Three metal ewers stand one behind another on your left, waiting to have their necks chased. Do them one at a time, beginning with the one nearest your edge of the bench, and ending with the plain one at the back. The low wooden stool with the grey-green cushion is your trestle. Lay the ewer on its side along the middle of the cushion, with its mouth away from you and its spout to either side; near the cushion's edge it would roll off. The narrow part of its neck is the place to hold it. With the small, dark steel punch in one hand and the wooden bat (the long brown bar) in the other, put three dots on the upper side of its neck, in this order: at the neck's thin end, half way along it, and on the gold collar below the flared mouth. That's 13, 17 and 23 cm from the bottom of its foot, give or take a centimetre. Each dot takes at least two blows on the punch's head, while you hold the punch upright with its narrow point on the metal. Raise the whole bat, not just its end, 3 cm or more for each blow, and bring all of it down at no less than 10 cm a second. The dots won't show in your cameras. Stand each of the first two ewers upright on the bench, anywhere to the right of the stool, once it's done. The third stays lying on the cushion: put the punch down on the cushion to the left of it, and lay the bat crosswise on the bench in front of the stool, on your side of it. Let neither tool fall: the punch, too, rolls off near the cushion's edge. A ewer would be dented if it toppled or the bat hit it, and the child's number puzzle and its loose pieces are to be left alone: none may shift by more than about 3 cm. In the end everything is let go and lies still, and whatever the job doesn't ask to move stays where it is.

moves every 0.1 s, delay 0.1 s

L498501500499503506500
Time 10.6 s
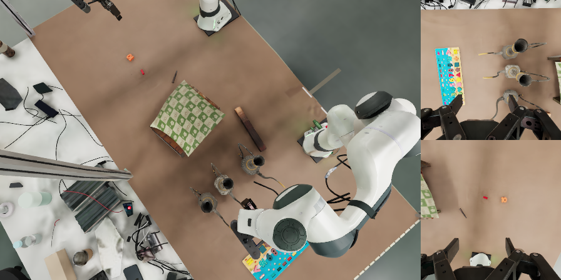C578 R392717443511599510427501568087e476663507 L541717226496600498439499579088e638662301

L496501501499507511500
L498503502499509515492
L498503502499510516492
L495504502498510517490
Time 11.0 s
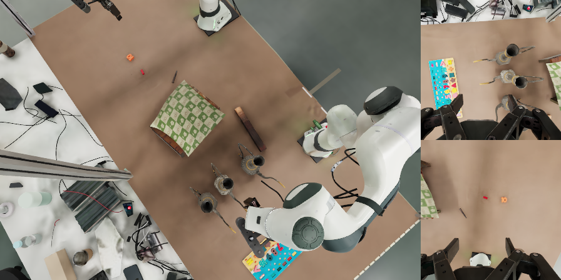C578 R392717443511599510427501568087e476663507 L538717226474597498452489587079e647660305

L495504502498510517500
L496503502499510517493
L496503502499510517500
L495503502498509517492
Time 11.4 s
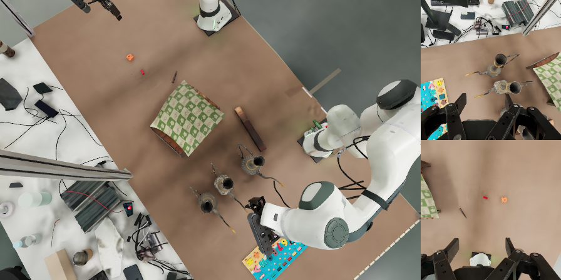C578 R392717443511599510427501568087e476663507 L537718227454589501467482593072e654659309

L494502504498509517500
L495502504499510517493
L495501502499510517500
L496502503498510517493
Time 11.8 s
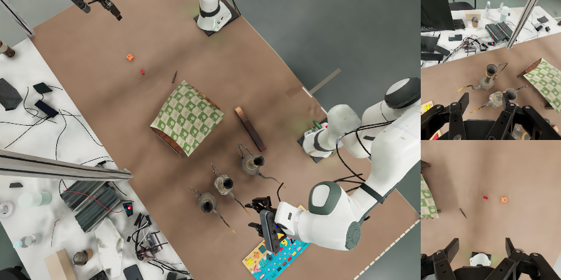C578 R392717443511599510427501568087e476663507 L534718228434575506486479597064e660659310

L496503506498509517495
L499505509498508518492
L500506512497507518500
L505509519496504518494
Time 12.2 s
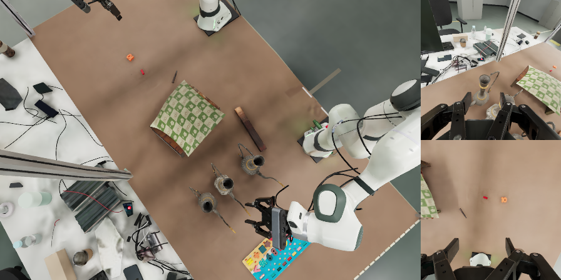C578 R392717443511599510427501568087e476663507 L533721232417554513504482598055e668660310

L508510525495501518500
L512513529495498514500
L513513529496496511500
L512512527497494508500
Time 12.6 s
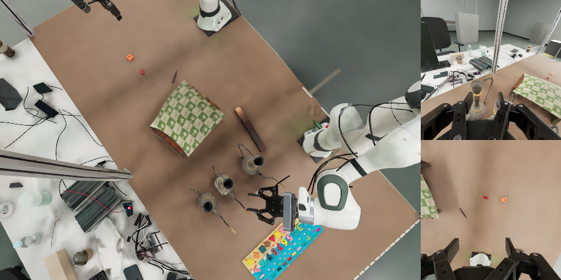C578 R392717443511599510427501568087e476663507 L538726243408538508504490599052e680663312

L513513528497492507500
L514513529497492505500
L515512529497491505500
L515512527498492503500
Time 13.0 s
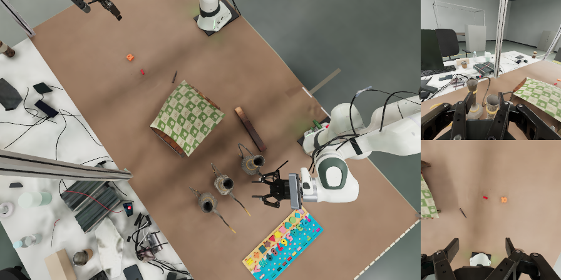C578 R392717443511599510427501568087e476663507 L543731254405532497495493600052e690667316

L515513527498492502500
L517512525498493499500
L519513525498493498500
L519513526499494495500
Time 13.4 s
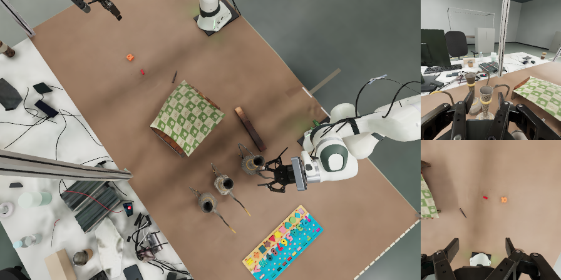C578 R392717443511599510427501568087e476663507 L551737266407534486483496599052e698672324

L519514525500493494500
L519514524501494491500
L519513523501495490500e514509491
L512508515501498494500
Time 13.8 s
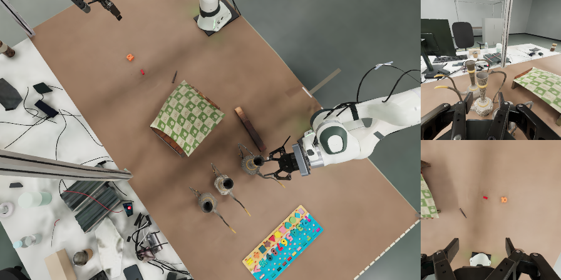C578 R392717443511599510427501568087e476663507 L558743275413545479475497597052e703675326

L510506512501498494500
L512508508501497492500
L512508514501498491500
L508505512501499494500
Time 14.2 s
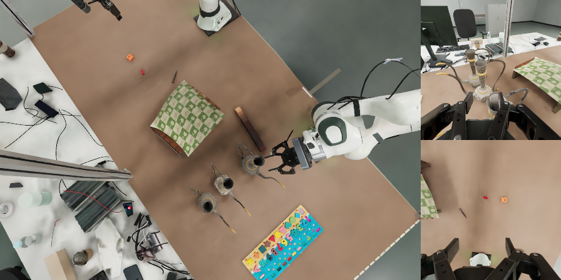C578 R392717443511599510427501568087e476663507 L562746280418553477473499596052e705676321

L507505505501498495500
L506505505501499495500
L505503507501499495500
L505503505501499496500e496497497
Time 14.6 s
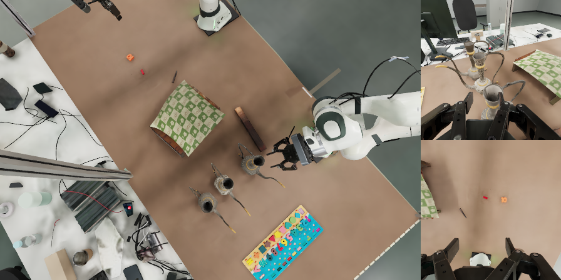C578 R392717443511599510427501568087e476663507 L565748282423559477471500596052e704675316

L505504503501499497500e496497502
L504503503501499497500
L503502503501500497500
L502501503
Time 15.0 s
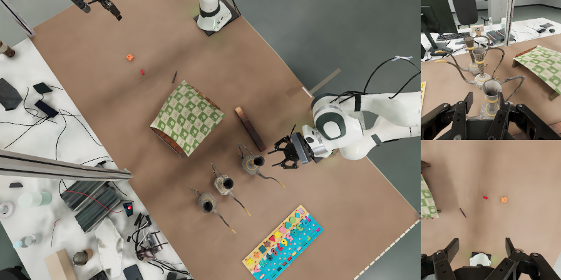C578 R392717443511599510427501568087e476663507 L567749283425562476470500595052e703674315

Le498499502
Le499499506
hold
hold
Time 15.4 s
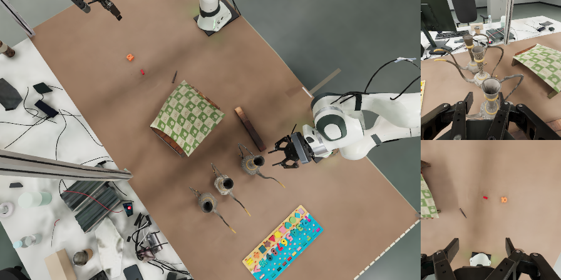C578 R392717443511599510427501568087e476663507 L567749283426563477470500595052e703674315

L500501501
hold
hold
hold
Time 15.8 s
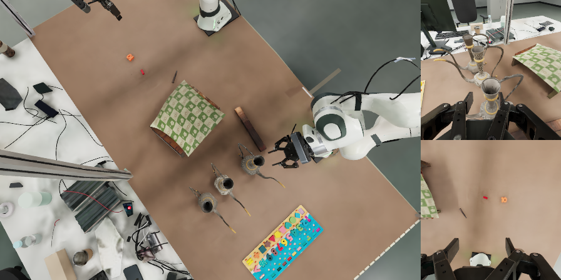C578 R392717443511599510427501568087e476663507 L567749283426563477470500595052e703674314

hold
hold
hold
hold
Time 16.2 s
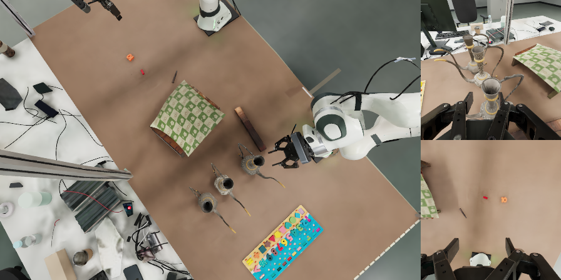C578 R392717443511599510427501568087e476663507 L567749283426563477470500595052e702673315

L499512501500501498500
L499523501500502497500
L498533501501504495500
L499532499501504496500
L499532500502504495500
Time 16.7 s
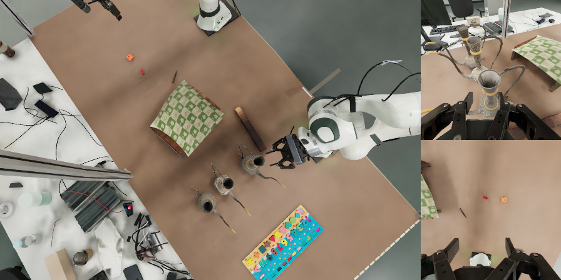C578 R392717443511599510427501568087e476663507 L567761284429567481474500597052e696670315

L499531500501504496500
L498519500501503497500
L499515499500502498500
L500515500500502498500
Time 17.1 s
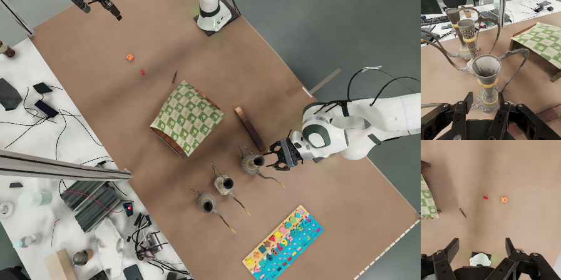C578 R392717443511599510427501568087e476663507 L566770284431571485479501598052e689666315

L500519500501502498500
L499515500501502498500
L499510500
L499508500500501499500
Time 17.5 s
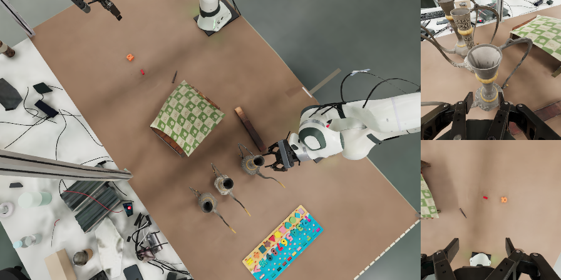C578 R392717443511599510427501568087e476663507 L566777284433573487481500598052e684664315

L500508500500501499500
L500507500500501498500
L500507500
L499507500500501499500
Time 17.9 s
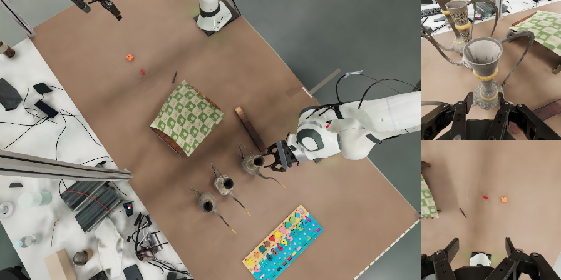C578 R392717443511599510427501568087e476663507 L566780284434575488482500598052e681663316

L500505500e495498495
L501502500e499500493
L499498499
hold
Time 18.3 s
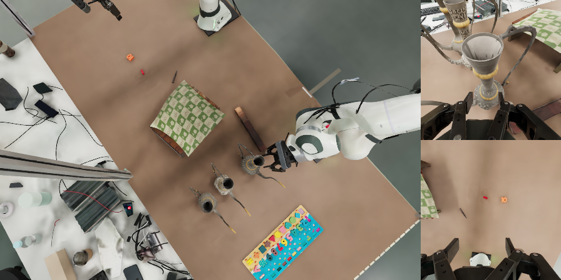C578 R392717443511599510427501568087e476663507 L566781284434574488482501598052e679662315

L501502502
hold
hold
hold
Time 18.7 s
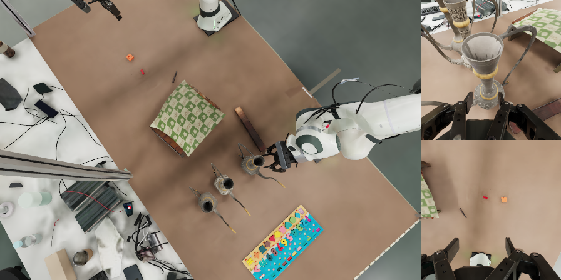C578 R392717443511599510427501568087e476663507 L566781284435575488482500598052e678662316

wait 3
L494509499500500503500
L487519498499500507500
L483528496498500508500
L480528495498500508500
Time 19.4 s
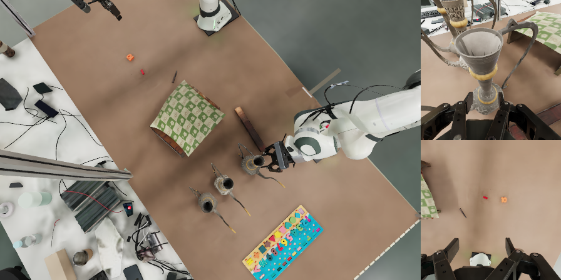C578 R392717443511599510427501568087e476663507 L562788284429569488483500599052e670661320

L479522495499499505500e453496511
L481520494499499503500e456498505
L486513497499500501460
L491508498499500501460
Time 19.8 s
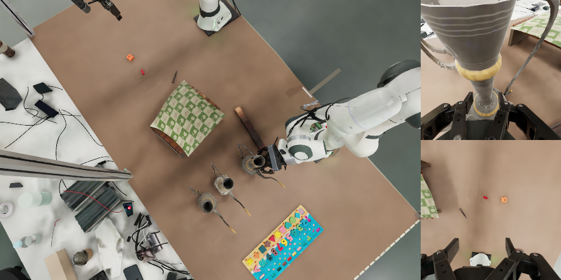C578 R392717443511599510427501568087e476663507 L554797283425565488483500599045e654659323

L497501497499499501460
L499499498499499501461e498501505
L500500500500500500468
L500500500500500500469
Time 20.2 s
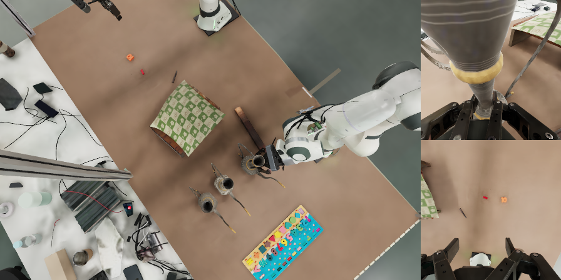C578 R392717443511599510427501568087e476663507 L553797282425565487483500598031e652659322

L499497500500500500469
L499493500
L497478499
L495466499500500500473e527504528
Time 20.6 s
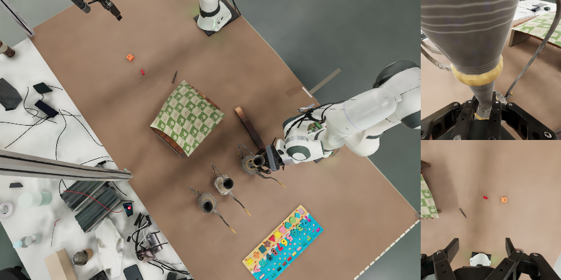C578 R392717443511599510427501568087e476663507 L553793283426566488483499599027e656660326

L491456496499500502473e533505528
L493461498499500501473
L497477498
L496485496
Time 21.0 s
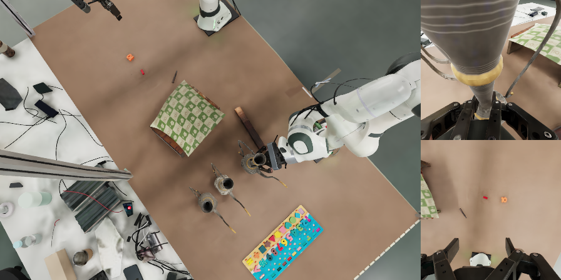C578 R392717443511599510427501568087e476663507 L552781282426566488483500599027e664661331

L497491496
L497493498
L497494498
L497494497
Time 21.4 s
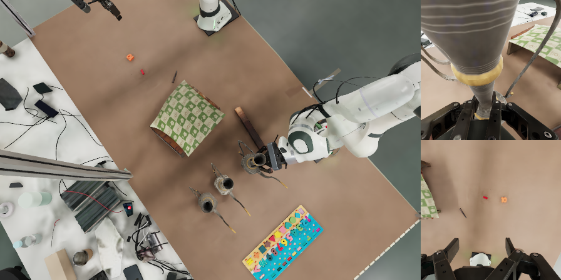C578 R392717443511599510427501568087e476663507 L551781282426566488483500599027e665661331

L498494497
L498494497
L498495498
L499498499
hold
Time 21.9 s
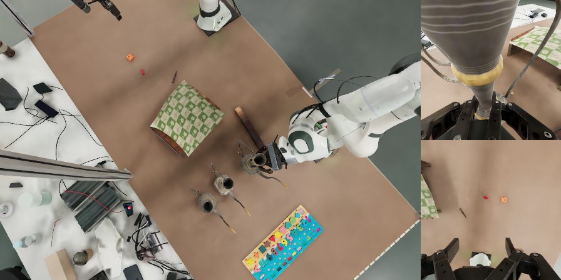C578 R392717443511599510427501568087e476663507 L551779282425565487483500599027e666661330

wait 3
L492494508505503500490
L484489515509505501490
L478486522513507501490
L479487521513507500490
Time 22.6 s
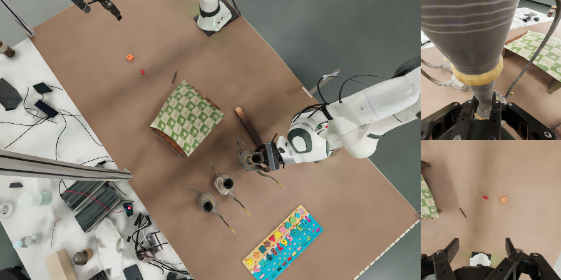C578 R392717443511599510427501568087e476663507 L545775287423564498489489599027e667661326

L478488522513508498490
L477487521513507497490
L477488522513506496490
L477490521512505495490
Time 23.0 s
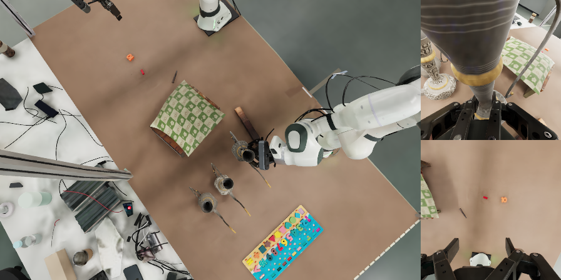C578 R392717443511599510427501568087e476663507 L535769298427565521499468595027e666660319

L477490522511504494490
L475491522511504493490
L475491522510504491490
L475493522510504490490
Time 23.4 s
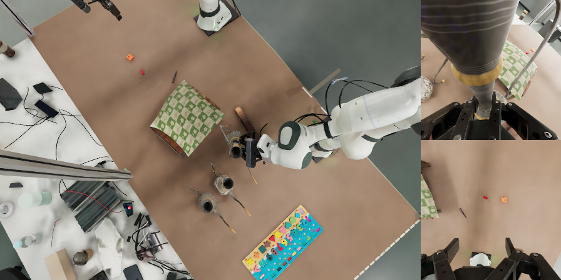C578 R392717443511599510427501568087e476663507 L526765306435568533500456590027e660659317

L475493522509503489490
L476494523509503488490
L475494522509503486490
L475495522509502485490
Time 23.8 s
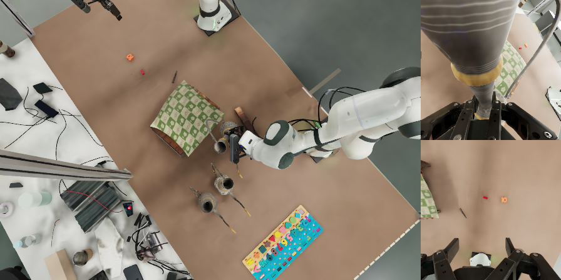C578 R392717443511599510427501568087e476663507 L514762317450573546494444582027e647660315

L474496521507502484490
L475497523507502484490
L474496523507502483490
L474496521507502483490
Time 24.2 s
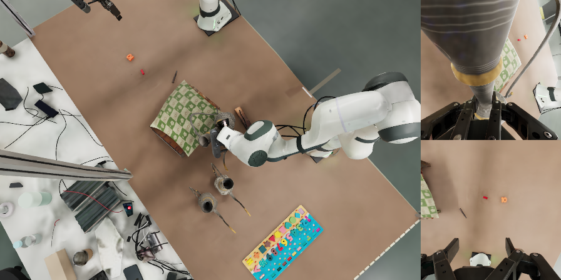C578 R392717443511599510427501568087e476663507 L505761325467577554484439577027e634662312

L474496522508502483490
L475496524508502484490
L475499523508502484490
L474501523508501483490
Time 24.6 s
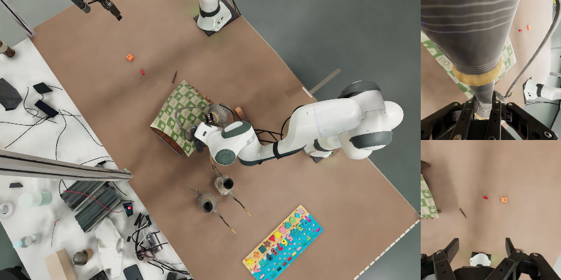C578 R392717443511599510427501568087e476663507 L495759335486577563471436571027e616670308

L474503523509500483490
L474505522509499484490
L475507523509498485490
L476508523509497485490
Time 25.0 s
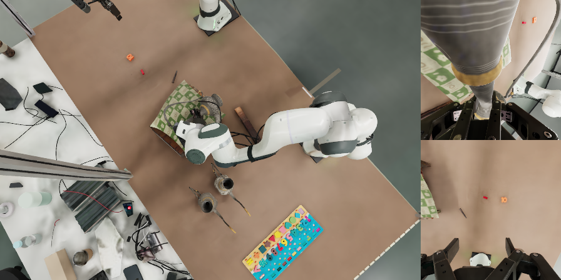C578 R392717443511599510427501568087e476663507 L484761343501570571454437563027e599684305

L476510524509497485490
L476510523510497485490
L479515522508497488490
L482520520507498491490
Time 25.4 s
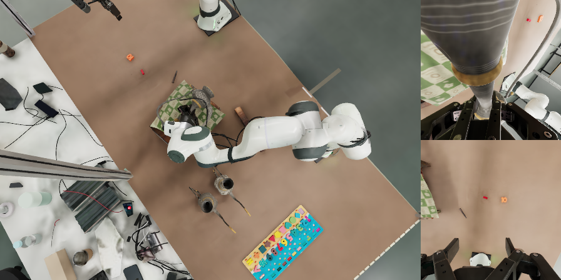C578 R392717443511599510427501568087e476663507 L473768353510559580438441552027e584703304

L490525517504499494490
L494527515502501497490
L499524507
L501518504
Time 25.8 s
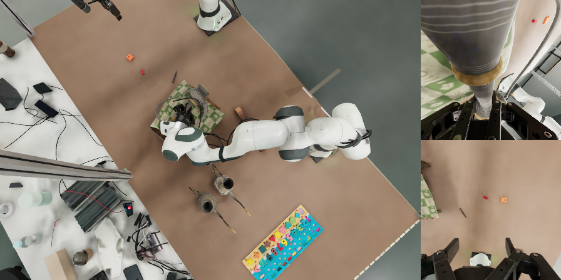C578 R392717443511599510427501568087e476663507 L470779357512558581437442551027e579714305

L502511501
L503508502
L503507502501500499523
L503506502501500499523
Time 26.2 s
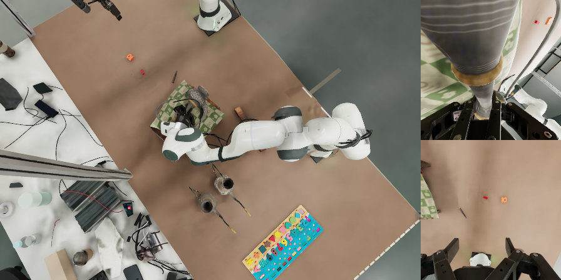C578 R392717443511599510427501568087e476663507 L470780357511557581436441550031e578715305

L503505502501500499523
L503505502500500499515
L503507502500500499506
L501505501
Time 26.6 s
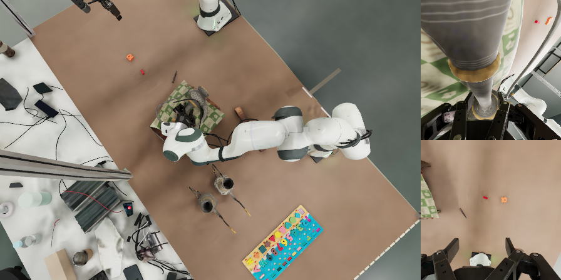C578 R392717443511599510427501568087e476663507 L471781357512557581436442550050e579715305

hold
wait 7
L505490495
L510480490
R505510497502500499500 L517473485499502501500
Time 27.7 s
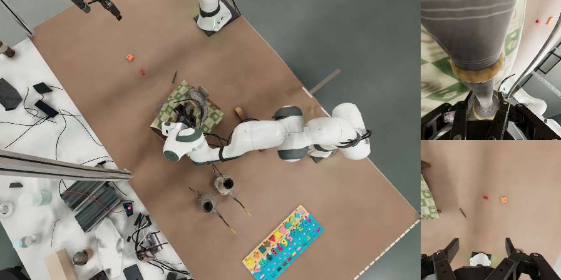C578 R392717443511599510427501568087e476663507 L472778356512557581436442550050e580711304

R510520494503499498500 L520473485499503502500
R514529491504498497500 L524480489497505504500
R514530491504499497500 L528483490495507506500
R514529492504499497500 L533487492493510509500
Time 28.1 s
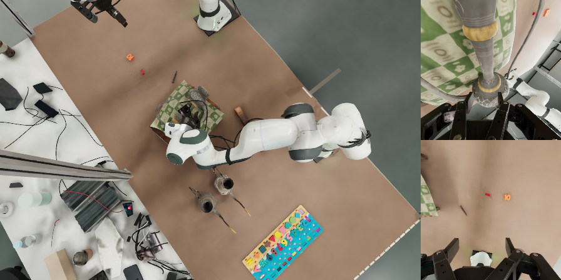C578 R397727440515598516426501567087e476663505 L481767350514561578444440557050e587698304

R514529491504499498500 L533490493492511511500
R514529492504499498500 L534495495492512511500
R515529492503499497500 L534496495491513511500
R514529491503499498495 L534499494492513511500
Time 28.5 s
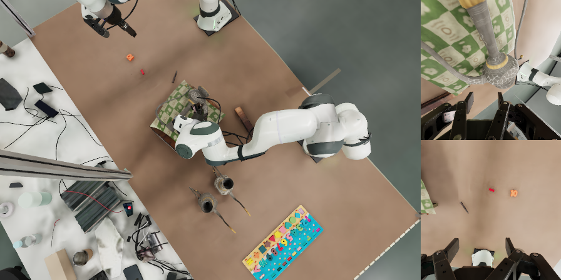C578 R403740436519596522424500565087e475664503 L495763347517572568466440572050e598683306

R514529491503499498495 L534502494492513512500
R515529491503499498493 L534507494493513512500
R514530492503500498500 L533508495493513512500
R514530491502500499494 L532512495494513512500
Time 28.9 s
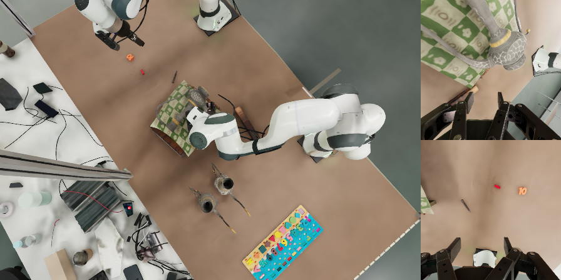C578 R410752433522594526424500565079e474665500 L508764345516581557493444582050e611673310

R515529490502499499500 L531515495495514513500
R515528490502499498493 L531519495495514513507
R514529491 L531520495495514512507
R514530490501500499492 L531520495495514512508
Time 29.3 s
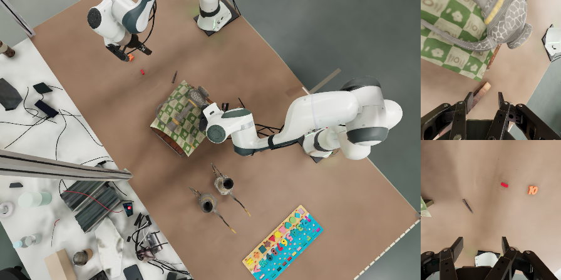C578 R416765429524592529423500563071e473667496 L521771343512587548521450584057e623666313

R516530491501500499495 L530520494495514513500
R516529490501500499491 L530520494495513513500
R514530490501500499495 L531520495495513513500
R515529491501500499490 L530520496495514513500
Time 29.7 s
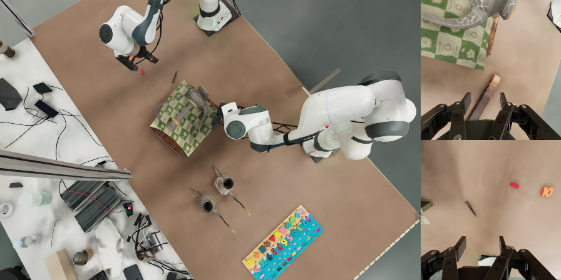C578 R422777425525592531422500563062e471669492 L533779341505591540546462580060e635662315

R516529490501500499494 L530520496496514513500
R515529490501500500490 L530520495496514512507
R514529491501500500495 L530520495495514512507
R514528491500500499490 L529518496495513512508
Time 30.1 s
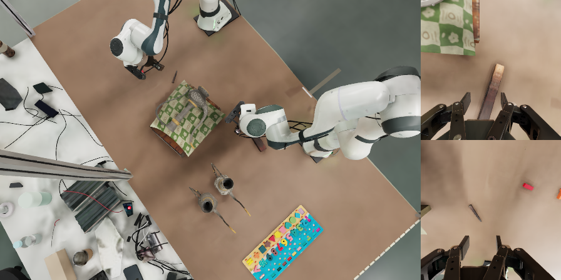C578 R430791421526591533422499562050e469672487 L546788338495594534571479568067e648660318

R512524492500500499494 L525516497496511511500
R509517494500501500495 L519512496497508508500
R508513495501500500495 L514510497498507506500
R507511496500500500495 L512508499498506506500
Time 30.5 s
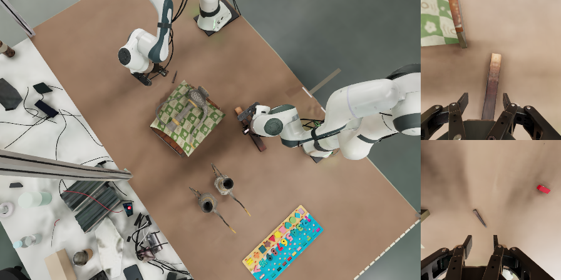C578 R434799419527590534422500563042e468675483 L553793337488594531580490559069e655659319

R505512496500500500495 L512507498498505505500
R504509497 L511506498498504504500
R504507498 L508504498499504503500
R504506497 L507504498499503503500
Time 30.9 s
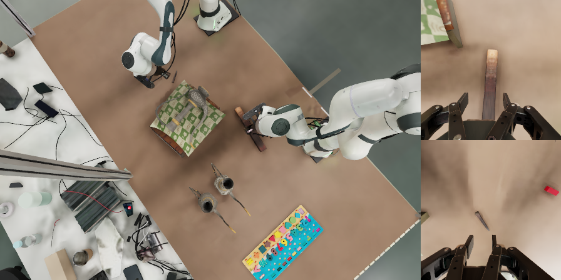C578 R435802418527590534422500562039e467676482 L556795337486594531584495555069e657659319

R503505498 L506503499499502503500
R503505498 L506503499499502503500
R503505498501500499500 L507504499499503503500
R503505498 L506504498499503502500
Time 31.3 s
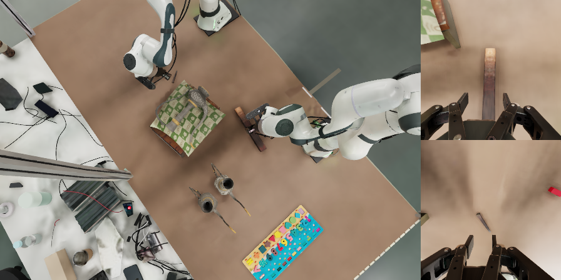C578 R436804417527590535422500562039e467676481 L559797336483594530586499551069e658659319

R502503498 L504502499
hold
hold
hold
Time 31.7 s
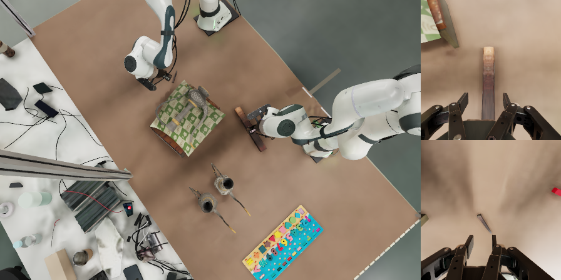C578 R436805417527590535422500562039e467677480 L559797336483594530586499551069e657659319

R506507506 L501511500
R511516513 L501523500
R514525517 L499534501
R514526518 L497535501
R509525511 L497531502
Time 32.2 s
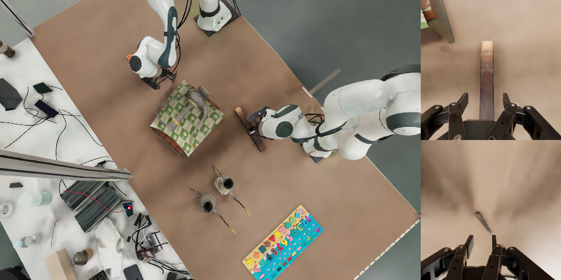C578 R441814423528589535422499562039e467677480 L560808337483594530586499551069e646660319

R504523504 L498527501
R500519499 L498520500
R500513500 L498516500
R499507500 L499513500
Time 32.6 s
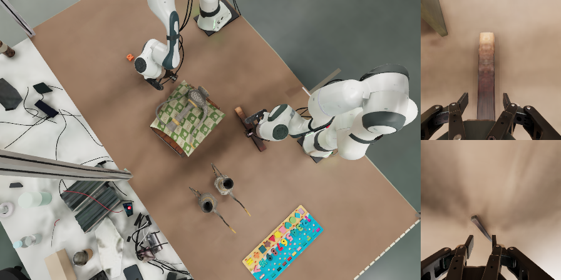C578 R443821424528590535422500562039e466679479 L559818337483594530586499551069e633662320

R499505500 L500512501
R499506500 L499510501
R499507500 L499508501
R499504500 L499505500
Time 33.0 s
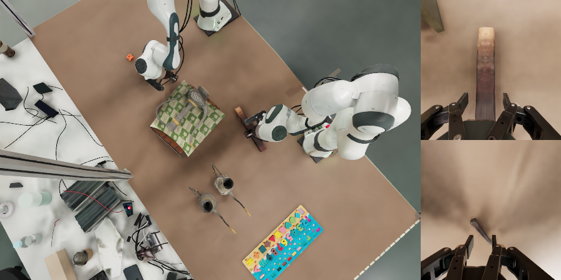C578 R443823424528590535422500563039e465680478 L559822337483594530586500551069e628664321

R498504500 L500506500
R498504500 L500507500
R499505500 L500507500
R499504499 L499503500
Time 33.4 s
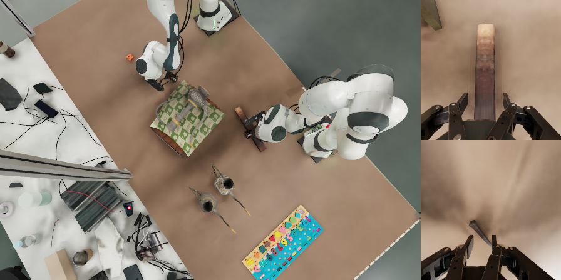C578 R443824425528590535422500563039e465680477 L559824337483594530586500551069e625665321

R499503499
R498502500
R498502500
R498502500
hold
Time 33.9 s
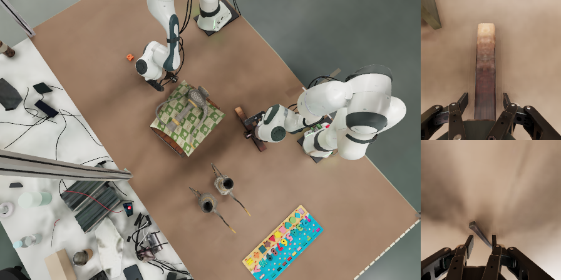C578 R443825424528590535422500562039e465681477 L559824337483594530586500551069e624665321

hold
hold
hold
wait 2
L500500500500500500460
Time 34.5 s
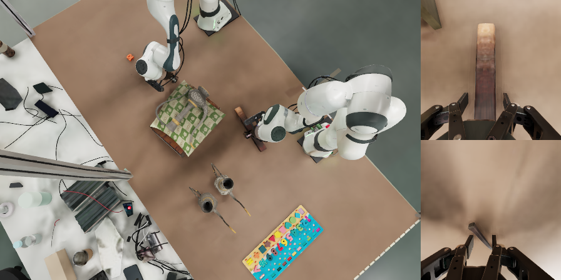C578 R442825424527590535422500562039e464681477 L559824337483594530586500551069e624665321

R500501500 L500500500500500500460
R500501500500501500460 L500500500500500500460
R500501500500501500460 L500500500500500500460
R501500500499500500463 L500500500500500500460
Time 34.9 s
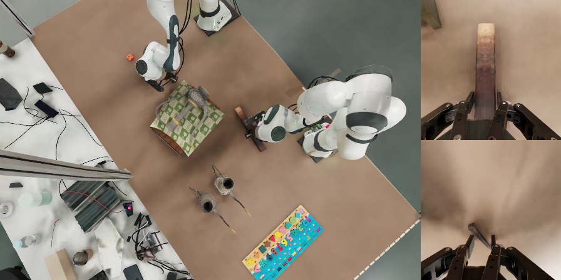C578 R442826425527590535422499563026e464681477 L559824337483594530586500550040e624665321

R501500499499500500473 L500500500500500500460
R501500500500501500483 L500500500500500500460
R501500500500501500491 L500500500500500500460
R501500500500500500491
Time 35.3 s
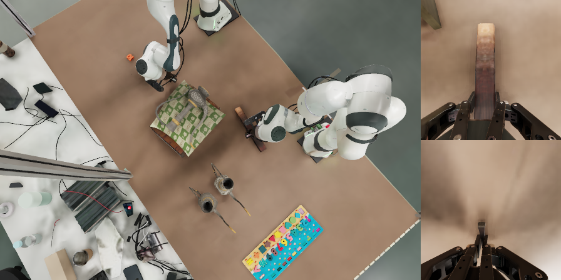C578 R442826424527590534422500563009e465680477 L559824337483594530586500550040e626665321

R501500500500500500491
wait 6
R499489501 L500490500
R498479503 L500480500
R497464505 L500466501
R496459506 L502461501
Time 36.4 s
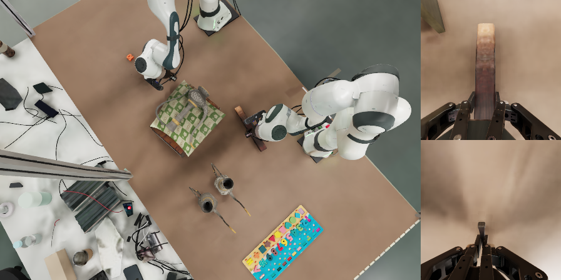C578 R442815425527590534422499563009e467677481 L559815337482594530586500550040e635662320

R497467505 L502468500
R498477504 L502477499
R500492502 L500491500
R499497501 L499497500
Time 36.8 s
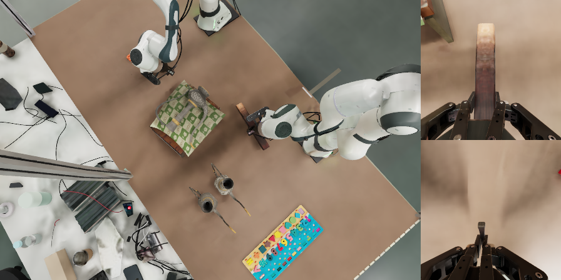C578 R441807426527590534422499563009e470673485 L559807337483594530586500550040e646660319

hold
hold
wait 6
R501493494494497500491 L493489502500498500490
R502486488488495501491 L486478503500496500490
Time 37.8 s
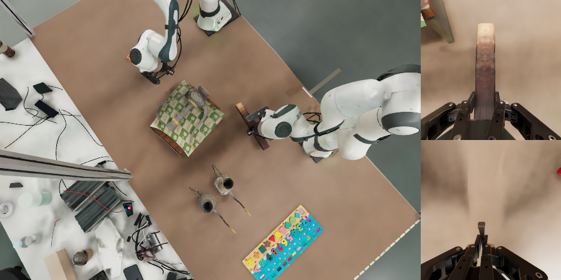C578 R441807425527591533421502561009e471671487 L558806337482594530586500552040e649659319

R503482489486496502491 L482469503500495501490
R504485493487496501491 L484470502500495500490
R502489491488496501491 L484472503500495500490
R501494494493498501491 L489482502
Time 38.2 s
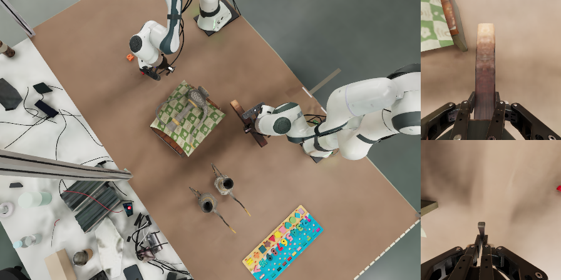C578 R441800420524596516417512555009e476667494 L550793338479593529582500558040e655659319

R503492495493498501491 L490482502500497500490
R503490491490496500491 L487478502500495500490
R502486490488496501491 L480467504500495500490
R502490496493498501491 L489479502
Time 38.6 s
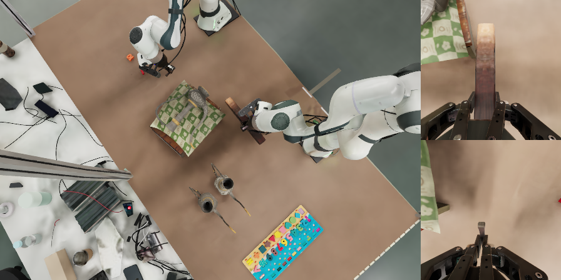C578 R442795417523597504415518549009e479664498 L544783339477593529578500563040e658659320

R502492495492498501491 L491483500500497500490
R502491491490496501491 L487478501500495501490
R503486490488496501491 L480467504500494501490
R504491495493498500491 L489479503500497499490
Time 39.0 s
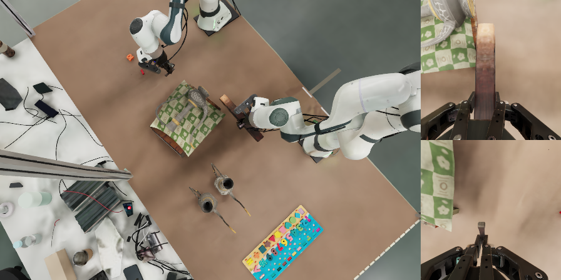C578 R442791413521597493412523542009e483662502 L538773340474593528574500567040e660659321

R502492494492498501491 L489483501500497499490
R501490492490496502491 L486478501500495500490
R503485490488496502491 L480468504500495501490
R504491495493498500491 L489480503500497500490
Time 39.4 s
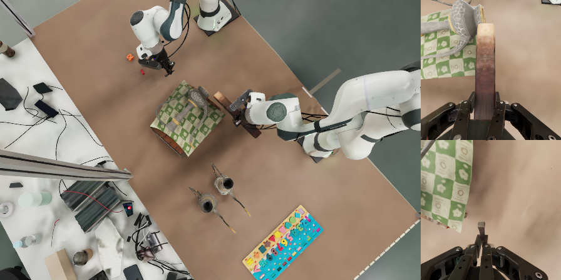C578 R443786410521596481410526534009e486661506 L531763341472592527570500571040e660659322

R503492492492497501491 L490483501499496499490
R504489488489495502491 L485478501499494500490
R505486488488496502491 L482472503500495500490
R508485488487495502491 L483476503500494500490e493499496
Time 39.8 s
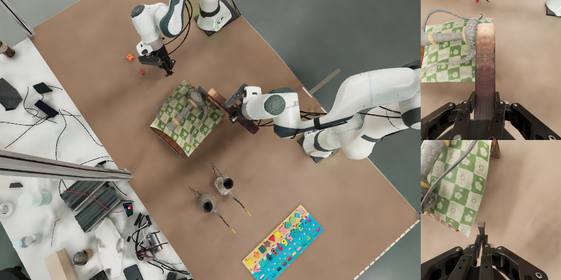C578 R445781404521592467407529523009e490660510 L525753342470592525564500577040e659659323

R507483483484494503491 L481478502500492500490e491499496
R510481480482494504491 L476475505500490500490
R511481481482493505491 L475476505500488500490
R512483480483493505491 L473479504499486500490
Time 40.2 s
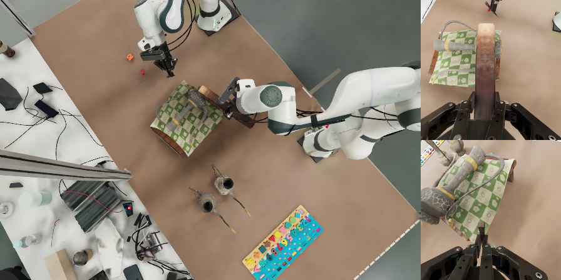C578 R448774397520584449404528508009e492659513 L517744343467592522553499585040e655659322

R512483479483493505491 L472480506499485501490
R513483479483493506491 L471481506499483501490
R514482478483494506491 L471483505499482501490
R515483478484494506491 L480489504499488500490
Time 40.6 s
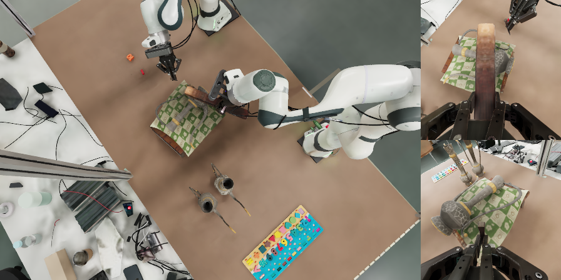C578 R455765386521568430402519489009e494659514 L504736346461591512529500596040e648660322

R515485478485493506491 L489495502499494500490
R509492486491496504491 L496498500
R507495488492497503491 L499498500
R508494488492497504491 L499499501
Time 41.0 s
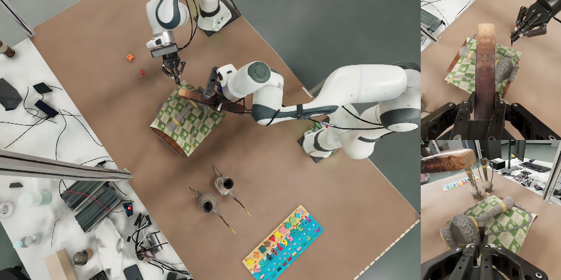C578 R459761379522558422403510480009e494659513 L502735346461592510526500597040e645660321

R510492486491497503491
R508495490494498503491
R505496492495498503491
R505498494497498502491
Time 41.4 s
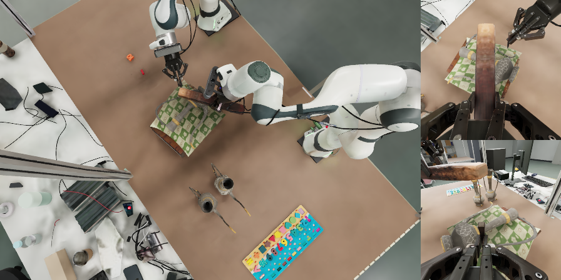C578 R462758375523552418403504476009e494659512 L502735346461591510526500597040e645660322

R505498495497499501491
R504498495497499502491
R504498495497499502491
R504498495497499502491
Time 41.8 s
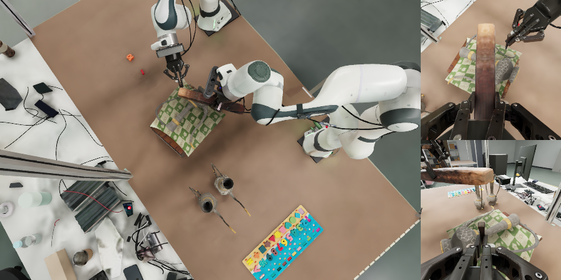C578 R464757373524549416404501474009e494659512 L502735346461591510526500597040e645660322

R503500496
R502501499
hold
hold
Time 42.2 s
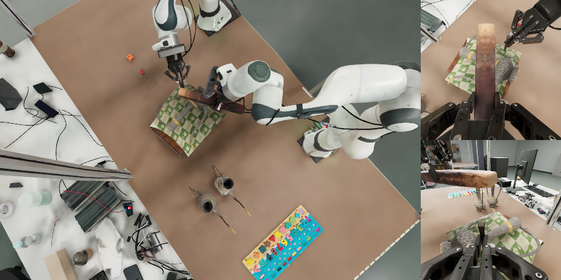C578 R465756372524547415404499473009e493659511 L502735346461591510526500597040e645660322

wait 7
R501501496
R502502491
R505504479
R506507469
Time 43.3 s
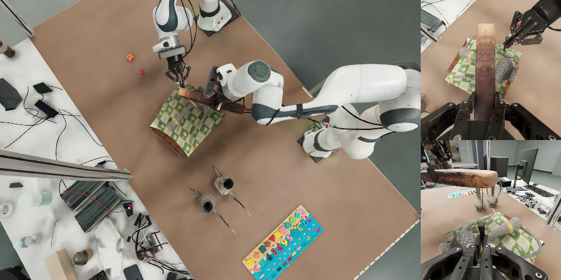C578 R467758367524548415404500473009e492661506 L502735346461591510526500597040e645660322

R507508465
R506508465
R504511475 L500507499
R503516483 L500514498501499501490
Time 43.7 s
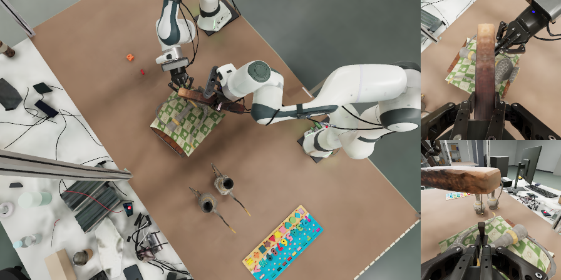C578 R470762355523548416404500473009e488663497 L502736346461591510526500597040e645660321

R500517494 L500519498
R499512497 L501517498
R499505499 L501522500
R499504500 L500531500
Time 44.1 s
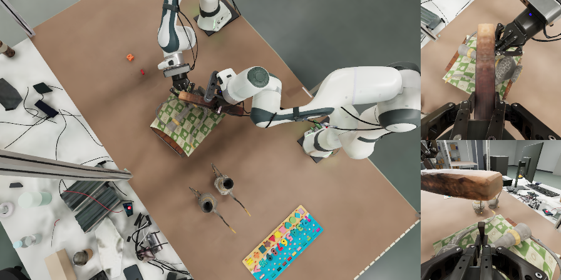C578 R470766354523548415404499473009e487665493 L502745345460591510525500597040e642660321

R499504500 L500538500
R499503500 L499536500
R499503500 L500503500499500499490
R499503500 L501474500499500497490
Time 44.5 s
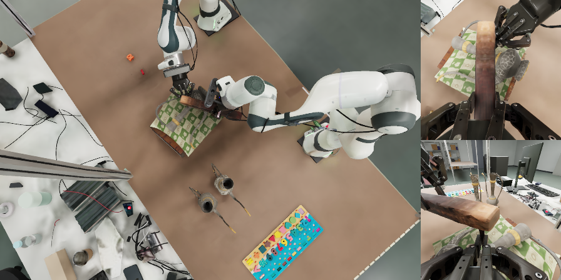C578 R470766354523548415404499473009e487665493 L501754345461591510525500597040e640661320

R499503500 L502470500
R499503500 L503474499499499497490
R499503500 L502478500500500496490
R499502501 L500477500500500497490
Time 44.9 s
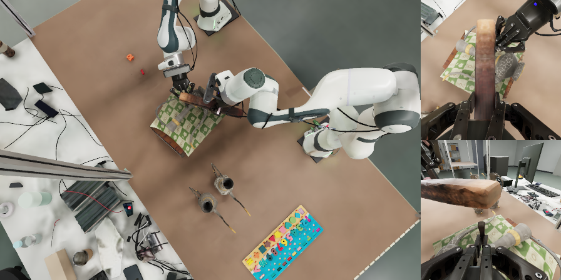C578 R470766354523547415404499473009e487665493 L502744345464593509525500597040e641660320

R499502501 L501503499
R499502501 L503534499
R499502501 L501543500
R499502501 L499534501
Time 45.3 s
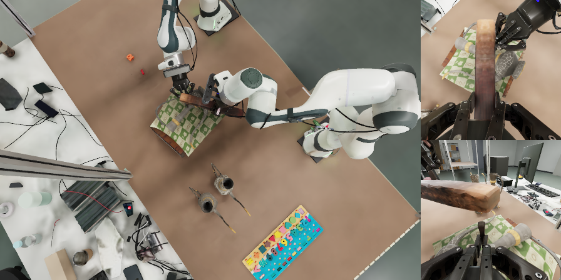C578 R470766354523547415404499473009e487665493 L502751345465593510525499597040e640661320

R499502501 L500502500499500499490
R499502501 L501476500499500497490
R499502501 L502458500498500496490
R499503501 L503461499499500495490
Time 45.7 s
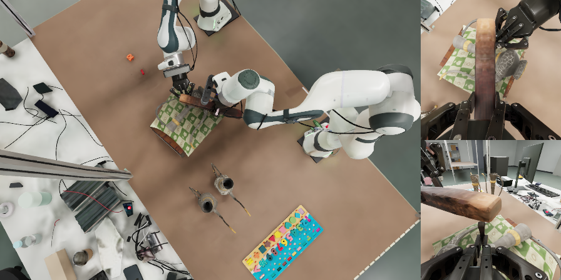C578 R470766354523547415404499473009e487665493 L502745345468594508525500597040e638661319

R499503501 L501498499500500497490
R499502501 L500527499
R499502501 L500544501
R499503501 L500537501
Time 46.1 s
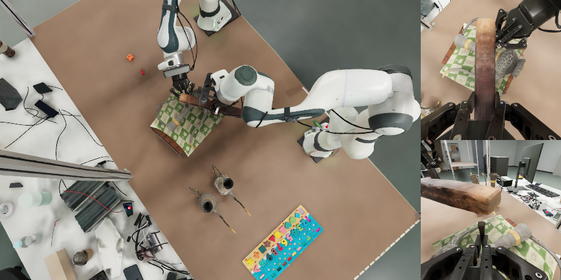C578 R470766354523547415404499473009e487665493 L502752345471595508525499597040e637661319

R499503501 L501500500499500499490
R499502501 L502474500499500497490
R499502501 L502469500499500497490
R498496500 L501474499499500497490
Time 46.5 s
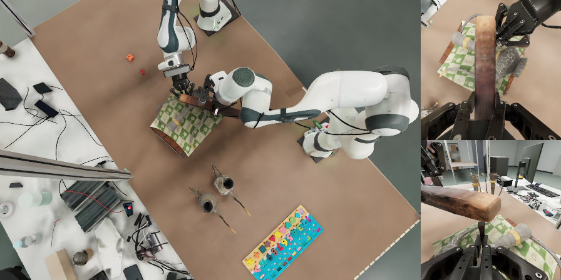C578 R470766354523547415404499473009e487665493 L502745345473596507525500597040e635662318

R497489499 L499480498499500496490
R491490492 L493480492
R488491484 L489487486
R485499481 L488502484
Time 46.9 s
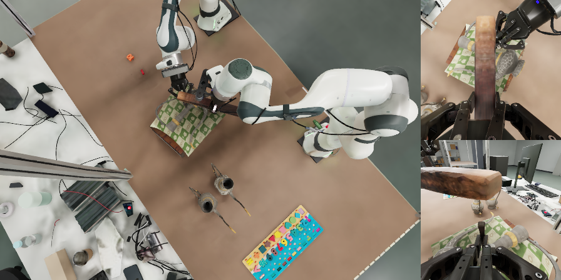C578 R467764351523548415404499473009e486665492 L499739342475597506524500597040e633662318

R485501481 L487506486
R493503489 L492504492
R499507496 L497504496
R503505501 L501518499
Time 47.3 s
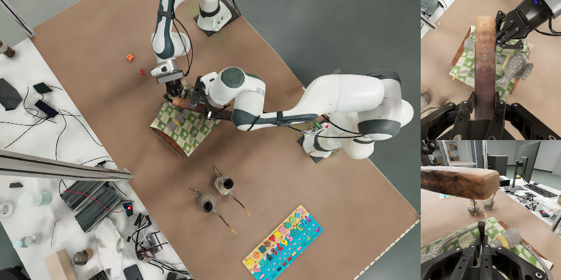C578 R462766346523548415404499474009e483668487 L496741337476597506524500597040e629663316

R502504501 L500531500
R502504501 L500540501
R502503501 L500536501
R502503501 L501503500500500499490
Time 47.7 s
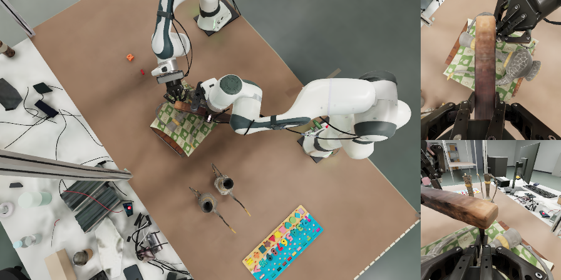C578 R462766346523547415404499474009e483668487 L496755338476597506525500597040e627664315

R502503501 L501474500499500497490
R502503501 L502458500499500496490
R502503501 L503462500499500496490
R502503501 L502499500
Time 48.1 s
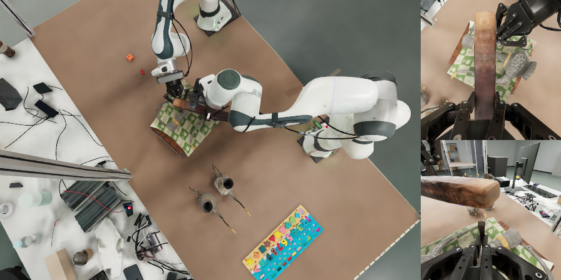C578 R462766346523547415404499474009e483668487 L496742337480598505524500597040e627664315

R502503501 L501527500
R502503501 L500543501
R502503501 L500537501
R502503501 L501501500499500499490
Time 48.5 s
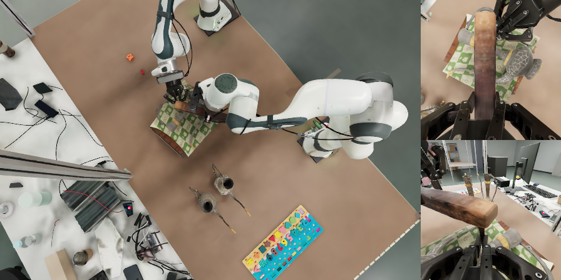C578 R462766346523547415404499474009e483668487 L496755337481598505524499597040e625665315

R502503501 L502474500499500497490
R502503501 L502459500499500495490
R502503501 L502462500499500495490
R502503501 L501498501499501497490
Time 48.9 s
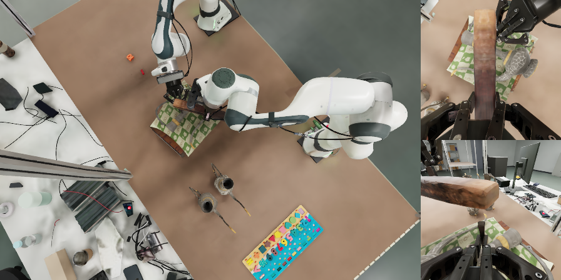C578 R462766346523547415404499474009e483668487 L496742337485599504524500597040e624665314

R502503501 L500527501
R502503501 L501544501
R502503501 L500537500
R502503501 L501501499500500499490
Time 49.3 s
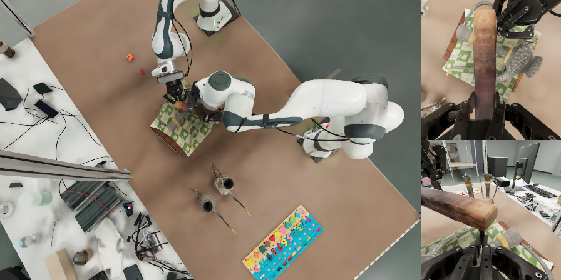C578 R462766346523547415404499474009e483668487 L496755337486599504525500597040e621666314

R502503501 L502474500499500497490
R502503501 L502467500499500496490
R501496500 L501471499499500497490
R499489498 L498475497499500497490
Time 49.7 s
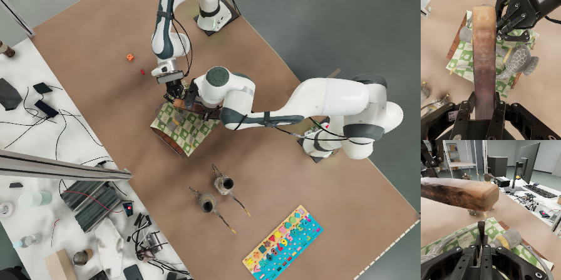C578 R462766346523548415404499473009e482668486 L496743337490599503525500597040e620667314

R490488488 L490479489
R483488480 L486487484
R485494482 L488500487
R490498486 L491503490
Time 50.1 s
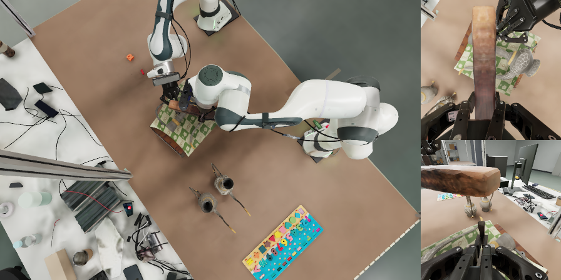C578 R457764340523548415404499474009e481670484 L491739331491600502524500597040e616669312

R492495488 L493500492
R490494487 L493501491
R492497489 L494503493
R495496492 L495502495
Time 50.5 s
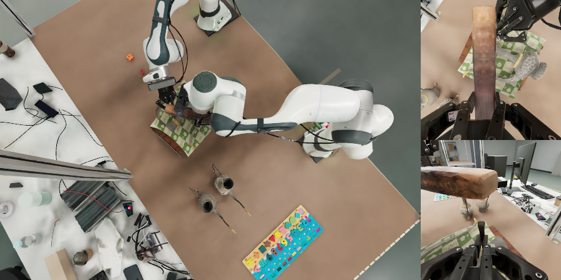C578 R453765336523548415404499474009e479673480 L487740328491600502524500597040e613671311

R498497495 L498500497
R500501498 L499501498
R502503500 L500503499
R502504500 L499503499
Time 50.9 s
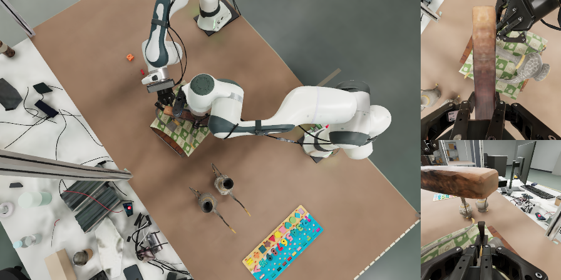C578 R453765335523548415404499474009e478674479 L487740327491600502524500597040e612672311

R502505500 L499502499
R502504500
R502504500
R502503501
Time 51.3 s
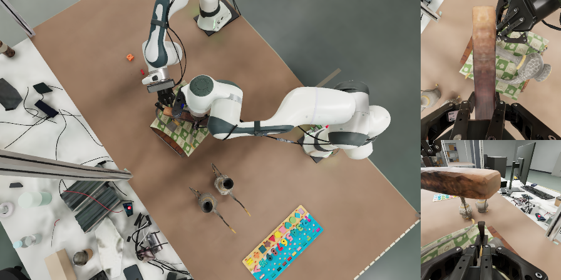C578 R453766335523547415404499474009e478674479 L486741326491600502525500597040e611672311

R502503501
R502503501
R502503501
R502503501
R502503501
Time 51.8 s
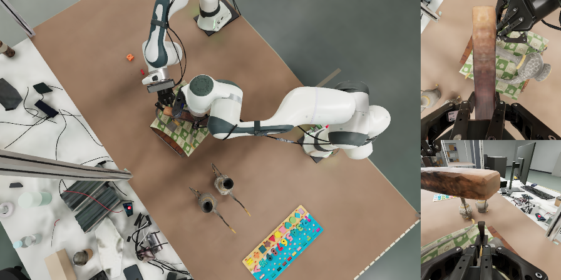C578 R453766335523547415404499474009e478674479 L486741326491600502525500597040e612672311

R502503501
R502503501
R502503501
R502503501
R502503501
R502503501 L500515500501500501490
R502503501 L500530500501500503490
R502503501 L499540500
R502503501 L500537500
R502503501 L499502500500500499490
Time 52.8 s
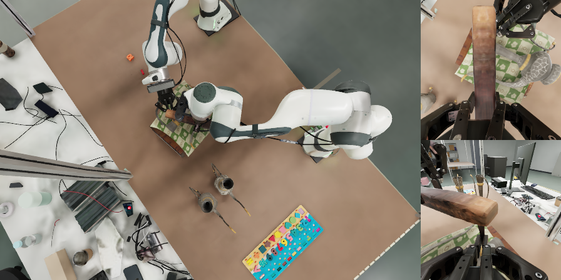C578 R453766335523547415404499474009e478674479 L487755327489599503525500597040e612672310

R502503501 L498475499499500497490
R502503501 L499459499498500496490
R502503501 L500463500498500496490
R502503501 L498499500
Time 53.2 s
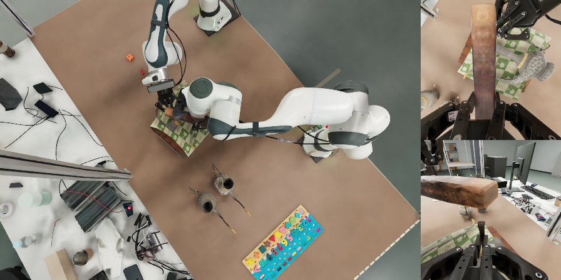C578 R453766335523547415404499474009e478674479 L487741327493600502525500597040e610673311

R502503501 L498527499
R502503501 L498544499
R502503501 L498538500
R502503501 L499501499500500499490
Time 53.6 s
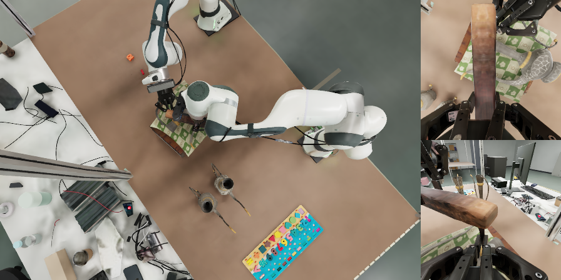C578 R453766335523547415404499474009e478674479 L486755326495600502525500597040e608674311

R502503501 L500474499499500497490
R502503501 L500459500499500496490
R502503501 L499464501499500496490
R502503501 L498500500
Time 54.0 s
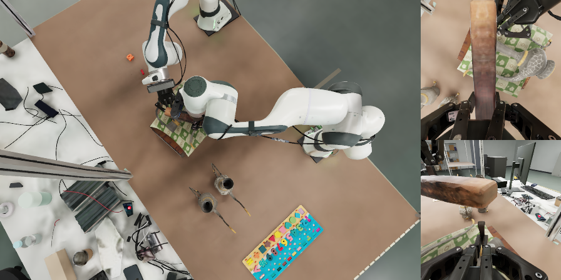C578 R453766335523547415404499474009e478674479 L487741326500600501525499597040e606675311

R502503501 L497527499
R502503501 L499543500
R502503501 L499537500
R502503501 L499504498
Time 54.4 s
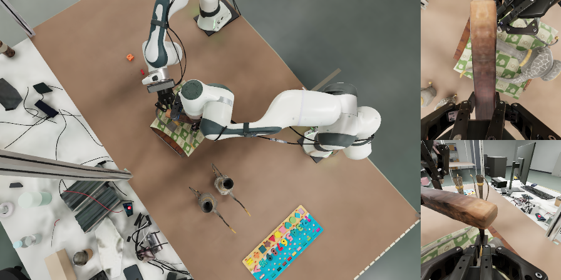C578 R453766335523547415404499474009e478674479 L487755327500600501525499597040e605676311

R502503501 L500478498
R501491503 L510465496
R500480505 L520470496
R496479519 L529489494
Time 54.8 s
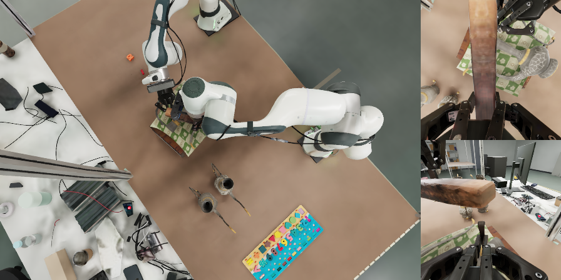C578 R452763337523548415404499474009e479672482 L492743325500600500525500597040e611672311

R493484531 L533500493
R493493537 L535505493
R495492532504501498491 L533508500500503501490
R496490530508503498491 L532512505501504500490
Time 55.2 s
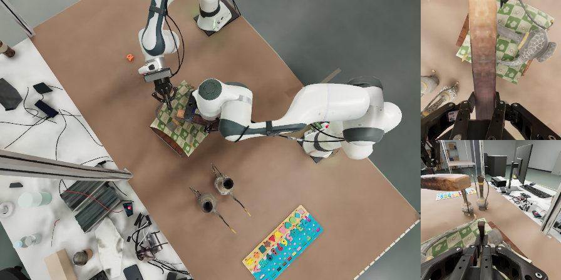C578 R448760351522551417403502475009e482667491 L506744324500600501527499596040e624666313

R498491529510503499491 L530516508501504500490
R498492527510503498491 L527518509501504500490
R498494525512504498491 L526518513502505500490
R498493523512504498491 L525520516502506500490
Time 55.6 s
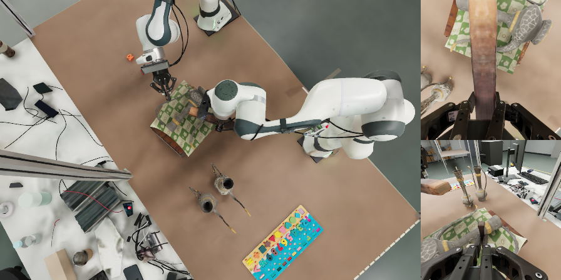C578 R447759362519564425402508481009e486663499 L518752329502600503534497594040e634662316

R500492524512505499491 L524520514501505500490
R499494525512505498491 L525520514501505500490
R498494525512504498491 L525519515502506500490
R498495524512504498491 L524520515502505500490
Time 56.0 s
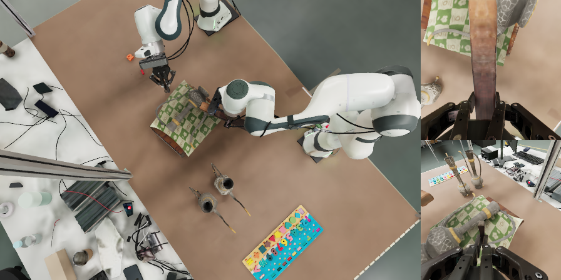C578 R446758370517574435401512489009e488661504 L527759334503600505541495591040e640660319

R497497525512505498491 L524520515501505500490
R498498524512505499491 L523521515501505500490
R499500524511504499491 L521523515501505500490
R498502525512505499491 L519525514500505501490
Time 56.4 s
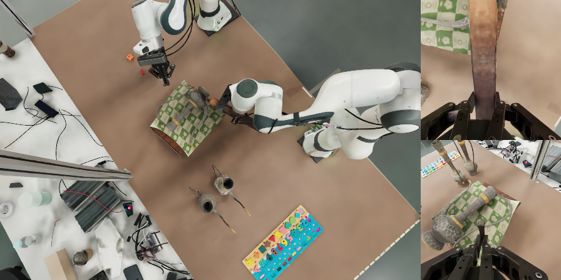C578 R445759380514584447401516498009e490660509 L537767340504600506548492587040e646660321

R499504524512505498491 L517526516500505501490
R499505523512505499491 L515527516499504501490
R499507523511505499491 L511529515499503500490
R498509523511505499491 L508530514499503501490
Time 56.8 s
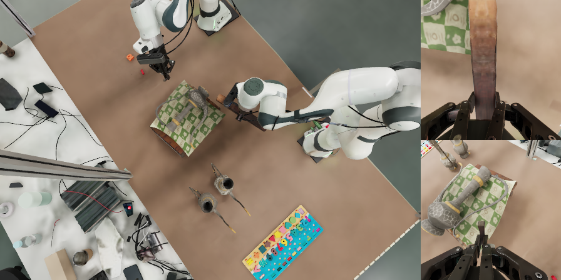C578 R444764391514592464402518509009e491660511 L544780348504600506554493584040e645660322

R500512523512505499491 L504532514498503501490
R499514523512505499491 L502532513497502501490
R499515522511505499491 L501532514497502501490
R498518522511505499491 L499533514498502501490
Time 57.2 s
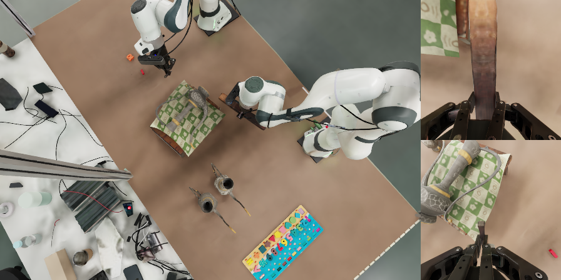C578 R444770400514596477403518518009e490660510 L545792353503600503557496582040e639661322

R499519522512506500491 L500533513498502501490
R499520520512506500491 L499532514497502501490
R499522521511505499491 L496533511496502499490
R498523522511505499491 L493533508496501497490
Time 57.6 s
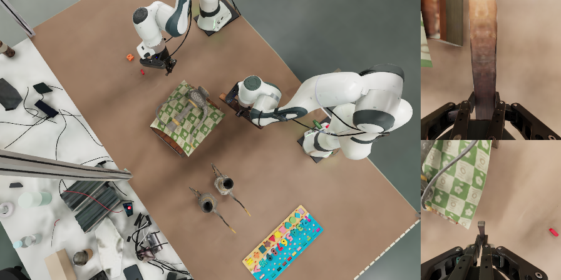C578 R444782411515599495406516530009e487661506 L545807359504600498559499580040e624666320

R498522521511505500491 L490533506496500496490
R499522520512505500491 L492530504496500497490
R500522522512506499491 L495526503496501497490
R498522520511506499491 L496523501497501498490
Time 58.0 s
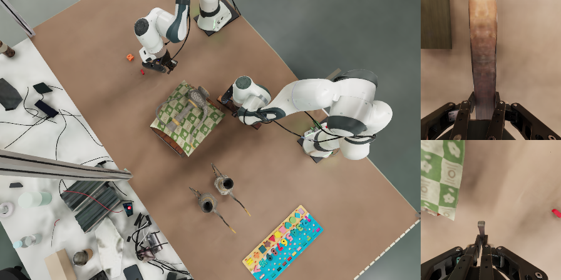C578 R444793421517598511409512539009e483663501 L543819360509599493560500580040e612672320

R497522520511505500491 L496516500
R498522521512505500491 L498510501
R498522520511505500491 L500505501
R497522519511505499491 L501503501500500500524
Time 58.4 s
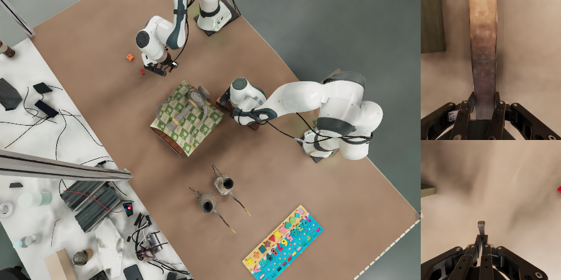C578 R444802429520595524412507546009e478666495 L542823360510599493560500580040e607675320

R498522520512505499491 L501502501500500500524
R498522519511505500491 L500501501500500500524
R497526510506503501491 L500492501500500500518
R498529504503501501491 L501484501500500500508
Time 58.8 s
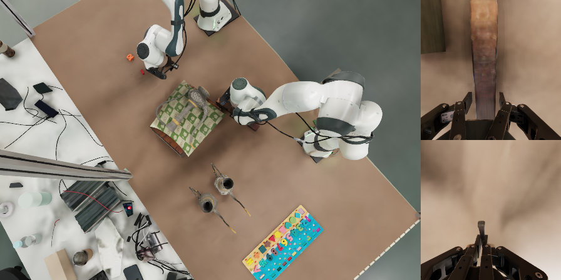C578 R444815437524590537415501552009e472671487 L541822360510599493560500580064e609674320

R498527501 L502481501
R498517499 L504476500
R497507498 L503472501
R498503498 L502471500
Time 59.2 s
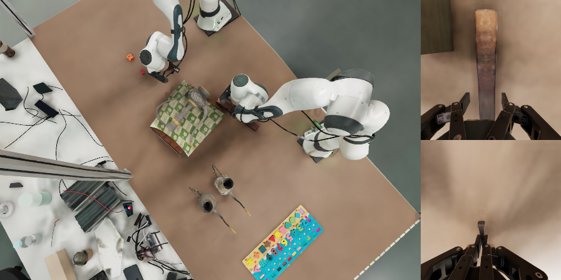C578 R444822438524590537415501553009e469674483 L541812360509599493559500580064e614670321

R498504499 L503476501
R498503498 L503482501
R498500498500501501523 L502490500
R498498498500501501523 L502496500
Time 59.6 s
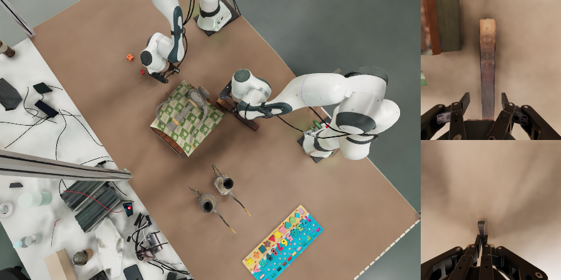C578 R444824438524590537415500553009e468675483 L541803360509599492560501580064e620667321

R498498498500500501522 L502503502
R498498498500500501513 L501504501
R499498499 L500501500
R498498499
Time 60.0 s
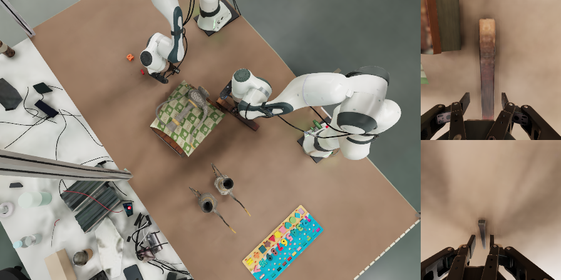C578 R444824437524590537415500553032e468675483 L542804360510599493560500580064e621667321

R499498499
R499498500
hold
hold
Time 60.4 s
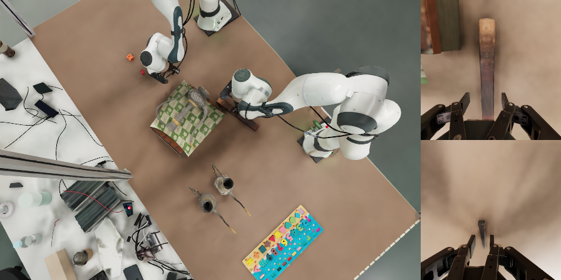C578 R444824437523590537415500553032e469674483 L542804360510599493560500580064e621667321

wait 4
R500488499
R500475499
R502464495
R505465491499501499500
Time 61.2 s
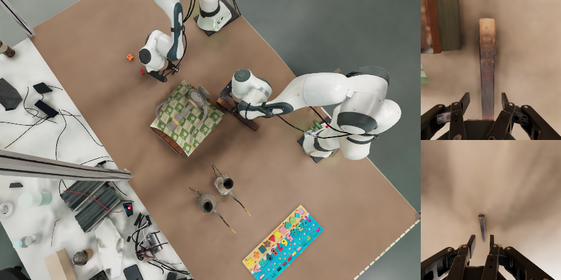C578 R443815437522590537415499553032e471672486 L542804360510599493560500580064e621667321

R506468489
R505470486499502498507
R506470482498502498507
R507471479498502498505
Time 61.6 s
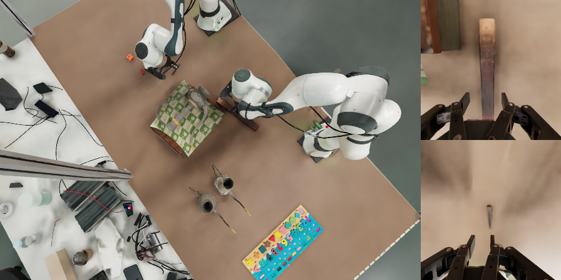C578 R446800430525591534416502555039e476668491 L542804360510599493560500580064e621667321

R505483488
R504482488499501499504
R505479484498501499500
R507469478497502498500
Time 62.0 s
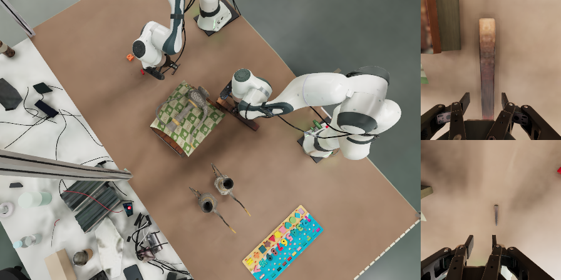C578 R447793425525591532417503556043e477667492 L542804360510599493560500580064e621667321

R506479487
R504484489
R505480484498501499500
R507469477497502498500
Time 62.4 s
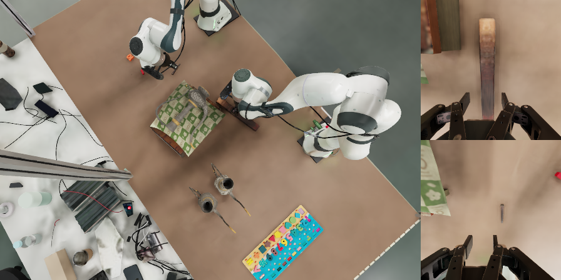C578 R449784418527592529418506557043e479666494 L542804360510599493560500580064e621667321

R507469479498502498507
R506473480498502498507
R504486486499501499506
R504486486499501499500
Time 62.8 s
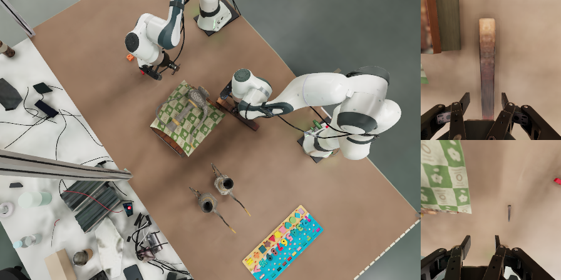C578 R451772411529592526420509559050e480666494 L542804360510599493560500580064e621667321

R505484480498502498500
R508478471496502498505
R508480471496503498500
R507487469496504499505
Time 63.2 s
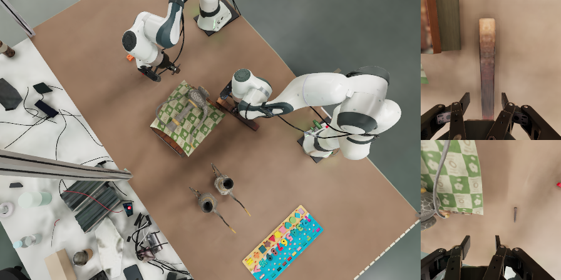C578 R454764401531593520422513561055e479667491 L542804360510599493560500580064e621667321

R507489466496503498500
R507491466496503499500
R504495481498502499500
R503498485497502499500
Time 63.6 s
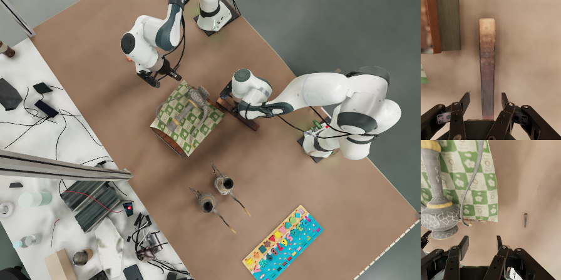C578 R456761390532594514424516564056e478669488 L542804360510599493560500580064e621667321

R503499483497502499500
R504499480497502499500
R504500483498502499500
R502500486
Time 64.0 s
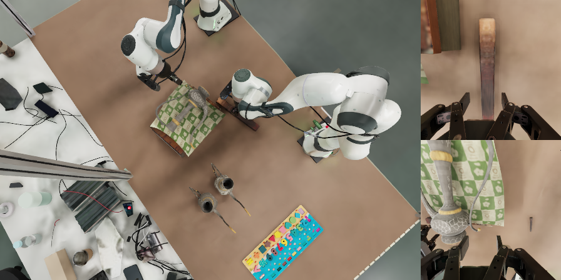C578 R458760383533594510427519565056e477670486 L542804360510599493560500580064e621667321

R501500489498501499500
R502500490
R502500491498501499500
R502500491
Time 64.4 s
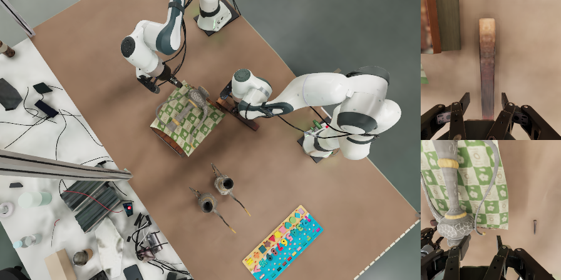C578 R458760380534594508427521566056e477671484 L542804360510599493560500580064e621667321

R502500491499501500500
R502500493
R501500495
R500501498
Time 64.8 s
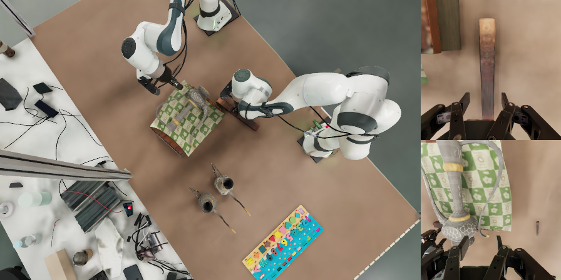C578 R459760378534594507428521566056e476672483 L542804360510599493560500580064e621667321

R499501498
hold
hold
hold
hold
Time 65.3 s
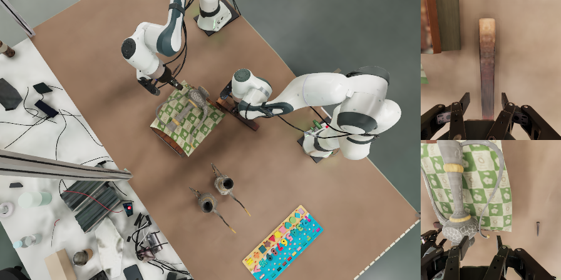C578 R459760377534594507428521566056e476672482 L542804360510599493560500580064e621667321

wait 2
R502502490
R505504479499500499500
R507506470
R507505469
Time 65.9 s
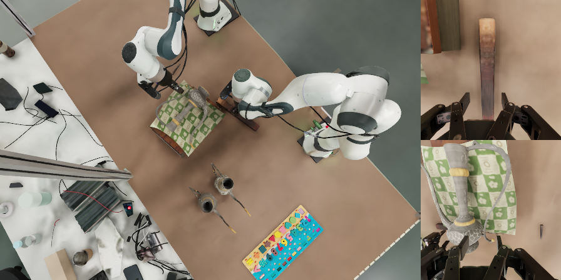C578 R461762368535594506428523566056e474677477 L542804360510599493560500580064e621667321

R508505469
R508506469
R509514473
R510519478
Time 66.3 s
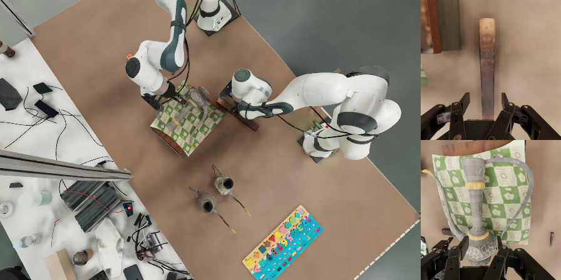C578 R464765357535594506428523566056e473684469 L542804360510599493560500580064e621667321

R511523488
R511524494
R509524499
R509523500
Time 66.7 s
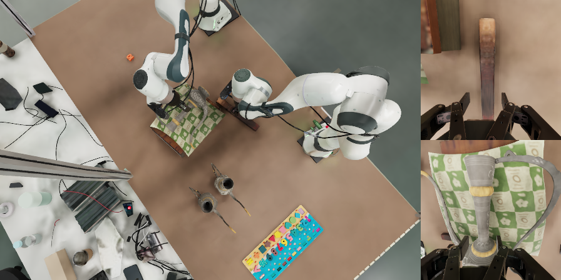C578 R468776354535594506428522566056e473688465 L542804360510599493560500580064e621667321

R508521500
R508519501
R505510500499500500460
R502503500499501500460
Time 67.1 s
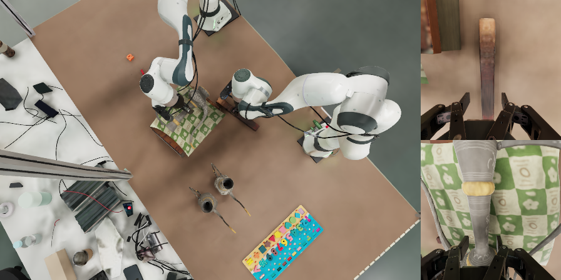C578 R471783355534594506428522566049e473688464 L542804360510599493560500580064e621667321

R500498500499501500460
R500499501499500500460
R501500500500500500466
R501500501500500500473
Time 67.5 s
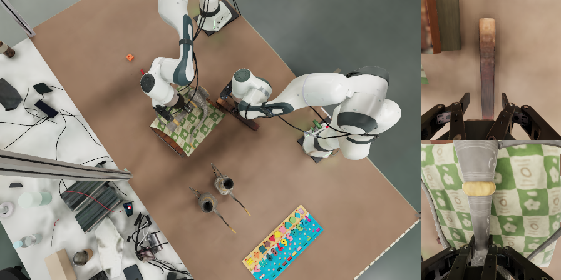C578 R471783355534594505428523566027e473688465 L542804360510599493560500580064e621667321

R501500501500500500473
R501500501500500500473
hold
hold
hold
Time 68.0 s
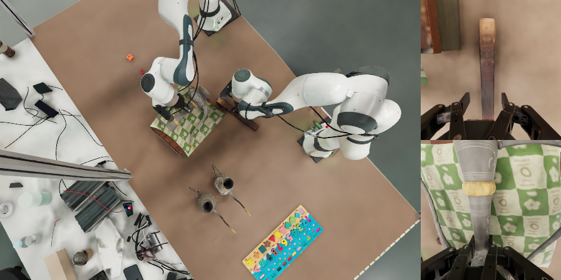C578 R471783355534594505428523566027e474687465 L542804360510599493560500580064e621667321

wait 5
R500489500
R500479500
R499462499
R498453497
R499460498
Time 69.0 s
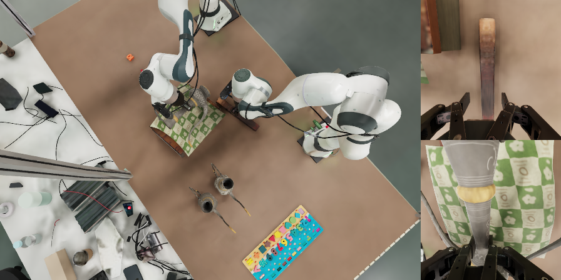C578 R471771355534594505428522566027e475685466 L542804360510599493560500580064e621667321

R499472498
R499488497
R499493497
R499496497
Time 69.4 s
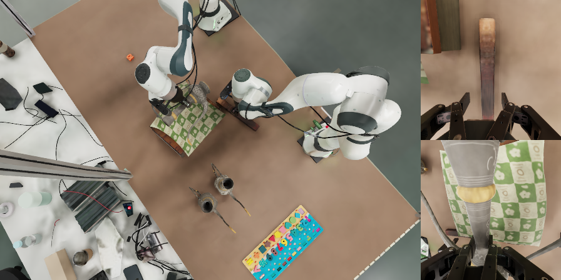C578 R472765355534594506428522566027e475684467 L542804360510599493560500580064e621667321

R499496497
R499495497
R499495497
R499496498
hold
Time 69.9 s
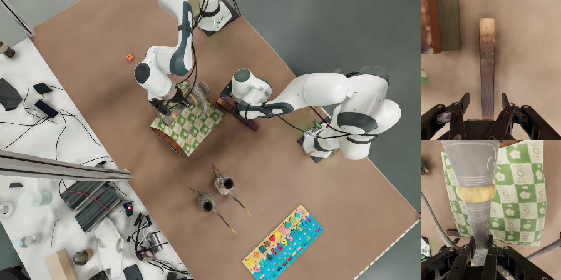C578 R471764355534594505428522566027e475684467 L542804360510599493560500580064e621667321

hold
hold
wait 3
R489501504497499501490
R478502508493498502490
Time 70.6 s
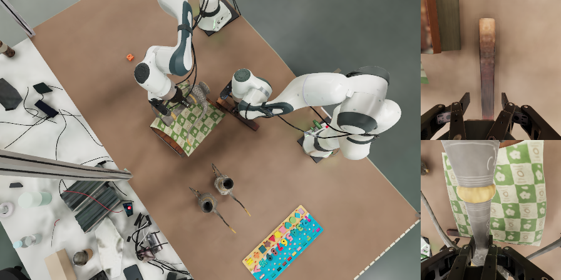C578 R468764355533594503428524565027e474682470 L542804360510599493560500580064e621667321

R468503512491497504490
R469503514490497504490
R471503511490497504490
R470504512490497504490
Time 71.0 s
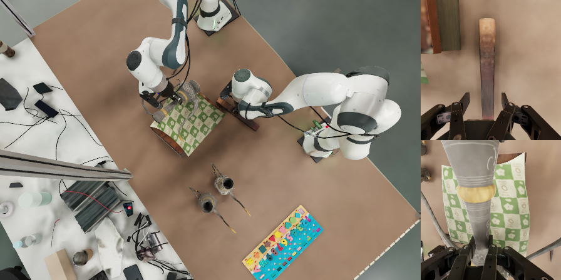C578 R456765359529595492424528559027e474677476 L542804360510599493560500580064e621667321

R469503513490496504490
R469503511490496503490
R469503512490497503490
R468503512490497504490
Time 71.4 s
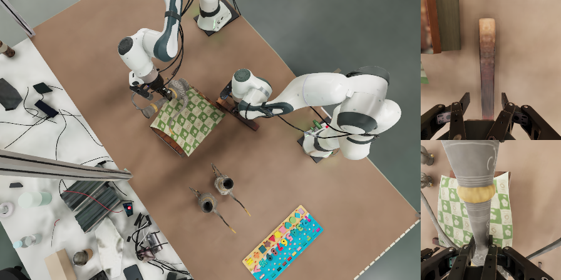C578 R443766364525595481419531550027e473673483 L542804360510599493560500580064e621667321

R469503512489497505490
R470503511490496504490
R469503511489496504490
R468503511489496505490
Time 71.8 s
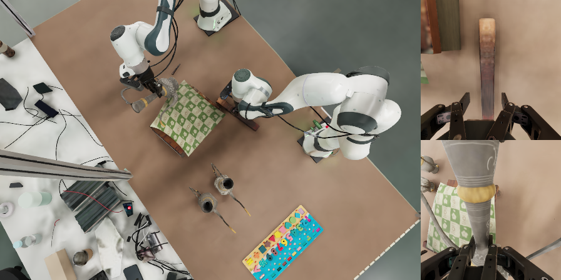C578 R429768368521592468415533541027e472670488 L542804360510599493560500580064e621667321

R468503511489497505490
R470504511489497505490
R468504510488496505490
R468504511488496506490
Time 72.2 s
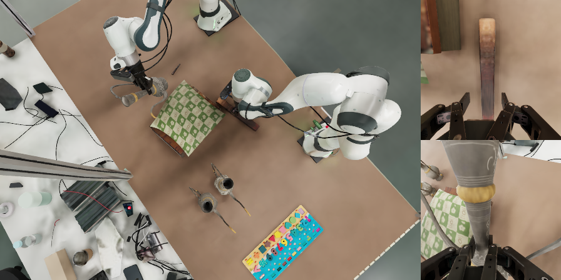C578 R413770373516587453410532529027e470669492 L542804360510599493560500580064e621667321

R469503510489496506490
R469503509488496506490
R468505509488495506490 L500498496501499501500
R467506510488496506490 L501497492502499502500
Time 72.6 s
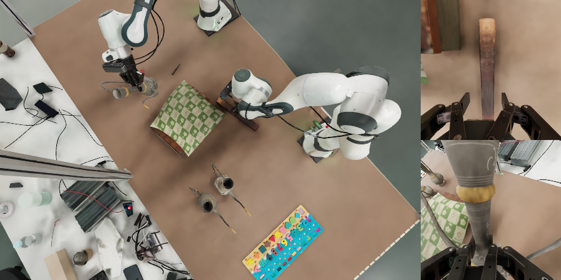C578 R402771376513580441406529519027e466670494 L542804360509599493559500581064e623666321

R467506510488496506490 L503494480503498505500
R468505508487496507490 L504491471504497507500
R467505508487496507490 L505490466505497507495
R467506509487495507490 L505490468506497507495
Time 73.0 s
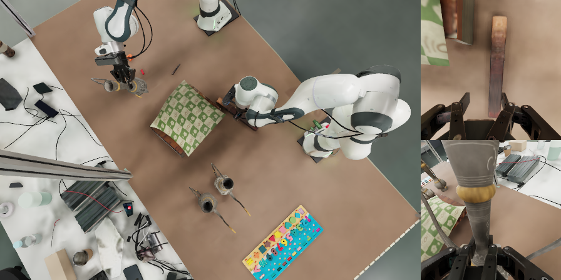C578 R388774380510569429403522508027e459673495 L543800348501600498556501583063e632663320

R468505509487495506490 L504491471506497507494
R467505509487496506490 L504491470505497508500
R467506509487495507490 L504490469504497508500
R468506508488495507490 L504490469505497507500
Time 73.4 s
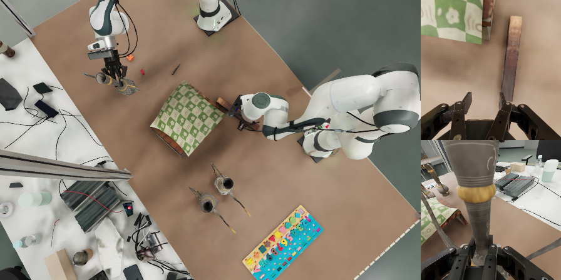C578 R373777384511554417401512495027e448679498 L544795334488599506551501586057e645660321

R467506509488496506490 L504491469505497507500
R467506509487496506490 L503491469505497508500
R471512508489496506490 L504491470505496508494
R473518508491497505490 L504491470506496508494
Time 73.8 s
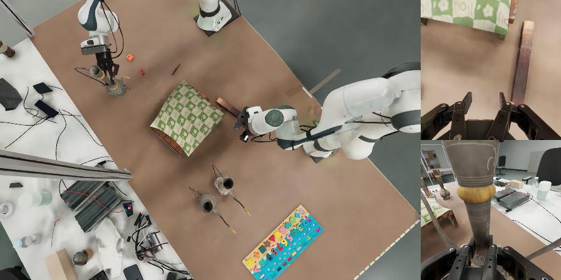C578 R360781388512540409401502488027e438688500 L545791320476596512545500589053e654659320

R481526504496499502490 L503491470505496509494
R487529502 L503492470505495510500
R494527501 L504493470505494510500
R497523501 L503492469506494510500
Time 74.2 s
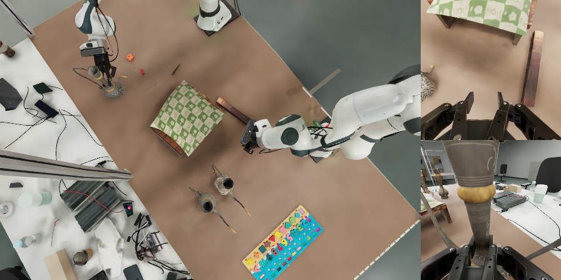C578 R355792389512538408401501487027e431697500 L546787306461591516537500593050e661659316

R499516501 L502493468506494510500
R500513501 L502493469506493511500
R500507500 L502493469505493511500
R500502500 L501493469505493511500
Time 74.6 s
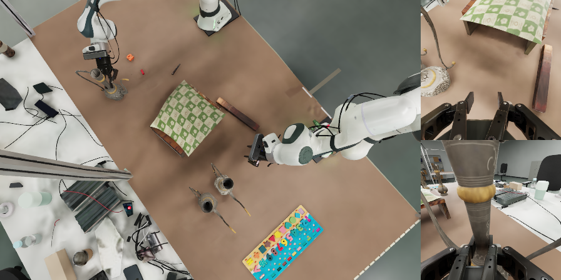C578 R355795389513538408401501487027e430699499 L547784293446582518526497596050e665660310

R499500500500500501537 L498493468504493510500
R500501501500500500537 L496494467503493510500
R500499505500500500537 L494495468502493510500
R500501511502500500530 L494496466501493509500
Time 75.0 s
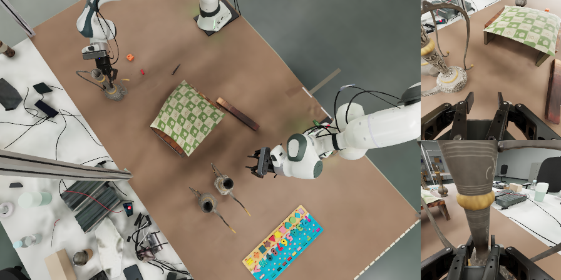C578 R355794389512537408401501487044e430698500 L546782280434574515517495598050e666660305

R500494521502500500520 L492497467500494508500
R499488527501500500511 L491497468499495507500
R501492521 L494498480499497505500
R502497517 L494499484499497504500
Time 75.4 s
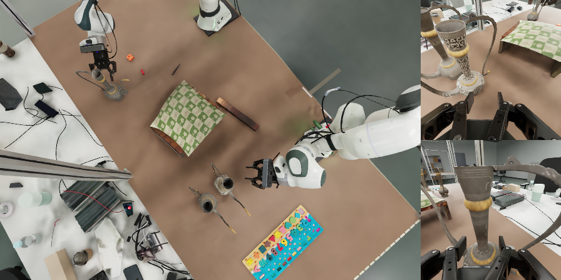C578 R353788398512537408401501487065e432694503 L544780268426567509509497600050e662660303

R502499514 L494499484499497503500
R500494518 L493499480499497503500
R501494516 L494499485499498503500
R502500511 L495499489499498503500
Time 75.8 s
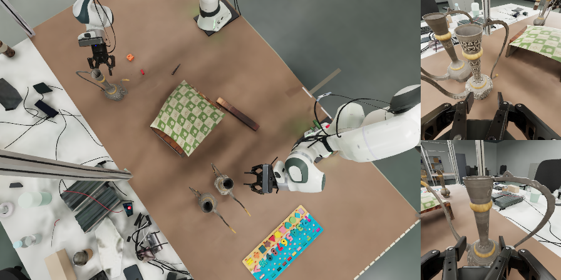C578 R353784403512537408401500487065e433691506 L542780262424564506506498600050e659660303

R502502508 L496500491
R501501509 L496500492499499501500
R501500509 L497500492499499501500
R501501508 L497499492499498502500
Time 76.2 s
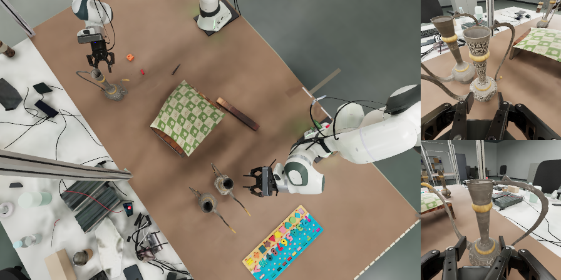C578 R352783406512537408401500487065e434690507 L541780259422563503503499600050e657660303

R502501508 L497500492
R502501507 L497500493
R502503505 L498500496
R502505503 L499500498
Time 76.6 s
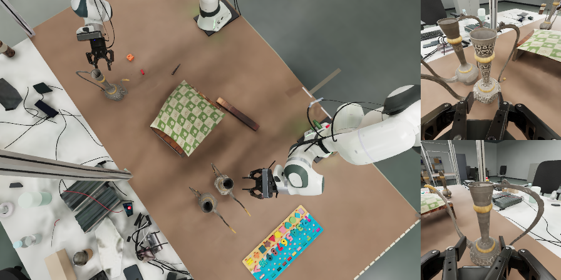C578 R352781407512537408401500487065e435689508 L540780257421562502502500600050e656660303

R502506502
R501505502
R501505502
R501505502
R501504501
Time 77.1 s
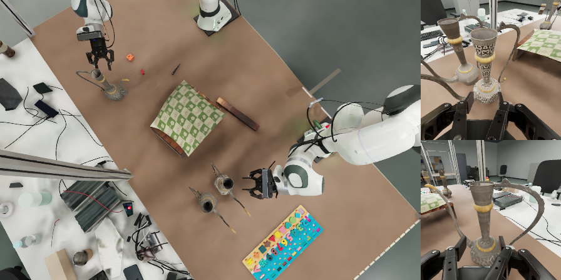C578 R353782408512538408401501487065e435689508 L540780257421562502503500600050e655660303

R500503500
hold
hold
hold
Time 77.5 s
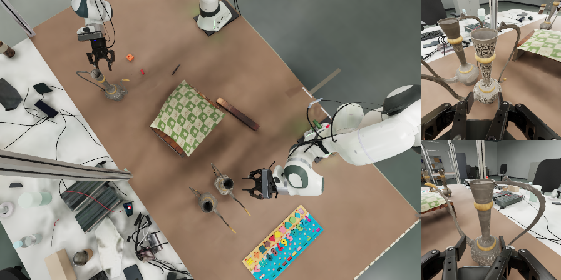C578 R353783408512538408401501487065e435689508 L540780257421562502503500600050e654660303

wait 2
L491507500499498503500
L483513499499497506500
L476521498499497507500
L475521498500497507500
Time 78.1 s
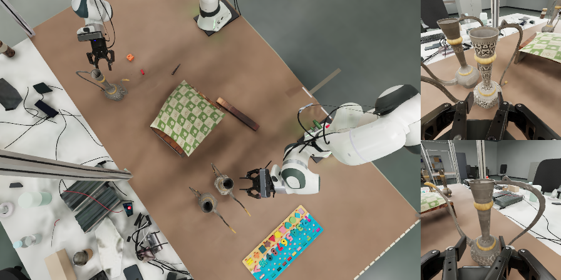C578 R353783408512538408401501487065e434689508 L534785257418557500500500600050e645661303

L475518497500497506500
L474518498499497505500
L473516498499498503500
L474516498
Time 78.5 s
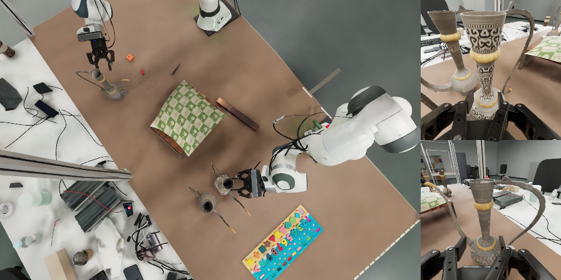C578 R353783408512538408401501487065e434689508 L523793256414550497497500600050e628664305

L478512498
L481509498
L490504499500499501460
L497500499500499501460
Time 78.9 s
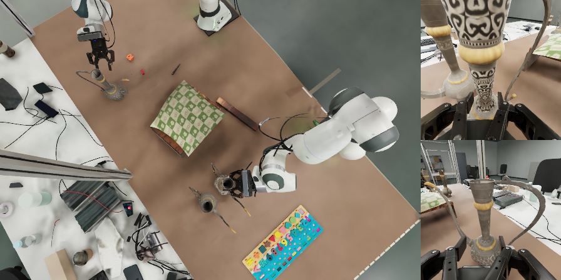C578 R353783408512538408401501487065e434689508 L516797256414550497496500600047e619668306

L501498499499500500460
L501499500499500500462
L502502500500500499468
L503504500500500499471
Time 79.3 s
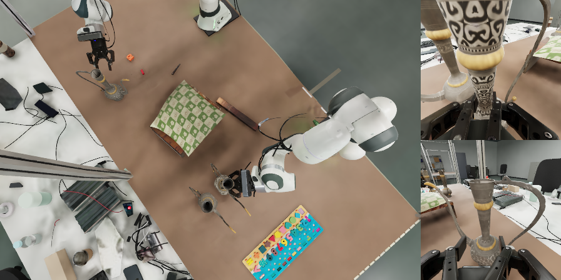C578 R353783408512538408401501487065e434689508 L515796255413549497496500600029e619668306

L503504500500500499471
L503504500500500499471
L503504500
L503504500
L503504500
L503504500
L503504500
L503504500
L503504500
L503504500
L503494501
L503484502
L503468504
L497452504
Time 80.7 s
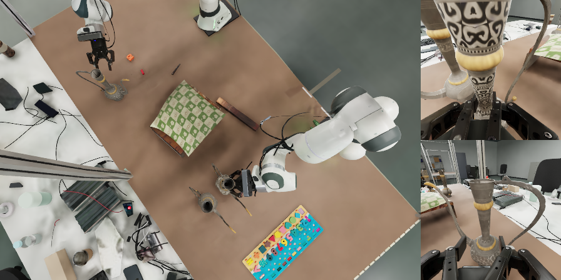C578 R353783408512538408401501487065e434689508 L517792256415552497496500600028e623666306

L496455502
L498469502
L497486502
L496490501
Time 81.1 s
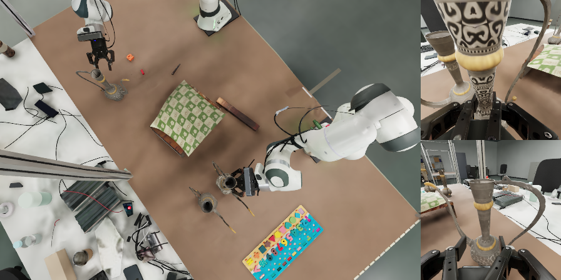C578 R353783408512538408401501487065e434689508 L517781257414551497496500600028e633663306

L496491500
L496491499
L496491499
L496491499
L497493500
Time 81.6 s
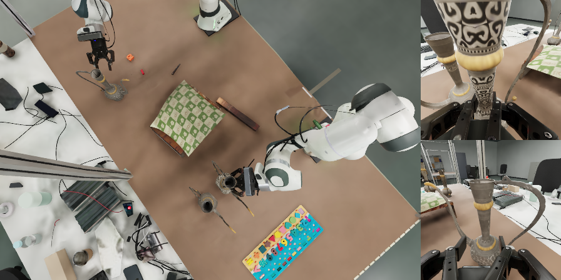C578 R353783408512538408401501487065e434689508 L516780257414550497496500600028e633663306

L499497500
hold
hold
L495493510503503499490
L491487519507506497490
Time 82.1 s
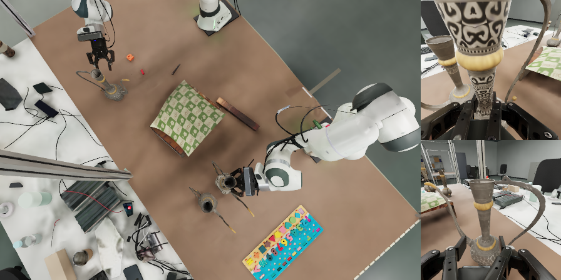C578 R353783408512538408401501487065e434689508 L516779258414550498498499600028e635662306

L487483527510507495490
L488483526510507494490
L488486527510507493490
L487486528510507492490
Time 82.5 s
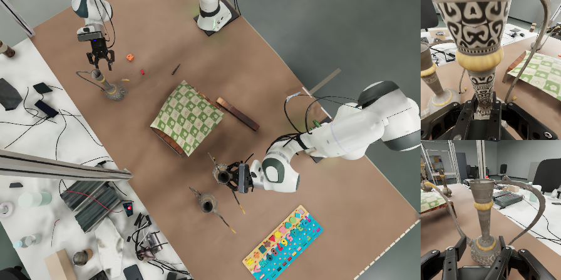C578 R353783408512538408401501487065e434689508 L510772270419556516508484598028e637661307

L486487528510506491490
L486488529511505491490
L487490529511504490490
L486491529510503489490
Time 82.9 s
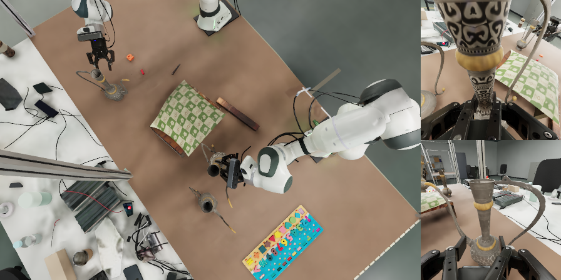C578 R353783408512538408401501487065e434689508 L504766284429563533512466593028e636662308

L485493529510502487490
L484494530510501486490
L485496529510501485490
L484496529509500485490
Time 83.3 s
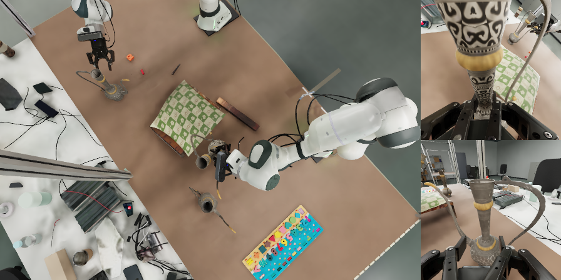C578 R353783408512538408401501487065e434689508 L498763297444570543505450587028e631663310

L484497530509500484490
L484498531509499484490
L484499531509499483490
L484499530509499483490
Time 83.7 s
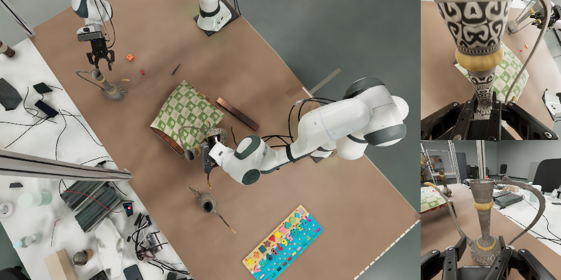C578 R353783408512538408401501487065e434689508 L493762310460575553491440579028e622666312

L484499530509499483490
L483499530509498483490
L483501530509498484490
L483502530510498484490
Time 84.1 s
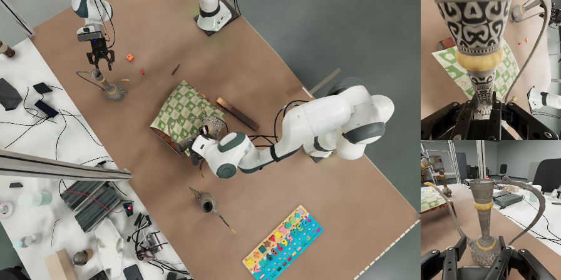C578 R353783408512538408401501487065e434689508 L486762323477575561474434571028e611673314

L482503530510497485490
L481503530510497486490
L480504530510497488490
L481505530510497488490
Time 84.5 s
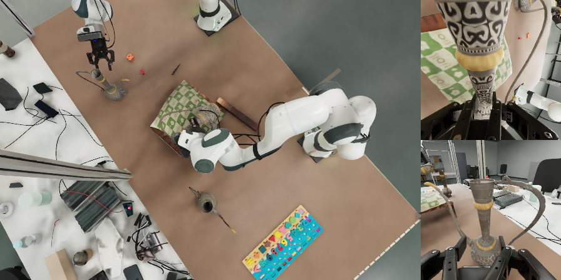C578 R353783408512538408401501487065e434689508 L480764334487571569460432562028e600681314

L480506528510496488490
L480506529509496488490
L480508529509496489490
L482511528509496490490
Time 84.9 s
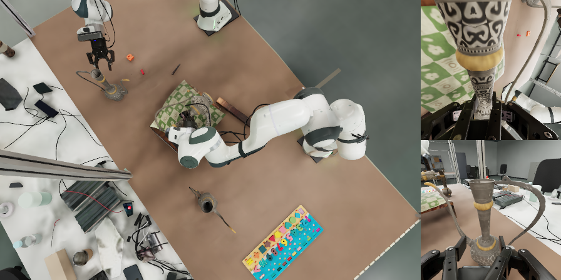C578 R353783408512538408401501487065e434689508 L471767347494563578444433549028e589693314

L486519523507497493490
L490526518504499496490
L494527512
L495525508
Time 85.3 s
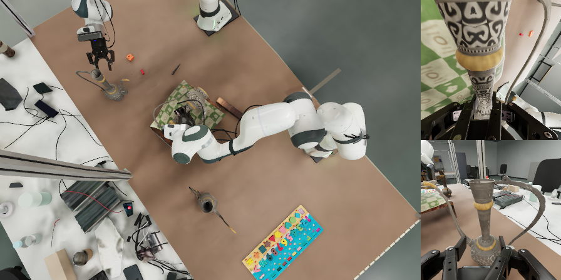C578 R353783408512538408401501487065e434689508 L467778353495560580440434546028e584701314

L498518503
L500513502
L500506502
L500505502
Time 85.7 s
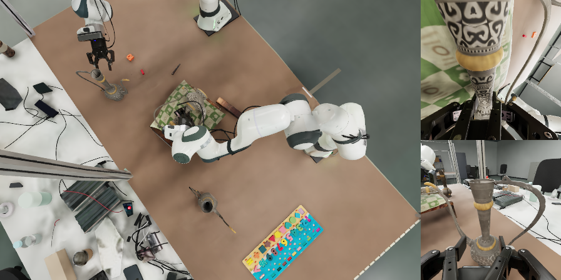C578 R353783408512538408401501487065e434689508 L467781353495560580440434546028e583703314

L500505502501499499521
L500504502501500499521
L500504502501500500521
L501505501500500500513
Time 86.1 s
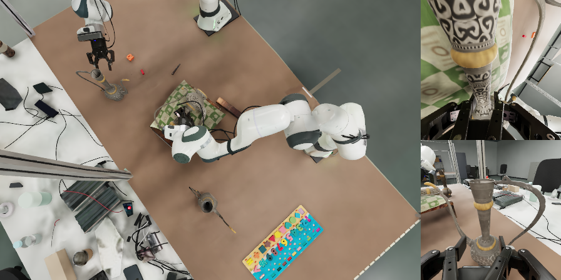C578 R353783408512538408401501487065e434689508 L467781354495559581440434545047e583704314

L501505500
L501504499
L501503500
L501503500
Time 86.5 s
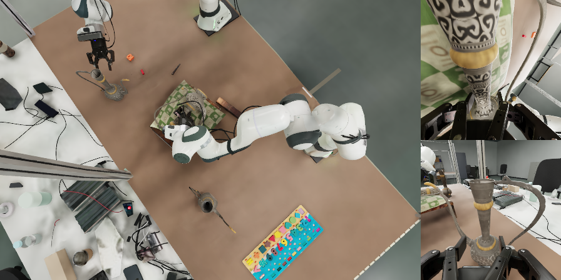C578 R353783408512538408401501487065e434689508 L467782354495559580440434545048e583703314

L501502500
L501502500
L501502500
hold
L503498497
L505494495
R505501501503500500500 L511484489
R509502502505501499500 L515476484
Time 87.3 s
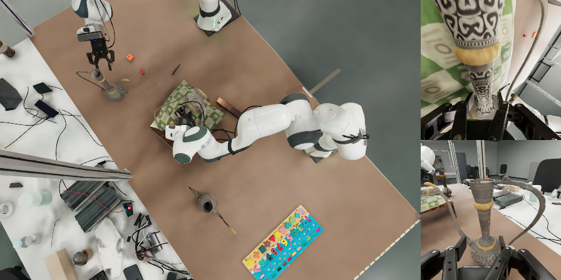C578 R353783408512540409401501487065e437686507 L470779351495560580440434546048e586699314

R522505505512502498500 L520470485499502502500
R531507508517503497500 L523473489497504503500
R536508509520504497500 L526479497494507505500
R534508509519504496500 L528483500492509507500
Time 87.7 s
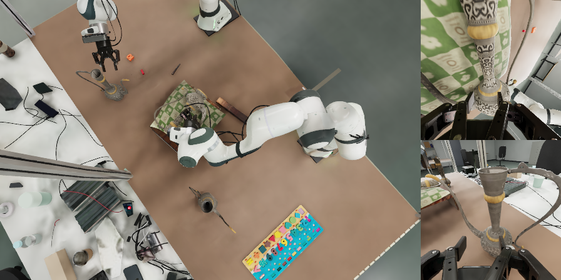C578 R364786410510557419401507492065e444680505 L479771347498564577446434553048e592689314

R533510511518504496500 L530486504490510508500
R533510511518504496500 L532488505490510509500
R534508510519505497500 L531491506490510510500
R534508509519505497500 L531494505490511510500
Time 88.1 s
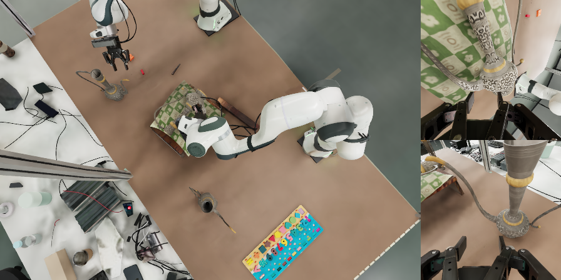C578 R377790414510576436401514501065e456672502 L492766349500575566465438570048e604678317

R533509510518505497500 L530498505490511510500
R533509511518505496500 L528501505490511510500
R532508511519505497494 L527506506490511511504
R533507510519505497494 L527509507491511511505
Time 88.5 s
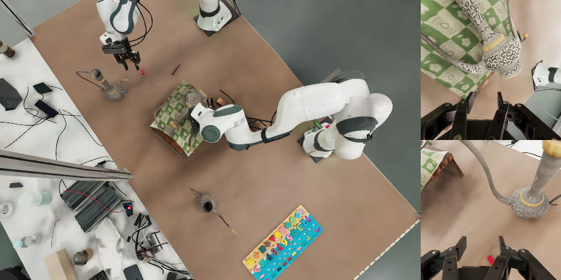C578 R393794418510591460402517514061e465668501 L506769351499585552492448585051e618668319

R533508510518506497493 L526514507492511511507
R532509511518506497500 L525517506492511511500
R532508511518506497495 L523518507492511511506
R532507510518506498500 L523517508492511511500
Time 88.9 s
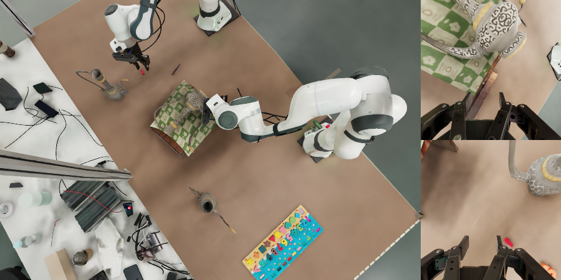C578 R405797421512597481405517525056e470667499 L516776354495590543513458590056e627664320

R532507510517506498494 L523517507492511510506
R532507510517506498500 L523518506492511510500
R532507510518506497494 L523518507492511511505
R531507508518507498500 L523518507492510511500
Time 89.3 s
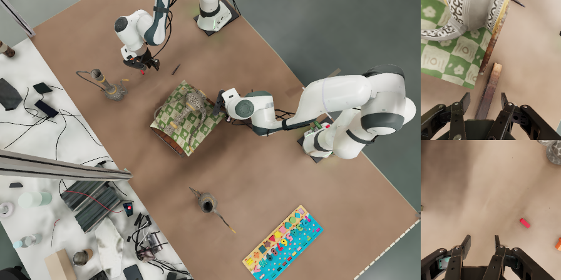C578 R420801425515599505408512538049e472667496 L526785356488594533535473590063e634662320

R529507506516507498493 L522516507492510511505
R525506506514505498495 L518514506494509509500
R518504506510504498500 L512509504496506506500
R514503503508503499500 L509507502497504505500
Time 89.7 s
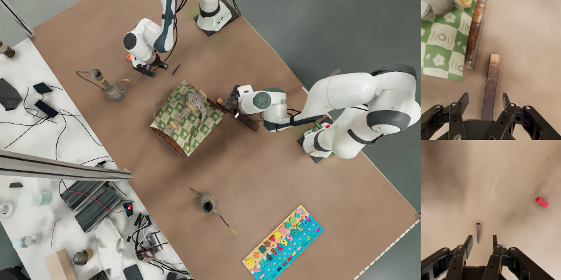C578 R431803427519595524412506547042e472668492 L535792359480595525551488585068e639661320

R513503504507503499500 L507504503497504505500
R513502503507502499500 L508505504497503505500
R509502502505502499500 L505503503498502504500
R507501502505502500500 L503502502499501502500
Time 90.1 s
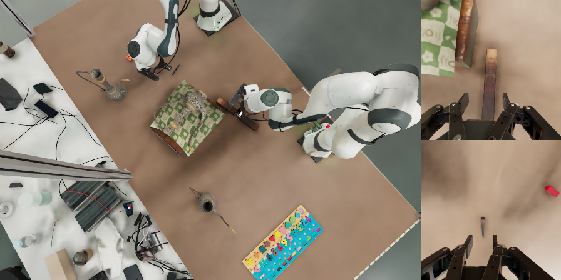C578 R436804428522592531414503551042e472670489 L539795360475594522557496582068e640661321

R507501502504501500500 L502501502499502502500
R506501501 L501500502
R505501502503501499496 L502501502499500502500
R506501503504502499500 L502501502499501502500
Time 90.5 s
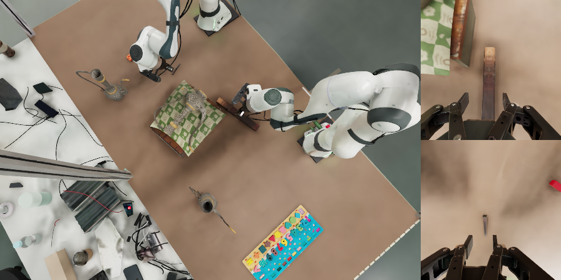C578 R438805429523591536415501552040e472671488 L541797360474594520560499580068e640661321

R506501501503501500500 L501500502
R503501500 L499499501
L498497501
R500500502 L497497502
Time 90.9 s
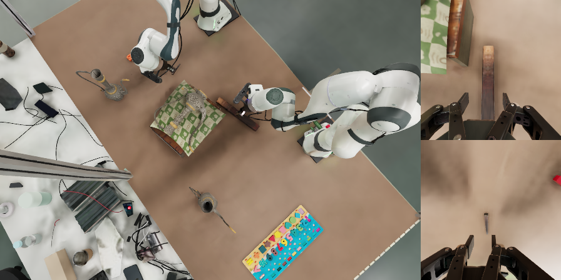C578 R439805429523590537415500553038e471671487 L542797360473594520560500580068e640661321

L497497502
L497498501
L497498501
L499499501
hold
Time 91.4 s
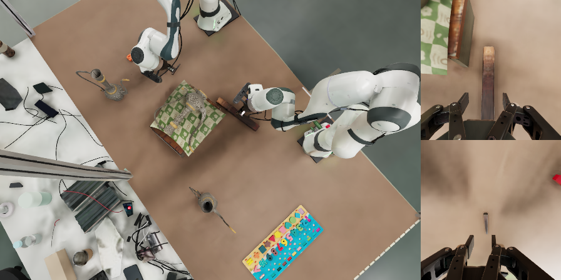C578 R439805429523590537415499553038e472671487 L541797360473594520560500580068e640661321

hold
hold
hold
R504508507 L500511500
R508517514 L499523500
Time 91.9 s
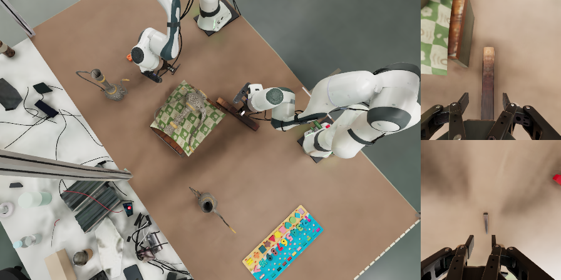C578 R440806430523590537415499553038e471671487 L541798360473594521560499580068e638662323

R511525519500500500494 L498533500500501501500
R511526519500500500494 L498534501
R507527512500500500495 L498532501
R503530506 L498532500
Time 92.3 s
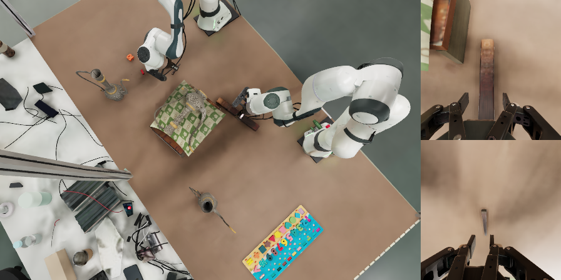C578 R444816438523590538415500553031e471672486 L542812361473594521560499580068e626666328

R499525500 L497531499
R499518499 L498528499
R498508498 L497518500500500501460
R499506499 L498510500500500501460
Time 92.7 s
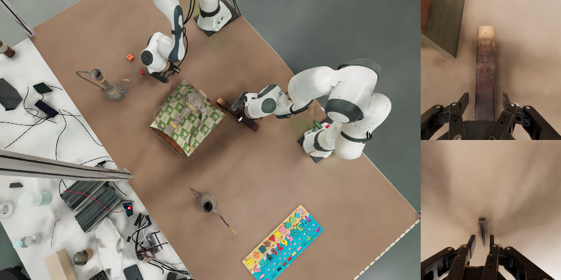C578 R445824438523590537415500553031e468675483 L541824360473594521560499580065e615672330

R499505500500500500468 L499503500499500501460
R499504500500500500468 L500501499499500500460
R499502500500500500470 L500500499499500500460
R499501500500500500481 L500500499500501500460
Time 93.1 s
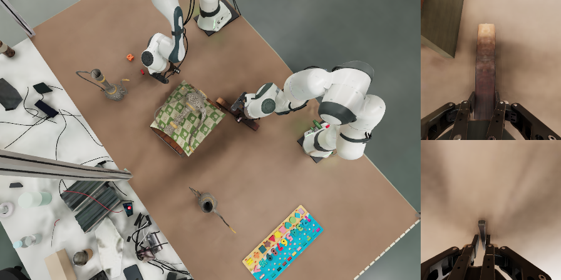C578 R445825438523590537415500553009e468675483 L541824361473594521560500580040e612673330

R499497500500500500490 L500496499500501500460
R499493500500500500491 L500493498500500500460
R498478502500500500491 L501478499
R498466505 L501466500
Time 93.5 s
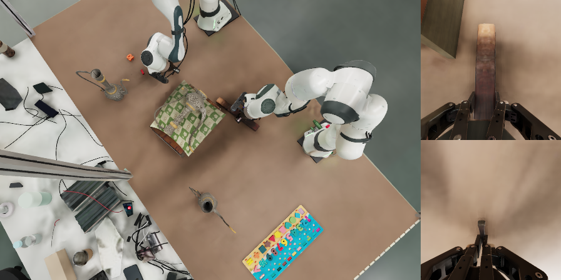C578 R444820438522590537415499553009e470672486 L540819361472594521560500580040e619669329

R497461505 L502461500
R499465505 L503466498
R500480503 L500481498
R501489501 L500489500
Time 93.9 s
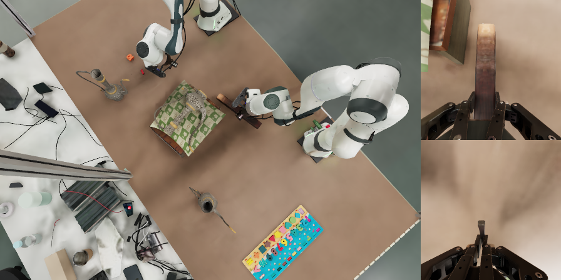C578 R443808440522590537415499553009e474668491 L541808360473594521561500580040e629664328

R501498500 L500497500
L500498500
hold
hold
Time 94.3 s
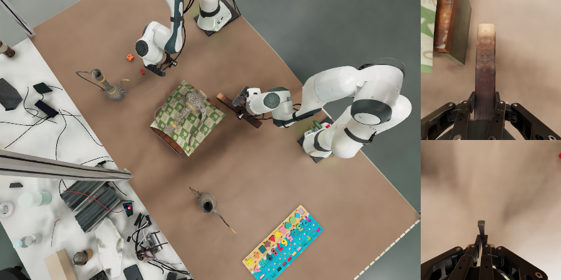C578 R443808440522590537415499553009e474668492 L541807360473594521560500580040e631664327

L500498500
L500498500
hold
hold
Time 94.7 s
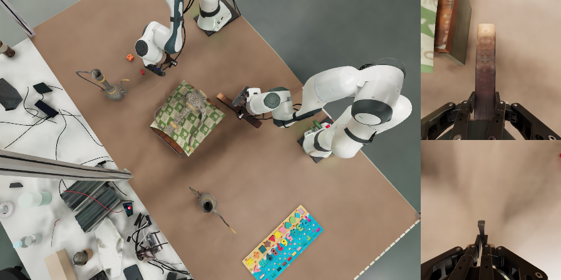C578 R443807440523590537415500553009e475667493 L541807360473594521560500580040e632663326

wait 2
R500492491494497500491 L496488500501501501490
R500483483488495500491 L492476499
R501479482485495501491 L490467499502502501490
R502482486487496501491 L491467498502503501490
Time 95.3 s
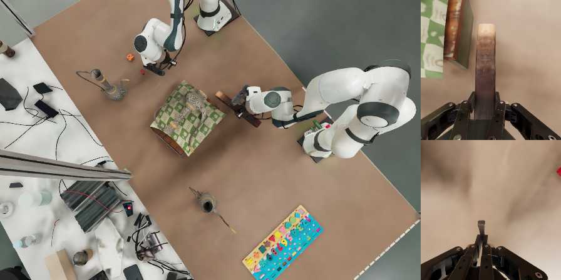C578 R443801434521594526412507547009e478665496 L538798360471593523562500578040e636662323

R501488486488496501491 L490469499503503501490
R501486485488495500491 L489469499502503501490
R501484485488496500491 L489468498502502501490
R500484485488496501491 L489467498502502501490
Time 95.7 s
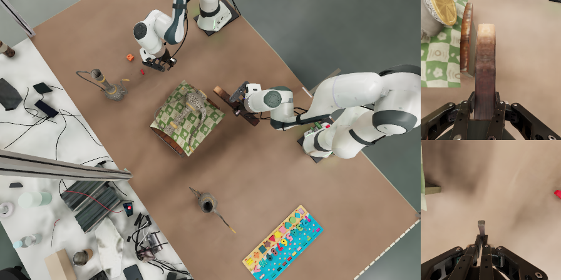C578 R443795427519598510409514539009e483662503 L533785360470592527565499576040e644660318

R500492492493497501491 L494481500
R501492492493498501491 L493481499501502500490
R501488488490496500491 L490476498501502501490
R501483483487495501491 L486464498502502501490
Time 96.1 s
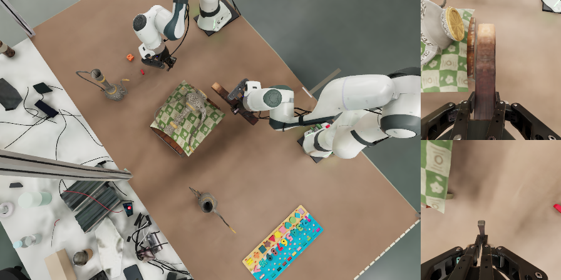C578 R442791421518598498407518532009e486661506 L530775360469590530567498574040e649659316

R502491493493498500491 L493478498
R501493491492498501491 L492484498501499500490
R501489486489496501491 L487479496501498501490
R502484483487496501491 L482467495501498502490
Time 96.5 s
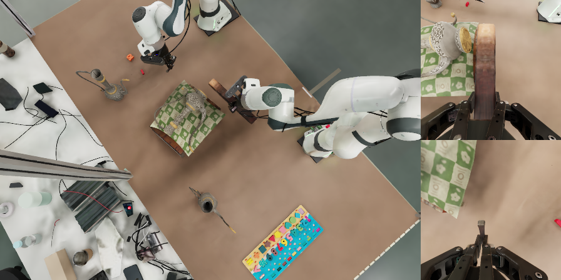C578 R443786415518597484405521525009e489660510 L525764358468589532567498575040e652659314

R505482482486495501491 L483468492501496500490
R505481475483494502491 L482473492500494500490
R507480473481493503491 L480476490500492500490
R508481474482493503491 L479476490500491500490
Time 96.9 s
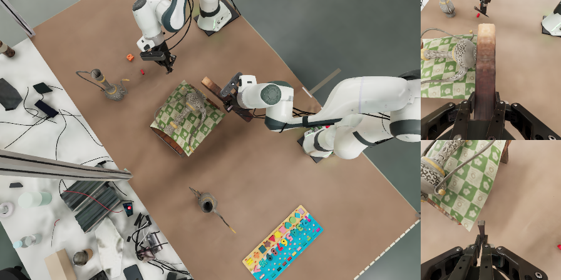C578 R445776404518590461403523508009e492659514 L517750354464589529558497581040e652659314

R509482474482494503491 L478479488499490500490
R509483472482494503491 L476480487498489500490
R510484472482494504491 L475482487498487499490
R511485472482494504491 L475483486499486499490
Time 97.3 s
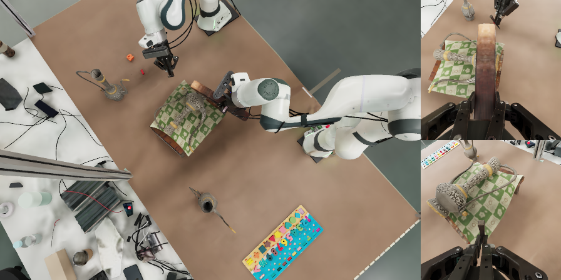C578 R449769393519580443402519494009e493659515 L509743348460589522545498589040e650659315

R512485471482494504491 L475484485498486499490
R512487471483494504491 L475486484498485499490
R512490472484495504491 L483491490498490499490
R511492475486496503491 L490496496499495500490
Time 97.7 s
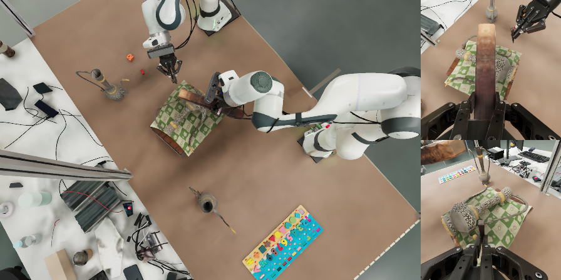C578 R455763381521564426402511481009e492659513 L500737342458590512527500596040e645660316

R508495482490498503491 L497499500
R506495486493498502491 L497499500
R506496488494498502491 L498500500
R506497490494498502491
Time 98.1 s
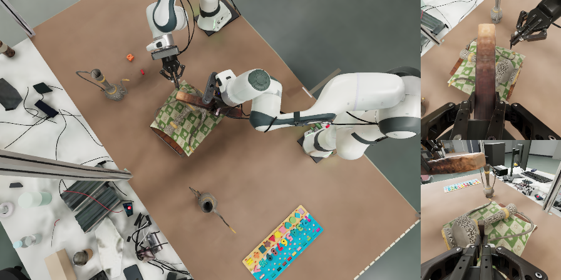C578 R459760374523555420403505476009e491660510 L499736342457590511525500597040e644660316

R504499492495499502491
R504499494497499501491
R503499494497499501491
R502500496
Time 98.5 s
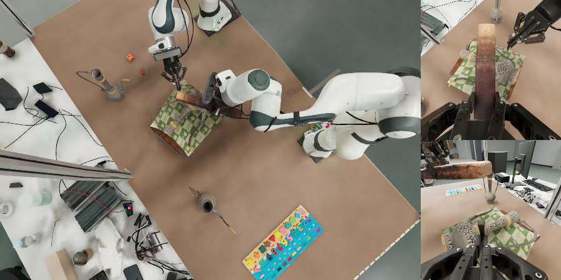C578 R461759371523550417404502474009e491660508 L499737342457590511525500597040e644660317

R502500496498500501491
R503499495498499501491
R503499495497499501491
R500501498
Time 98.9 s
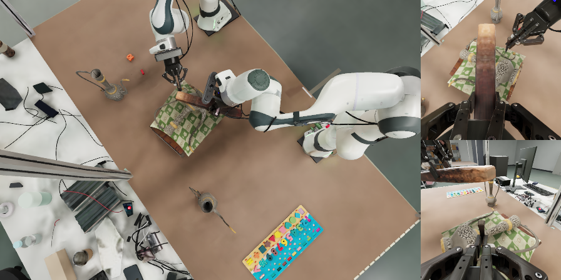C578 R462759369524547415404500472009e491660508 L499737342457590511525500597040e643660317

hold
hold
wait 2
R502503491
R505505481
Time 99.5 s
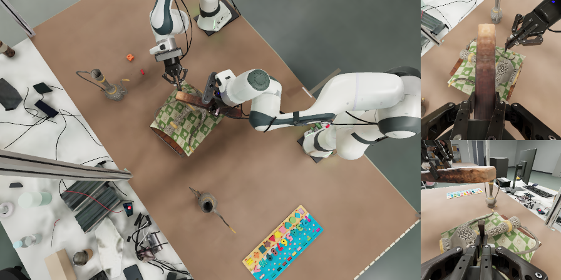C578 R462759367524547415404499472009e490661504 L499737342457590511525500597040e643660317

R507507470
R507507468
R507505468
R507505469
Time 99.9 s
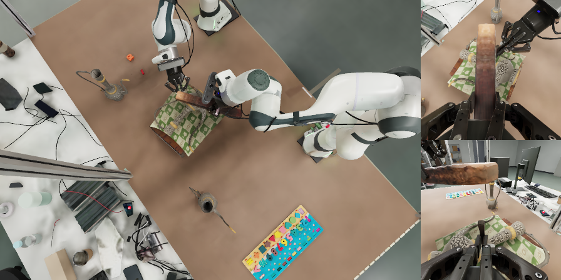C578 R465761356524547415404500472009e488664497 L499737342457590511525500597040e643660317

R504512479 L500508499
R502517488 L499516498
R500516496 L499520497500499501490
R500511498 L500518498
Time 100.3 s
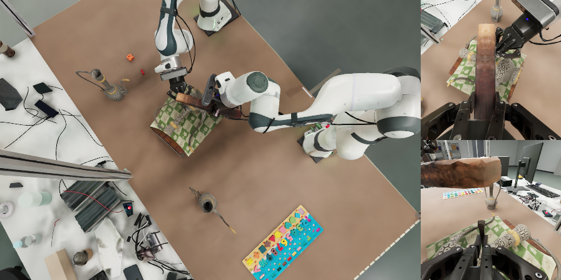C578 R467767350524547415404499472009e486666490 L498742341457590511525500597040e642660317

R499508500 L502523499
R499507501 L501532499
R499507501 L499537500
R499507501 L499535500
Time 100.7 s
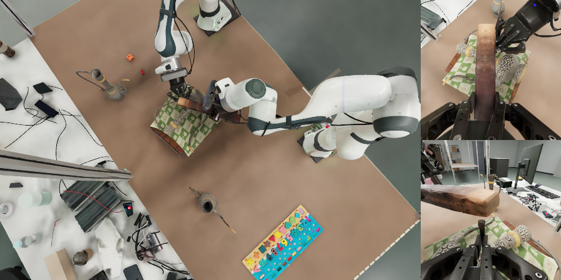C578 R467767349524546415404499472009e485667489 L499755341457590511524500597040e639661317

R499507502 L501503501500500498490
R499507502 L502475500499500496490
R499507502 L502470500499500497490
R499507502 L502474499499500497490
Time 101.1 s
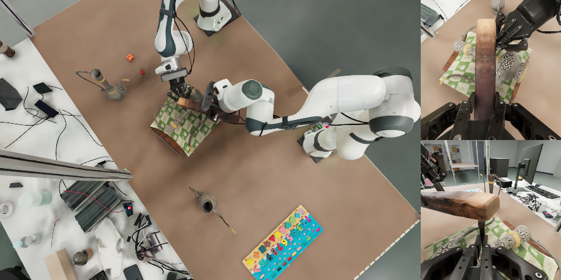C578 R467767349524546415404499472009e485667489 L499749341460591511525500597040e638661317

R499507502 L502478499499500496490
R499507502 L500477500499500497490
R499507502 L501503499
R499507502 L502535499
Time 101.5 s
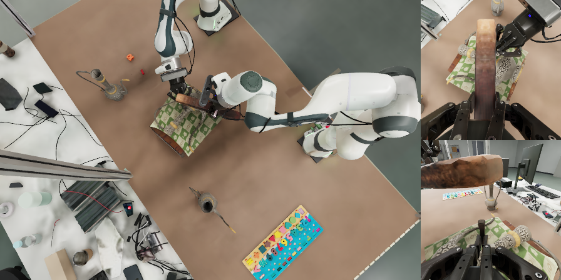C578 R467767349524546415404499472009e485667489 L499746341463592510525500597040e638661317

R499507502 L500544500
R499507502 L499533500
R499507502 L501500500500500499490
R499507502 L501475499499500497490
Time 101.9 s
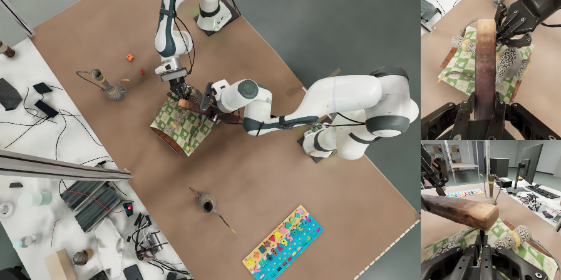C578 R467767349524546415404499472009e485667489 L498757341463592510525500597040e636661318

R499507502 L502459499499500495490
R499507502 L503462499498500495490
R499507502 L501498499
R499507502 L501526500
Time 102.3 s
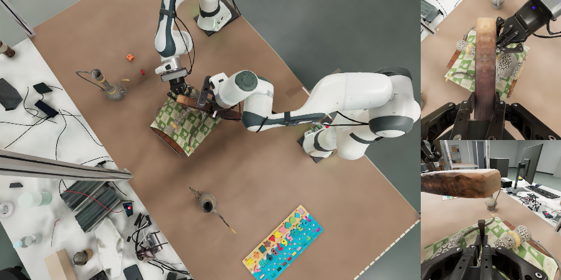C578 R467767349524546415404499472009e485667489 L499743341468594509525500597040e636661318

R499507502 L500543500
R499507502 L499537499
R499507502 L501501499500499499490
R499507502 L502474499499499497490
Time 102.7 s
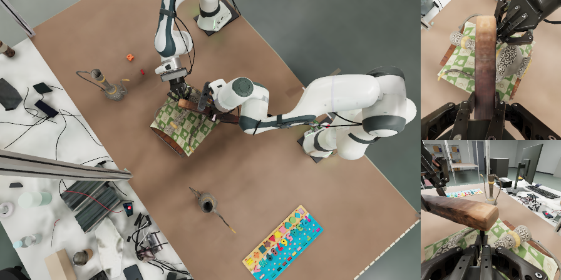C578 R467767349524546415404499472009e485667489 L499755341469595508524499597040e634662318

R499507502 L502469500499500497490
R498501501 L501475498499500497490
R498494500 L499481497499500497490
R491494493 L493481491
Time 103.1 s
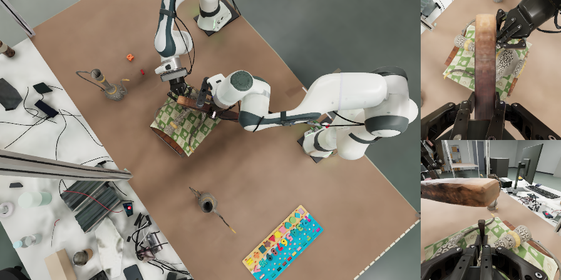C578 R466766349524547415404499473009e485667488 L498744340472596508525499597040e633662318

R486496485 L490486487
R484504482 L487502483
R485508482 L486506485
R493509490 L491504492
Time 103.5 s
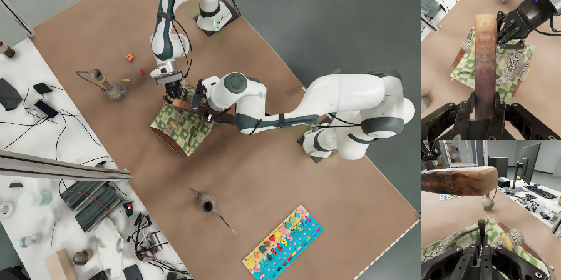C578 R461767343524547415404499473009e483669485 L493743334473596507525500597040e631663317

R498511497 L497504496
R502509502 L501517499
R502508502 L500530500
R502508502 L500539500
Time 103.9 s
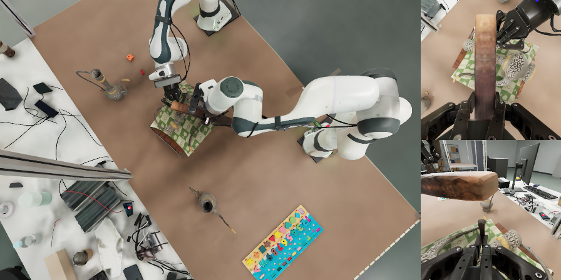C578 R460767342524546415404499473009e482670483 L493750333473596507525500597040e628664317

R501508502 L500536500
R501508502 L501503500500500499490
R502508502 L502474500499500497490
R502508502 L502458499499500495490
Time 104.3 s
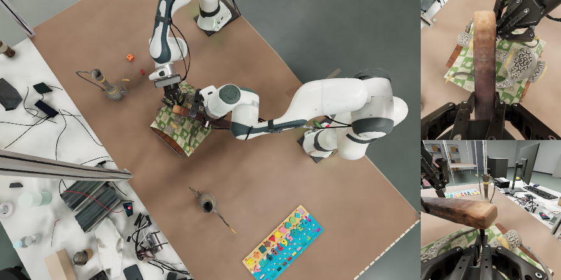C578 R460767342524546415404499473009e482671483 L492754334474596507525499597040e625665318

R502508502 L503462499498499495490
R501508502 L501498499
R501508502 L500526499
R502508502 L500543499
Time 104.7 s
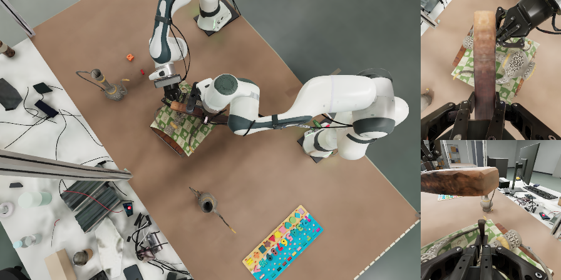C578 R460767342524546415404499473009e482671483 L493749333479598506524499597040e625665318

R502508502 L499538499
R501508502 L501501500500500499490
R501508502 L502473500499500497490
R501508502 L502458500499500496490
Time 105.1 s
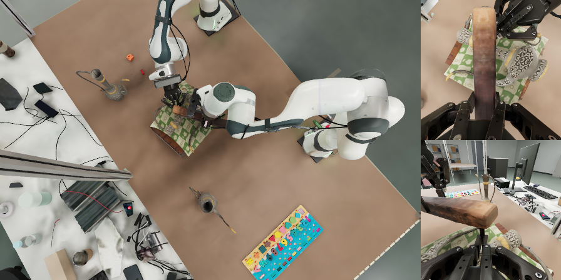C578 R460767342524546415404499473009e482671483 L492754334480598506524499597040e623666318

R502508502 L502462499498500496490
R501508502 L501499499499500497490
R501508502 L500527499
R501508502 L500543499
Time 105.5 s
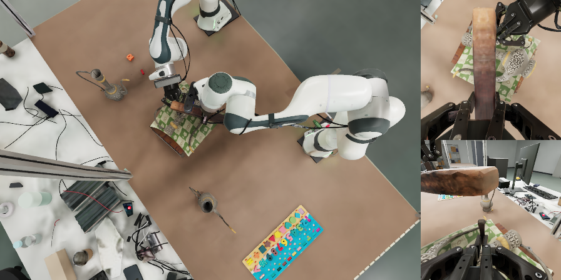C578 R460767342524546415404499473009e482671483 L493750333484599505524499597040e622666318

R501508502 L500537500
R501508502 L502500500499500499490
R501508502 L502473499499500497490
R501508502 L502467499498500497490
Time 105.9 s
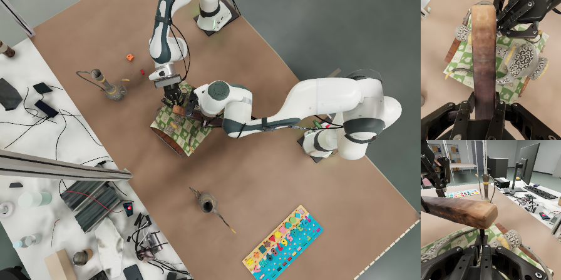C578 R460768342524546415404499473009e482671483 L493751333485599505525499597040e620667318

R500501501 L501471496498500497490
R499494499 L499476496499500497490
R489492489 L489479487
R482493481 L485487482
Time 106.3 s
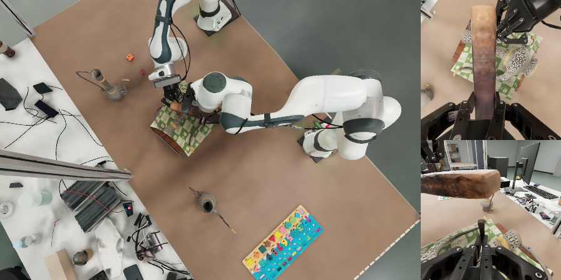C578 R459765340524547415404499473009e481671482 L491741331488599504525499597040e619668318

R484499483 L488500485
R489504486 L491502491
R491500488 L493499492
R489499487 L492501489
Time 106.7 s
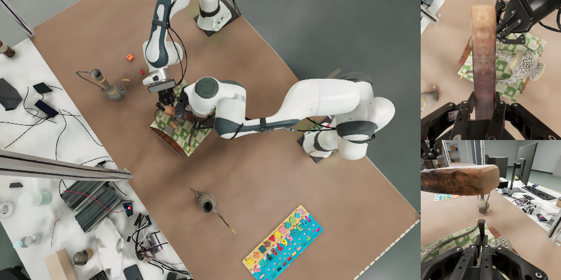C578 R453765334524547415404499473009e479674478 L486742326488599504525499597040e614670317

R491502490 L493503490
R494501493 L495501494
R497502496 L498500496
R500506499 L499501497
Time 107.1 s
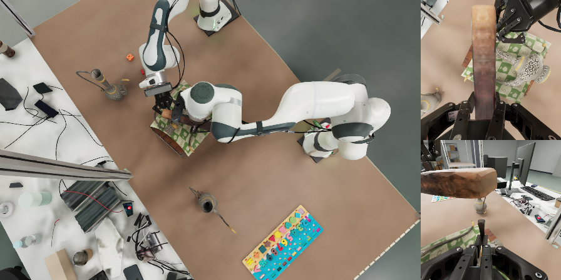C578 R450766331524547415404499473009e478676475 L484742323488599504525499597040e612672316

R501508501 L499503498
R501507501 L499503498
R501509501 L499502497
R501508501 L500501498
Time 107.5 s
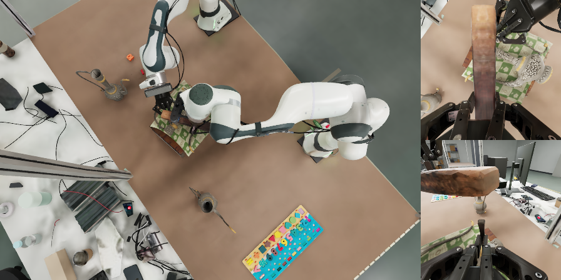C578 R450767331524547415404499473009e478677475 L483744322488599504525499597040e611672316

R501507501
R502507501
R502507501
R502506501
R501506501
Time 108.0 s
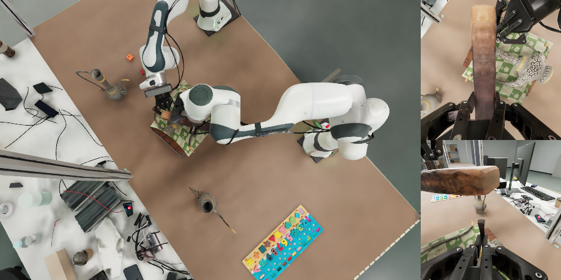C578 R450767331524547415404499473009e477677475 L483744322488599504525499597040e611672316

R501506501
R501506501
R501506501
R501506501
R501506502
R501506502
R501506502
R501506502 L500515500
R501506502 L500529500
R501506502 L498539500
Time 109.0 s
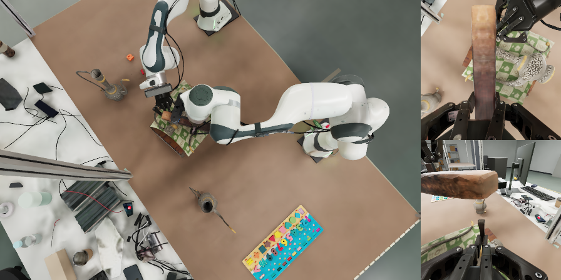C578 R450768331524547415404499473009e477677475 L484749322489599504525499597040e611672316

R501506502 L497537500
R501506502 L498504500499501499490
R501506502 L499475500499501497490
R501506502 L500457501499500496490
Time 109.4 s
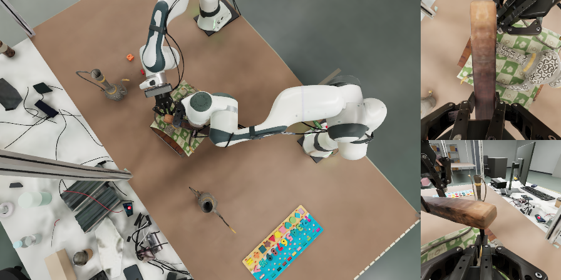C578 R450768331524547415404499473009e477677475 L483753322490599503525500597040e609674316

R501506502 L500462500499500496490
R501506502 L498500500
R501505502 L497528500
R501506502 L498543500
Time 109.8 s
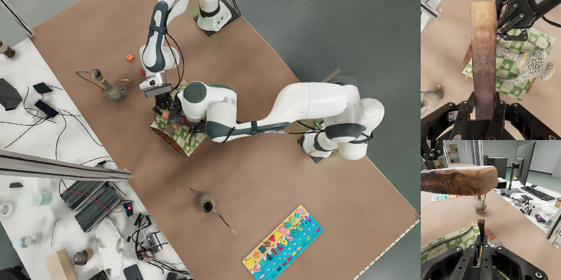C578 R450768331524547415404499473009e477677475 L484749322494600502525500597040e607675316

R501506502 L498537500
R501506502 L499501500500500499490
R501505502 L499474500500500497490
R501505502 L500459500499500496490
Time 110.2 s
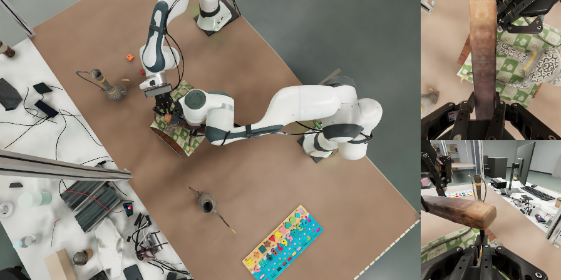C578 R450768331524547415404499473009e477677475 L483753322496600502525500597040e606676316

R501505502 L499463500499500496490
R501505502 L498500501
R501506502 L497527501
R501506502 L498543500
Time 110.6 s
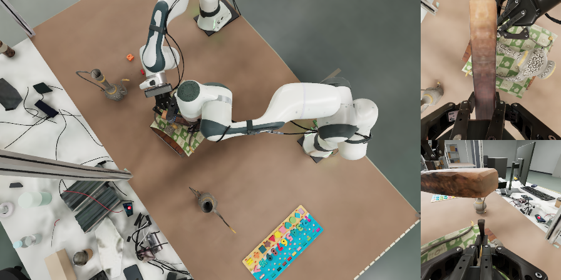C578 R450768331524547415404499473009e477677475 L484749322500600500525500597040e603678317

R501505502 L499537500
R501505502 L500504500
R501506502 L500479500
R501494504 L509465498
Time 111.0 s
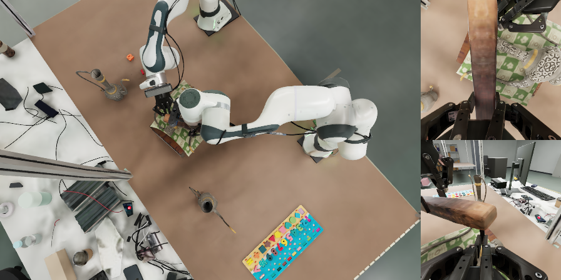C578 R450767331524547415404499473009e478676476 L484752322499600500525500597040e605676316

R500483506 L518469496
R496482520 L528488493
R492487531501501500491 L533499492
R491495537 L534504493
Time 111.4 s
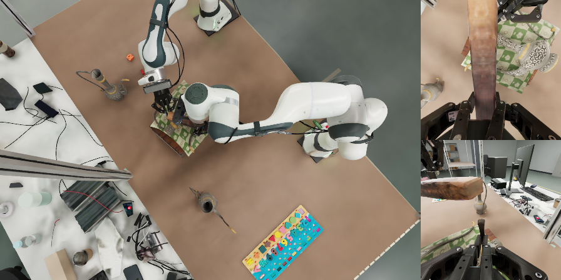C578 R448763338523548415404499474009e479673480 L494746319500600500525500597040e613671316

R494494533505501499491 L532507500501503500490
R496493532508503498491 L531510507501505500490
R498495530510504498491 L530513509500505500490
R499496528510504498491 L527514512500506500490
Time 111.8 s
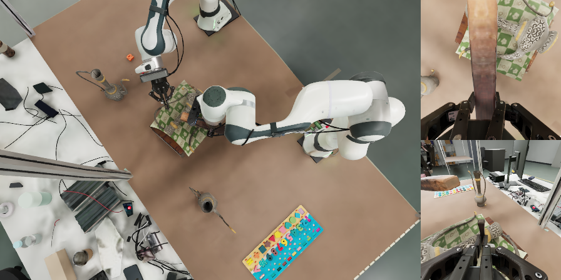C578 R446762351521555419403504477009e482667489 L507749321500600501530499595040e625665316

R499497526512504498491 L526515515500508500490
R499496524512504499491 L523517517501508500490
R500495525512505499491 L524517517501507500490
R499497526512505498491 L525515516501507500490
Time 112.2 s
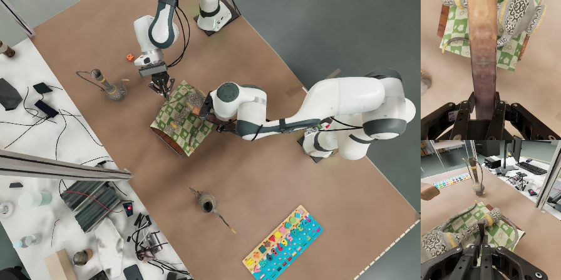C578 R445761361518568429402510485009e485664497 L518756327502600501541499591040e634662317

R499497526512504498491 L524515517500508500490
R499497525512504498491 L524517518500508500490
R499498526512505498491 L523518517501507500490
R499499525512505499491 L523517516501507500490
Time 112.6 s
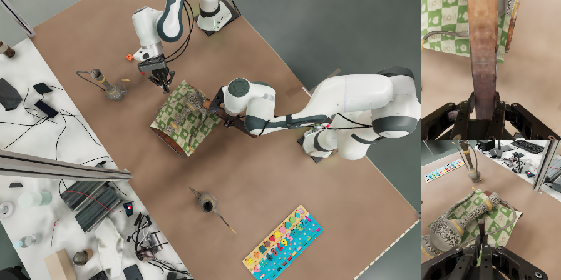C578 R445761372516579441401515493009e487662503 L528763334503600500551498586040e640660317

R499502525512505499491 L522518516501506500490
R498504525512505498491 L520521518500506500490
R498504525511505498491 L518523517500506500490
R498505525512505499491 L515526516500504500490
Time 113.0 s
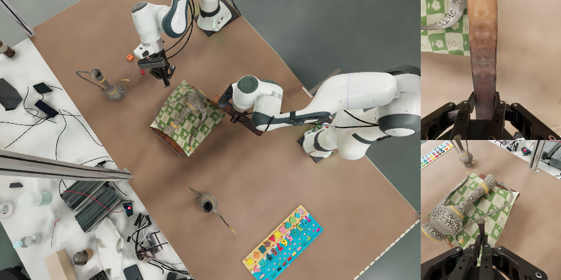C578 R444764382515588454402518503009e488661507 L537772341503600500559498581040e644660318

R500508525512505499491 L512527515501503500490
R500510524512505499491 L510528515501502500490
R498511524511505499491 L506530515
R498512525512505499491 L504531514
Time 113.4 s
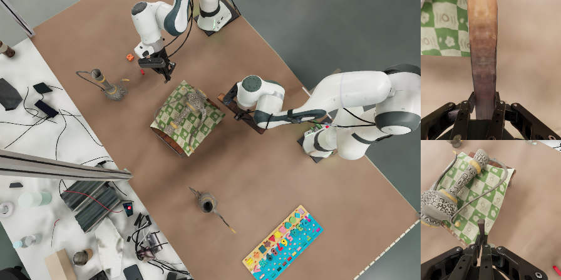C578 R444769393514594470403519513009e489660508 L542783347504600501561497579040e641660320

R499513524511505499491 L502531513
R499516523511506499491 L502531512
R499519523511506499491 L501531512
R499520522511505499491 L501532512
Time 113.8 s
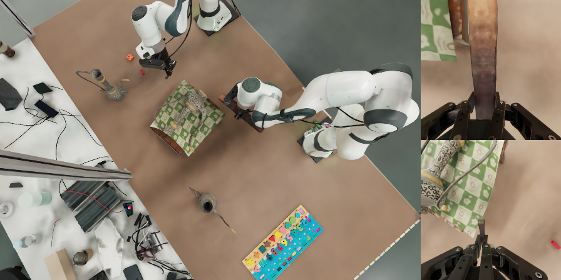C578 R444777403514598485405518524009e488660507 L544796352504600501561497579040e633662322

R499520522511505499491 L498532513498500498490
R499522523512505500491 L496532512496499497490
R498523522511505500491 L494530513496499497490
R498523521511505499491 L495530511496499497490
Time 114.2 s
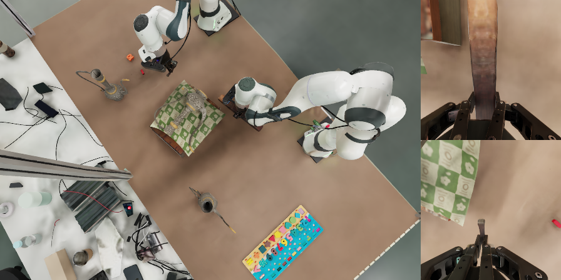C578 R444788415516599503407514535009e485662503 L543812358508600496560498580040e620668325

R499522523511505499491 L495528508496499496490
R498522522511505500491 L493527507495500496490
R498522521511505500491 L495521505497500498490
R499523523512505499491 L498514502
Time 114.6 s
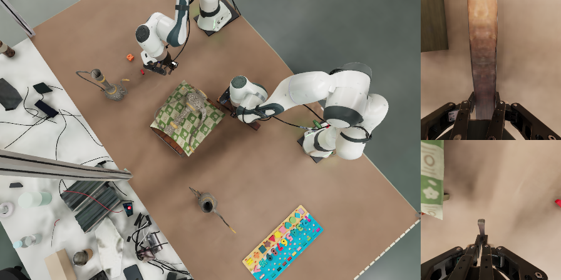C578 R445797424518597516410509542009e482664498 L542822360513599491560500580040e612673327

R498522521511505499491 L500510499
R498522520511505499491 L499506499500500500524
R498523522511505499491 L499504501500500500524
R497523521511505499491 L499500501500500500524
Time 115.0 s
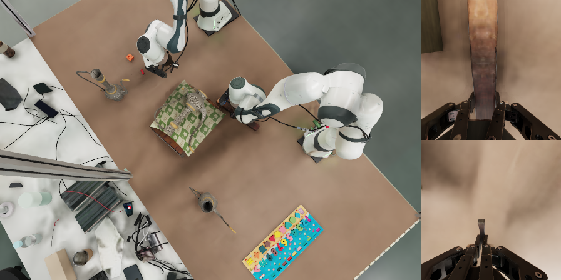C578 R445808434522592532413503550009e477668491 L542824360512599491560500580046e609675328

R497527512507503500491 L501497501500500500518
R498530504503502501491 L501494500500500500508
R498528500 L501493500
R498518500 L502482501
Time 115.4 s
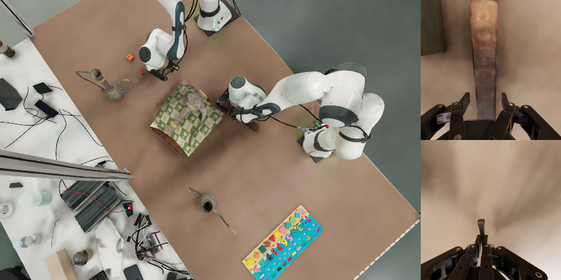C578 R445820438523590537415500553009e473672484 L541821360511599491560501580064e611673328

R498509498 L502472501
R498505498 L502473501
R499505498 L503474500
R499504498 L503475501
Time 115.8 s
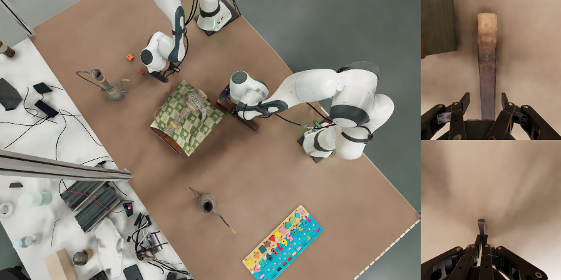C578 R445824438523590537415500553009e472674482 L541809360511599491560501580064e618669326

R499501498 L501480501
R499500498500500500523 L501488500
R499499498500500500523 L502500501
R499499498500500500523
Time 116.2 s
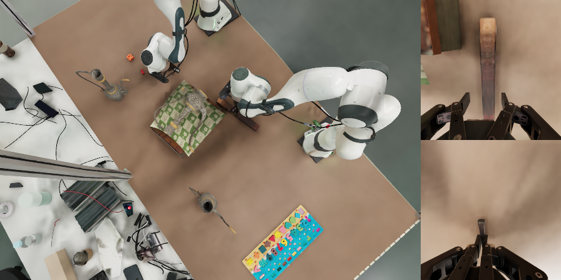C578 R445824438523590537415500553023e471674481 L542804360512599491560501580064e621667326

R499499499500500500513
R499487498
R499475498
R500464495
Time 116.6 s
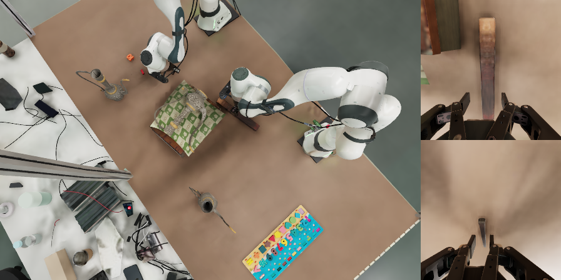C578 R444820437523590537415500553031e472673483 L542804360512599491560500580064e621667326

R502463493500501500500
R502467491
R503469486499501500507
R504469482498502499507
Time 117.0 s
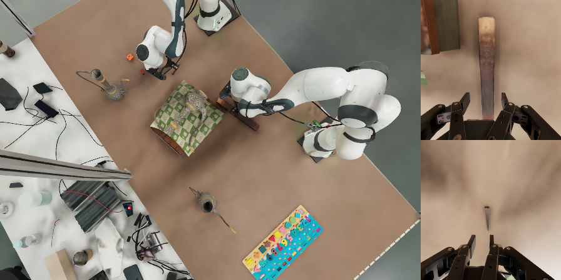C578 R445804432524590536416501554035e476669489 L542804360512599491560500580064e621667326

R505469480498502499506
R502482489
R503482489500501500505
R504478485499502499505
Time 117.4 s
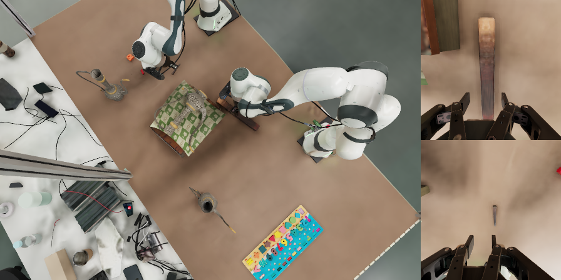C578 R446795426525591534417502556041e478667491 L542804360512599491560500580064e621667326

R504467478
R503479488
R503483489499502500500
R504479484498502500500
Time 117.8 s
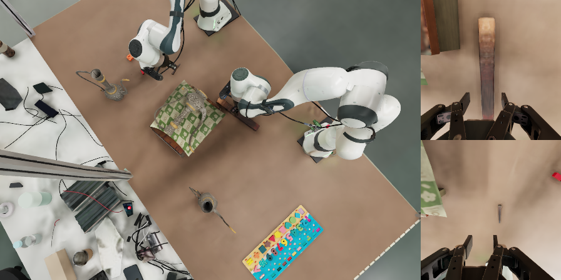C578 R447787421527591533418504557043e479667491 L542804360512599491560500580064e621667326

R503469479498502499500
R505469480499502499507
R504475479498502499507
R504478480498502499506
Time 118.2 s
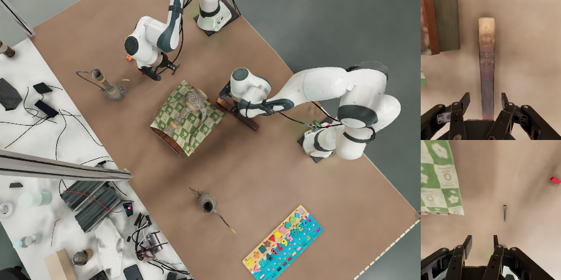C578 R449775412528592529419506559050e479667491 L542804360512599491560500580064e621667326

R505478477498503498500
R504479473497503498500
R504482474497502498500
R505486473496503498505
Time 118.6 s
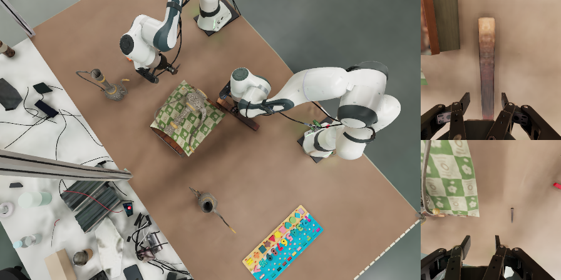C578 R451766401532592523422512561051e478668488 L542804360512599491560500580064e621667326

R505488469494504498505
R504490470494504498500
R505493470495504498500
R504496471495504498500
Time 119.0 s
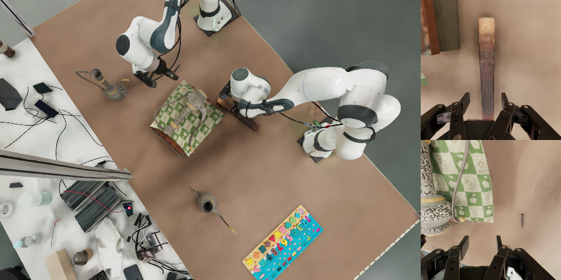C578 R453762388535593513426519564056e477671485 L542804360512599491560500580064e621667326

R504498472495503498500
R503498480496502498500
R502498485497502499500
R502499487497502499500
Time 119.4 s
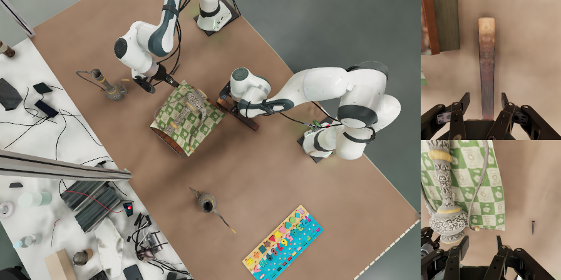C578 R454762380538592507428524565056e476673482 L542804360512599491560500580064e621667326

R502500488497502499500
R502501490
R501500491498501499500
R502499491
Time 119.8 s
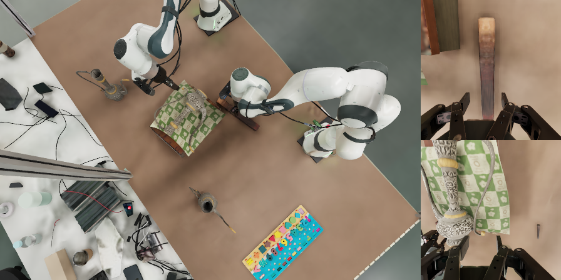C578 R455762376539592504430527566056e475673481 L542804360512599491560500580064e621667326

R501499492498501500500
R501499492498501500500
R501499494
R500500497
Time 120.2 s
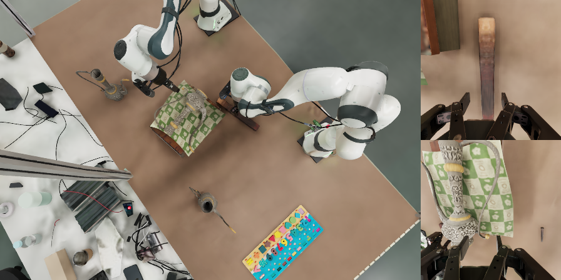C578 R455762374539592502430528566056e475674480 L542804360512599491560500580064e621667326

hold
hold
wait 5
R503501489
R505503479
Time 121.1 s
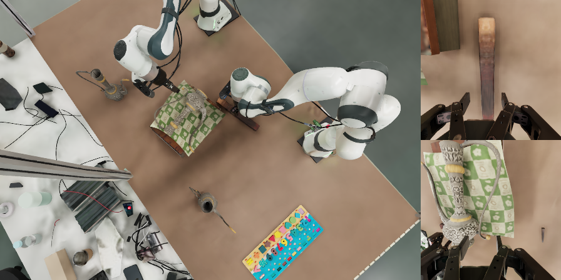C578 R456762371539592502430529566056e474676477 L542804360512599491560500580064e621667326

R508505469
R507505469
R506504470
R507505471501501500500
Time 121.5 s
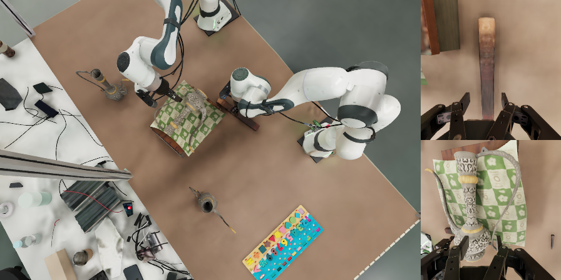C578 R459764360540592501431529566056e473683470 L542804360512599491560500580064e621667326

R509513475
R511519478
R511523487
R510523493
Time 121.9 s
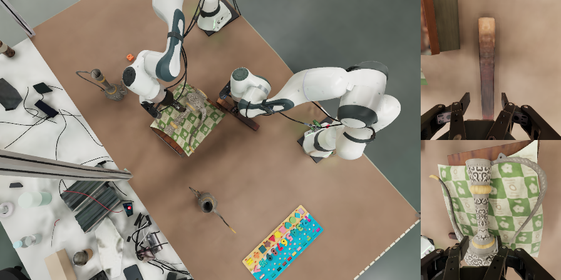C578 R465773350540592502431529567056e473690463 L542804360512599491560500580064e621667326

R509523500
R509522501
R508521501
R508518501
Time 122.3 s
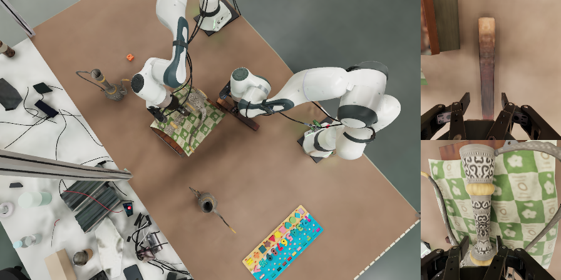C578 R468781350540592502431528567056e473691462 L542804360512599491560500580064e621667326

R504510500500500500460
R501503500500500500460
R499498500500500500460
R499499501500499500460
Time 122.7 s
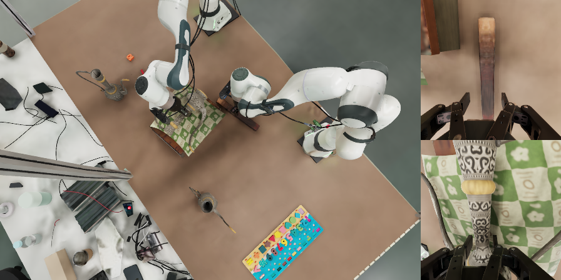C578 R469784350540592502431528567033e474691461 L542804360512599491560500580064e621667326

R500499501500499500467
R500499501500500500472
R499500501500500500472
R500500501500500500472
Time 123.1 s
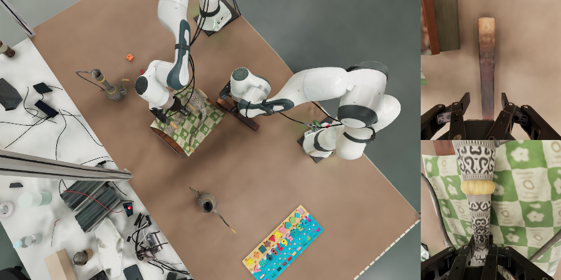C578 R469784350540592502431528567028e474691461 L542804360512599491560500580064e621667326

hold
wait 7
R500489500
R500478500
R500462500
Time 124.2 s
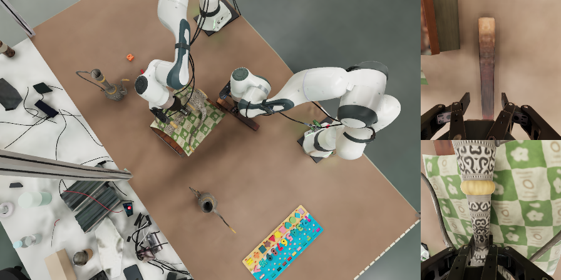C578 R469779351539592502431528566028e474690462 L542804360512599491560500580064e621667326

R500454498
R501461498
R501472498
R500488497
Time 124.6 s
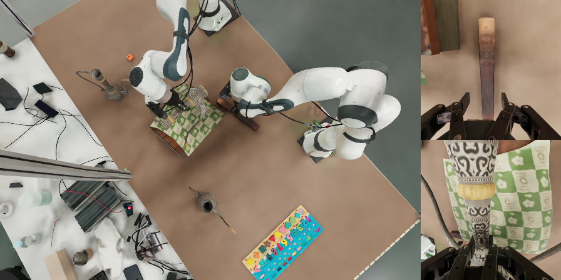C578 R469766351539592502431528566028e475688464 L542804360512599491560500580064e621667326

R500494497
R501497497
R501496497
R501495497
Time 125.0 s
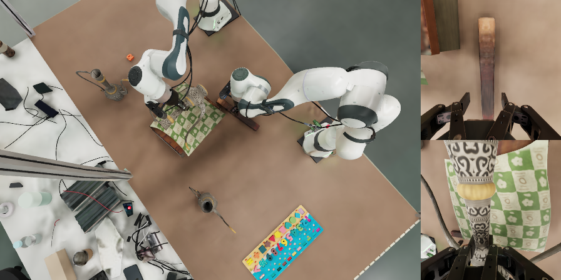C578 R469766351539592502431528566028e475688464 L542804360512599491560500580064e621667326

R501495497
R501497498
hold
hold
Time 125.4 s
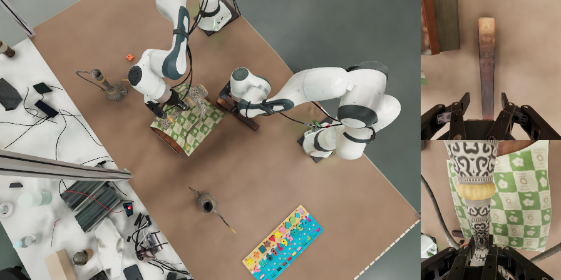C578 R469765351539592502431528567028e475688464 L542804360512599491560500580064e621667326

hold
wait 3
R491500508497499502490
R482501516494498505490
R474501524491498508490
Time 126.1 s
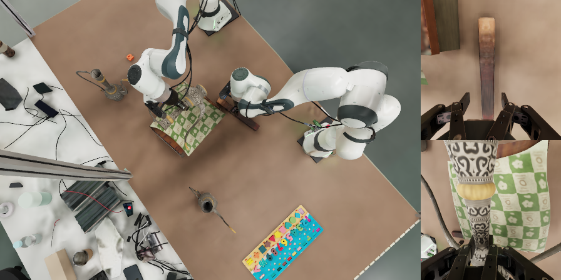C578 R464765354536593497429529564028e475683469 L542804360512599491560500580064e621667326

R475501526491498508490
R476502524490498508490
R474503524490497508490
R473502524490498508490
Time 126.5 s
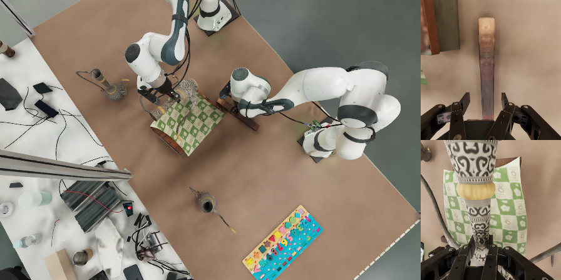C578 R454765362526595486424529558028e478673481 L542804360512599491560500580064e621667326

R475501524491498508490
R475501523490497508490
R475501523490497508490
R474501523490498508490
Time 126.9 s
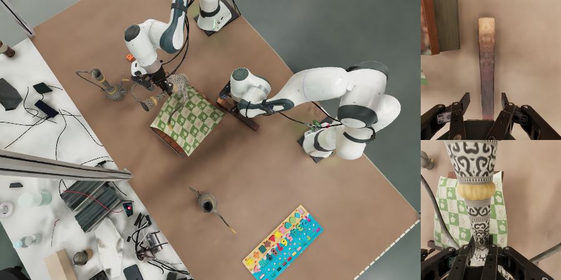C578 R443765372517595474419528551028e481666492 L542804360512599491560500580064e621667326

R474500523491498508490
R475500523490498508490
R474500523490497508490
R474500523490497508490
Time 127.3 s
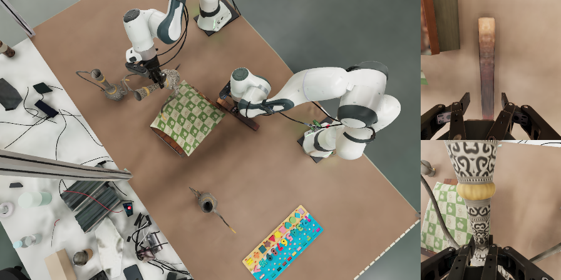C578 R430765382506591460414525544028e484662502 L542804360512599491560500580064e621667326

R474500523491498507490
R474500522491498507490
R474500523491498508490
R474500523491498507490
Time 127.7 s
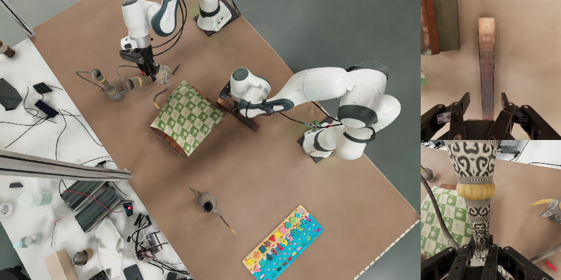C578 R419766391499586449410522539028e486661507 L542804360512599491560500580064e621667326

R474500523491497507490
R474500523491497507490
R473500522492498507490
R475501522492498506490
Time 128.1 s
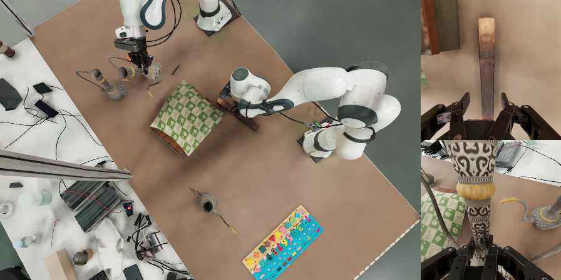C578 R408767400494579439407518533028e486660511 L542804360512599491560500580064e621667326

R473501522492498506490
R473501523492498506490
R474502523493498506490
R474502523494498505490
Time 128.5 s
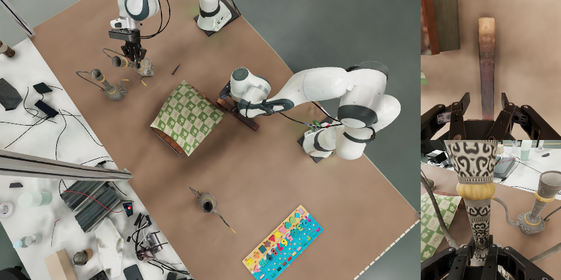C578 R397767410490571431405514529028e484660512 L542804360512599491560500580064e621667326

R473503523494499505490
R472503522494498505490
R473504522494498505490
R473505522494498504490
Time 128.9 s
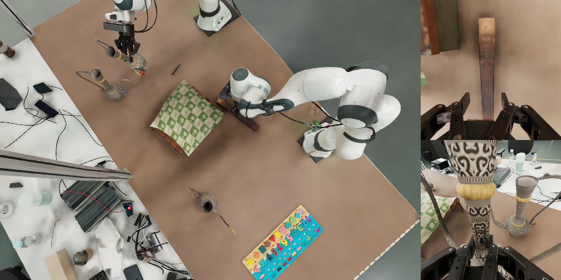C578 R388769418488565425404511525028e481661512 L542804360512599491560500580064e621667326

R472504523494499504490
R473504522494499503490 L497497489501498502500
R473505522495498503490 L495495478502497505500
R474506522495498503490 L494492467503496507500
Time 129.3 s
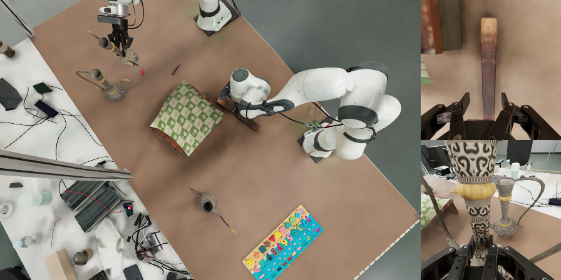C578 R377770427487558419403509522028e475662511 L540803356509599493558501582064e623666324

R473506522496499503490 L497492467504496507500
R473505522496499503490 L495492468504496507500
R474505522495498503490 L495493468503495508500
R473505523495498503490 L495492468503495508495
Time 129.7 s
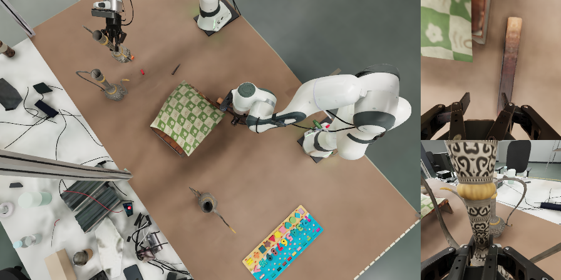C578 R364773437486551415402507519028e466666508 L537799340497600498551503586063e631663320

R473506523495499502490 L496492469503496507495
R474505521496499502490 L495492468504496507495
R475505521495498503490 L494492468503496508500
R474506523495498503490 L495492468503496508500
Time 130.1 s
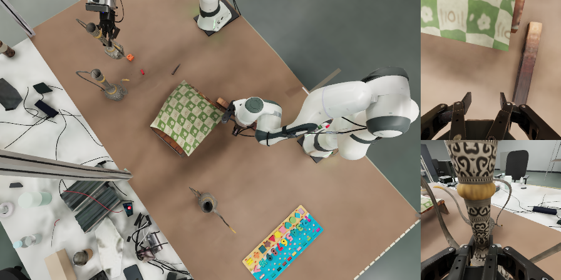C578 R353775446487544411402504517028e456671507 L534796326487599502544504590058e637661317

R473506524495499502490 L495492468503496507500
R474506522496499502490 L495492468504496507500
R475505521496498503490 L495493468503496507500
R474505522495498503490 L495493469503495508500
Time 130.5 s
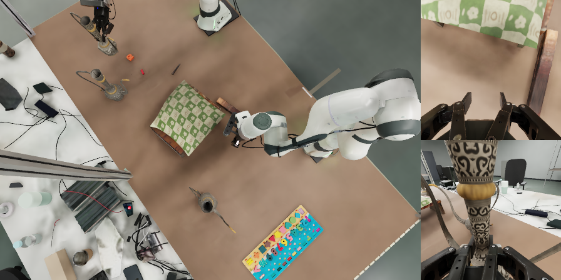C578 R343777453487538409401502515028e446678507 L532793314478597505539504592058e640660315

R473506524495499502490 L494493469503495508500
R476511522496499502490 L495493468503496508500
R479516518497499502490 L495493468502495507500
R484525513 L495493468502495508495
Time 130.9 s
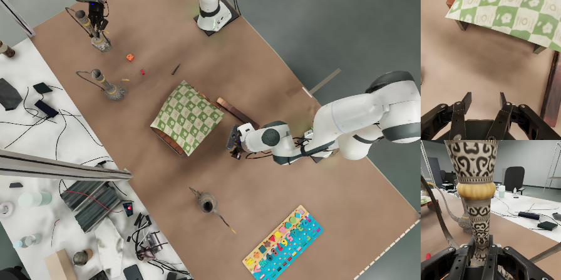C578 R332783463488532406401500513028e435688509 L529789298465594506530505595057e642660312

R488530510 L495493468502495508495
R495527505 L495494468502495508500
R498520502 L494494469502495507500
R500513501 L493495468502495508500
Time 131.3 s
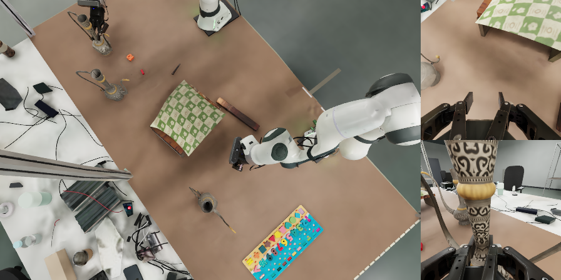C578 R330793464488532406401500513028e429695509 L527787284454589505521505598053e641660311

R500511502 L493496467502495508500
R500506502 L494496468501495508500
R500502502 L493495467501495508500
R500500502500500500537 L494495466501494508500
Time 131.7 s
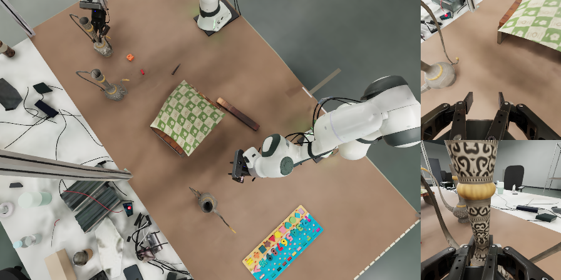C578 R330795464488532406401500513028e428697509 L524785272445584503514505599053e638661309

R500501502500500500537 L493495467502494508500
R501498506500500500537 L493496467502494509500
R502500510501500499528 L493496466501494509500
R505494520501500499519 L493497466501493510500
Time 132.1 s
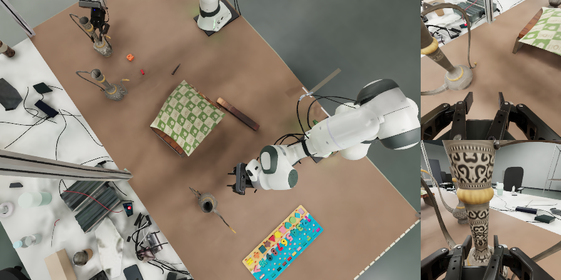C578 R330794466487531406401500513055e429696511 L522783257435576499504504600053e635662307

R506489526501500499509 L493497469501493511500
R506492520 L496499480500495507500
R505495514 L497500483500495506500
R504499512 L496499484500495507500
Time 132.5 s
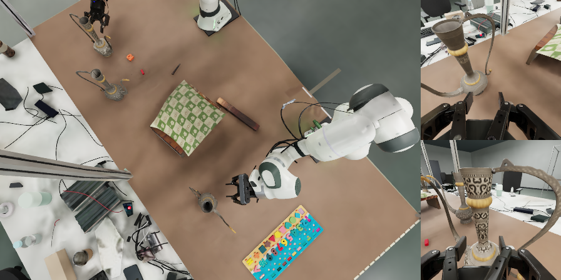C578 R331789474487531406401500513064e430693514 L520782248427568495495502600053e631663305

R504495516 L496499480500495508500
R504495515 L498501485500496505500
R504499510 L498500490500497504500
R504501507 L498499491500497504500
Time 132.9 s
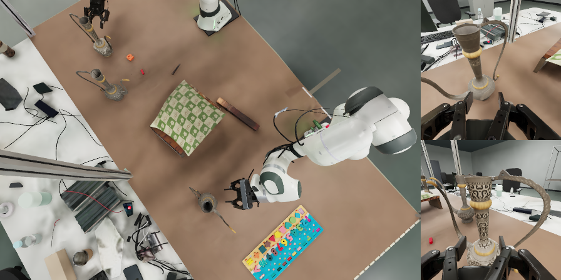C578 R331785480487531406401500513064e431692515 L518781242422562490488502599053e629664304

R504500507 L499500490500497504500
R503499507 L499500492500498503500
R503500507 L499501493500498503500
R503501507 L500501492500498503500
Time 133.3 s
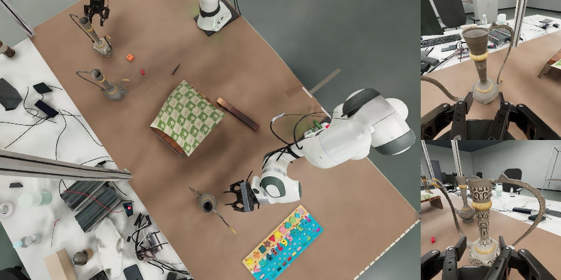C578 R332784483487531406401500513064e431691516 L517781238419557487485500599053e628665303

R503501506 L500500493500498502500
R503502503 L500500497
R502504501
R502505500
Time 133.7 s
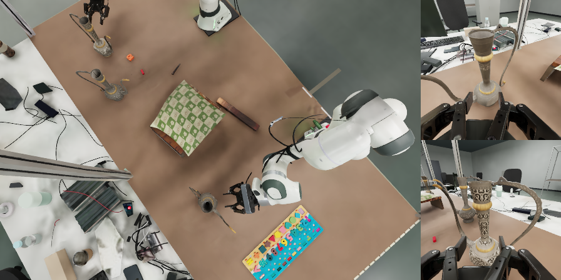C578 R332783484487531406401500513064e431691517 L517781237418556487484500599053e627665302

R502505500
R502505500
R501504501
R500502501
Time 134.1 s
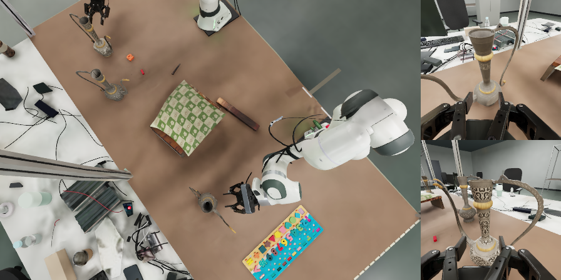C578 R332784484488531406401500513064e431691517 L517781237418556486484500599053e627665302

hold
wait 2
L491507498499498503500
L481515496499497506500
L473522493498496508500
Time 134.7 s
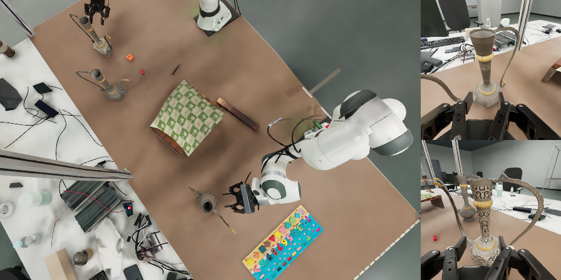C578 R332784484488532406401500513064e431691517 L514784236416553484481500598053e623667302

L472522491498496508500
L472517491498497506500
L471517493499498504500
L471515493
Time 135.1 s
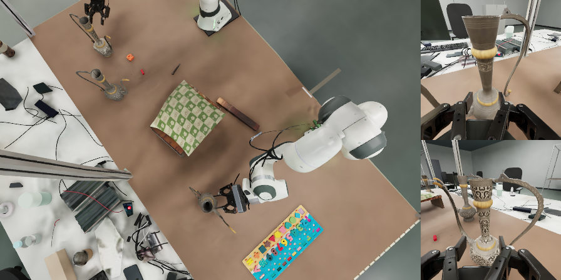C578 R332784484488532406401500513064e431691517 L502792233413545480477500597053e609675301

L472514493e471521507
L481508494500499500460e480515509
L488505498499500500460
L497501499500500501460
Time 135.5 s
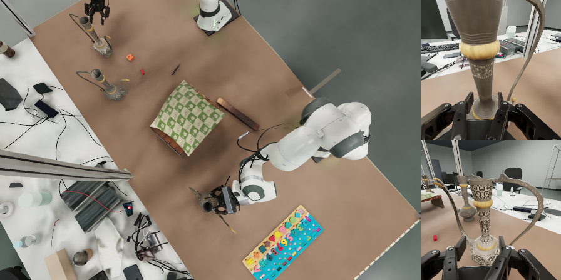C578 R332784484488532406401500513064e431691517 L494797231413544479476500597040e601681303

L500499497500500501460
L501502500500500500466
L501502500500500499467
L501499500500500499467
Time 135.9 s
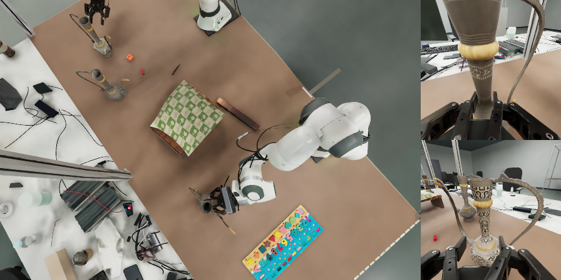C578 R332784484488532406401500513064e431691517 L493796231412543479476500597032e601681303

L501495501500500499469
L502482503500500499472
L502468503500500500472
L499457503500500502472e522481508
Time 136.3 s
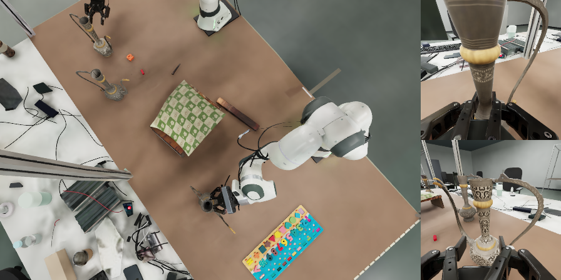C578 R332784484488532406401500513064e431691517 L494791232413545478476501597028e603679304

L499458502e520483508
L500477503
L499486502
L499492499
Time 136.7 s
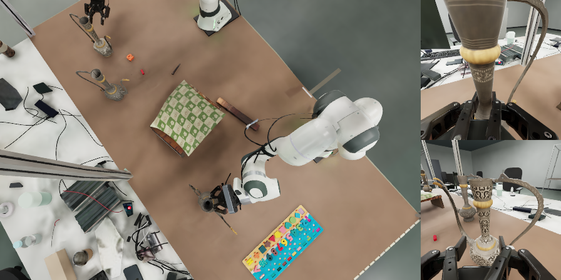C578 R332784484488532406401500513064e431691517 L494781233413544478476501597028e609674306

L499493499
L498493500
L498493500
L498493499
L499495499
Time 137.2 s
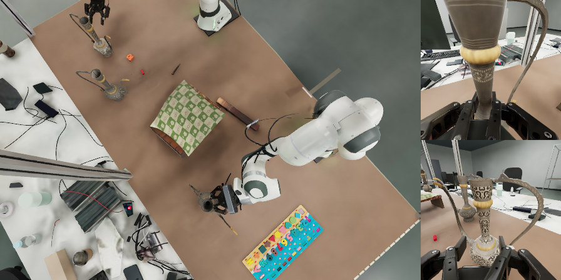C578 R332784484488532406401500513064e431691517 L494780233413544478476500597028e609674306

hold
hold
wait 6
L498495511504503498490
L496490523508506496490
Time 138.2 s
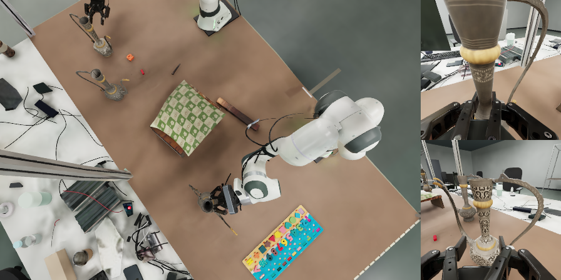C578 R332784484488532406401500513064e431691517 L494779234413544480477499597028e611673306

L495485531511508494490
L496485530512508494490
L497490531512507493490
L497491532512507493490
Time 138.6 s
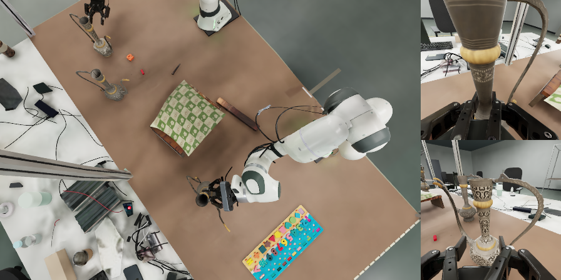C578 R332784484488532406401500513064e431691517 L491772249416554501489481598028e617669306

L496490534512506492490
L496489533512505491490
L496491532511504490490
L495492534511504490490
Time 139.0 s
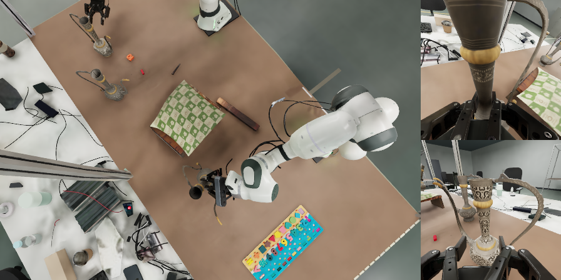C578 R332784484488532406401500513064e431691517 L489768261423562515493468594028e620667307

L495494533511503489490
L495493533511502489490
L494494533510501488490
L494495534510501488490
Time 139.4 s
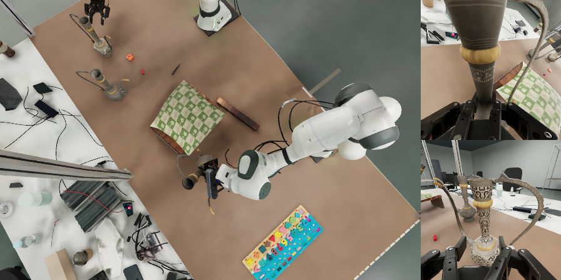C578 R332784484488532406401500513064e431691517 L487765276434569528490454588028e621667309

L494497533510501486490
L494498532510500486490
L492499532509499485490
L492499534509498485490
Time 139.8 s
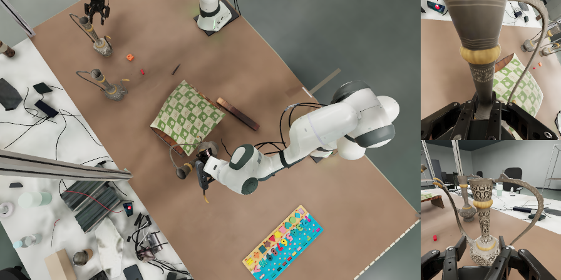C578 R332784484488532406401500513064e431691517 L484764292451577540478444580028e617669311

L493500534509499484490
L493500533509499484490
L492500533509499484490
L491500534508499485490
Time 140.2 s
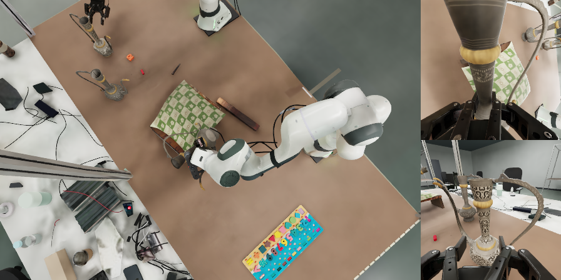C578 R332784484488532406401500513064e431691517 L482763305466580549465441573028e611672312

L491501534508498487490
L491501534508498488490
L490502534508498488490
L489502535508499489490
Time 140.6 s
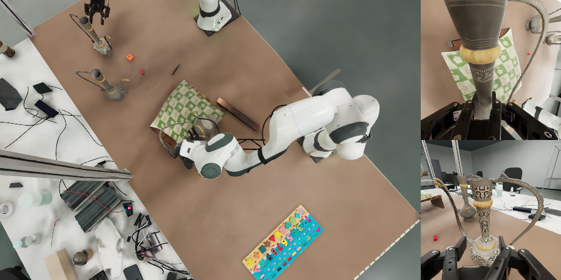C578 R332784484488532406401500513064e431691517 L479764321481579558451441564028e603679314

L488503535507499490490e481517498
L489503535507498491490e483516498
L489503533506498491490
L489504533506498492490
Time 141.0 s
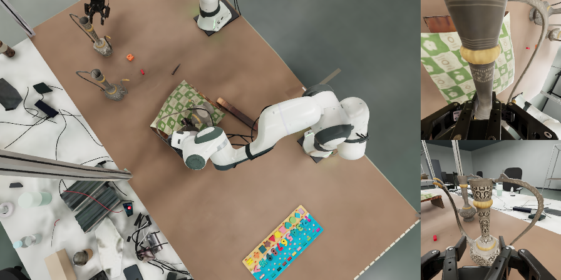C578 R332784484488532406401500513064e431691517 L475765333488576564443442559028e596685315

L488505536506498492490
L488505535506498492490
L489511532505499493490
L489516529504498495490
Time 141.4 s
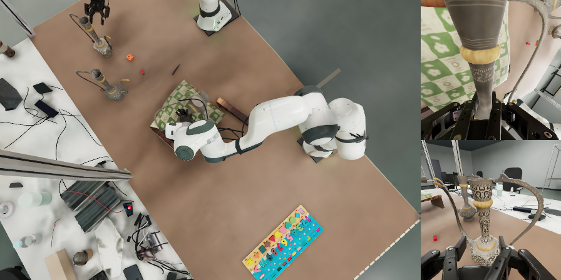C578 R332784484488532406401500513064e431691517 L470767347494572569436444553028e590692316

L492526521503499497490
L494530516
R504501498502500500500 L496527508
R509501496504501499500 L498520504
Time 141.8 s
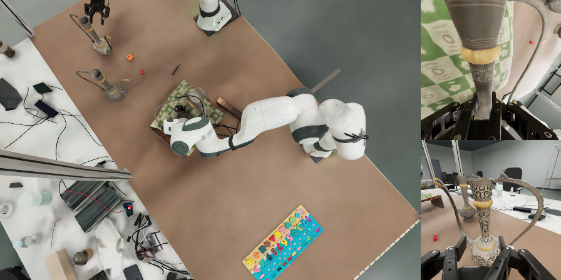C578 R333784484488532406401500513064e433689516 L468779353495571570435445552028e586698318

R520502490509503497500 L500510503
R529502487513504495500 L501506503
R534502485515504494500 L501505503501499499525
R533503486514504494500 L501505503501499499525
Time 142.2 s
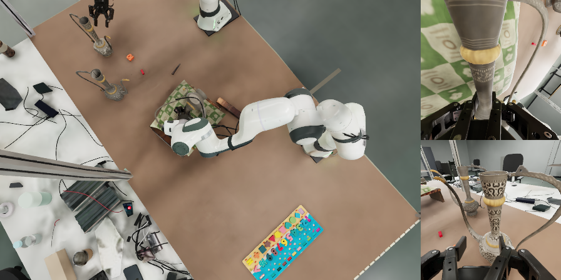C578 R343785479487548413402504517064e442680512 L467781353495571570434445551028e585700318

R532505488514505495500 L501504503500500499525
R533505488514505495500 L501505502500500499518
R533503487514504495500 L506497496500500499509
R533503487514503495500 L511488491
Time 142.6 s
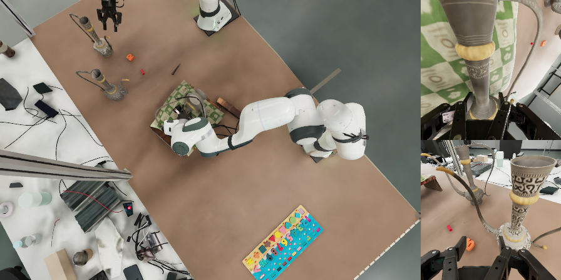C578 R356787474486566426403508525064e457670510 L468780353495571571434445551053e586698318

R532505488514504495500 L517477487499501500500
R532505486514504494500 L521476487498503501500
R532505486514503495500 L525484492497505503500
R531504487514503495500 L528489494495507505500
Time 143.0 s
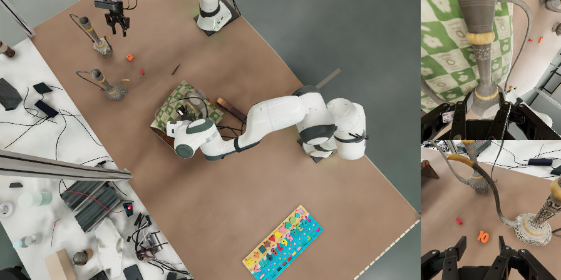C578 R369790468489580441405510531064e469664512 L475769347496572569438444555053e593689317

R532505488513503495500 L532493498493510506500
R532505487513503495500 L534495500493511507500
R531505486513503496495 L534500501493511508500
R530505486514503496495 L535502500492512509500
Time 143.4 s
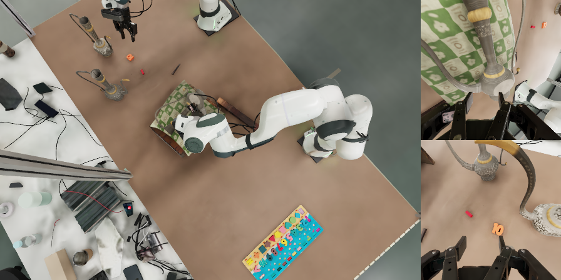C578 R382792462493591458408510537063e476662514 L488765347498578563455443569053e603678319

R530504486513503496495 L535503502491513509500
R529505487513502496500 L534505503491513509500
R529505486513502496500 L533511503492512510500
R530505484513502495500 L532514504492512510500
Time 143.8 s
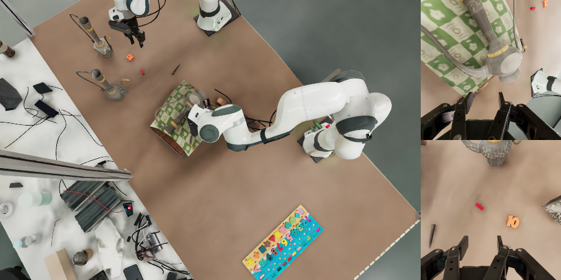C578 R396795455500598479410509543058e480661514 L504766348497586552481449584053e618669319

R529505484512502496495 L530517505491513510500
R527505484512502496495 L528519507491513509500
R527507484512501496494 L526523508492512509507
R527507483512501496500 L526525508492513510507
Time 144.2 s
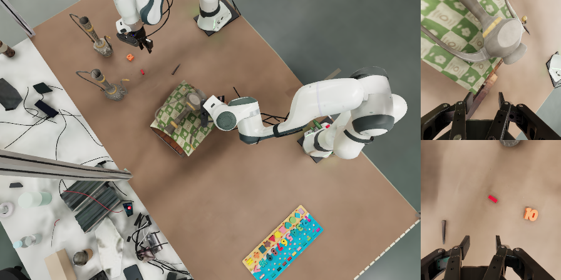C578 R407797449505600494411507546052e480661510 L513772351494590543503457590055e627664319

R527506483511502496495 L526525508492513510508
R527506483511501496500 L526524509492513510500
R526506482511501496494 L525524508492513510500
R526507482512501496500 L525524508491512510500
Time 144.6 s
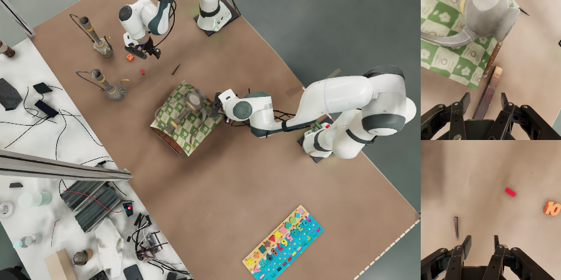C578 R419800442512599511413505549047e479663503 L524781354488593534527470592063e634662319

R527507482512501496495 L525524508491512510505
R526506483511502496500 L524523507492512510505
R515503489506501498500 L516515503496507506500
R512502491505500498500 L513513503496506504500
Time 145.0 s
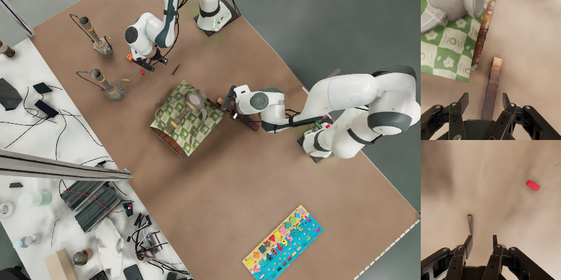C578 R430803435518595525414502551042e477667494 L533789357480594526546486588068e639661319

R513502493505501498500 L512511504496507505500
R516503489506500498500 L515514506496506505500
R512503490504500498500 L513512503497505504500
R508501495504501498496 L508508501497504503500
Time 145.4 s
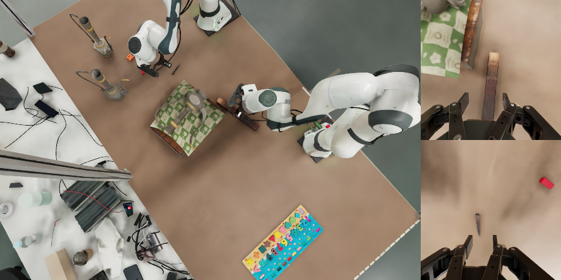C578 R435804433520593532414501551042e476668489 L537793359476594523553493584068e640661320

R507501495503501499500 L507508501497503503500
R508502494502500499500 L508508502498503502500
R508502494502500499500 L507507502498503502500
R506501495 L506506502498503502500
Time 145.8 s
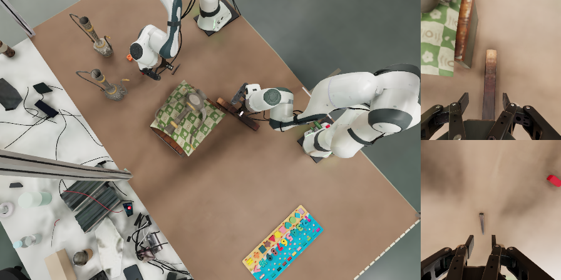C578 R438805431522591536415500552038e475670486 L539795360473594521558498581068e640661320

R506501494502500499500 L507507502498503502500
R506501496 L505506501
R504500498 L503504500
L501503499
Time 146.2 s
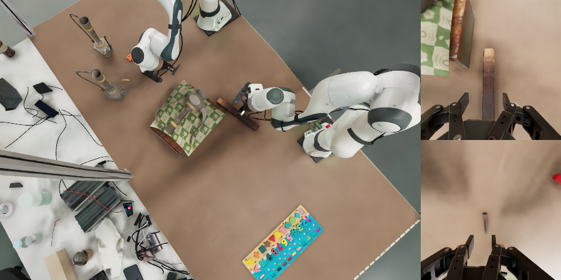C578 R439805430522590538415499552038e475671485 L541796361472594521560500580068e640661321

L501503499
L501503500
L501503500
L501502500
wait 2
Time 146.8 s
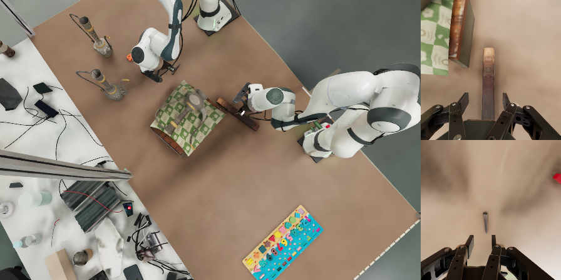C578 R440806430523590537415500552038e475671485 L541797361473594521560500580068e638661323

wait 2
R504508506 L500512499
R508517513 L500523499
R511525519500500500494 L500533500
R511525519500500500494 L499533502
R507527512500500500495 L499532502
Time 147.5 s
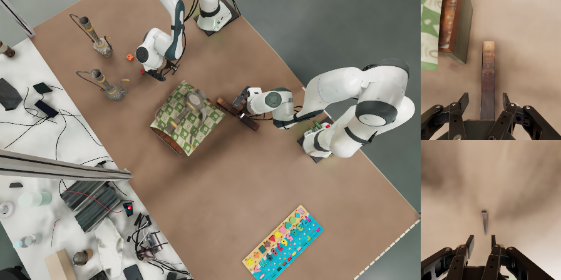C578 R444815437523590538415500552032e475672484 L542810360473594520560500580068e629665328

R503530505 L498532501
R500526500 L497530501
R499518499 L497527502
R499507498 L497518502501500500460
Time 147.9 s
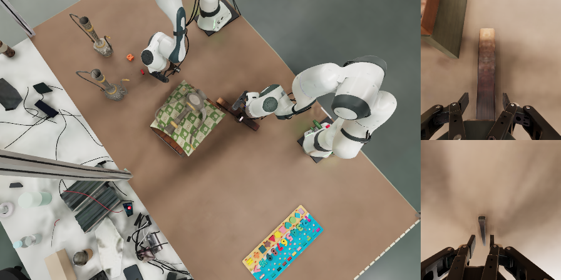C578 R445824438523590538415499552032e473674481 L542822360473594520560500580068e619670333

R500505499 L497509502501500500460
R500505499500499500467 L498501501500501501460
R499504499500500500467 L500500501500500501460
R499502500500500500470 L499500502501500500460
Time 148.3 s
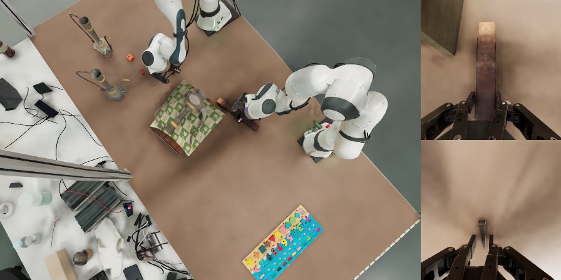C578 R445825438523590537415500552014e473675480 L542824360472594520560501580040e614673333

R499501500500500500481 L498500502501500500460
R499497500500500500490 L498496502501500500460
R499493500500500500491 L498492502500500500460
R498478502500500500491 L499478501
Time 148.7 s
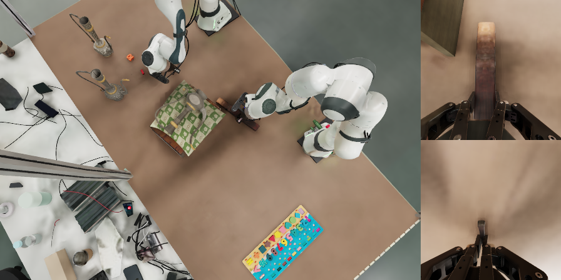C578 R444825438523590537415500552009e473674482 L541824360472594520560501580040e617671332

R497466505 L502465500
R496461506 L503461500
R497465506 L503465500
R498480504 L501480499
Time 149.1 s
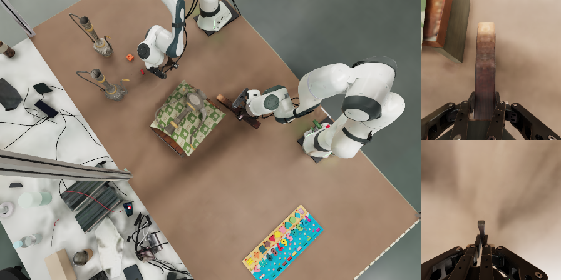C578 R443809440523590537415500552009e476669489 L541809360472594520560501580040e628665329

R498490503 L501489500
R498498502 L501497500
L500497502
L500497501
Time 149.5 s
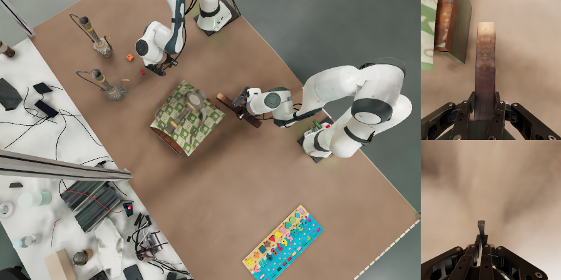C578 R443808440523590537415500552009e477668491 L541807360473594520560500580040e631664328

L500497500
L500498500
L500498500
hold
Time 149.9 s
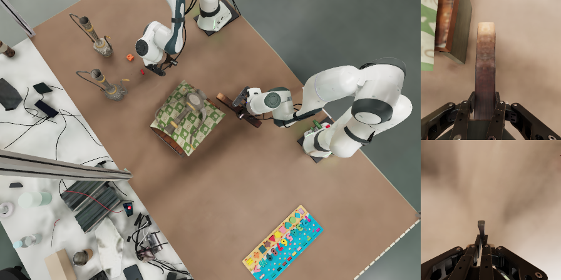C578 R443807440523590537415500552009e477668491 L541807360473594520560500580040e632664327

hold
hold
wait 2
R500492491494498500491 L497488500501501500490
R499484482488495499491 L494476499501502501490
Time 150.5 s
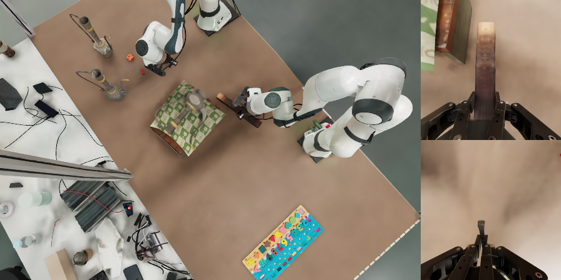C578 R442807439522591536414501551009e478667493 L541806360472594521561500579040e634663325

R501479480485495499491 L491465498502502501490
R502483485487496499491 L493466498501502501490
R501487484487496499491 L492468498501502501490
R500486483487496499491 L491468499501502501490
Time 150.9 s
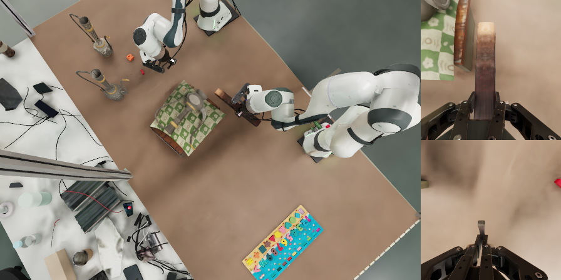C578 R442799431521596518410511543009e481663499 L537791360471593524563500577040e642660319

R500484484488496499491 L490467498501502501490
R501485485488496499491 L490466499501502501490
R501492490492498500491 L494480499
R501491490492498500491 L494481499501500501490
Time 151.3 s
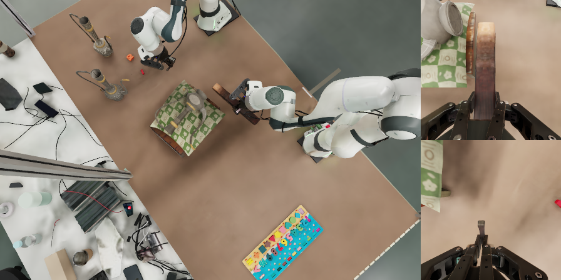C578 R442793424521598504408518535009e484662505 L533778359470592526565500576040e650659314

R501488486490496500491 L491476498501501501490
R501483482487496499491 L488463498
R501491492492498499491 L494477498501501500490
R501493491492498500491 L491482497500499501490
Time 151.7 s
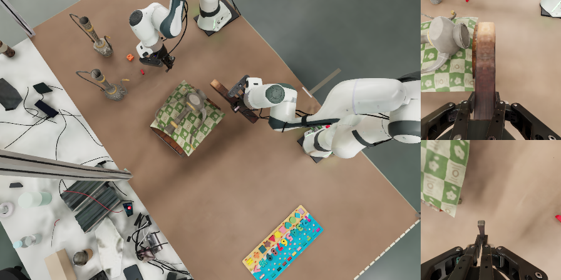C578 R442788418522597491407523528009e486661508 L530766358469591528566500575040e653659312

R501489484489496501491 L487479497501497501490
R503483480486496500491 L482467495501497501490
R505482480485495500491 L483469492500496500490
R505481475482494502491 L482474491500494501490
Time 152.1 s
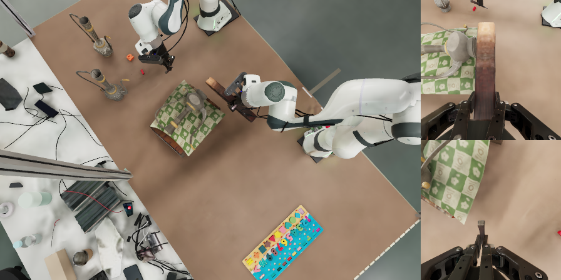C578 R443782411522595477405527518009e488660511 L524756356467590527563500578040e655659312

R507480472481494502491 L479476491500492501490
R509480473481494502491 L478476491500491500490
R508482472481494503491 L476479489500490500490
R509483471481495504491 L475480488500490500490
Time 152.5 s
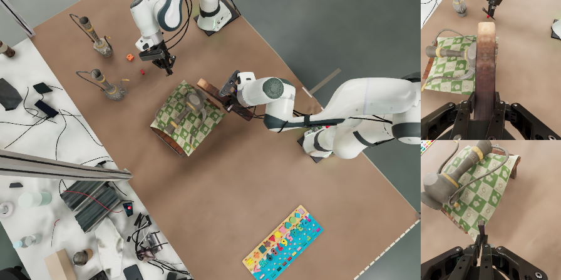C578 R446772397522584451403525499009e490659514 L514745350462590523550500587040e652659313

R512484472482495504491 L474483487499488500490
R512484473482495504491 L473483487499487499490
R512484472482495504491 L473485487499486499490
R513485472482495505491 L473487486500486499490
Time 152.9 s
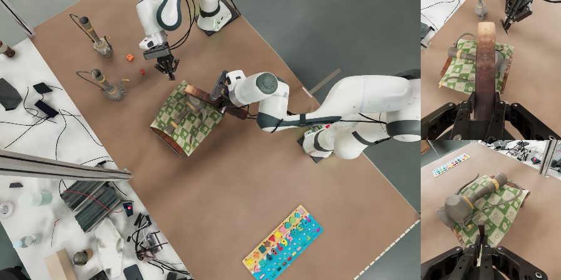C578 R452766387523572435403518487009e490659513 L505739344459590515534500594040e648659314

R513488472484496505491 L481492491500491500490
R511492476486497505491 L490496497500496500490
R508494483490498504491 L496499500
R506495487492498503491 L497499500
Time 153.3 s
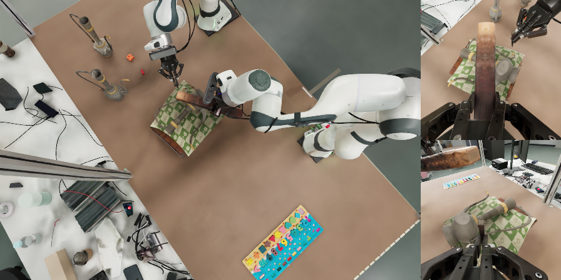C578 R457762377523559423403509478009e490660511 L500736341458590511526500597040e644660315

R506495488493498502491 L498500501
R505496489493499502491 L498501502
R503499492495499502491 L498500502
R503498493496500502491
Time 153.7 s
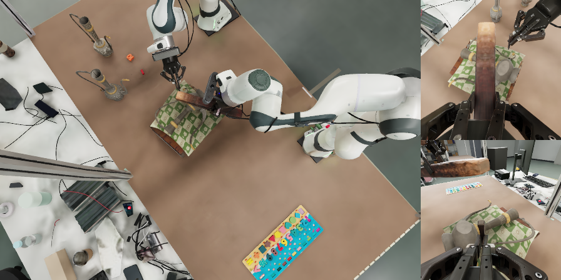C578 R460759372524552418403503474009e490660509 L500736341458590511526500597040e644660316

R503498494496500501491
R502499496
R502500496498499501491
R502498495497499502491
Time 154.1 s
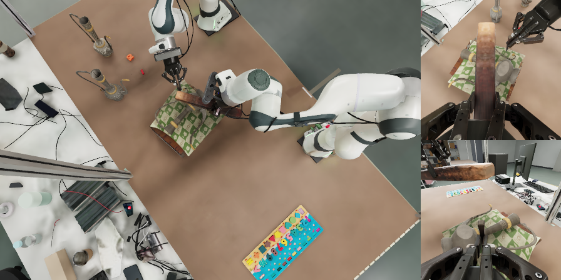C578 R461758370524549416404501473009e490660508 L499736342458590511526500597040e644660316

R502499495497500501491
hold
hold
hold
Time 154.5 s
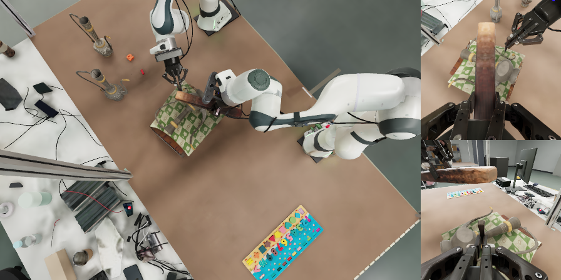C578 R462758369524548415404500473009e490660508 L499736342458590511526500597040e644660316

hold
hold
R500502496
R502502491
R505505478
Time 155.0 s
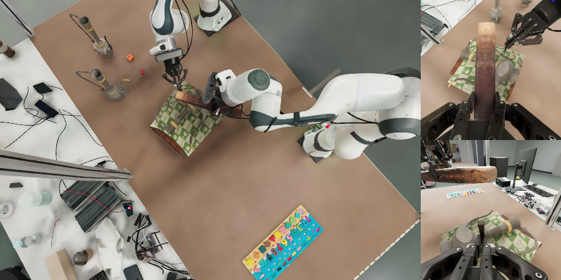C578 R462759367524547415404500473009e490661505 L499736342458590511526500597040e644660316

R507506469
R509508465
R508507466
R505510475 L500508499500499500490
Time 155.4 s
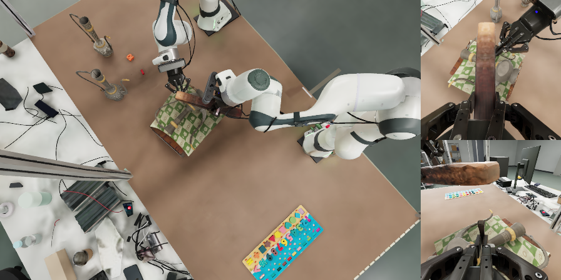C578 R466762354524548415404500473009e488664495 L499736342458590511526500597040e643660316

R503516482 L500517498
R501517493 L500521498500499502490
R500512497 L500519498
R500506501 L501524499
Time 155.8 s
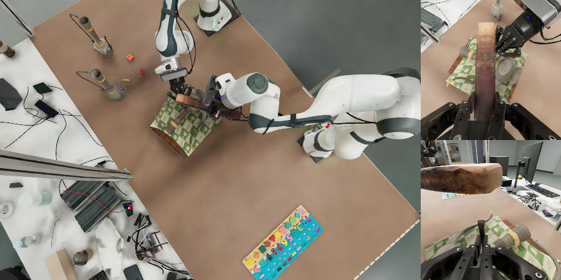C578 R467767349524547415404500473009e487667489 L499744341457589511525500597040e641660316

R499506502 L501531499
R499506502 L499536501
R500506502 L500535501
R500506502 L501503501500500499490
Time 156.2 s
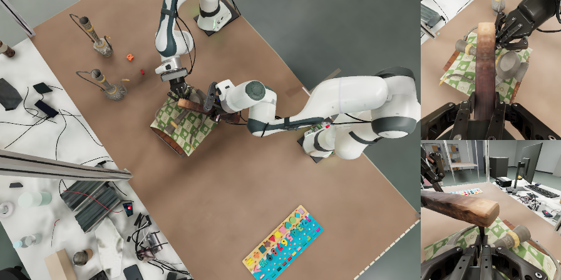C578 R467767349524547415404500473009e487667489 L499757341457589511524500597040e639661317

R500505502 L501475500500500497490
R500505502 L502470500499500497490
R500505502 L502474499499500497490
R500505502 L501478499499500496490
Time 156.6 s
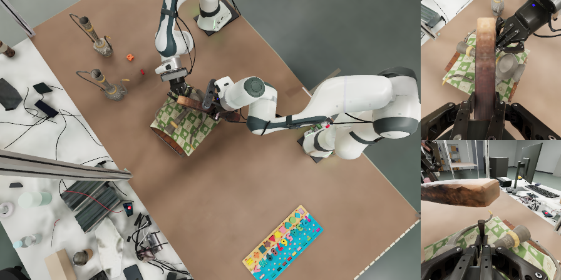C578 R467767349524547415404499473009e487667489 L500747341461591510525500597040e640660317

R500505502 L499478500499500497490
R500505502 L501503499
R500505502 L502534499
R500505502 L500543500
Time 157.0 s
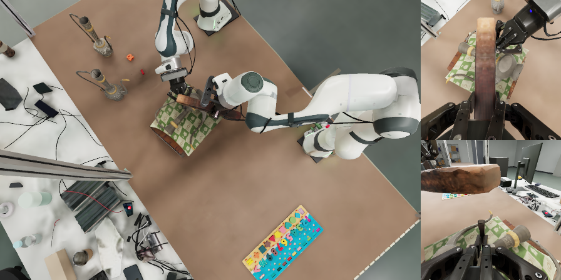C578 R467767349524547415404499473009e487667489 L500749341463592510524500597040e639661317

R500505502 L498534501
R500505502 L500501500500500499490
R500505502 L501475500499500497490
R500505502 L502458500499500496490
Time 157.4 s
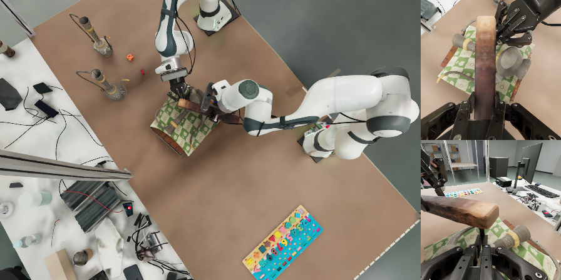C578 R467767349524547415404499473009e487667489 L499753341464593510525499597040e636661318

R500505502 L503461499499500496490
R500505502 L501498499
R500505502 L500527499
R500505502 L499543499
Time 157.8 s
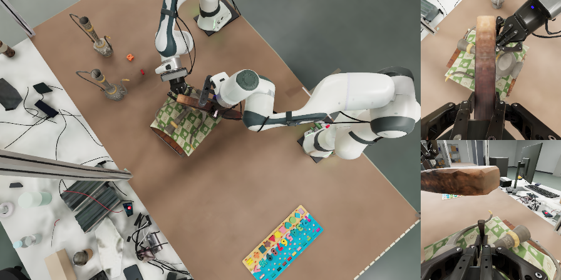C578 R467767349524547415404499473009e487667489 L500748341468594509525499597040e637661317

R500505502 L499538500
R500505502 L501501500499500499490
R500505502 L502473500499500497490
R500505502 L502469500499500496490
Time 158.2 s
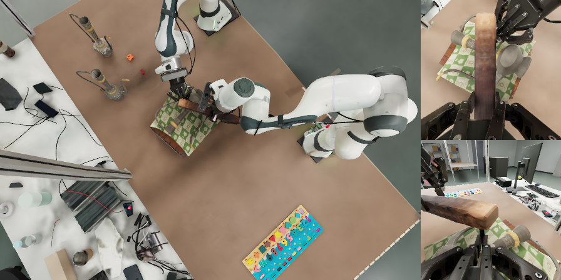C578 R467767349524547415404499473009e487667489 L500750341470595508525499597040e634662318

R499499501 L501475498499500497490
R498492500 L498482496499500497490
R492492493 L492481491
R486494485 L489486486
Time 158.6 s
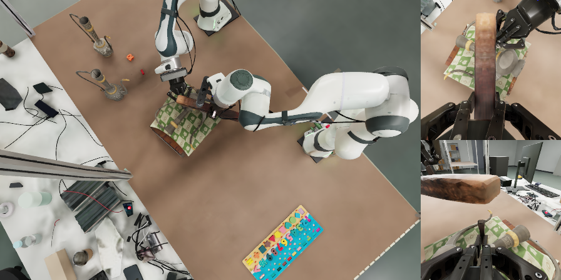C578 R466765349523548415404499473009e487667487 L499742340473596508525499597040e634662318

R484501481 L487502484
R485505481 L486507486
R493506490 L491505491
R499509497 L496503495
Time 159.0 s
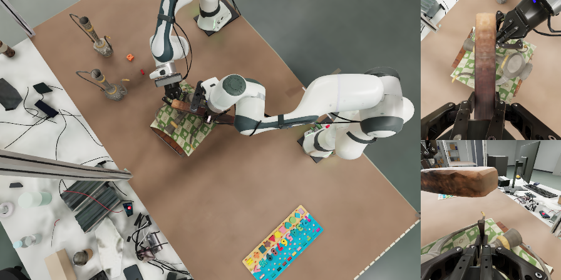C578 R460767342523548415404500473009e485670483 L494743334473596508525499597040e630663318

R502508502 L500517499
R501507502 L500530500
R501506502 L500539500
R501506502 L499536500
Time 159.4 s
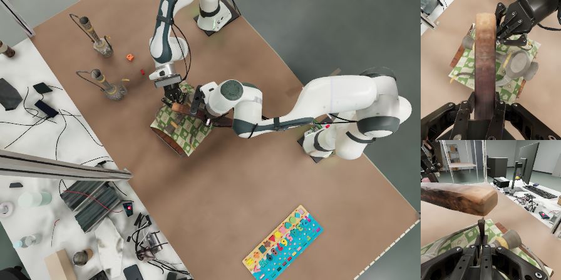C578 R460768342523547415404499473009e485670482 L494754333473596508525499597040e628664318

R501506502 L501503500499500499490
R501506502 L501475500499500498490
R501506502 L502457500498499496490
R501506502 L502461499498499496490
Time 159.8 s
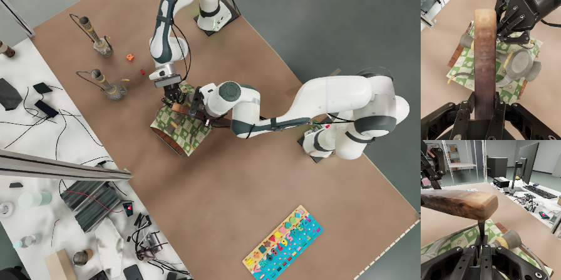C578 R460768342523547415404499473009e485670482 L494746334476597507524499597040e626664319

R501506502 L500499499499500497490
R501506502 L499527499
R501506502 L500544499
R501506502 L499536500
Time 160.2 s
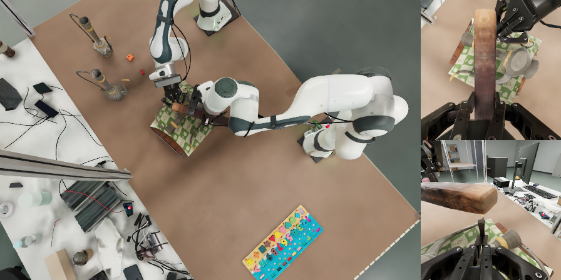C578 R460768342523547415404499473009e485670482 L494755333478597506524499597040e625665319

R501506502 L501500500499500499490
R501506502 L502474499499500497490
R501506502 L502459499498500496490
R501506502 L502462498498500496490
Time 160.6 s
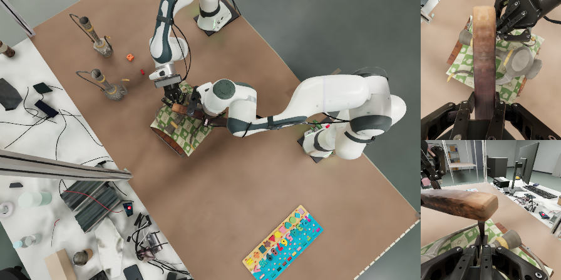C578 R460768342523547415404499473009e485670482 L494748334481598506525499597040e624665319

R501506502 L500498499
R501506502 L499526499
R501506502 L500543499
R501506502 L500537500
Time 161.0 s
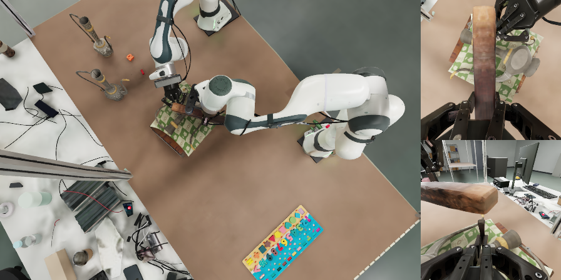C578 R460768342523547415404499473009e485670482 L494756333484599504525500597040e622666320

R501506502 L501500500500500499490
R501506502 L501474499499500497490
R501506502 L501468499499500497490
R500499501 L500472497499500497490
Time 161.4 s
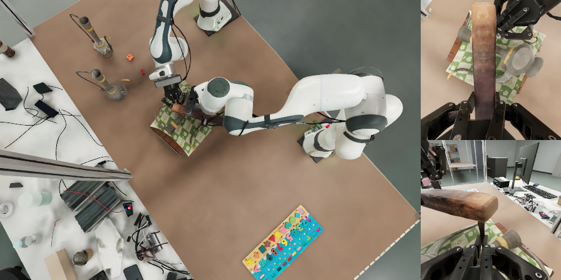C578 R460768342523547415404499473009e485670482 L494748333486599504525499597040e621667320

R499492499 L499476496499499497490
R489491489 L490479488
R483491481 L485487482
R485496483 L487500484
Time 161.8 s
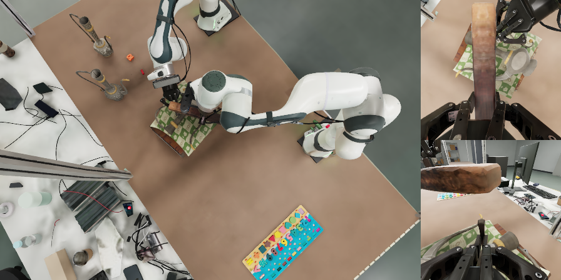C578 R456765338523548415404499473009e484671481 L490741329488599503524499597040e619668320

R490500486 L490503490
R491497488 L493500493
R489496487 L492501489e492504494
R492499490 L493502490e492504493
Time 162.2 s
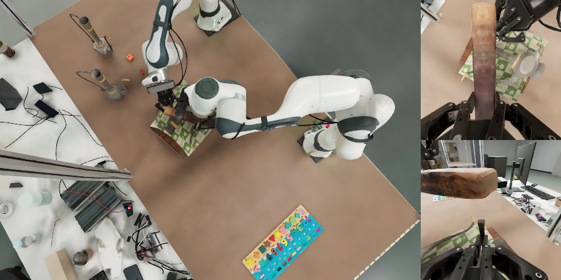C578 R451766333523548415404499473009e482675476 L486743324488599504524499597040e614670319

R495498493 L495501493
R498500496 L498500497
R500503499 L499502499
R501505500 L499503497
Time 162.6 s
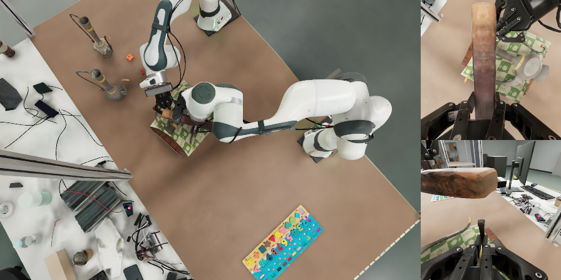C578 R451767331523548415404500473009e481676474 L485743323488599504524499597040e613671317

R501505500 L498502497
R501507501 L498501497
R501506501
R501505501
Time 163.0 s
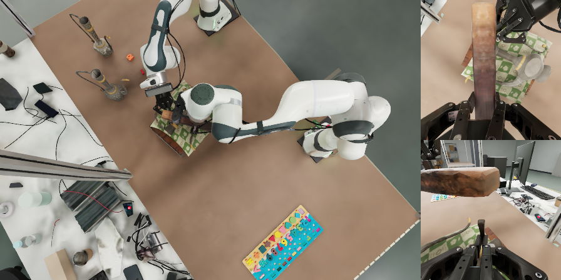C578 R450767331523547415404499473009e481677474 L484744323488599504524499597040e612671317

R501505501
R501505501
R501505501
R501504501
R501504501
R501504501
R501504501
R501504501
R501504501
R501504501
R501504501
R501504501 L500515500500501501490
R501504501 L500530500500501502490
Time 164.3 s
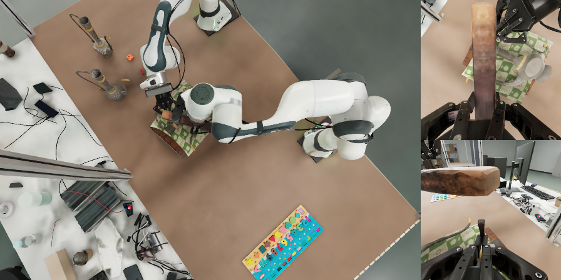C578 R450768331523547415404499473009e481677474 L484745322488599503525500597040e612671317

R501504501 L500540500
R501504501 L500537500
R501504501 L499503501500501499490
R501504501 L499475501500501497490
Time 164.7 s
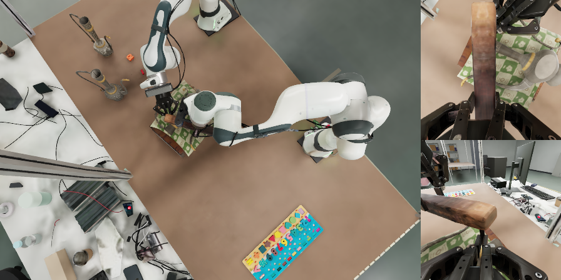C578 R450768331523547415404499473009e481677474 L484758322487599503525500597040e612672318

R501504501 L500458501500500496490
R501504502 L500462500499500496490
R501504502 L499499499
R501504502 L498528500
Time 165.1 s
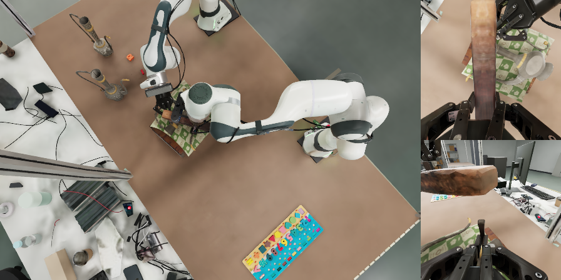C578 R450768331523547415404499473009e481677474 L485744322492600502526500597040e610673318

R501504502 L499544500
R501504502 L499537501
R501504502 L500501501500500499490
R501504502 L500474501500500497490
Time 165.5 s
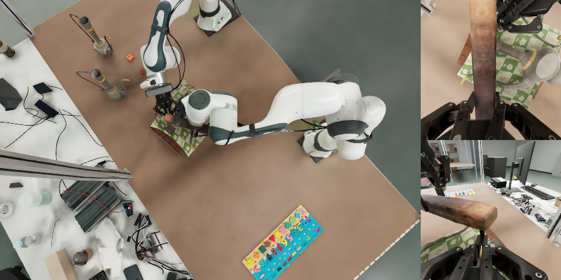C578 R450768331523547415404499473009e481677474 L485756322493600502525500597040e608674318

R501504502 L500459501500500495490
R501504502 L500463500499500495490
R501504502 L498499500
R501504502 L498527500
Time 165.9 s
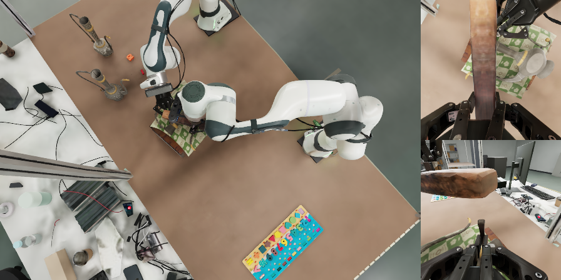C578 R450768331523547415404499473009e481677474 L485747322498600501525500597040e606675318

R501504502 L499543500
R501504502 L499538500
R501504502 L500504501
R501504502 L501478501
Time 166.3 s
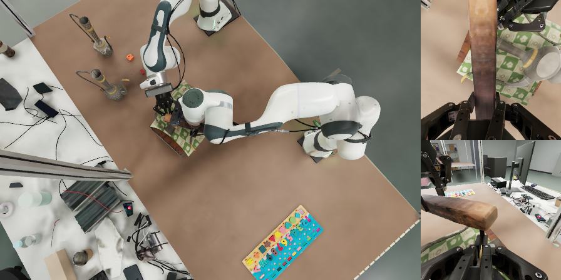C578 R450768331523547415404499473009e481677474 L484758322497600501525500597040e606675318

R501504502 L510465499
R501504502 L520469495
R501504502 L515488496
R501504502 L519498495
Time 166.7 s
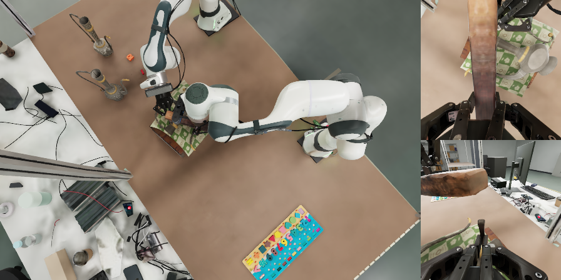C578 R450768331523547415404499473009e481677474 L490745321497600501525500597040e612672318

R501504502 L526504494
R501499502 L536502496500502500490
R501494502 L537499499
R503486503504502496491 L532504509499505499490
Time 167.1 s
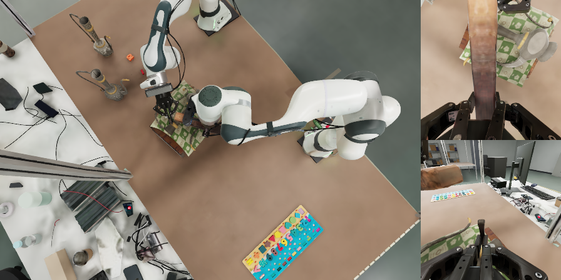C578 R451767331524547415404500473009e481676475 L503746319498600501527500596040e622666317

R504479504508504492491 L529508516499507499490
R506482504510505489491 L525507523499508499490
R506492504512506488491 L525506523499508498490
R505500505513507487491 L524506523499508498490
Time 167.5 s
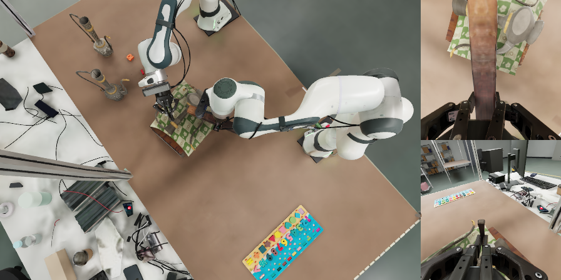C578 R453763333525555420403518482009e482674477 L514748328500600499538500593040e632663317

R505496504512507487491 L523507524499508498490
R506493503512507488491 L523506524499508498490
R506495504513507488491 L523506524498508498490
R507496503513508489491 L522508524498508498490
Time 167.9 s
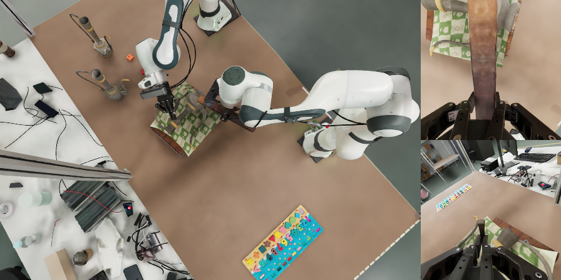C578 R455763335528565429408538498009e484674477 L524751338504600497549501587040e637661318

R508496502513508490491 L522509524499508498490
R508498502514509491491 L519512524499508498490
R508498501515509492491 L517514525499508498490
R508500500515510494491 L514518526499507498490
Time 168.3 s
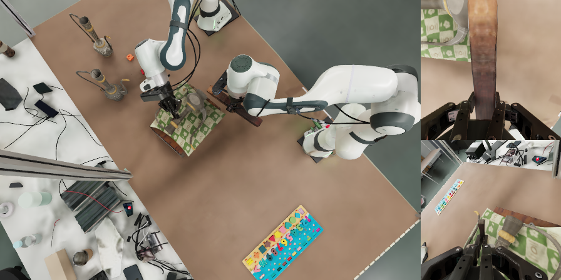C578 R459764336529576441416550522009e486674476 L533757351507600495560500580040e639661320

R508500500515510495491 L511520525499506499490
R509501500516510496491 L505524523499505499490
R508501499516511497491 L503526523499505499490
R508502498516511499491 L499527521500504499490
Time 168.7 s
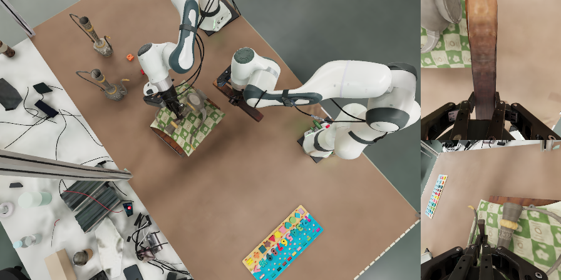C578 R464767337526586456424546546009e488677472 L536767361508599493566500575040e636662323

R510502498516510499491 L497527520500503499490
R509501498517510498491 L494528518
R507500498516511498491 L492529518499502500490
R508501498516511499491 L490529517
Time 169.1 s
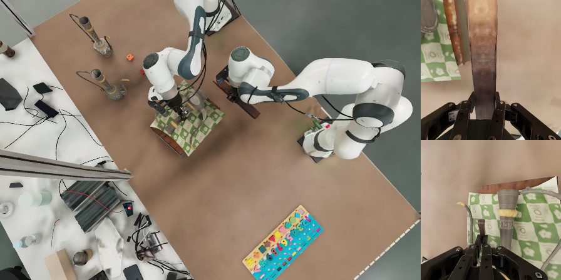C578 R467769337523593472433536565009e490682466 L534778367508599492568500573040e629664326

R510502498516510499491 L490528516500501499490
R509501497516510499491 L490528516
R507500497516510498491 L490529516500501499490
R508509496512508498491 L491529517499502500490
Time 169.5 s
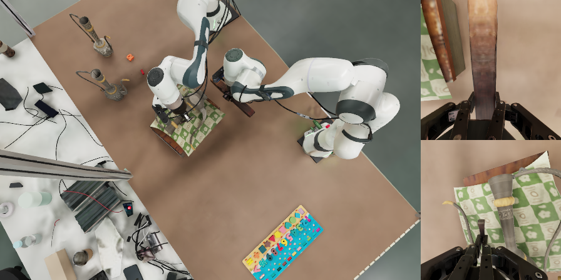C578 R472772337523597492445520581009e490692458 L530790374509599492569499572040e619669330

R508519494509506499491 L491528518
R507526493504504500491 L489528517500501500490
R506523493 L489528516e475518506
R502515495 L487528516e474520506
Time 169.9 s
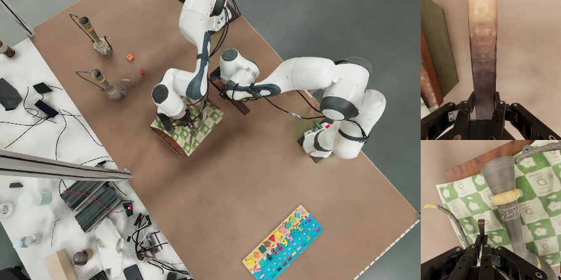C578 R475784334523597499449513585009e490702451 L526804381509599491571500571040e609677335

R502511498 L486527516500501499490
R502507498 L485526517
R501504498 L484526517
R501504498 L486526514
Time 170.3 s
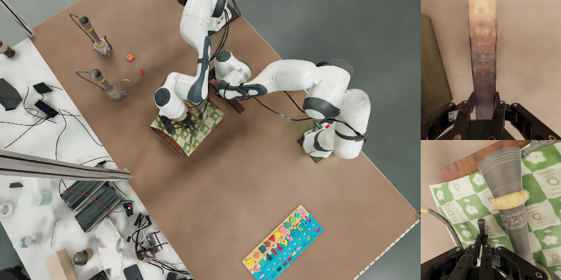C578 R476787334523597499450513585009e490703451 L521814387510599491572499570040e601685338

R502504498 L489526510
R501503498499500500514 L495521505
R501501498499500500513 L498515502
R501501499499500500513 L500507499
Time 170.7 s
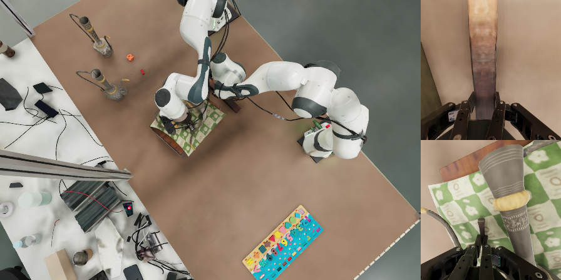C578 R476788333524597497449515585017e490703450 L518823390510599491572499570040e596692341

R499501502501500500505 L500505500
R497488504 L500503500500500500524
R496475504 L500502500500500500524
R496464508 L500501500500500500524
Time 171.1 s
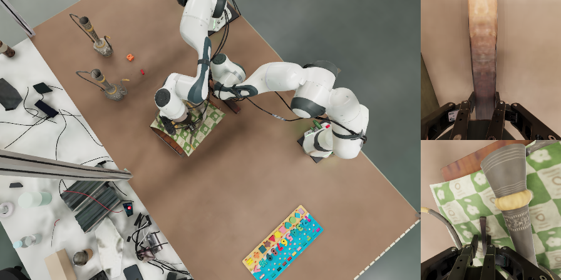C578 R475783334524597498449514585022e490701452 L518824390509599491572499570051e595692341

R499460512 L500501500500500500518
R500470512 L501501500500500500508
R501475515 L501489500
R501476519 L500476500
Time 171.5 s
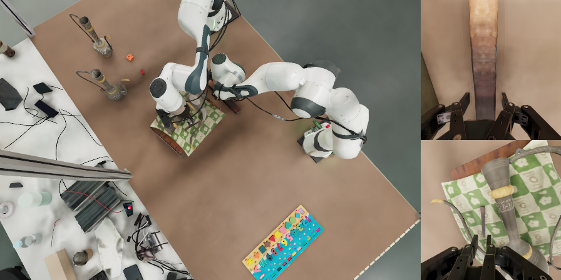C578 R475773338524597499449514585022e490694456 L518823390509599491572500570064e597690341

R501470523 L505462495
R502468523 L510459490
R501475520 L515468483
R501479517 L517476481
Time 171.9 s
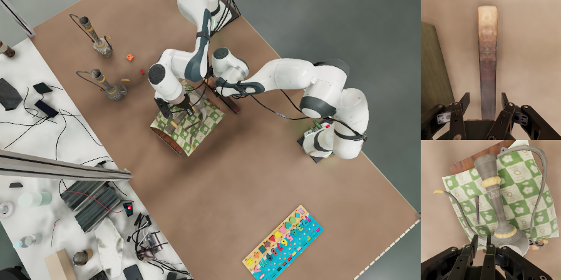C578 R476762347524597498449514585022e491685463 L520807386509599490571500570064e602683338

R500487509 L515486485
R500494504 L510490491
L506493495
R499497500 L505494495
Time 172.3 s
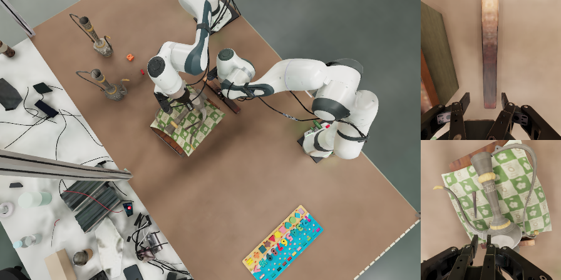C578 R476759350524597499449514585022e492682466 L524802381509599490571500570064e608677334

R499495499 L505495496
R500496500 L506495496
R500497501 L504497498
L504496497
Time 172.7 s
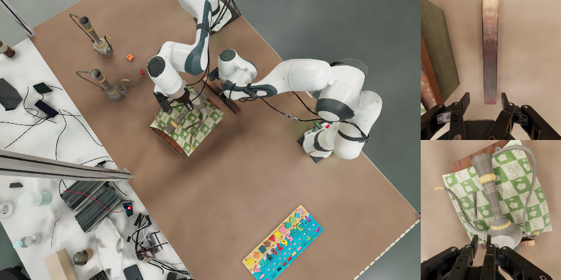C578 R476758350524597498449514585022e492681466 L526800379509599491571500570064e610675333

L504496497
L504496497
L502498499
hold
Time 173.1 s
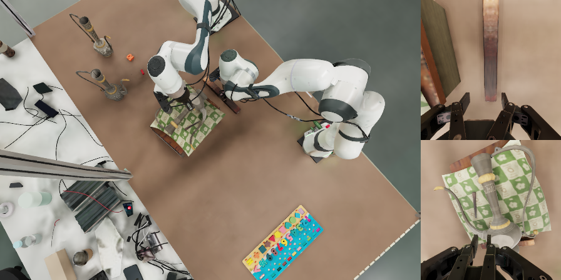C578 R476758350524597498449514585022e492681467 L527799378509599491571500570064e611674332

hold
hold
hold
hold
hold
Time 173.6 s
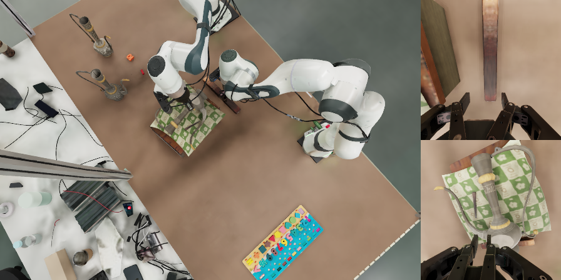C578 R476758350524597498449514585022e492681467 L527799378509599491572500570064e611674332

hold
hold
hold
hold
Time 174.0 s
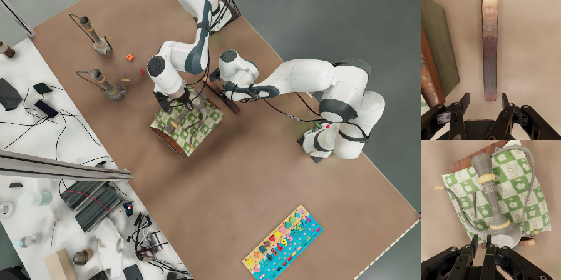C578 R476758350524597498449514585022e492681467 L527799378509599491572500570064e611674332

hold
hold
hold
hold
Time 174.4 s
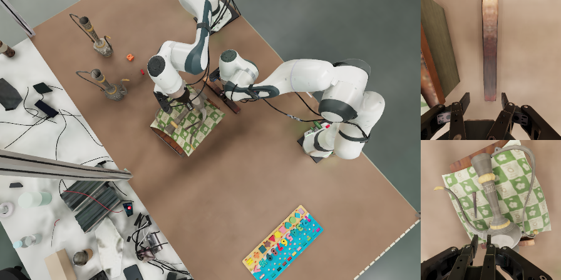C578 R476758350524597498449514585022e492681467 L527799378509599491572500570064e611674332

hold
hold
hold
hold
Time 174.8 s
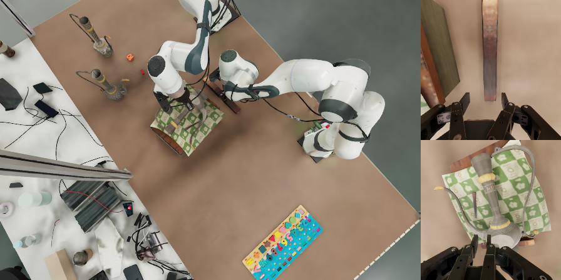C578 R476758350524597498449514585022e492681467 L527799378509599491572500570064e611674332

done
